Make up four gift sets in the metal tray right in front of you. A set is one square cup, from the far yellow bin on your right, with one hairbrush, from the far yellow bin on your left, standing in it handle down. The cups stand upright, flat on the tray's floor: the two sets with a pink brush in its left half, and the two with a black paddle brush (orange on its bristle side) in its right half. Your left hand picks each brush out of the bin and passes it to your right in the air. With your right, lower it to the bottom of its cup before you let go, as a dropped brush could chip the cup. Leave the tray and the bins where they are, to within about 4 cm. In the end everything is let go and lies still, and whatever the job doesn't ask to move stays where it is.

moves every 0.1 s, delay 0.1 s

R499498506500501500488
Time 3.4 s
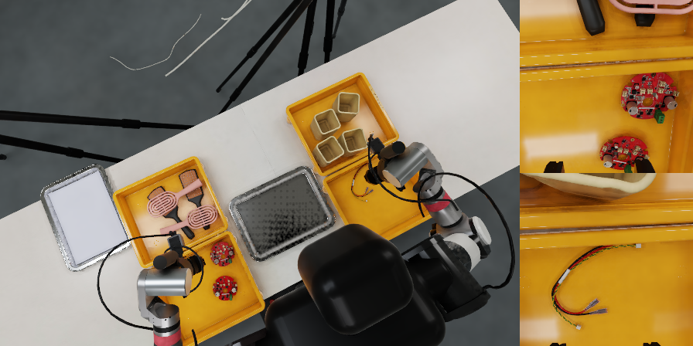C582 R600775289504600506591494541042e637724237 L441767212498598520591494540043e446719146

R498495512499502500488
R495489527499503501493e502486533
R493484539499505502500e500481544
R492481549499505501500
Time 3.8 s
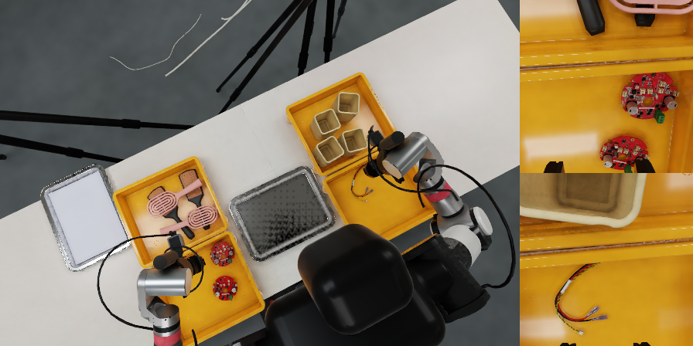C582 R599772296503600504593496537031e636722244 L441767212498598520591494540043e446719146

R490480552498506502500
R490480549499506502500
R491481545499505502500e488472541
R493486531499503501500e495473530
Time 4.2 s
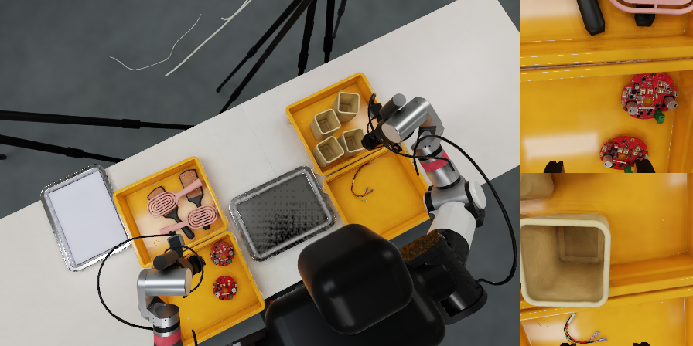C582 R595765316500600501596500529031e630716262 L441767212498598520591494540043e446719146

R498490521500502500500
R498497508
R499498503
hold
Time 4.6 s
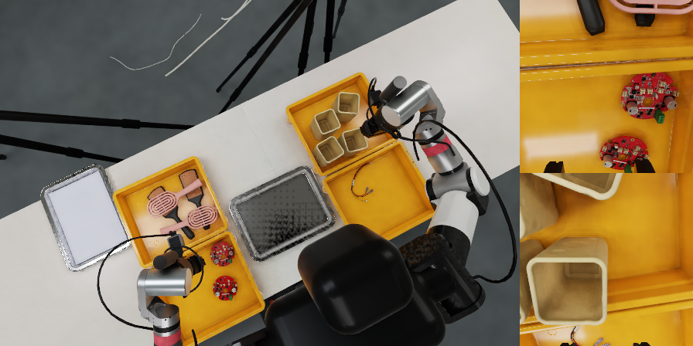C582 R594762323499600500596501527031e628709269 L441767212498598520591494540043e446719146

hold
R500505500
R499511500
R500525498
R500536496499501499500e504500497
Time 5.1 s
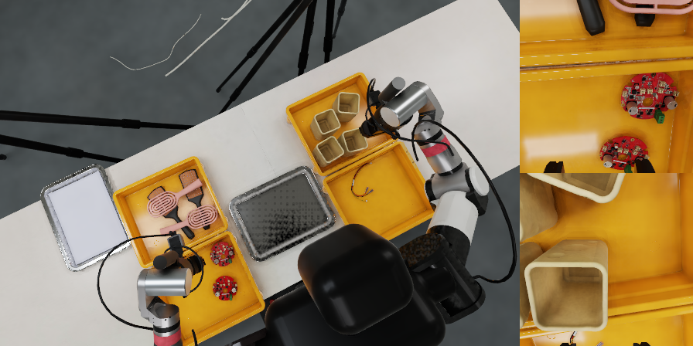C582 R593765323499600501596501527031e628710269 L441767212498598520591494540043e446719146

R500539494e504499498
R503535496
R502531497
R501528497
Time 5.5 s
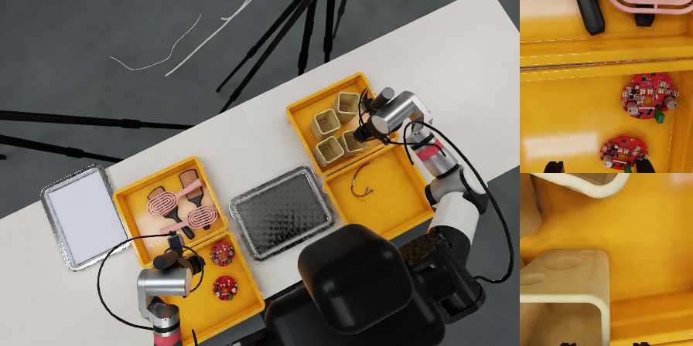C582 R593779322500600500597500526031e628711267 L441767212498598520591494540043e446719146

R501519498
R500512498
R500506499500500500469
R500502499500500500469
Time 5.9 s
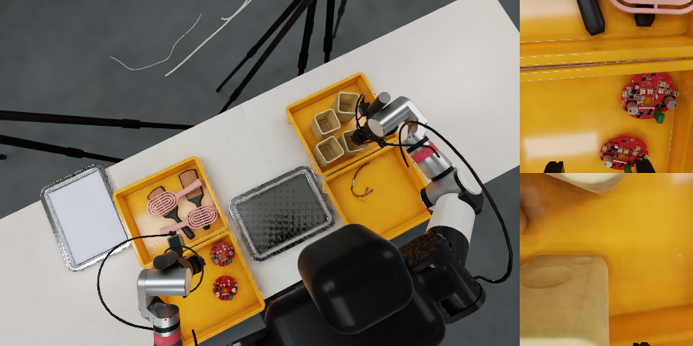C582 R594786322500600500597500526024e626714266 L441767212498598520591494540043e446719146

R500501500500500500484
R500501499500500500495
R500501499500500500494
R500501499500500500494
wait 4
R500491500
R500482500
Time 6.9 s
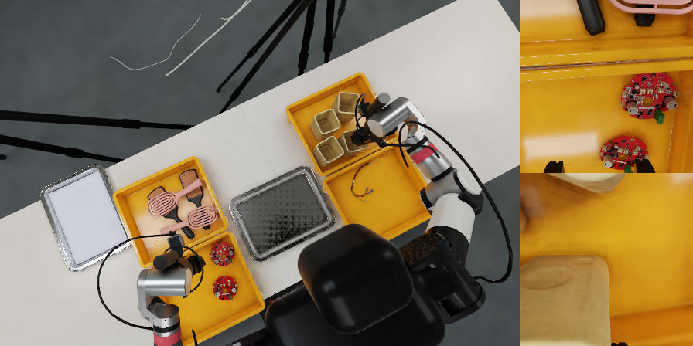C582 R593786321500600500597500526006e627714266 L441767212498598520591494540043e446719146

R500459502
R500443503
R499435504
R498433503e515460513
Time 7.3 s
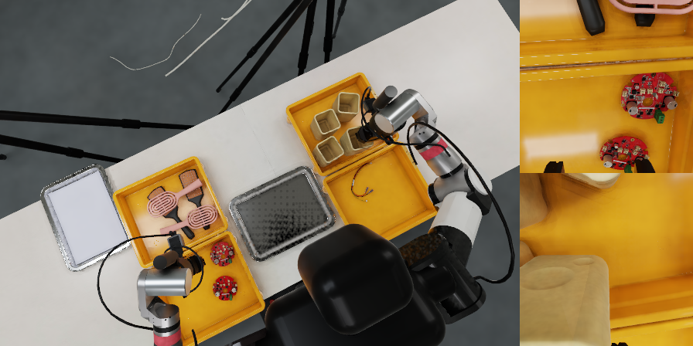C582 R594770320500600498597500525006e630708268 L441767212498598520591494540043e446719146

R485450491e513466510
R476468478502498499494
R463488461500495500494
R456495457501495501494
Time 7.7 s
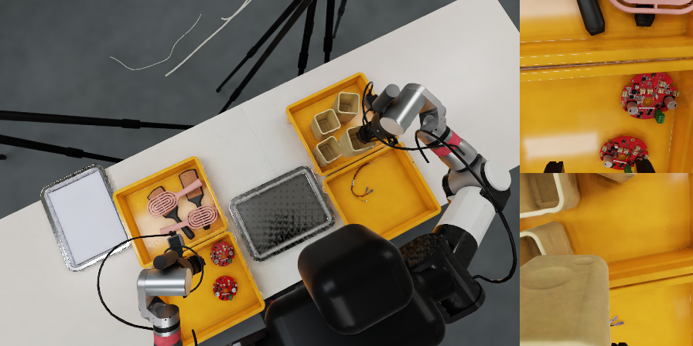C582 R586753313500600499597500526006e633699271 L441767212498598520591494540043e446719146

R454499453500495501494e490500508
R454498454501496500494e484496513
R456498455501495499494
R454498455501495500494
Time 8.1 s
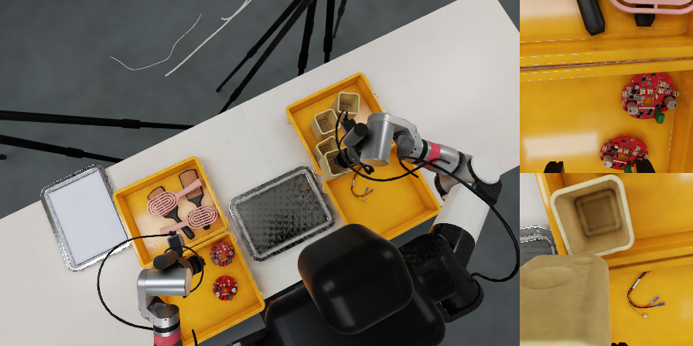C582 R567753293500600499596500530006e627701274 L441767212498598520591494540043e446719146

R453498455501495501494
R453498454501495501494e456503517
R453498454501495500494e450497518
R453498454501495500494
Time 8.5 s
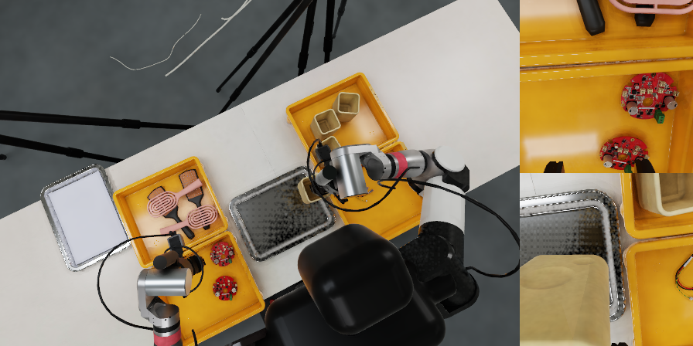C582 R548754273500600499594500533006e610707279 L441767212498598520591494540043e446719146

R453498454501495501494
R454499454501495501494e437497503
R455499455501495500494e436495497
R455499455501495500494
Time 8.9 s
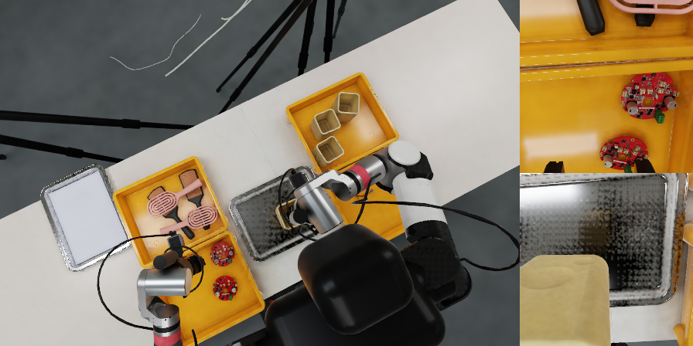C582 R529754253500600499593500538006e586708281 L441767212498598520591494540043e446719146

R464510465501496500494
R473520474
R487535487e489499496
R495545496e502499502
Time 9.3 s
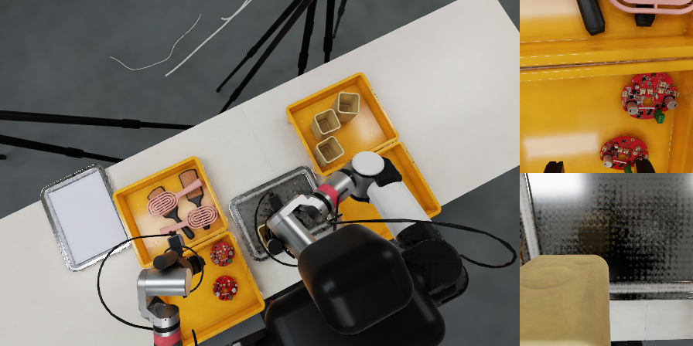C582 R516761239500600499591501542006e568710275 L441767212498598520591494540043e446719146

R502549506
R502549503
R502540501
R502530500
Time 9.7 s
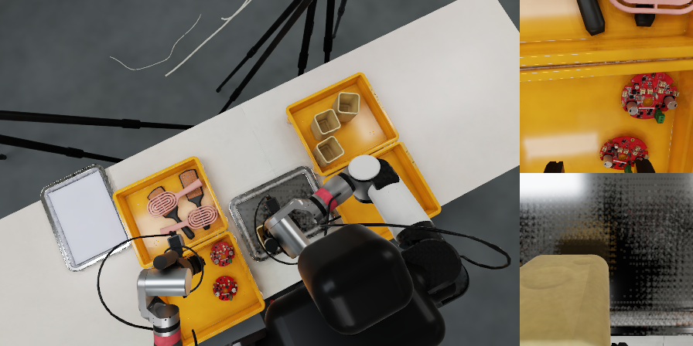C582 R515780239500600500591500542006e570713274 L441767212498598520591494540043e446719146

R500518500
R501509500
R499502501
R500502501
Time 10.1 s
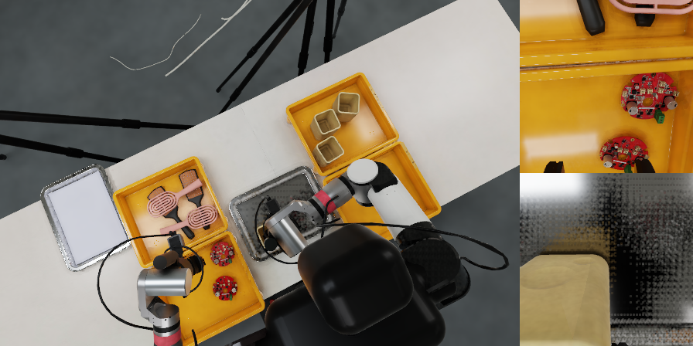C582 R515787239500600500591500542006e571716272 L441767212498598520591494540043e446719146

R500502501
R500502501
R500502501
R500502501
R500502501
R500502501
R500502501
R500502501
R500502501
R500502501
R500502501
R500502501500500500514
R500502501500500500511
R501501501500500500508
hold
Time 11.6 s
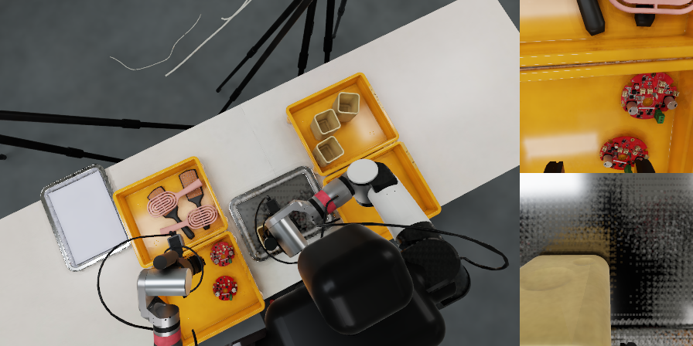C582 R515787239500600500591500542016e571716272 L441767212498598520591494540043e446719146

hold
hold
R500487501500500500514
R500474501500500500514
R503462511500499501507
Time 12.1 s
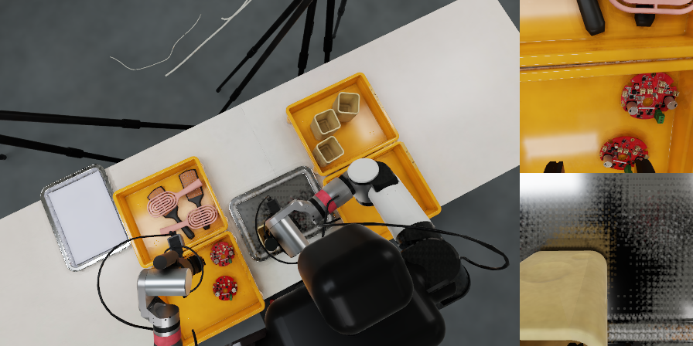C582 R516784238501600500591500542026e572715273 L441767212498598520591494540043e446719146

R510457519
R523472538
R533489551501498501500e547475525
R539497557e555474521
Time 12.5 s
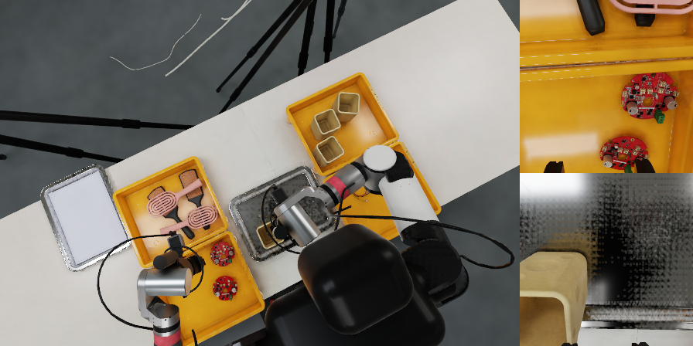C582 R523771249499600499590501545029e580707280 L441767212498598520591494540043e446719146

R539496556501499500500
R540497555500499499500
R540497555500499499500
R539497557500500500500
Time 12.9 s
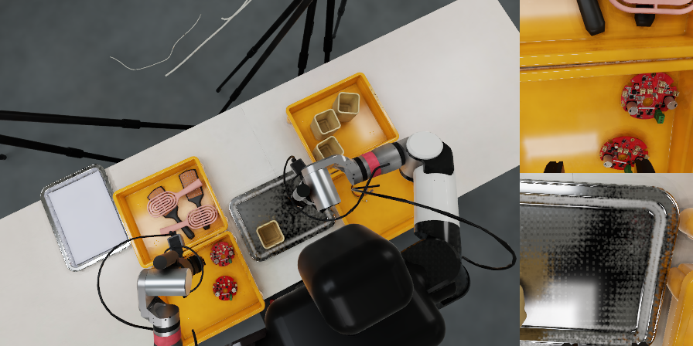C582 R539770272500600500587500548029e601697286 L441767212498598520591494540043e446719146

R539497556500500500500e540484494
R540496557501500500500e535487492
R540497555500500500500
R538497554500500500500
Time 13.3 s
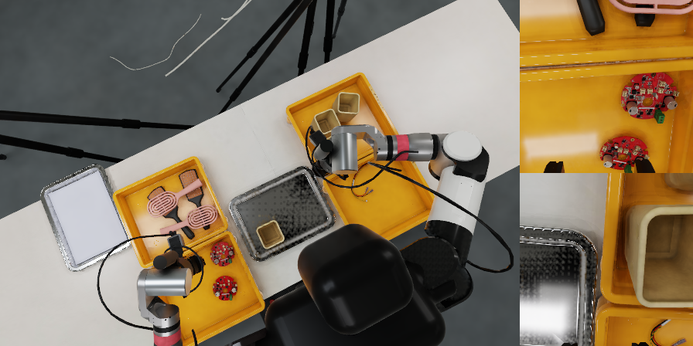C582 R555769296500600500586500551029e617689284 L441767212498598520591494540043e446719146

R536497552500500500500
R527497538
R517498524501501500500
R506499511
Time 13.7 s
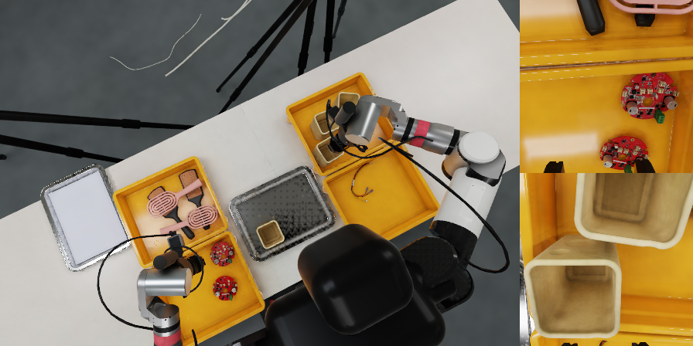C582 R568768314500600500585500552029e622685283 L441767212498598520591494540043e446719146

R502499504
hold
hold
R499508500
R499517500
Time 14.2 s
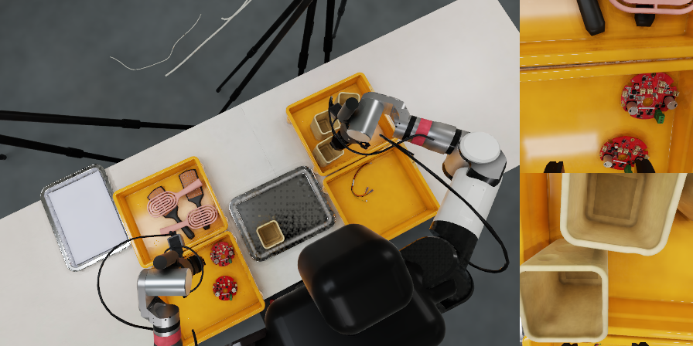C582 R569769316500600500585500552029e622686283 L441767212498598520591494540043e446719146

R500528498
R500534497499501501500
R500531497
R501527498
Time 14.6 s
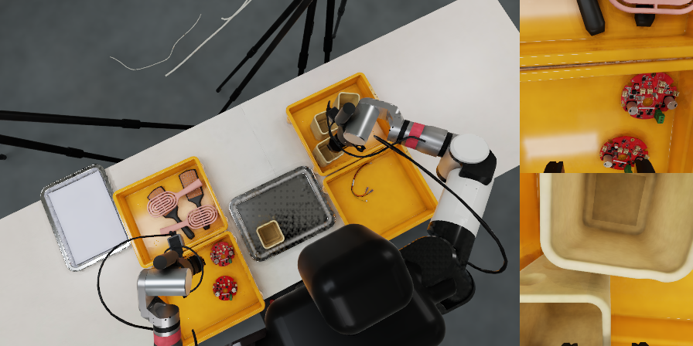C582 R569780316499600500586501552029e620691283 L441767212498598520591494540043e446719146

R500518499
R501512498
R500505499500500500470
R500502499500500499470
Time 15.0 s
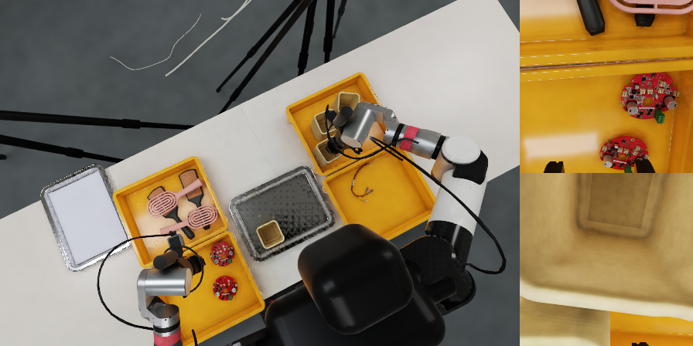C582 R569786315499600500586501551022e619694282 L441767212498598520591494540043e446719146

R500501500500500499485
R500501499500499500494
R500501499500500500494
R500501499500500500494
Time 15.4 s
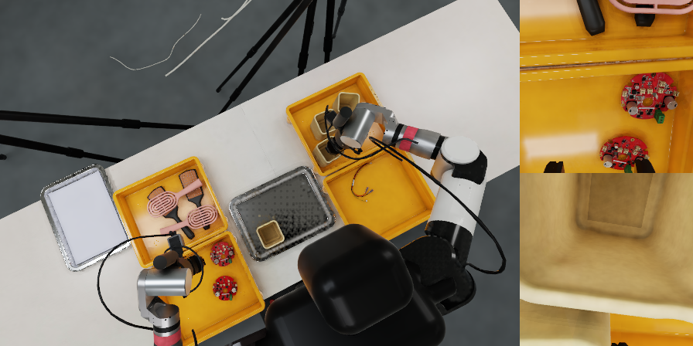C582 R569786315499600500586501551006e619695282 L441767212498598520591494540043e446719146

hold
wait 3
R500492500
R500484500
R499463502
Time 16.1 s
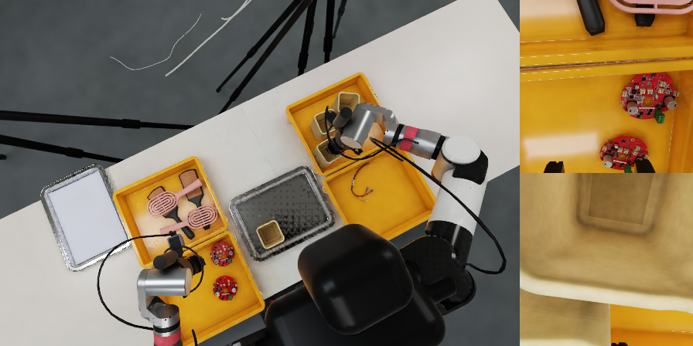C582 R570785314500600499585500552006e619693282 L441767212498598520591494540043e446719146

R497446503
R486451496
R476464486501501501494
R462482472500501501494
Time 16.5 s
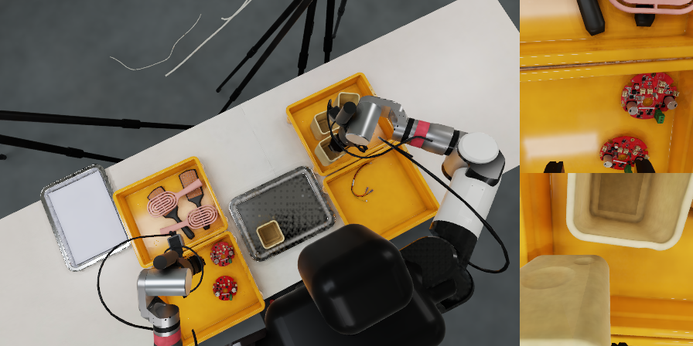C582 R567769312500600499586500551006e621686283 L441767212498598520591494540043e446719146

R453494465501502501494
R449501459e471525505
R450501460500500501494e466528503
R449500459500502501494
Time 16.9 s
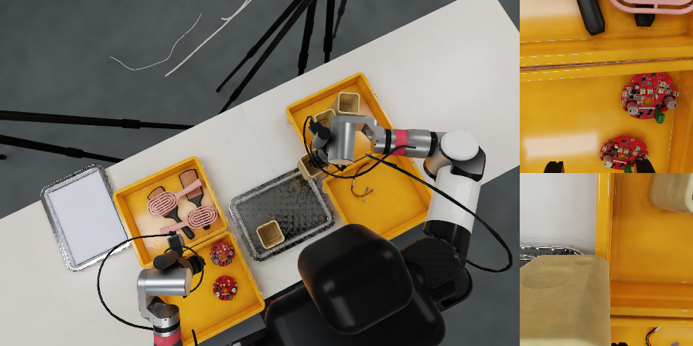C582 R549767297500600500588500548006e612692285 L441767212498598520591494540043e446719146

R449500460
R449500460500500501494
R451500460500501501494
R450500461501501501494
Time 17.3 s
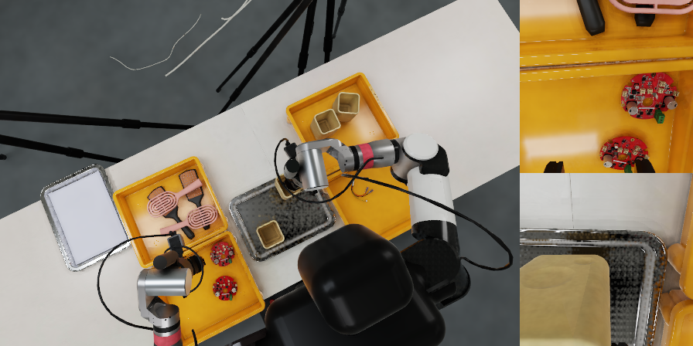C582 R529768280500600499589500545006e593700285 L441767212498598520591494540043e446719146

R450501460500501501494
R456506464500501501494
R462511470500502500494
R476524481
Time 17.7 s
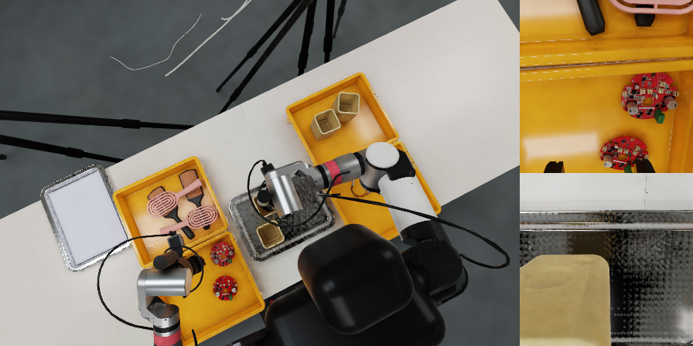C582 R510771264500600499590500543006e575706280 L441767212498598520591494540043e446719146

R487534491
R498533498
R499525498
R499514500
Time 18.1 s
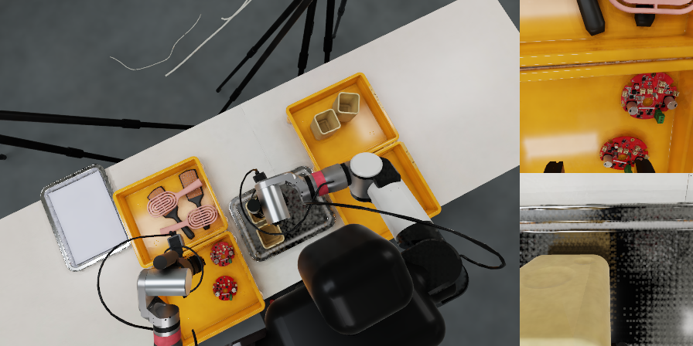C582 R506784260500600500591500542006e569711275 L441767212498598520591494540043e446719146

R499507500
R498502500
hold
hold
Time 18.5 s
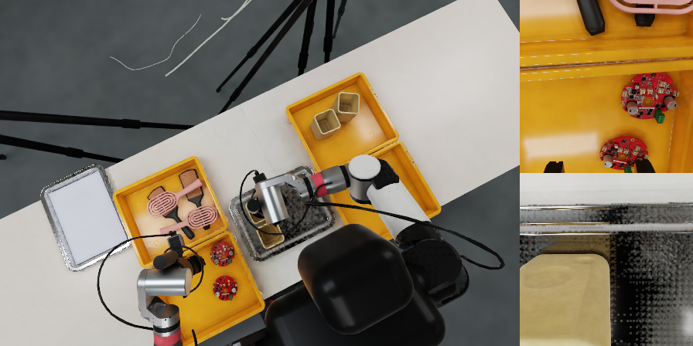C582 R506787260500600499591500542006e568712274 L441767212498598520591494540043e446719146

hold
R499500501500500500514
R499500501500500500511
R500500500501500500508
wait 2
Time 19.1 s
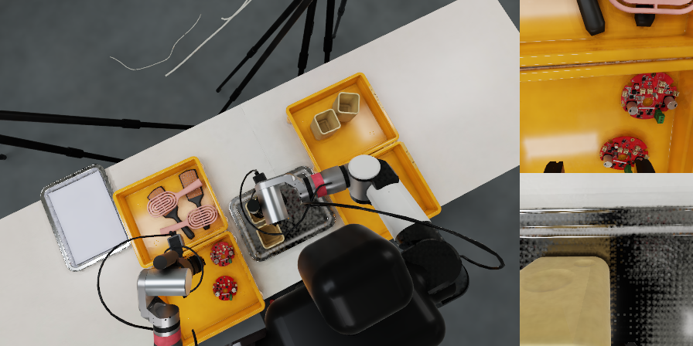C582 R505787260500600500591500542016e568712274 L441767212498598520591494540043e446719146

hold
R500488500500500500514
R500477500500500500514
R502464510500500501507
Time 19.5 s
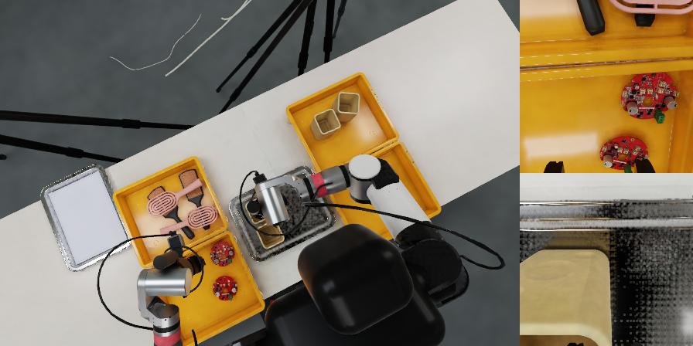C582 R506784259500600500591500542026e569711275 L441767212498598520591494540043e446719146

R507456516
R518470535
R527488548501501501500
R535497555501503500500
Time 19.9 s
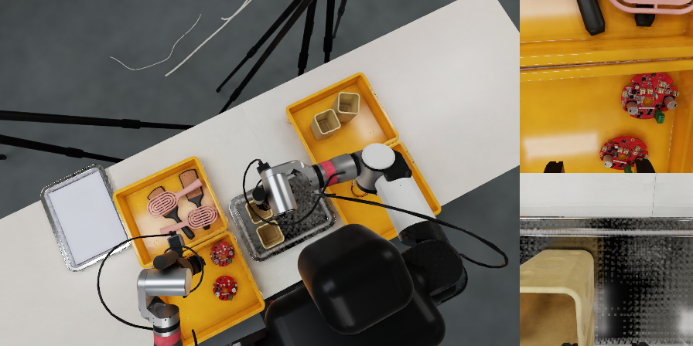C582 R513771272500600500590501543029e577704281 L441767212498598520591494540043e446719146

R534497554
R534497555
R534497555500503500500
R534497555500503500500
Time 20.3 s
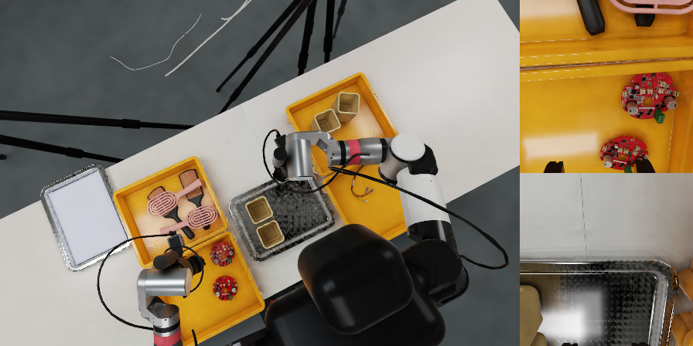C582 R525770292499600499591501542029e589700286 L441767212498598520591494540043e446719146

R535497556
R535497555
R535497555501503500500
R533497552501503500500
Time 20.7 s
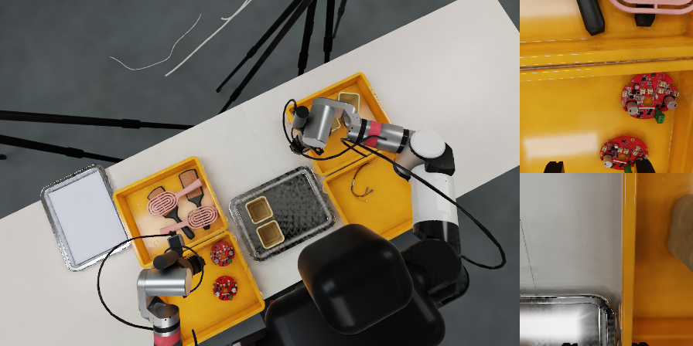C582 R539769314499600499591501541029e597695287 L441767212498598520591494540043e446719146

R530496550e497498501
R521496537e494500501
R513498521
R504499509
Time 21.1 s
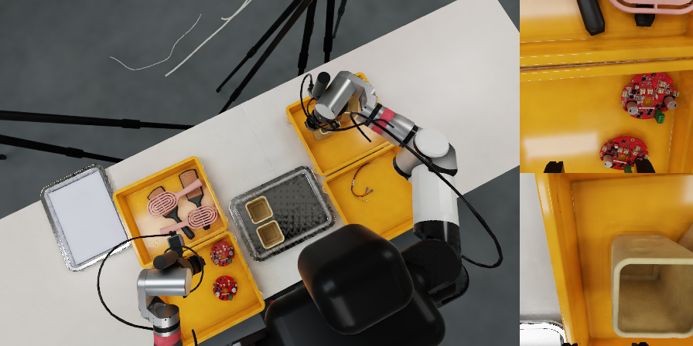C582 R550768332500600500592500540029e597694288 L441767212498598520591494540043e446719146

R500498504
R498499501
R499499501
R499499501
R499499501
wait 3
R500509500500501500500
R500518500
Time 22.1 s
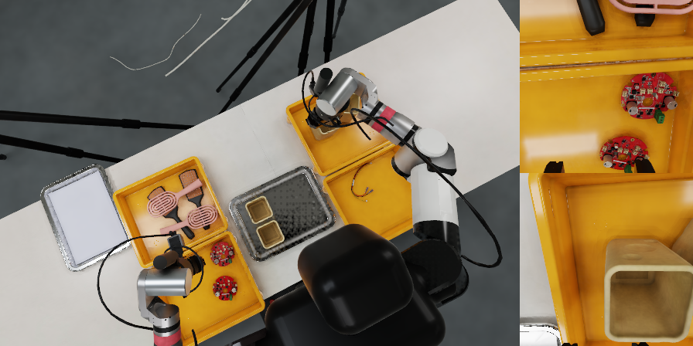C582 R551768333499600500592501539029e596694287 L441767212498598520591494540043e446719146

R502529498
R503535497
R503533496
R503528497
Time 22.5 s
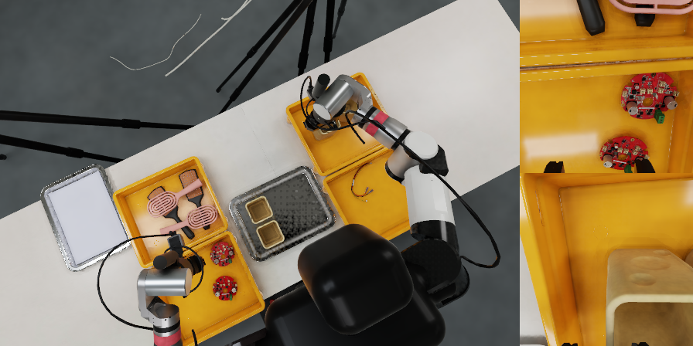C582 R550779333499600500592501539029e593699286 L441767212498598520591494540043e446719146

R503519498
R503513498
R502507499500501499470
R502504499500501499470
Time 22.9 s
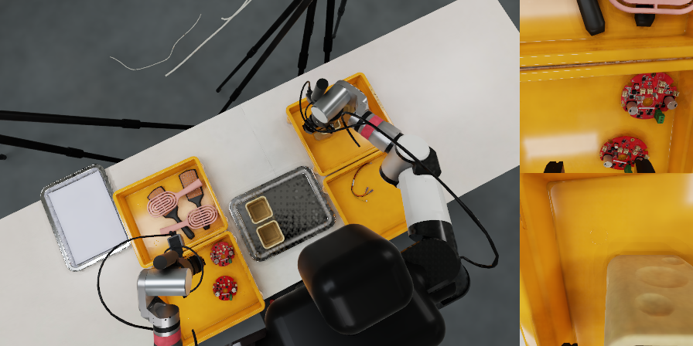C582 R550786333499600500592501538023e590702285 L441767212498598520591494540043e446719146

R502502499499500499485
R502502499499500500495
R501502498500500500495
R501502498500500500495
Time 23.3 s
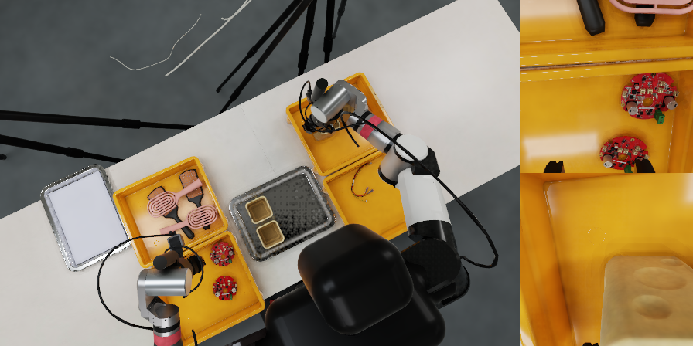C582 R551786333499600500593501538006e590702285 L441767212498598520591494540043e446719146

R501502498
R501502498
R501502498
R501502498
R501502499
R501502499
R501502498
R501502498
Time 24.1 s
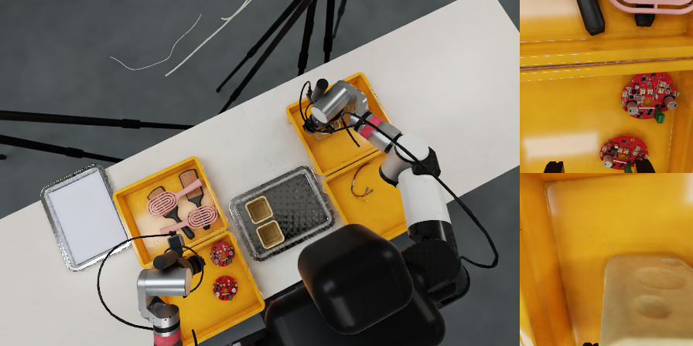C582 R551786333499600500593501538006e591701285 L441767212498598520591494540043e446719146

R501502498
R501502498
R501502498
R501502498
R501502498
R501493498
R501485498
R501463502
R500446503
R495451491
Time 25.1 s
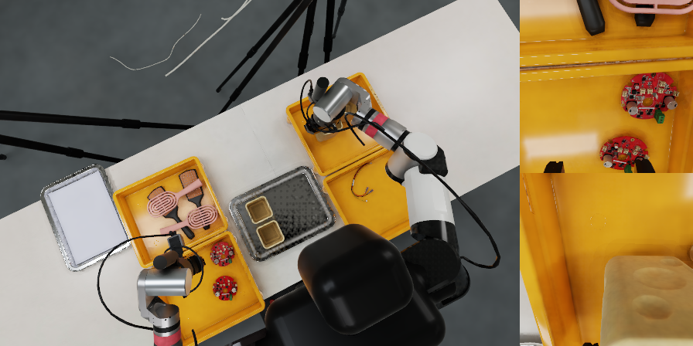C582 R551777331500600499593500538006e595699286 L441767212498598520591494540043e446719146

R494465475
R492485455
R491497445500498500495
R490503438500497499495
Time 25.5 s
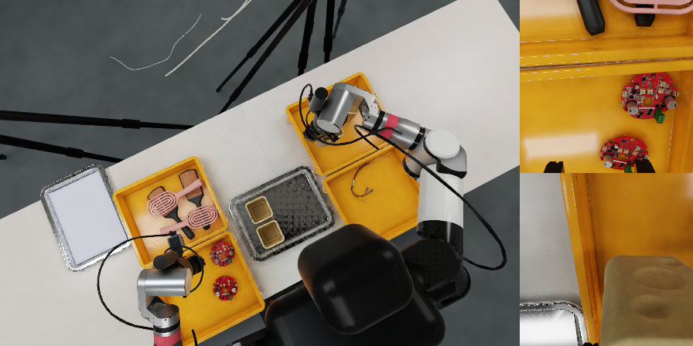C582 R547765318499600500593501537006e604694287 L441767212498598520591494540043e446719146

R490502440e509513493
R489502440e504515493
R487502439500498501495
R488502438500497501495
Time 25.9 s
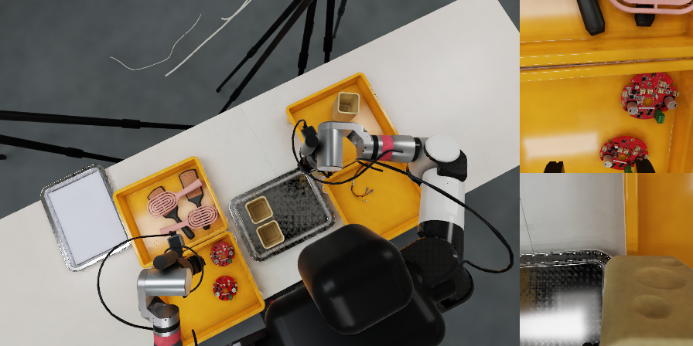C582 R542767289500600500592500539006e606701284 L441767212498598520591494540043e446719146

R489503438
R488503438
R488503438500497500495
R489507444e471511497
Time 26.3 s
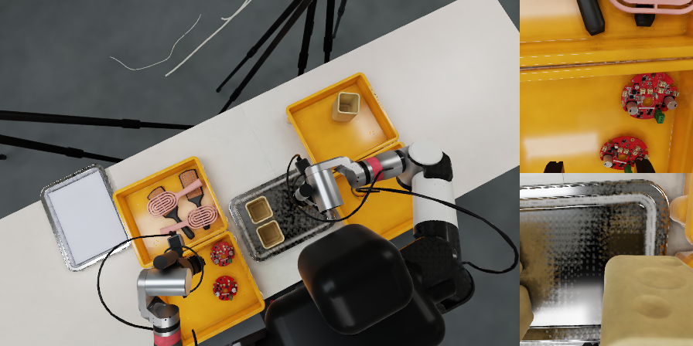C582 R538768266500600500592501540006e601707282 L441767212498598520591494540043e446719146

R490511451e471508497
R493523471
R496535485
R501534496
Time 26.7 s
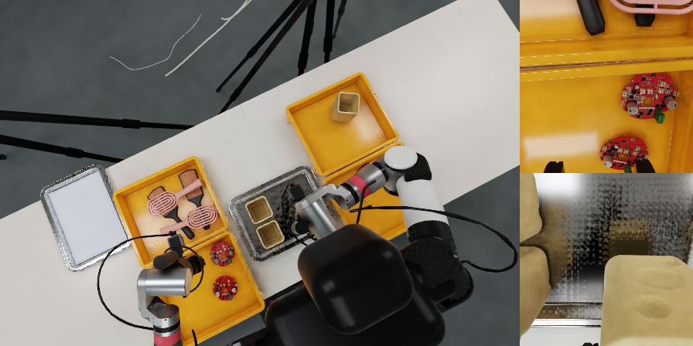C582 R534776249499600500591501542006e592712279 L441767212498598520591494540043e446719146

R501527498
R500516501
R501509500
R500503500
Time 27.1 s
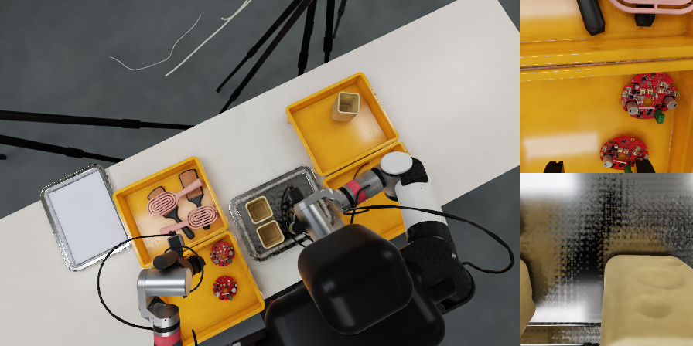C582 R534786248500600500591500542006e593716276 L441767212498598520591494540043e446719146

Re498496503
Re498496503
hold
hold
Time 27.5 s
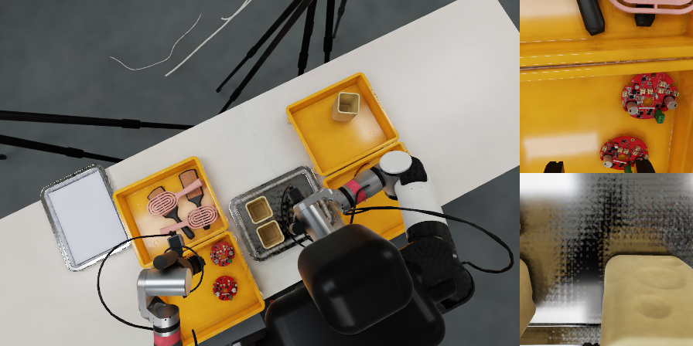C582 R534786248500600500591500542006e592715277 L441767212498598520591494540043e446719146

hold
R500501501500500500514
R500501501500500500512
R500500501500500500508
hold
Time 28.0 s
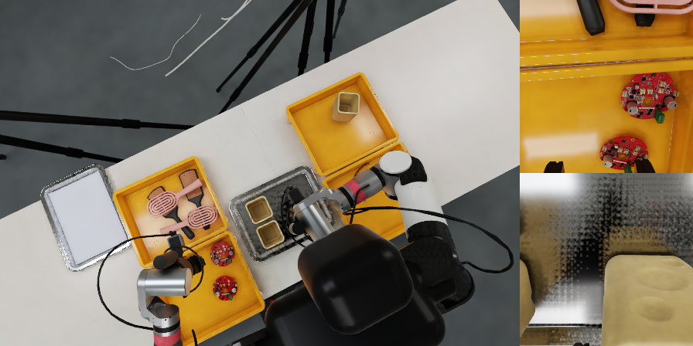C582 R534787248500600499591501542016e592715277 L441767212498598520591494540043e446719146

hold
hold
R500488500500500500514
R500477500500500500514
R503465509502501501508
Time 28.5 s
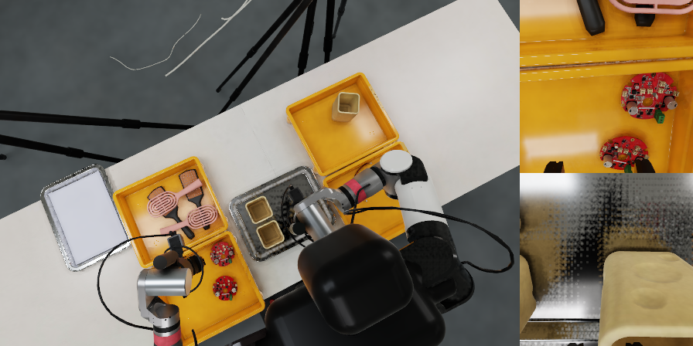C582 R534784248500600499591500542026e593714278 L441767212498598520591494540043e446719146

R507458516502502501500
R516473535504505501500
R525490550506508501500
R532498556506509500500e544472506
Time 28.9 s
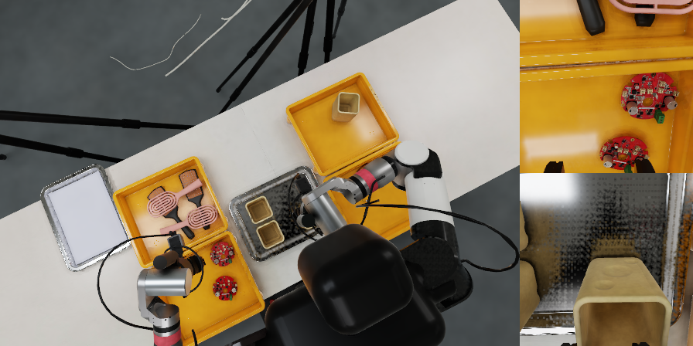C582 R539771258499600504593500537030e599705282 L441767212498598520591494540043e446719146

R531498555506509501500e543473502
R532499556507509501500
R532499556506509501500
R533499556506509501500
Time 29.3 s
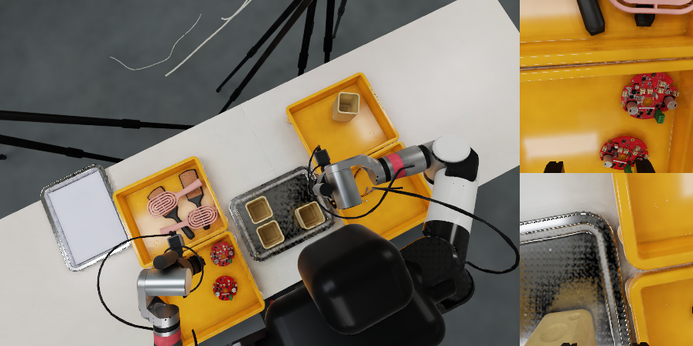C582 R552770281498599513597499526030e616695283 L441767212498598520591494540043e446719146

R533499556506510500500
R533499556506510500500
R532498556506509501500e519491492
R532499555506509501500e515495492
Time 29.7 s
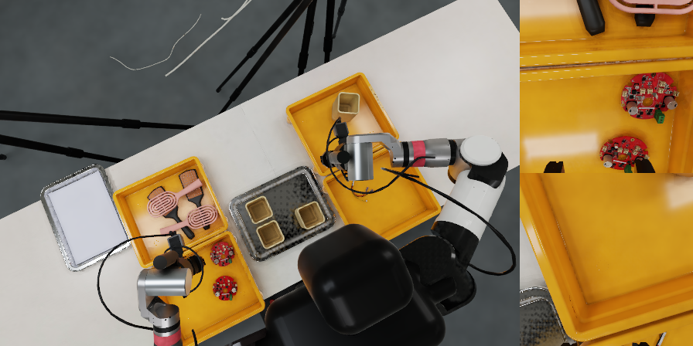C582 R565770305499598522599498514030e626687281 L441767212498598520591494540043e446719146

R532500555506509501500
R533499555506509501500
R533498555506510501500
R531499552506509500500
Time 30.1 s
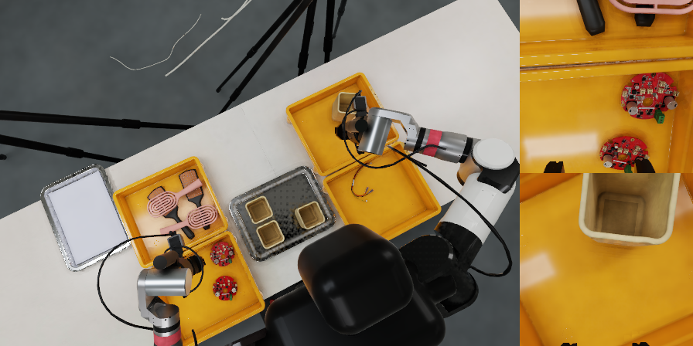C582 R578769329500595531600499501030e630685279 L441767212498598520591494540043e446719146

R529499550505508500500
R518499535503506501500
R510499523503504501500e497508500
R502500510e499507499
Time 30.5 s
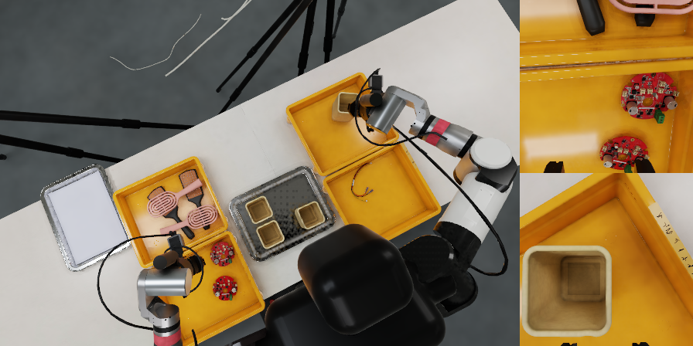C582 R588769347504593537600500491030e629686279 L441767212498598520591494540043e446719146

R502502501
R501502499
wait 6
R500508503
R501517506
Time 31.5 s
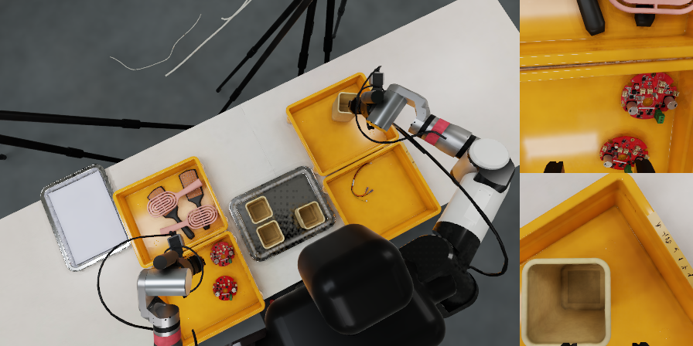C582 R589769349504593538600500490030e628688279 L441767212498598520591494540043e446719146

R500526509
R501532511
R500529510
R499524508
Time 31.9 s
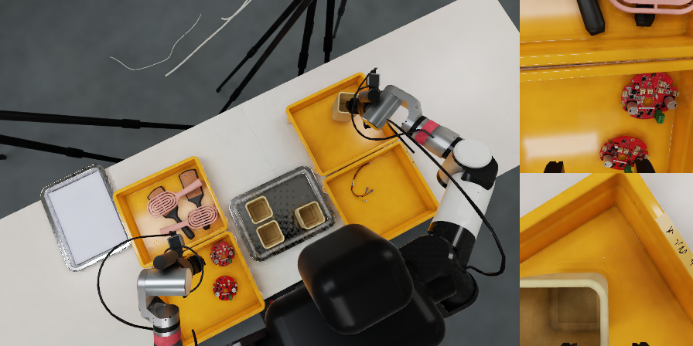C582 R590780352504593537600500490030e623695280 L441767212498598520591494540043e446719146

R498515506
R498509504
R499503503500500501470
R499501501500500501470
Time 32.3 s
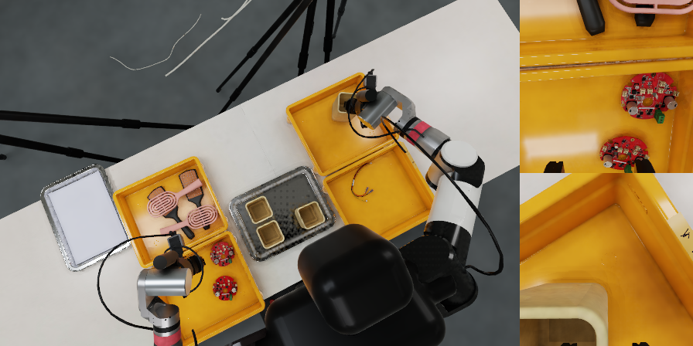C582 R590786354504593537599500490023e619699280 L441767212498598520591494540043e446719146

R499499501500500500484
R499499501500500500494
R499499501500500500494
R499499501500500500494
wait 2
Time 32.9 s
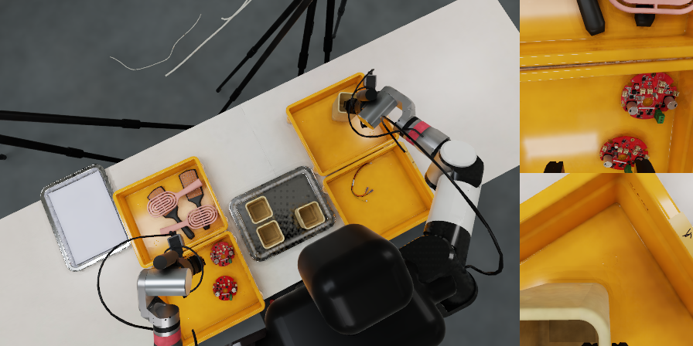C582 R590787355504593537599500490007e619699280 L441767212498598520591494540043e446719146

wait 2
R500491501
R500482500
R500461502 Le489485496
R499446502 Le486480495
R490452490502497501494 L499501497
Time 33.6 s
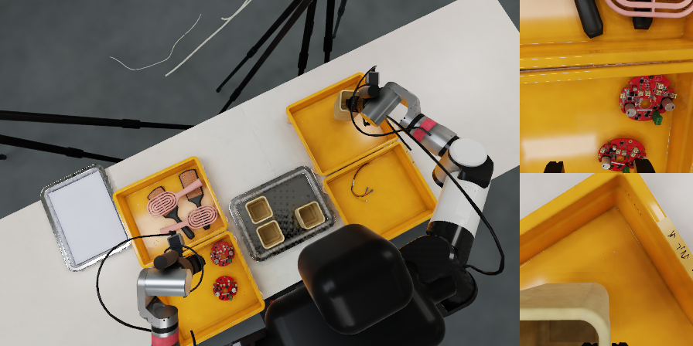C582 R590776354504593536599500490007e622694281 L441767213498598521591494540043e444716145

R481468475501494501494
R473489456500490500494 Le487479497
R469499449501490500494 Le483473497
R467505444499489500494e509507493 L498501501499495500500
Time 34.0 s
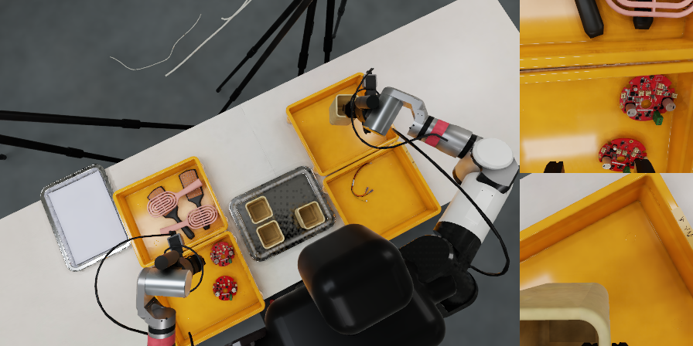C582 R580765341499593538600501499007e629686279 L441767213498598521591494540043e442712145

R468505445499488499494e504512494 L498501506500489499500
R465504445500489500494 L494502516502479500500e492493509
R464504444500489500494 L490503521503469500500e491495512
R465505444500488500494 L487503523503466500500
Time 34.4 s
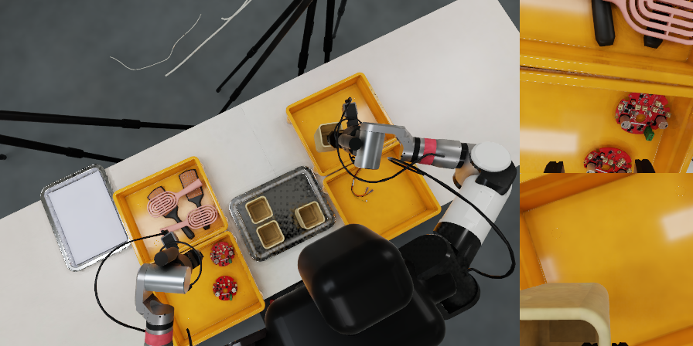C582 R566767318494593537599500515007e630690277 L439768216493598520578493562043e440712147

R463504445500488501494 L488503525503465500500
R463503445500489501494 L489503526503464500500
R463503444499489501494e475536498 L488503526504464500500e494500519
R465507448499489501494e473537495 L488503525504464501500e492497520
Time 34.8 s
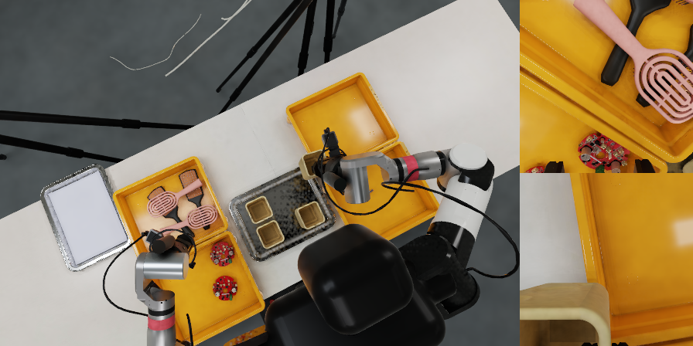C582 R552768295488593536595500531007e623699278 L434770226483597516535491593043e441717156

R469511452499490501494 L485503523502464502500
R480525468500494500494 L487503524503465501500
R488536484500497500494 L488502524503467502500
R499536493 L491501517502477501500e493493516
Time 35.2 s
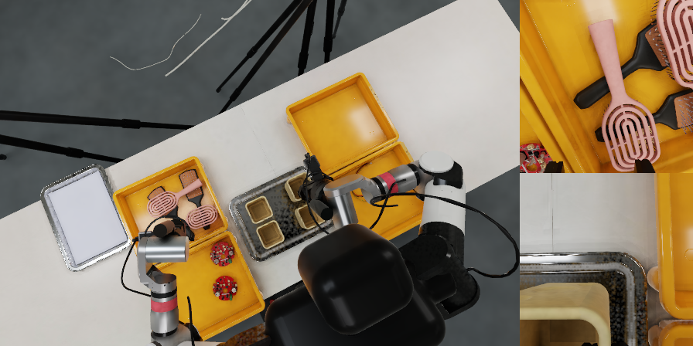C582 R541778280484592534591500542007e614713275 L428772237473596505476488596043e441720166

R500530495 L493501512502486501500e489487508
R501518498 L491500504501493502500
R501510498 L495499501
R499504499 L495499500
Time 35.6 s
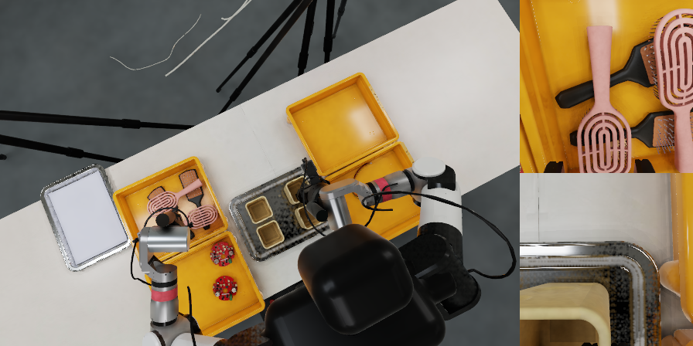C582 R541786279484593534591500542007e613716272 L428772239473596502465488593043e441720171

R499502498 L495499500e492489495
R499500498 L495499500e492489495
R500500499 L495499499
L498500499
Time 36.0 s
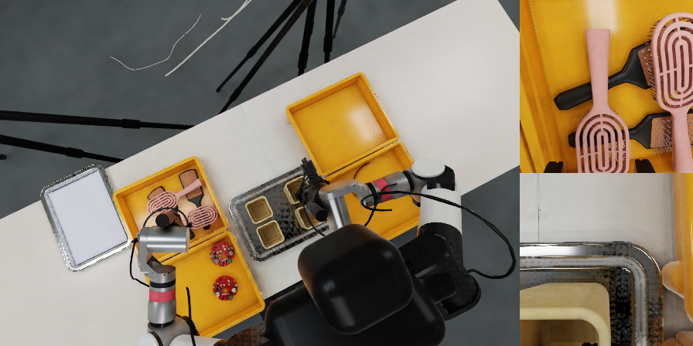C582 R541787279484593534591500542007e613717272 L427772240472596503465487593043e439718170

hold
hold
hold
hold
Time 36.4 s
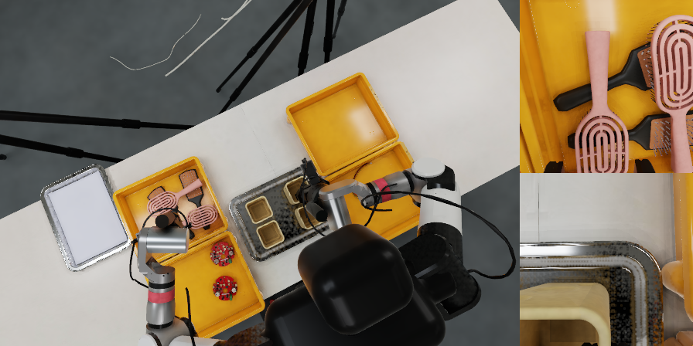C582 R541787279484593534591500542007e613717272 L427772239472596503464487593043e439717170

hold
hold
L497507500
L495513500
L489528497500499500500
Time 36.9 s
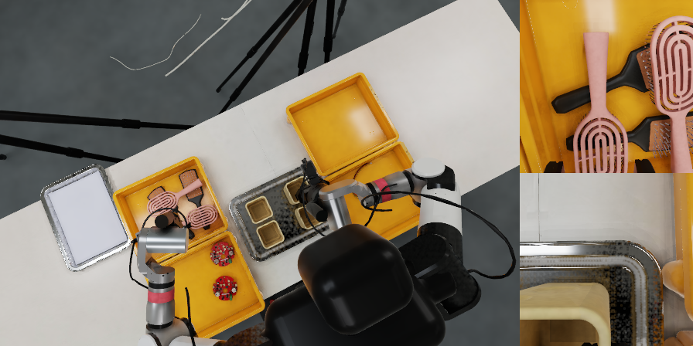C582 R541787278484593534591500542007e613717272 L426773240472596504465486592043e439718169

L485540497
L485546495499498501500
L486546497
L491542500
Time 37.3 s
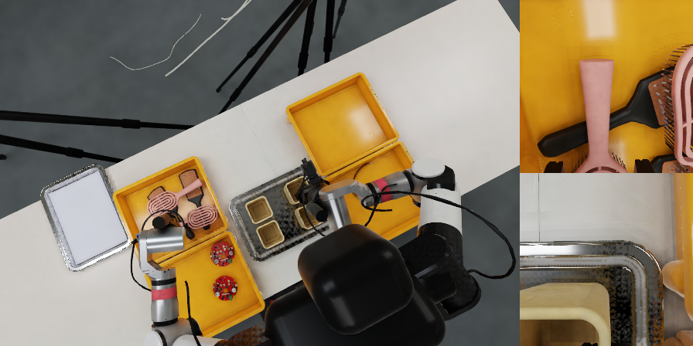C582 R541787278484593534591500542007e613717272 L420790239471596504463485592043e442721170

L494536503
L497524504
L499514502
R500500500500500500514 L500506502500500500460
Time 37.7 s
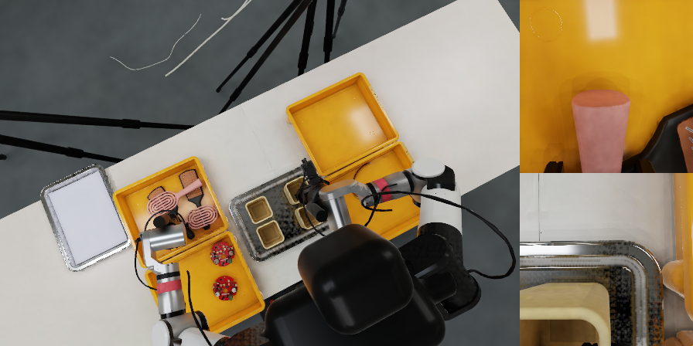C582 R541787278484593534591500542007e613717272 L417803239471596503463486592043e445725174

R500500500500500500511 L500502501500500500460
R500500500500500500507 L500499502500500500473
L500499501500500500477
L500500501500500500477
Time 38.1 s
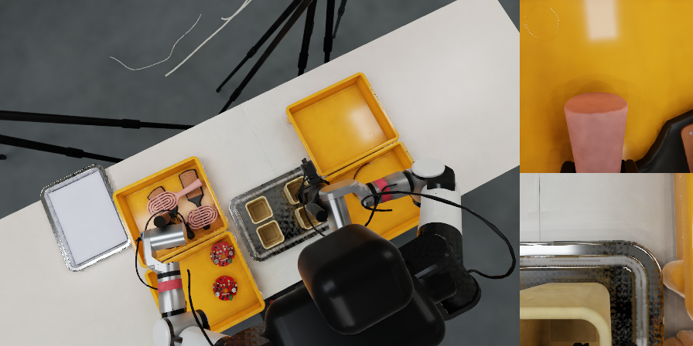C582 R541787278484593534591500542016e613716272 L417804239471596503463486592024e445725174

L500500501500500500477
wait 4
R500490500500500500526 L500491499
R500479500500500500526 L500483498
R500458504499499502514 L500464497
R499442506498499503500 L502449495
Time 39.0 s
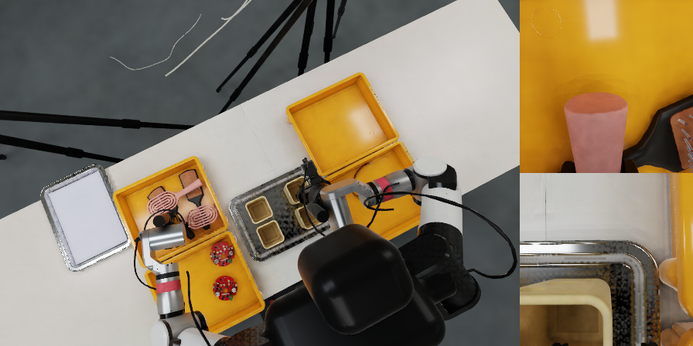C582 R541780278484593532591501542041e615713273 L418798239471596502463487592024e444724173

R496437517493495511500 L509445501502499499490
R494438523486492518500 L518448505503497496490
R497438530484492520500e547444497 L531455514504495493490
R496439531483492520500e536456491 L540461521505494492490
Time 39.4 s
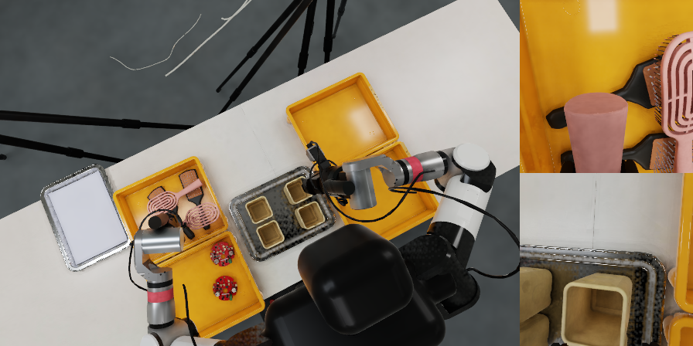C582 R538755283463592513583526549041e626696278 L424777240476597503458487590024e440719170

R493440529482493520500 L547463525505494490490
R488438527482493521500 L547463525505493489490
R482438524481493522500 L548464526506493489490e497493520
R477440520481492521500 L549465526507493490490e495490521
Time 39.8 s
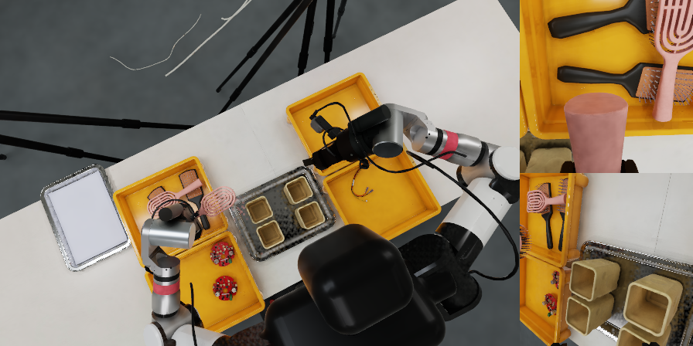C582 R534730292438577483563562547041e632686277 L444762249490599508447488584024e441720178

R472443515482491520500 L548467523506494491490
R470444512483492520500 L551469524507494490490
R478460508488494515500e465514512 L554471524508493490490
R486475506493496509500e475509508 L555473524508493490490e505496524
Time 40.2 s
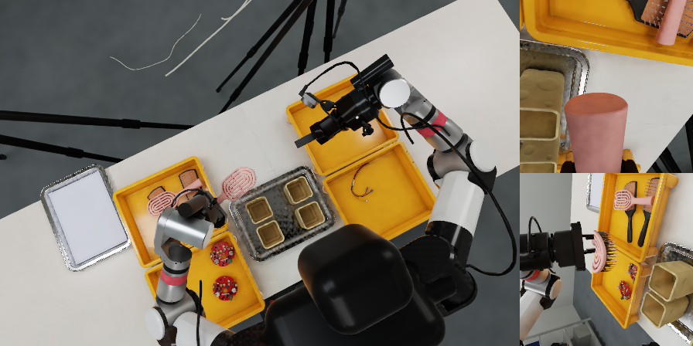C582 R524708298424549458537587533041e620692282 L464748259503599517435489575024e443719187

R493488502496498504500 L553474523507494490490e502492523
R498495500 L548476520507494492490
L536483515506496494490
L524489510504498496490
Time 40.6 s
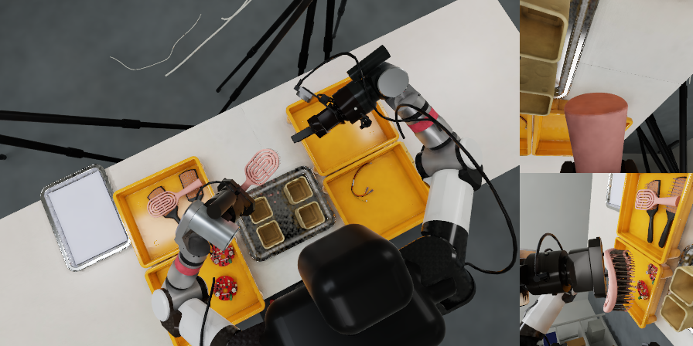C582 R521703299422543454532590530041e615694284 L485738268514595528426491567024e446719197

L510495505502499498490e494491503
L504498501e490490499
L498500499
hold
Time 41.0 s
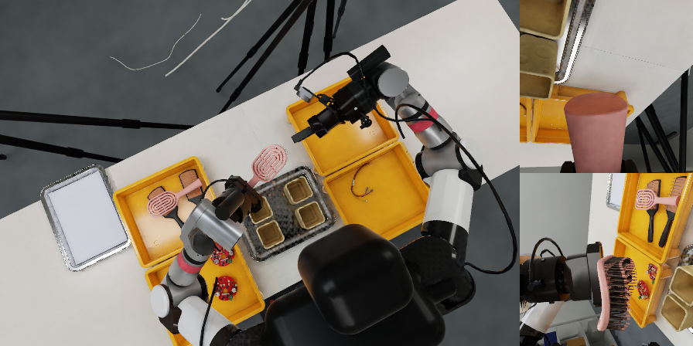C582 R521703299422543453532590530041e614694284 L489736270516594530425491566024e445717199

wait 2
R494504497500500501500
R487509494499500502500
R482515489
R479517486498500501500
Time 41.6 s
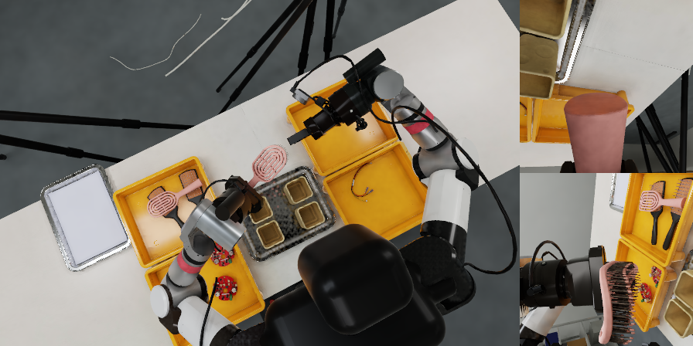C582 R518705298421541453530591529041e613696284 L489736270516594530425491566024e445717199

R480515486
R482513487
R487509491
R491506493
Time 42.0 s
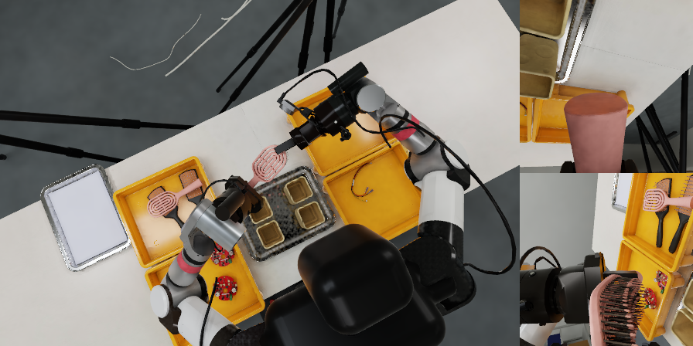C582 R510710293421539453529592528041e610700283 L489736270516594530425491566024e445717199

R496503497500500499460
R499502499501500499460
R500501500501500500472
R500501500500500500472
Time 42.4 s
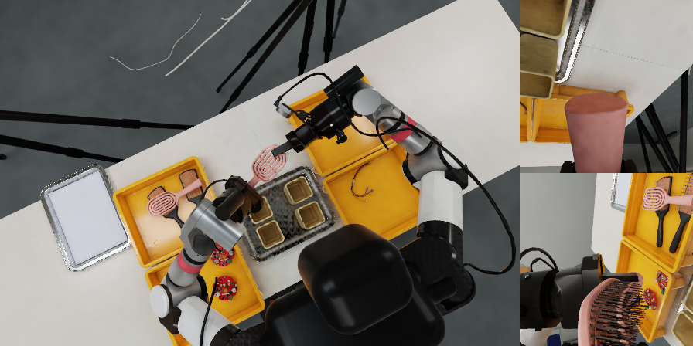C582 R508711291421540453529592528029e609701283 L489736270516594530425491566024e445717199

R500501500500500500472
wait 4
L500500500500500500514
L500500500500500500507
hold
hold
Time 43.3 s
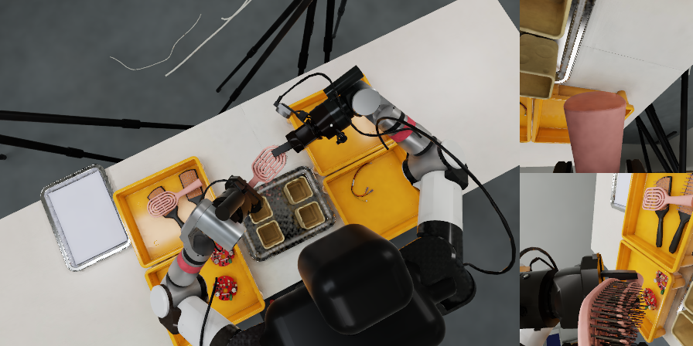C582 R508711291421540453529591528029e609701283 L489736270516594530425491566031e445717199

hold
hold
hold
L497489495500500500512
L493479490500500500512
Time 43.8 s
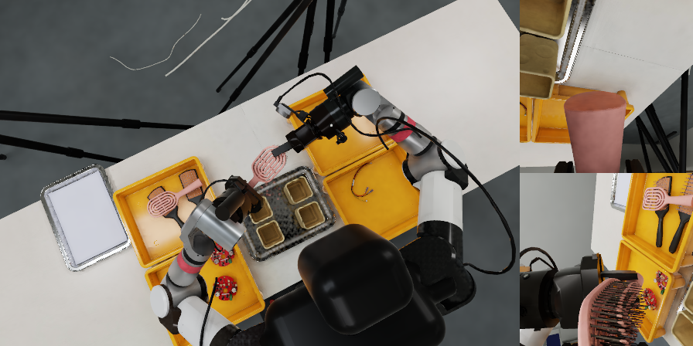C582 R508711291421540453529591528029e609700283 L489736270516594530426492566033e444716198

R498499499503496500490 L476485491499501502507e478477489
R496498499505493499490 L463497492498502504500e473474480
R490496495511484498490 L450515495496502506500
R486495492517476497490 L446528498495504506500
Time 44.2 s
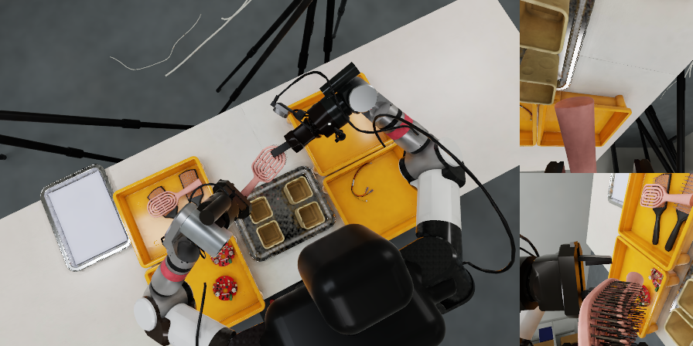C582 R508711291426544449528589536029e604698285 L479732266514595528429490569042e438709194

R483493486519473497490 L444533498494504507500
R483493482519472497490 L444532498494503507500e491490486
R484496476520471497490 L444533498494503507500e493491490
R485497471520471497490 L444534497495504507500
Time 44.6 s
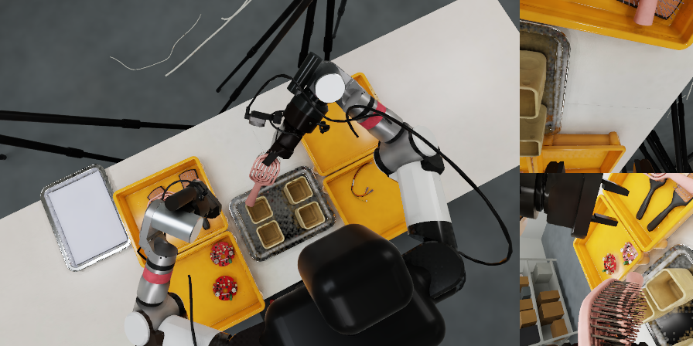C582 R502711285451563439511574567029e584688288 L456745266505598520436488576042e434706187

R487503467520471496490 L445535496495504507500
R488509465520471496490e465475493 L445535495495504508500
R487522463520472496490e468481490 L448533496495504508500
R486532464520473496490 L450531497495504507500
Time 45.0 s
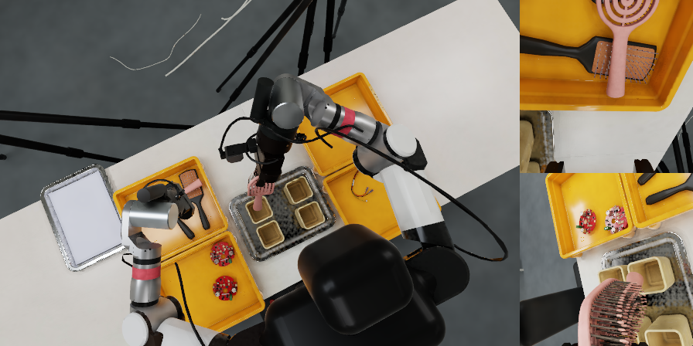C582 R496714272480582446481551584029e568680286 L433760264495599513444487581042e433705187

R490528472514479497490 L466522498497503505500
R493519480509486498490 L479513499498501503500
R497510492505494499490e494492497 L491506500
R499502496e499492500 L497502500
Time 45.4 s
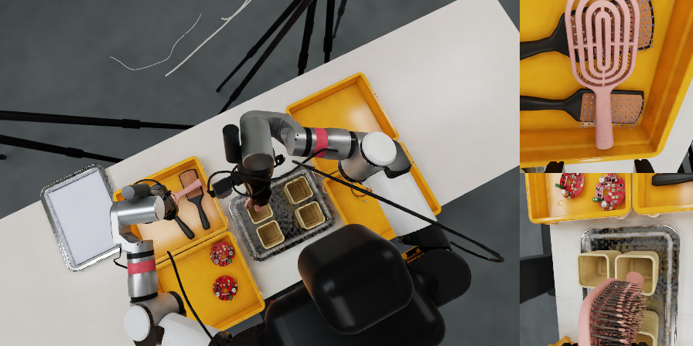C582 R493724262496591458461537584029e559678282 L420768263490599509448487584042e434705190

R501499502
hold
hold
R501510499499501500490 L502506503499500502500
R501520499498503499490 L504512505498499504500
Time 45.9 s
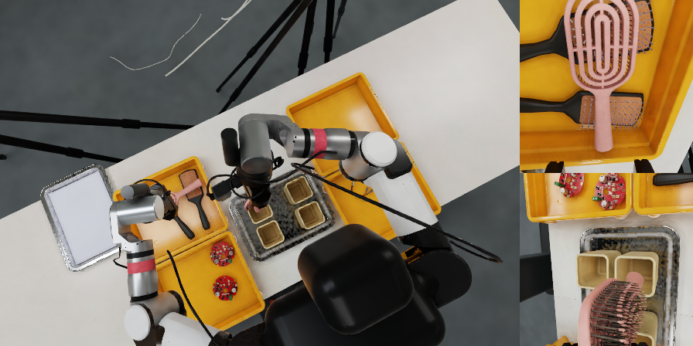C582 R492725261496591459461536585029e559678282 L420768264489599509448486584042e435706191

R503536499499503499490 L509526509496499506500
R502545497 L512536513493499509500
R503549495 L515542514493499509500
R502548495 L512542515494499508500
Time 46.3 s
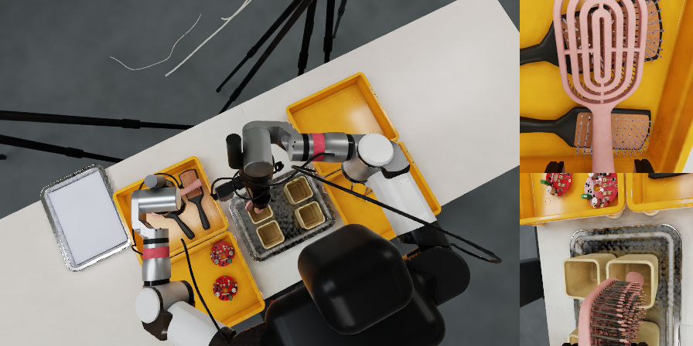C582 R493742261494591459463537585029e561686282 L424782269476597501448487584042e441710200

R502540497 L505539508496499505500
R502531498 L501534505
R501518498 L497524501
R501511498 L499514501
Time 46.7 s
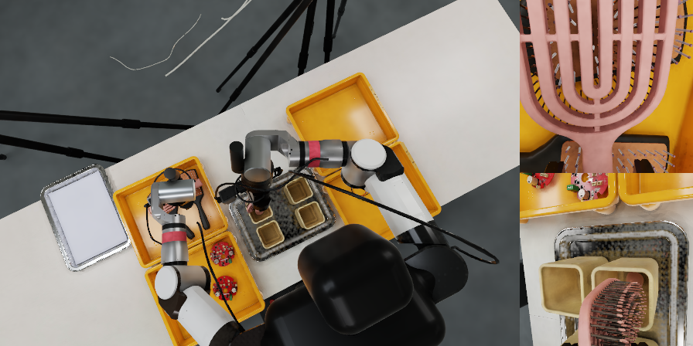C582 R493755260495591459463537585029e561692280 L425795271472596497448487584042e449714208

R500505499499500500514 L499505501500500500460
R500502500499500499514 L500501499500500500460
R500501500500500500512 L500500500500500500473
L499501499499500500479
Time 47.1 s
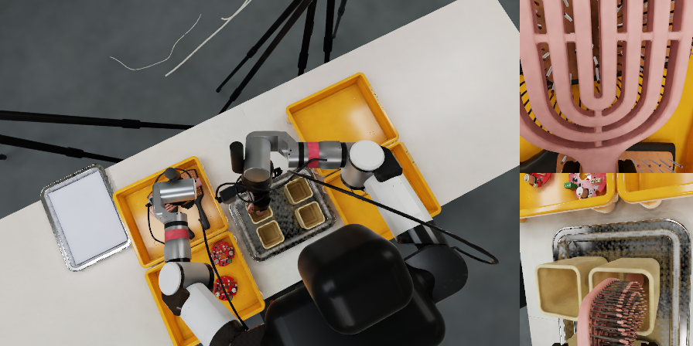C582 R493756260495591458464538585041e561693280 L425798272472596497448487584022e451715209

L499500499500500500479
L500500500500500500479
hold
hold
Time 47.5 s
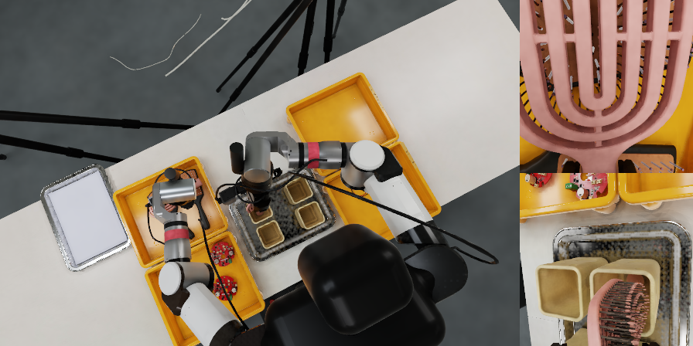C582 R493756260495591458463537585041e561693280 L424798271472596497448487584022e451714209

hold
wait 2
R500491503 L501490499
R501482507 L501481498
R504467516497504501500 L501464496500502501490
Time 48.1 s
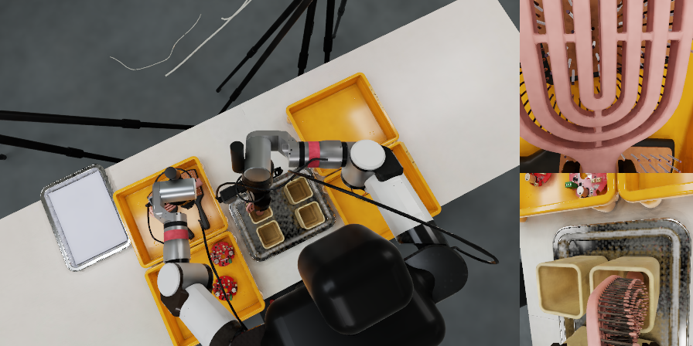C582 R494755261495591458464538585041e562692281 L425795271472596497448488585022e449714208

R508457523495507501500 L504450495501504501490
R519456531490516502500 L510450499502513503490
R528459532485523504500 L516457500502522506490
R536464535482527504500 L523463501502529508490
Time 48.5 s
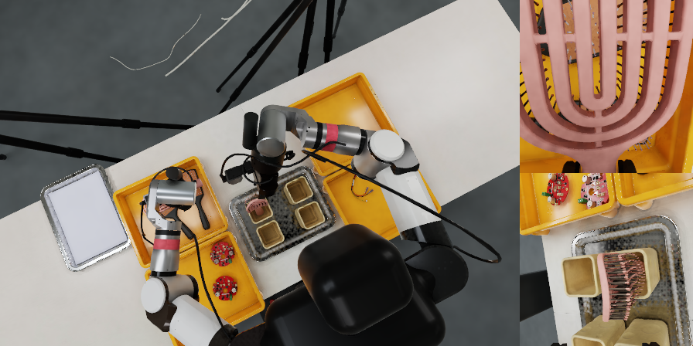C582 R499738271485585449478547585041e571687286 L429776270469595502461485591022e441709201

R534464534482527504500 L526466501502533509490
R530464533482527504500 L527467501502534509490
R527463531482527504500 L526467502502534509490e492491492
R522464529481528504500 L527467503502534509490e493490494
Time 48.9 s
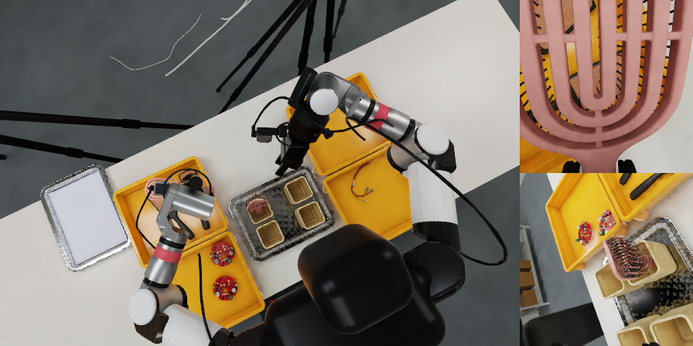C582 R513723285458568440508569572041e594686289 L440762271463590522511481597022e436704196

R518464527481528504500 L527466503503534509490
R515467524483527504500 L527465503503534509490
R512469522484525504500 L528466503503534509490
R508478514488517503500 L528469503504534508490
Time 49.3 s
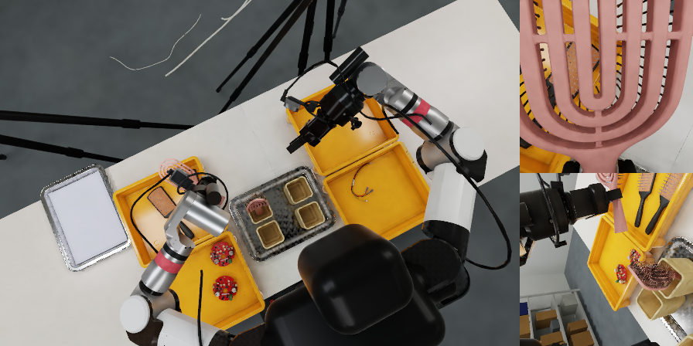C582 R519708296430549447528586543041e611685287 L452748273469584544561483577022e433699194

R505486509493511502500 L528471503504533508490
R502493503497505501500 L528476503506533506490
R501498501 L529481503507534503490
L528487501508533501490
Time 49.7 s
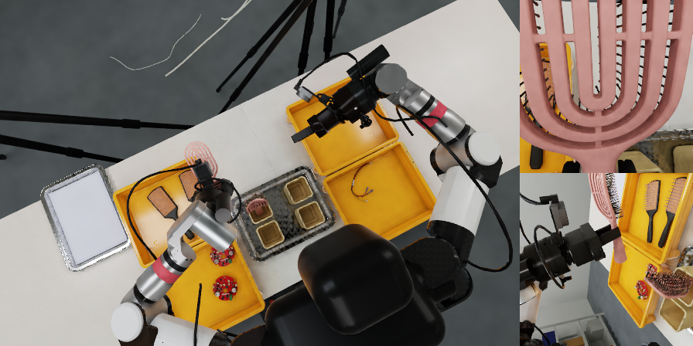C582 R521703299422543453531590530041e618684285 L465737274489578561593486535022e430693192

L528491501508533499490
L528495500508532499490e498505487
L528495501509532498490e500508491
L529495500508533497490
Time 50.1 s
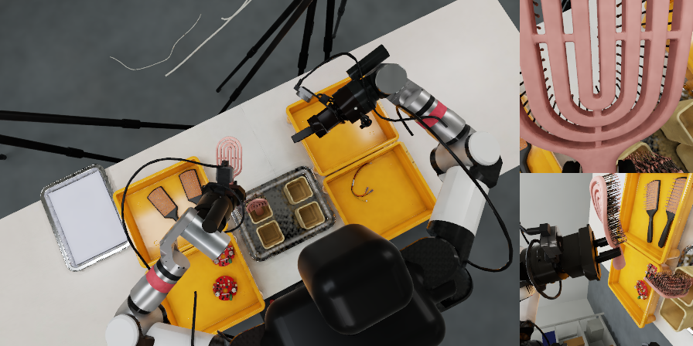C582 R521703299422543453531590530041e618684285 L478733275523570568597485482022e429692187

L527494501508532498490
L527494501508530498490
L527494501508530498490
L519496501505521498490
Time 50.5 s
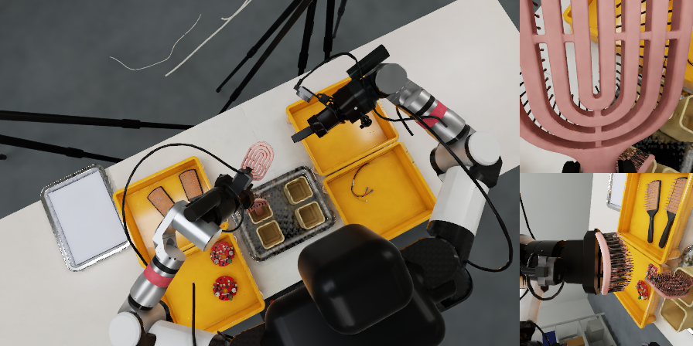C582 R521703299422542453531590530041e618684285 L490731274556561555576489436022e430695188

L511498501503512498490
L505499501502506499490
L501499501
hold
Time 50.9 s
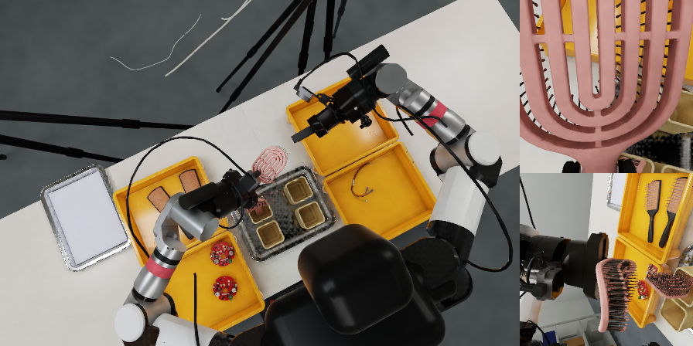C582 R521703299422542453531590530041e618684285 L495730274566558548564490423022e431697192

hold
R494504496500499501500
R489508492501498502500
R483514487
R479517484501499501500
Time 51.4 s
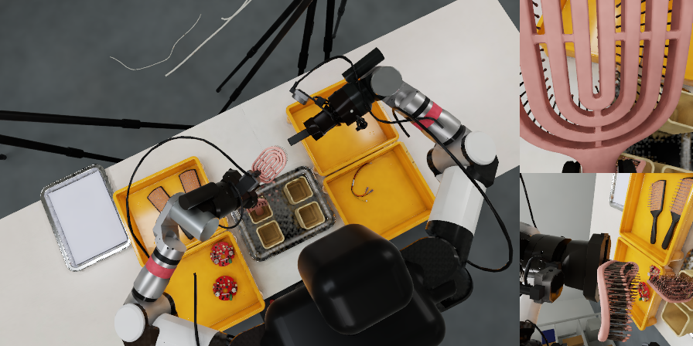C582 R518705297422541453528590532041e617686285 L495730275566558548564490423022e431697192

R479515484
R481513486
R487509490
R491505493
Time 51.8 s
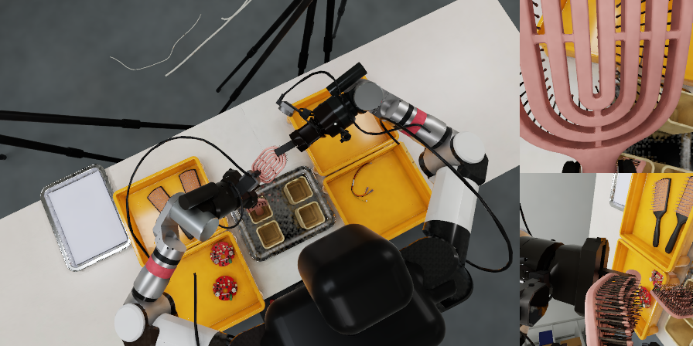C582 R510710292422541452527591532041e614690286 L495730275566558548564490423022e431697192

R495502498500500500460
R498501499500500500460
R500501500500500500472
R500500500500500500472
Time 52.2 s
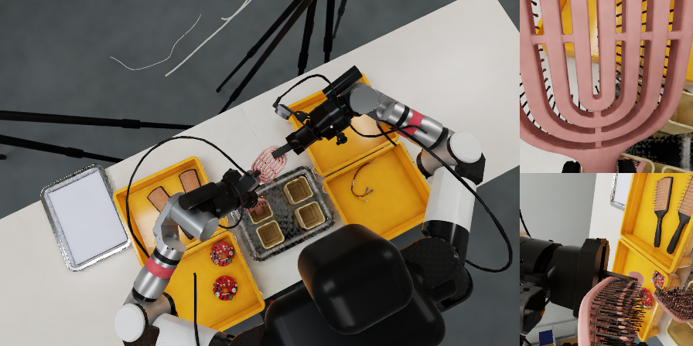C582 R508711290422541452527591532029e613690286 L495730275566558548564490423022e431697192

R500500500500500499472
hold
hold
hold
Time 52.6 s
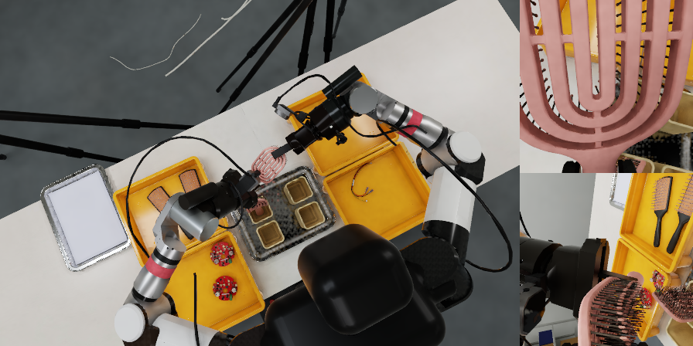C582 R508711290422541452528590532029e612690286 L495730275566558548564490423022e431697192

hold
L501500500500500500514
L501500500500500500509
L500500500500500500506
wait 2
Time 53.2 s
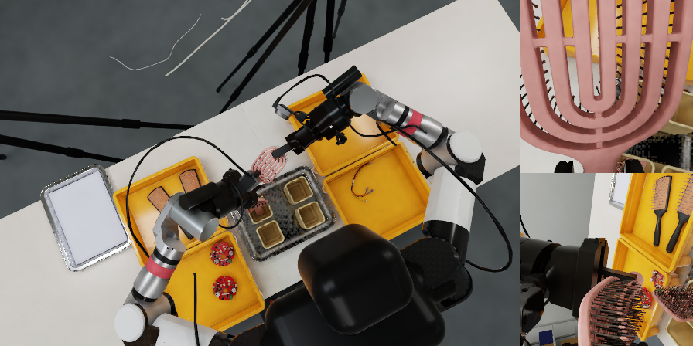C582 R508711290423541452528590532029e612690286 L495730275566558548564490423030e431697191

hold
L494492496500500500512
L487484491500500500512
R499497495503496500490 L473492489496493503507
R499493491505493499490 L464505488492486505500
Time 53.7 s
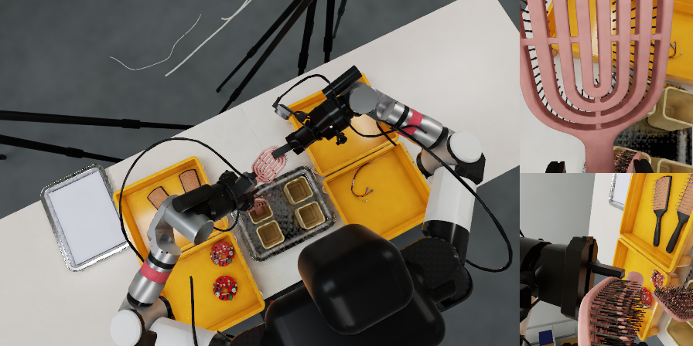C582 R508711290423542451528590533029e612689286 L491726272565559548565490425041e430694189

R497485479510485498490 L459524490488480507500
R495480468516477497490 L456539492486475509500
R493477458519473498490 L456546490484475508500
R493480453519472497490 L457545490483475507500
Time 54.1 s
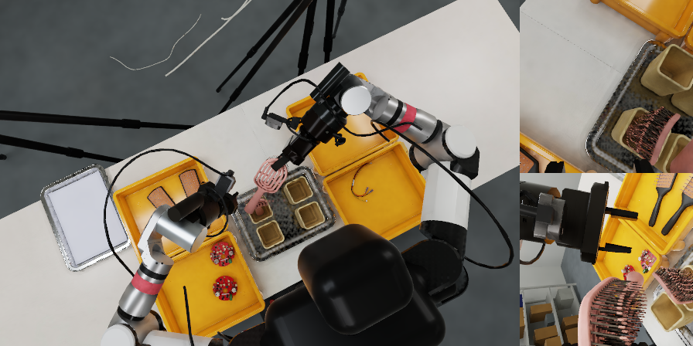C582 R508705280439554442520581555029e604684289 L474737269542573554586486452042e427690183

R492493451519471496490 L456545491483474505500e503513502
R491504452520471497490 L458544491483475503500e505516505
R491522454520471496490 L457544490483474501500
R491534455519471496490e451502494 L457544489483475500500
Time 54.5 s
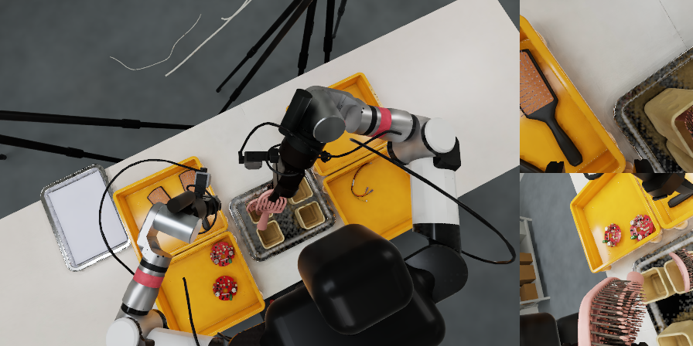C582 R505704261467574442495560580029e587677290 L455756265517588544598484492042e429694184

R494542455518472496490e455506491 L460541490483476499500
R496543456517473496490 L462538491484477498500
R499533468512481497490 L474527494489484498500
R501521479507488498490 L484517496493490499500
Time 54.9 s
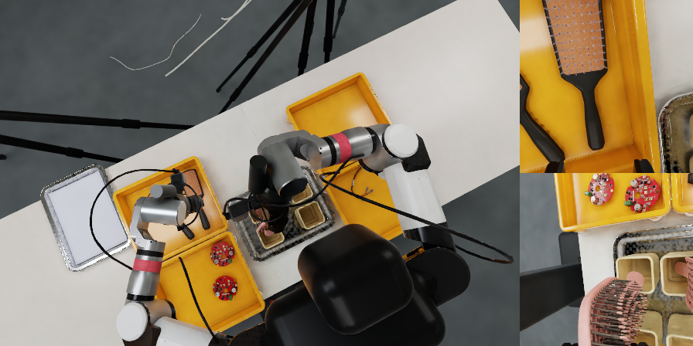C582 R503721244492589455466540585029e570678287 L438772261507596527595485529042e431700189

R500510491503495500490 L493507499497495500500
R500502495 L498502499
L500500500
hold
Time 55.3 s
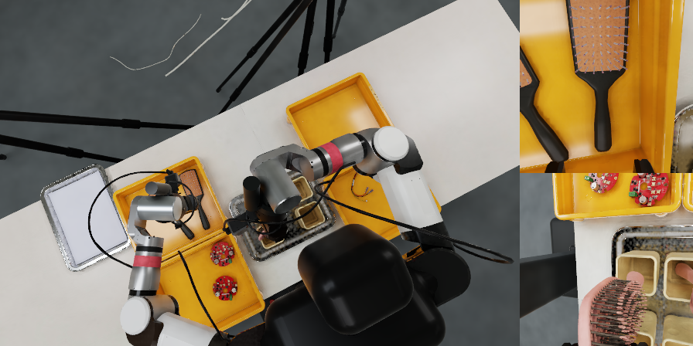C582 R503725240496591459460536584029e566679285 L436775260506597523592486535042e433701192

hold
R500511499499502499490 L502506498
R500521499498504499490 L503512497
R502536498499503499490 L507528492
R502545497 L510539489499499499500
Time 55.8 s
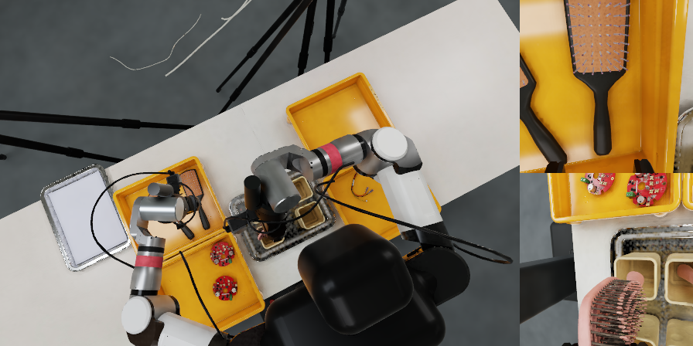C582 R502731240495591458464537585029e567682285 L436779260505597524593486535042e433703191

R503549495 L512545487
R503548495 L510545489
R502540496 L508541493
R502532496 L506536497
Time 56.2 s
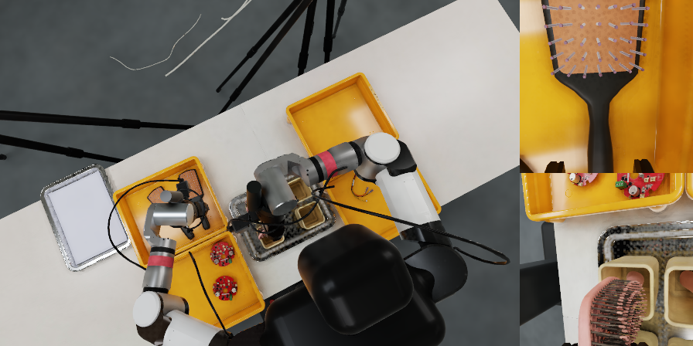C582 R503749239495591458464537586029e569692284 L440796256506597523592486536042e437710191

R501519497e500516495 L504524500
R501511498e500512496 L503515499
R500504499499500500514 L501507499500500500460
R500502499499500500514 L501502499500500500460
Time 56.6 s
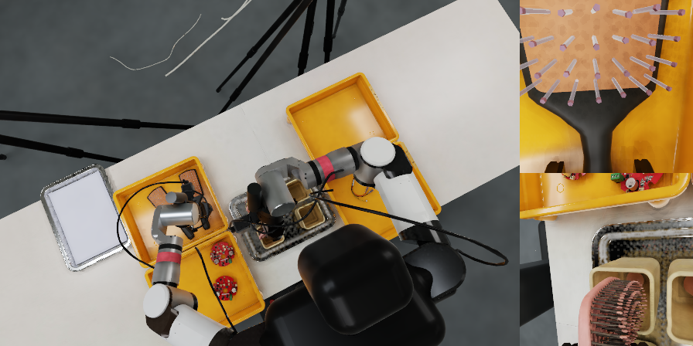C582 R503756239495591458464537585030e569697283 L442805256506597523592486536027e441715193

R501502499500500499512 L500501499500500500473
L500501499500500500478
L500501499500500500478
L499501499500500500478
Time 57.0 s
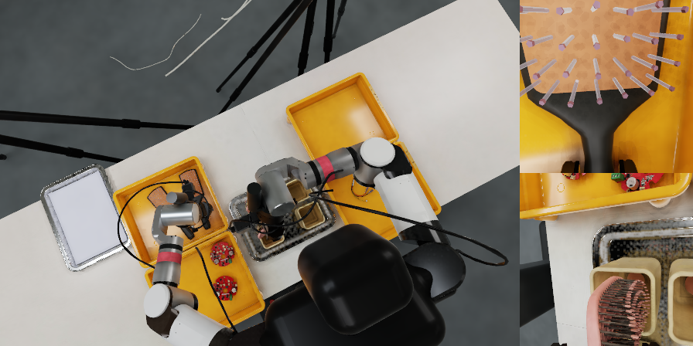C582 R503757238495591458464538585041e569697282 L442805256506597523592486536023e441715193

hold
hold
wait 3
R500490504 L500493498
R500481509 L500485498
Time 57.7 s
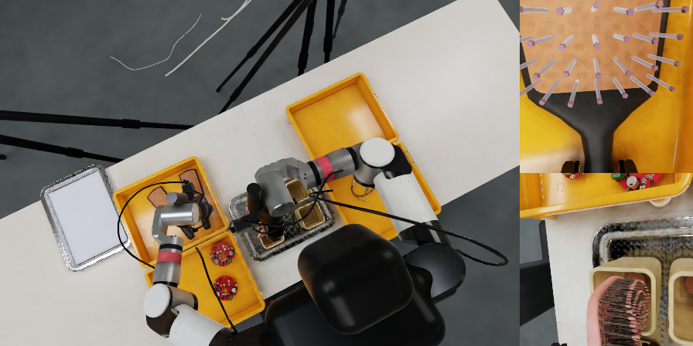C582 R504756238496591458464538585041e570696283 L442805256506597523592486536023e441714193

R503467521497504501500 L501466498
R507459530495507502500 L502451497
R515462542491516503500 L506444500502504500490
R522467547487523503500 L511444503504508500490
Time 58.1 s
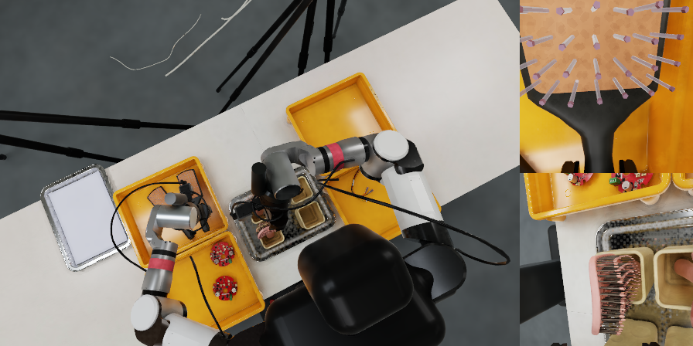C582 R506743248491588453471543585041e576691286 L443791254506597522592486536023e435708188

R527472552485527503500 L522447511508515501490
R526471551485527504500e555503500 L530451515511521501490
R523471552485527503500e547503496 L537453518513526500490e497492500
R521471550484527503500 L538454519513527501490e499495504
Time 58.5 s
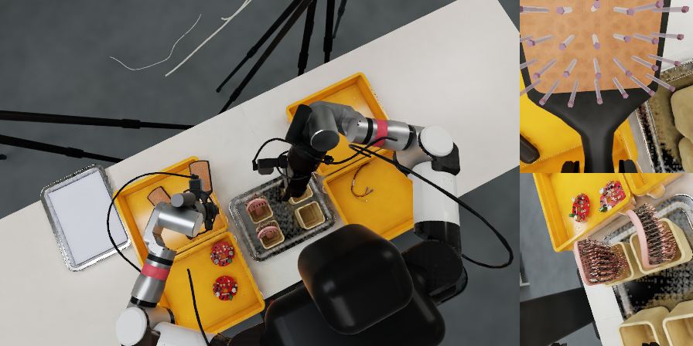C582 R517728271465574442503563578041e600690288 L456767259514593533599484504023e431700186

R517471550483529504500 L542457519513528499490
R513470551483530504500 L544458519514529498490
R509471548483529503500 L544460518514528496490
R506471546483529503500 L546462517513529494490
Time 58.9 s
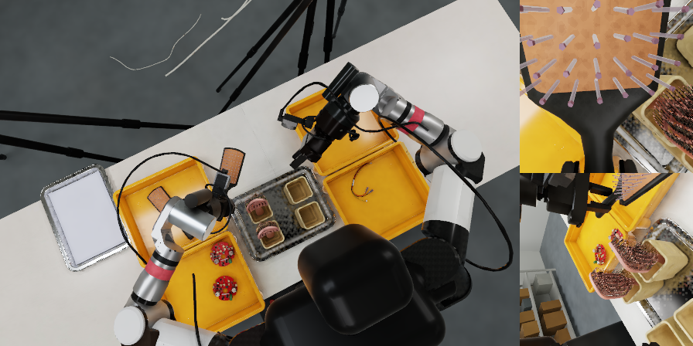C582 R522717289440559445526579556041e612688286 L471753265530587540592484465023e431698189

R505480533488521503500 L544465516512528494490
R504488521493513502500 L542468516512527493490
R502495509497506501500 L530477512508519495490
R501498504 L518484508505510497490
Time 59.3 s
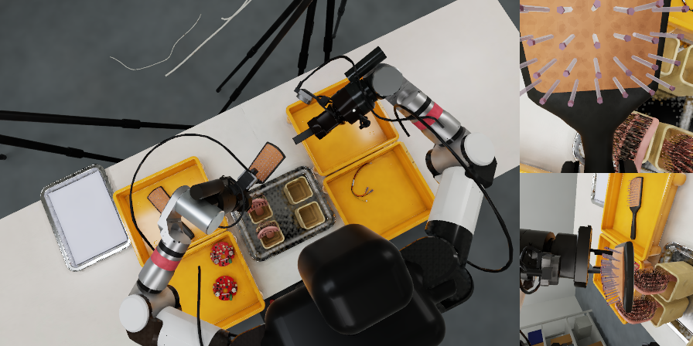C582 R524710301425549455535587535041e617687285 L489740271553577537569486429023e433698196

L508492504502505498490e505505506
L503496502e503505502
hold
hold
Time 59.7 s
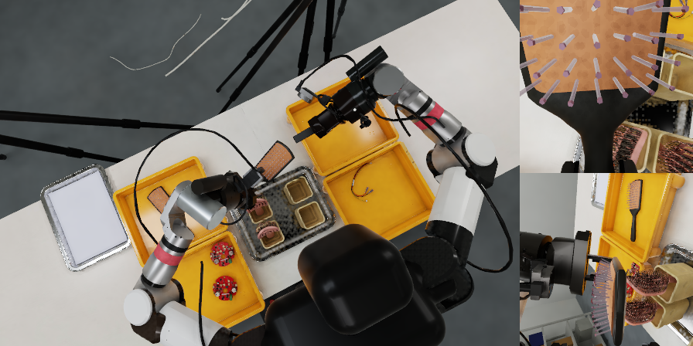C582 R524710301425549455535587535041e618687285 L492737272557574535564486424023e435700199

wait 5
R494504496499501499500
R488508492498502498500
R482515486498501497500
R479517484498501497500
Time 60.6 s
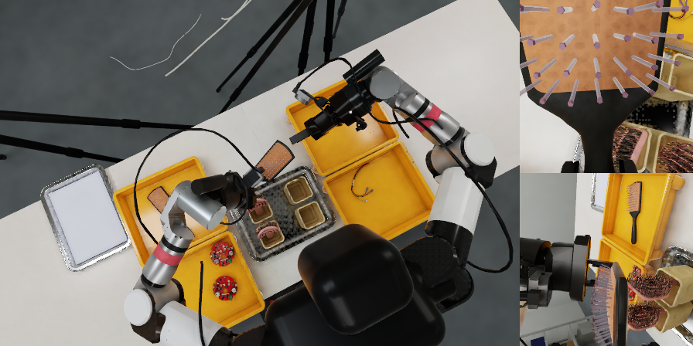C582 R520711300424549456538587533041e617688285 L492737272557574535564486424023e435700199

R480515484
R481513487
R486509490
R491506493
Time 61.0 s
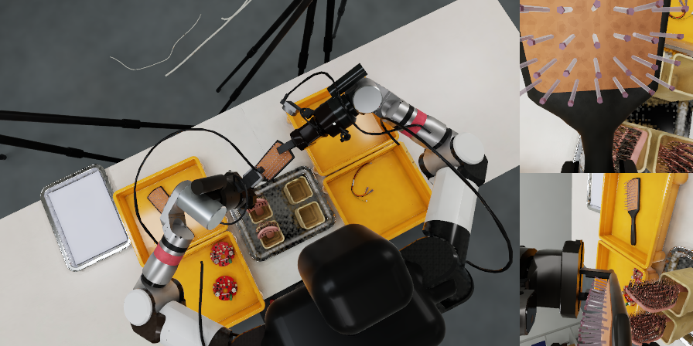C582 R513717295425550457540586531041e614691285 L492737272557574535564486424023e435700199

R495503497500499500460
R498501498500499500460
R499500499500499500473
R500500498500500500474
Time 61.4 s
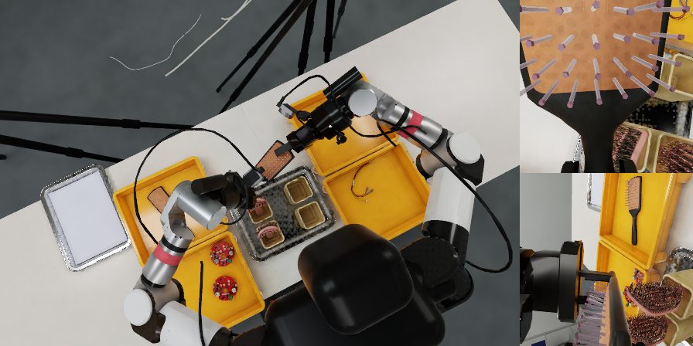C582 R511718294425550456539587531026e613692285 L492737272557574535564486424023e435700199

R500500498500500500474
hold
hold
hold
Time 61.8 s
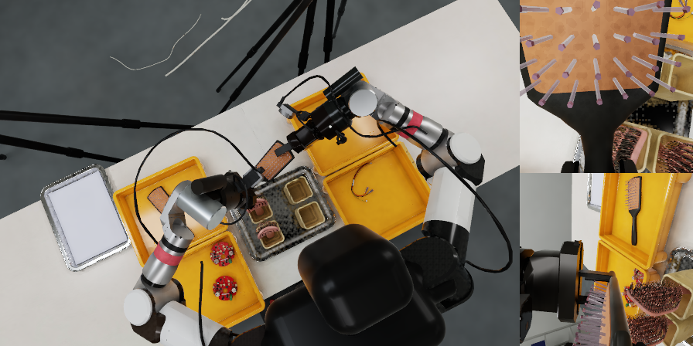C582 R511718293425550456539587531026e613692285 L492737272557574535564486424023e435700199

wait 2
L500500500501500500514
L500500500501500500508
L499500500500500500505
L499501499
hold
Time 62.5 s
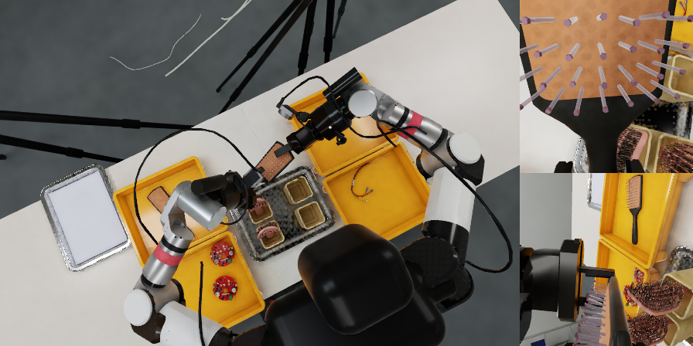C582 R511718293425550456539587531026e613692285 L492737272557574535564487424031e435700199

hold
L493489496500500500512
L487478493500500500512
R501495505503495500490 L471488490499489503507
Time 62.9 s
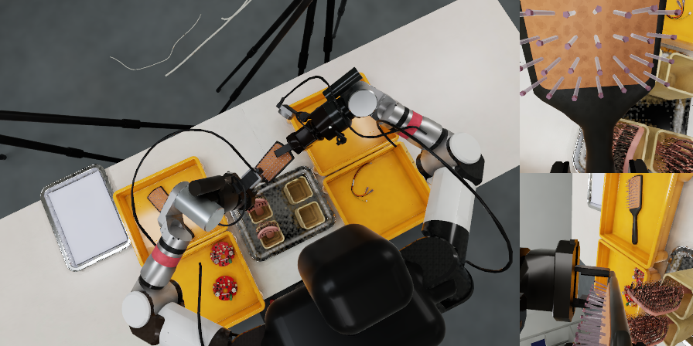C582 R511718293425550456539587531026e612691286 L491734271557574535564486424038e434698197

R502489508506491499490 L459504485497479504500
R502475512512481499490 L450523481495472506500
R504466515517473498490 L446534481494468507500
R501463512519470498490 L446539479493467506500
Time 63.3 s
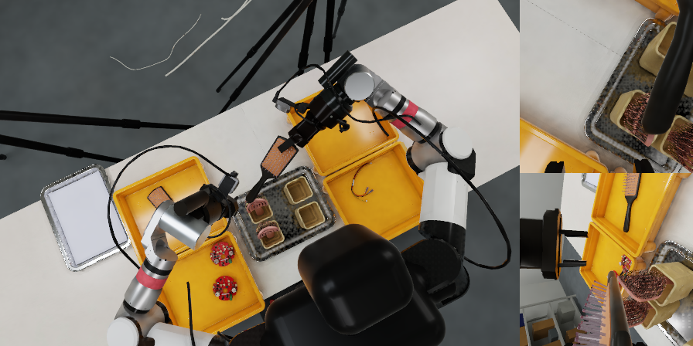C582 R514713297437557448532581550026e603686288 L473738265538579548586488451042e429694185

R502467506520469498490 L446539479493467505500e498503468
R503484498519471498490 L447539478493467504500e500507475
R505499493518472498490 L448539478492466503500
R509519488517472497490 L447539479491466502500
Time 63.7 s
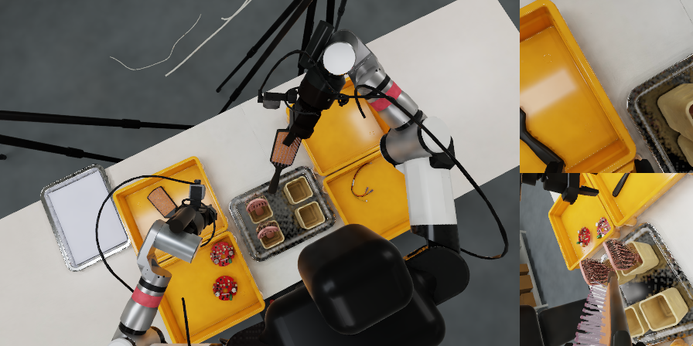C582 R516704298464574444504561579026e584673290 L450754257507586551600492501042e427694173

R511529485517473497490 L448540478491465501500
R515536481517474497490 L451540478491466501500
R517538480516476497490e518499502 L453539479491468500500
R515529485511482498490e515493501 L466528485493477499500
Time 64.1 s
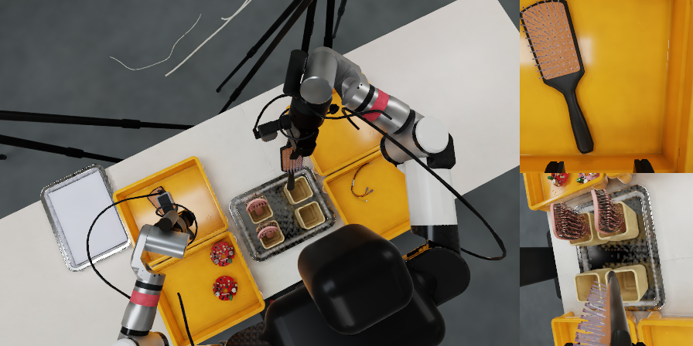C582 R520716291487588455472540587026e584672290 L428770249482591536586497551042e429698170

R512518491507489498490 L479518490495486500500
R505508496504495499490 L491508497498494500500
R501503499 L499503499
hold
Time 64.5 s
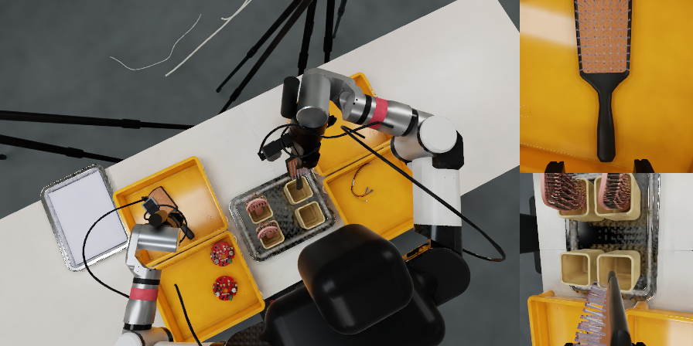C582 R524723287495592462460533585026e588672291 L420776245477593527575500566042e430702172

hold
R500511500501502500490 L501507500
R500522500501503500490 L502513499
R504536497 L505528496
R505544494 L506540494
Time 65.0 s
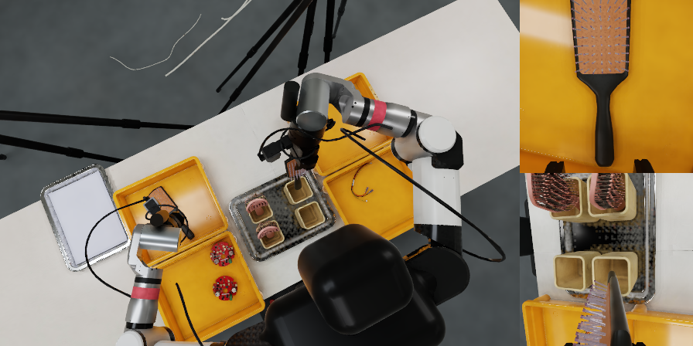C582 R524729287494593463462532587026e589674291 L420780245476593528576500566042e431704172

R506548491 L507546493
R505547491 L505545495499499500500
R503538492 L502540499
R502530494 L500535501
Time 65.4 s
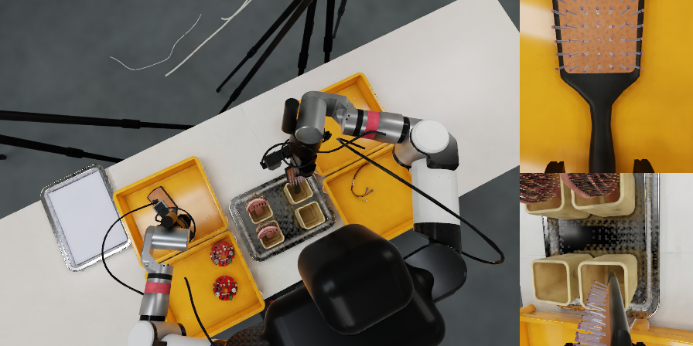C582 R526748285494593463463532587026e591682290 L422797244476593527575500566042e435712174

R501518497 L499523503
R501510499 L499514502
R499504500500501500517 L499505502500500500460
R500502500500500500517 L500502500500500500460
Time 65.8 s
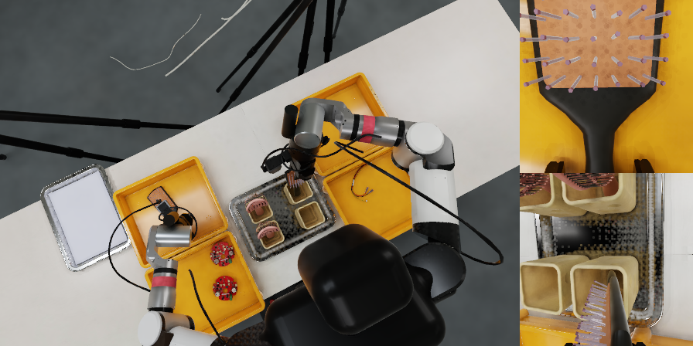C582 R526754284494593463463533587028e591686290 L421806244476593527575500566027e438717177

R500501500500500500514 L500500500500500500473
L500500500500500500479
L500500500500500500479
L500501500500500500479
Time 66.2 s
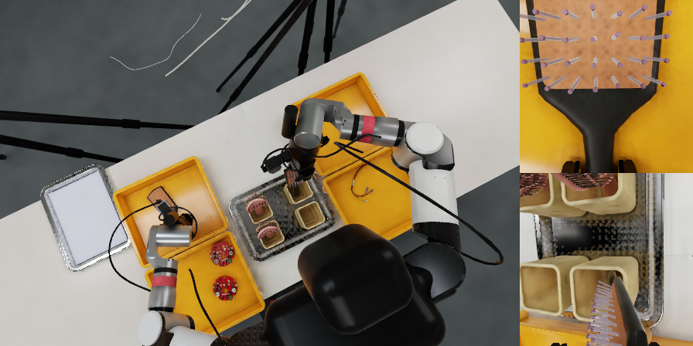C582 R526754284494593463463533587041e591685290 L421806245476593527575500566022e438716177

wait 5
R501491503 L501492499
R501483507 L501483498
R501467514498503501500 L500463497
R502458518496506502500 L500448496
R505459520491516503500 L507443501503505501490
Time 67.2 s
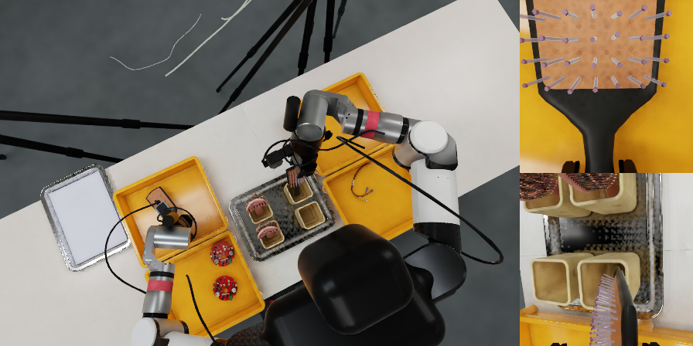C582 R527746287493591460466536587041e592683290 L423796243477594526575500566022e435712174

R507464518485524504500 L515445504504510502490
R509468519483528504500 L528452511506518503490
R509469518482528504500 L537458518509524503490
R505470516482528504500 L544462521510528503490e498493497
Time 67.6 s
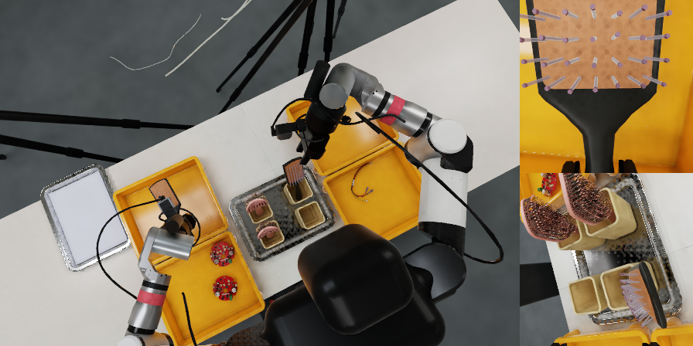C582 R529731294472580447494554584041e600679290 L432775247481591537587498550022e430702169

R502471514482528504500 L545462523510529504490e499497501
R496471512482528504500 L548463524511529503490
R493471510482528504500 L548463525511529502490
R489473506484526504500 L549465523511530501490
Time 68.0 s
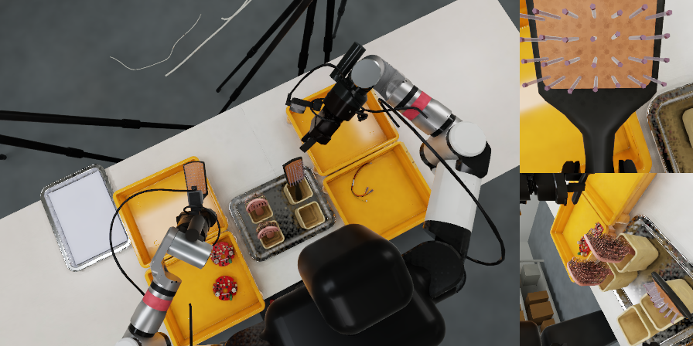C582 R528719299444562445523575562041e609679288 L452760256498583555600498508022e429700170

R489476505485525504500 L551467523512531499490
R492482503489517503500 L553469522511531497490
R497489502493510501500 L554470522511531496490
R498494500497504501500 L552472522511530496490
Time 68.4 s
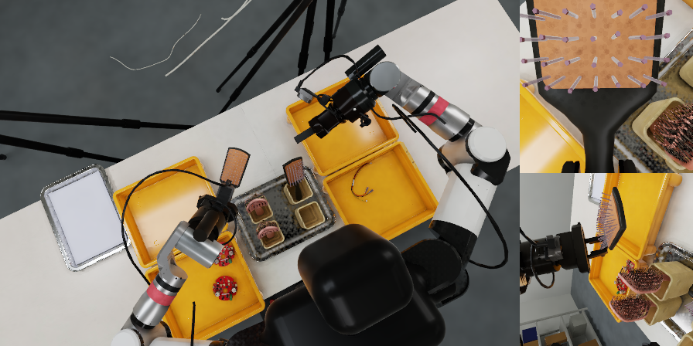C582 R524711302426550454535586537041e618678286 L474747265528573562592498461022e429700177

R500497500 L549474520510528496490e510513529
R500498499 L535481514507520497490e509512523
R500498500 L522486510504512497490
R500498500 L508493506502505499490
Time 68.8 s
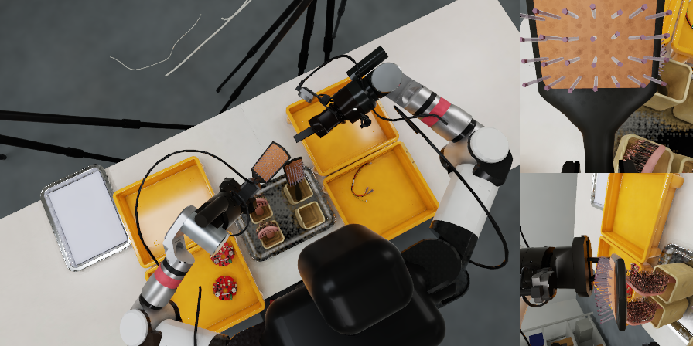C582 R524710302425549455536587534041e619677285 L491738272553564556572500431022e432704186

R500498500 L502497502
hold
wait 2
R494504496
R488508492
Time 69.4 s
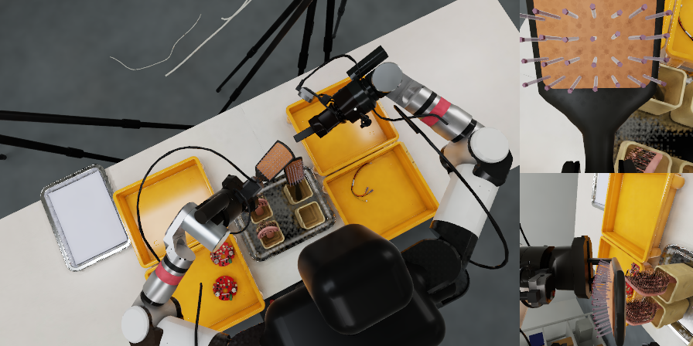C582 R523710301425548455535587535041e619678285 L493737273555563555571501429022e433704188

R482514487
R479518485
R480517486
R482515488
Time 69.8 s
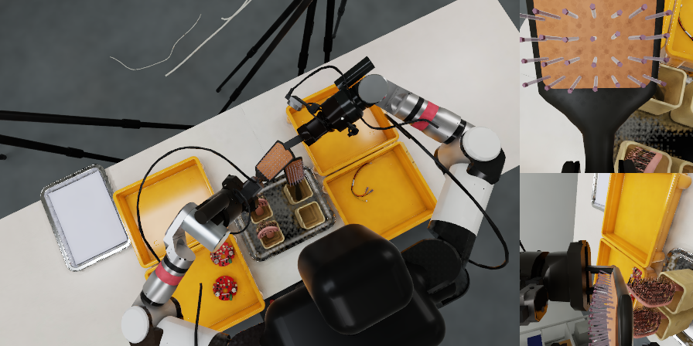C582 R516715297425548455535587535041e617680286 L493737273555563555571501429022e433704188

R487510491
R492506493
R496503498501501500460
R498502499500501500460
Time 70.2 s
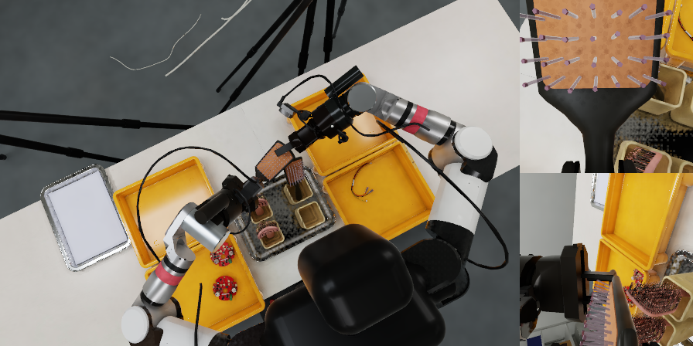C582 R511718294425548456535587535034e614682287 L493737273554563555571501429022e433704188

R500501499500500500473
R500501499500500500474
R500501499500500500474
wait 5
L500500500500500500514
L500500500500500500508
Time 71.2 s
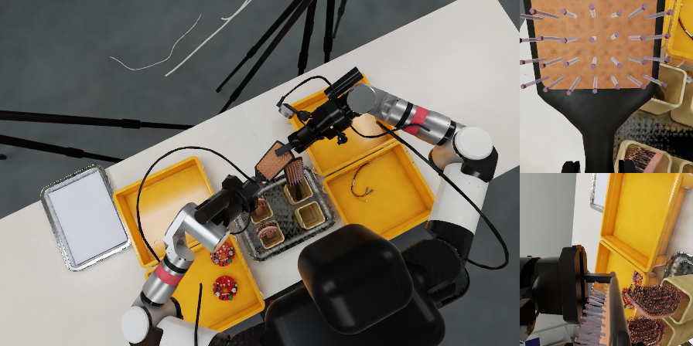C582 R511718294424548456535587535026e615682287 L493737273554563555571501429023e433704188

L500500500500500500506
hold
hold
hold
L496493496500500500512
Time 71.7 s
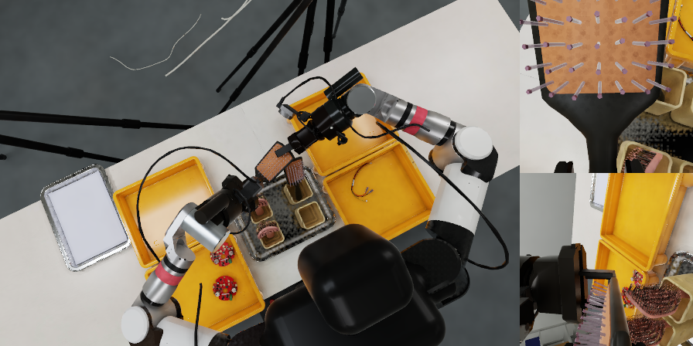C582 R511719293425549456535587535026e615682287 L493737273554563555571501429031e432703188

L491486491500500500512
R502495501502496500490 L479482484498500502507
R504490501504493499490 L469481478496500504500
R507478501510485498490 L458491476493500508500
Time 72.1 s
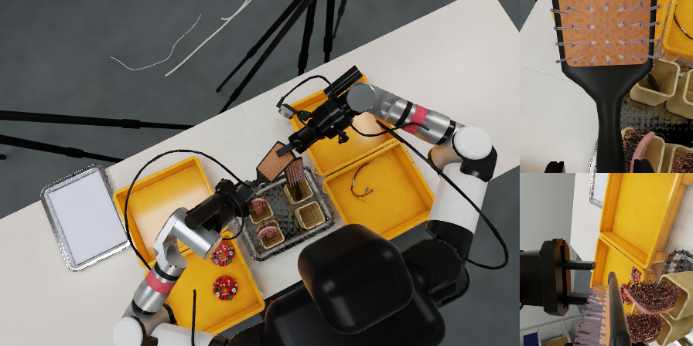C582 R512718293427550454534586538026e613681287 L487731268554565554570500429042e430698183

R511470499515477498490 L450502475490500510500
R511466495517474498490 L447506475489499511500
R512468490518474497490 L447506475488499512500
R512479484518474497490 L451506476489499511500e497487489
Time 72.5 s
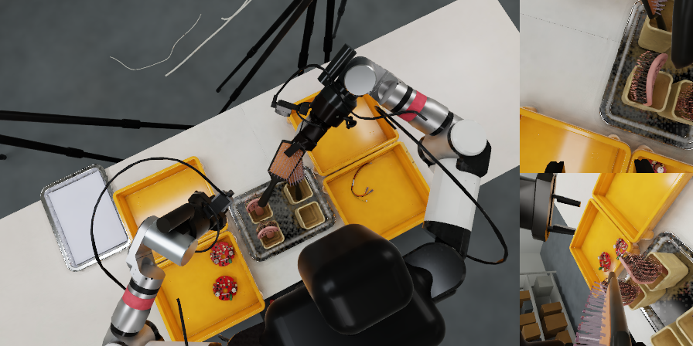C582 R518707291446563444520574564026e605674290 L467731257543579543570501429042e426687176

R512490481517475497490 L454505478491499509500e498491490
R514506477516476497490 L468504484493500506500
R515517475515477497490 L480502490495499504500
R518527472514478496490 L492501495
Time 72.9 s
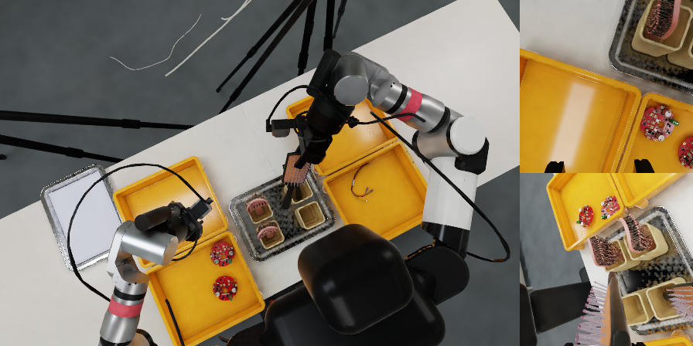C582 R523705283469579446495555583026e600669290 L451732250533588533570500429042e425683172

R518530471514479497490 L498501498
R519532471513480497490 L500502499
R520531471512481497490
R516523479509487498490
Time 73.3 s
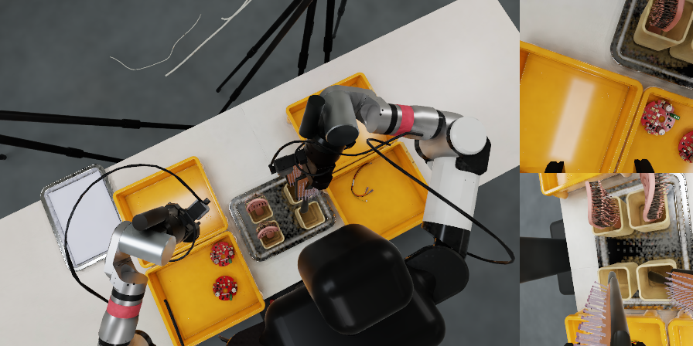C582 R531718271489589457470538587026e601669290 L449732249532589533571500429042e425683172

R511515486505492499490
R505507494503497500490
R502502499
hold
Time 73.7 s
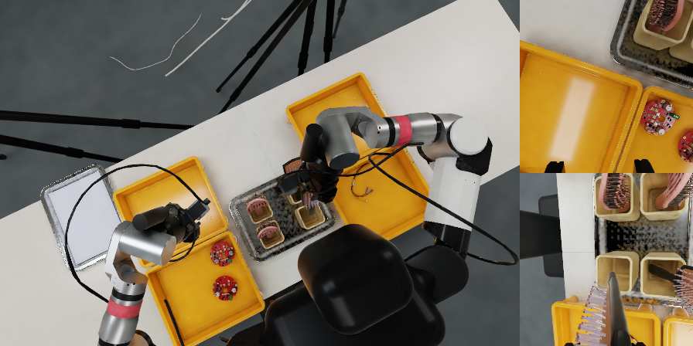C582 R534723265494592462461533586026e603670290 L449733249532589532571500429042e425683172

hold
hold
R501511500500503499490
R501522499500505499490
R503536496499503499490
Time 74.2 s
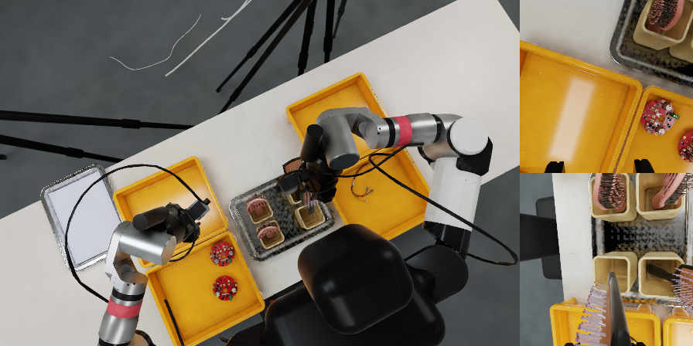C582 R534726266493593463464532587026e603671290 L449733249532589532571500429042e425683172

R504544493
R505548490
R505547490
R504538492
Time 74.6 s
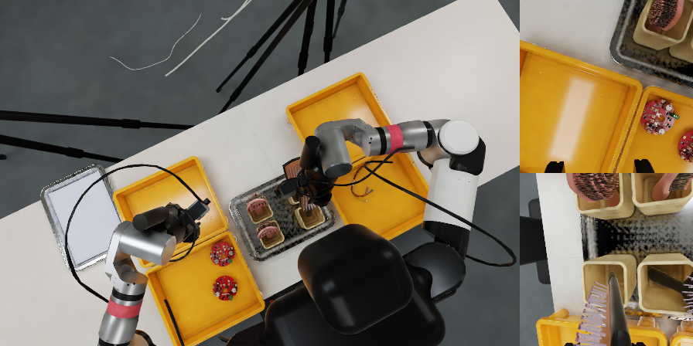C582 R535744264492593463465532588026e605679289 L449733249532589532571500429042e425683172

R503530493e500522497
R501518496e500517497
R501509498
R499503501500500500517
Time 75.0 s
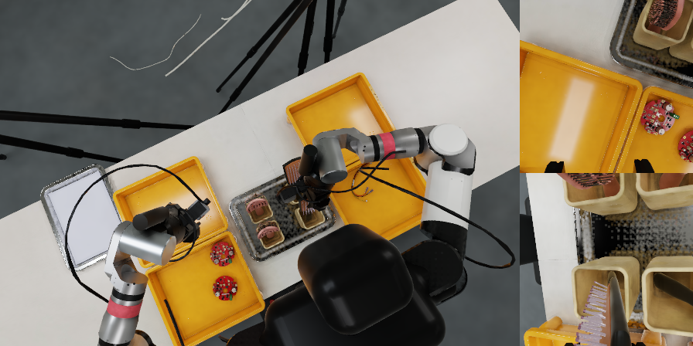C582 R536754261493592462465533588026e605686289 L449733249532589532571500429042e425683172

R499502500500500500517
R500501499500500500514
hold
hold
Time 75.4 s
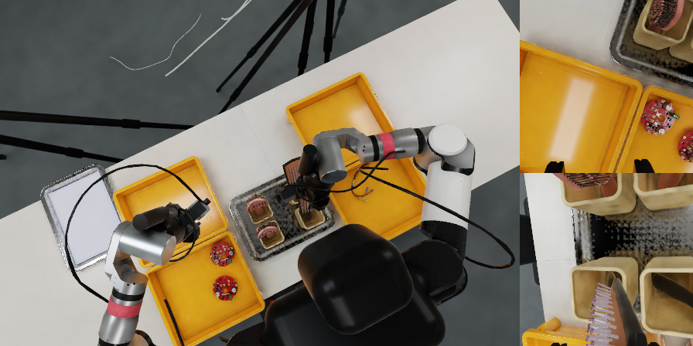C582 R536755262493592462465533588041e605686288 L449733249532589532571500429042e425683172

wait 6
R500493503
R501486506
R503471514
R505460520
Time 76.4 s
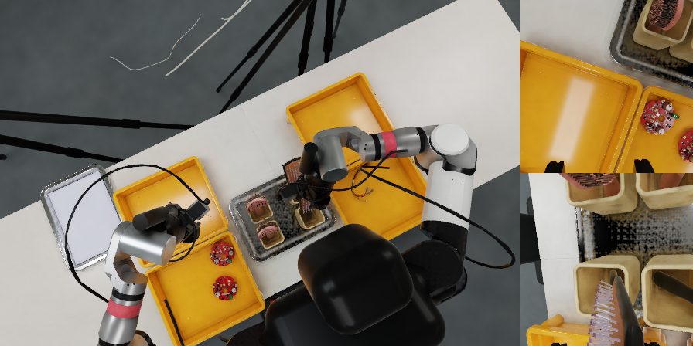C582 R537751263493592462465534587041e606684289 L449733249532589532571500429042e425683172

R515461527
R527466531
R534471533
R534474531
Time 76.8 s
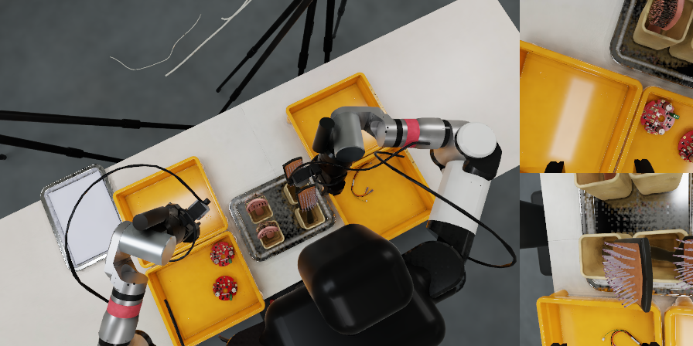C582 R546736273493592462465534587041e613675288 L449733249532589532571500429042e425683172

R525483522
R516490514
R507495506
R502497503
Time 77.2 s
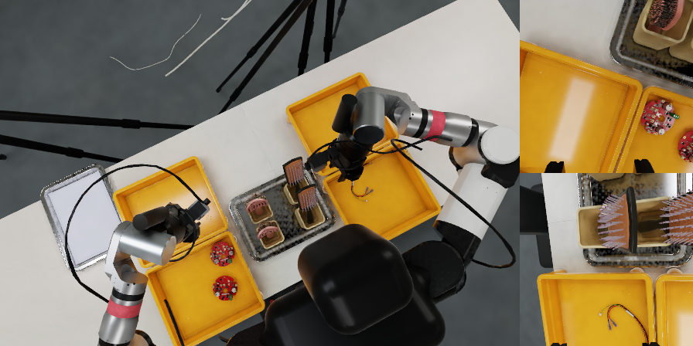C582 R555730281493592462465533588041e620670285 L449733249532589532571500429042e425683172

hold
hold
hold
hold
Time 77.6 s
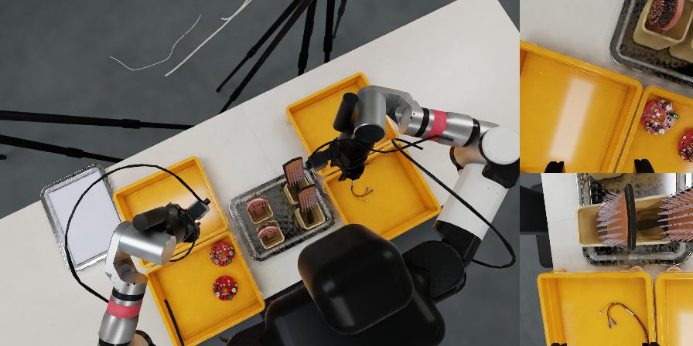C582 R555730281493592462466533588041e621670285 L449733249532589532571500429042e425683172

hold
hold
hold
hold
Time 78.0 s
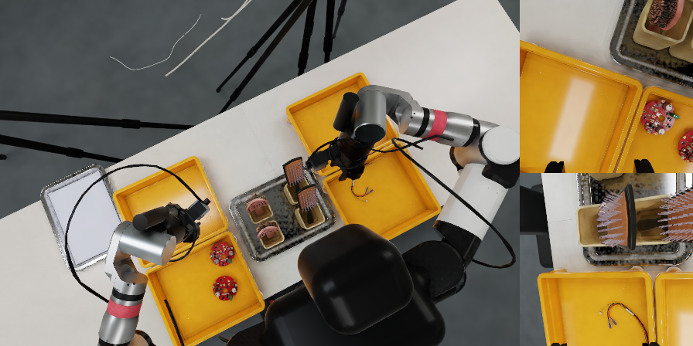C582 R555730281493592462465533588041e621670285 L449733249532589532571500429042e425683172

hold
hold
hold
hold
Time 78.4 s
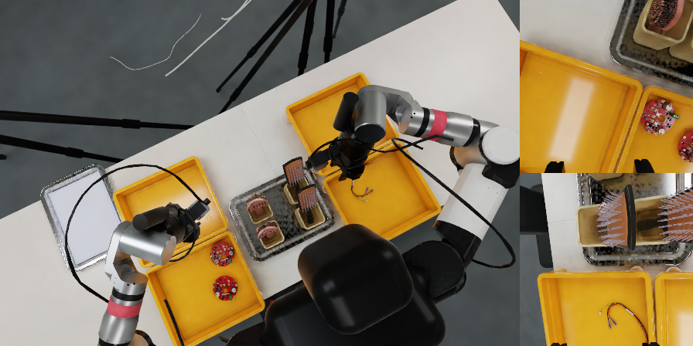C582 R555730281493592462465533588041e621670285 L449733249532589532571500429042e425683172

done
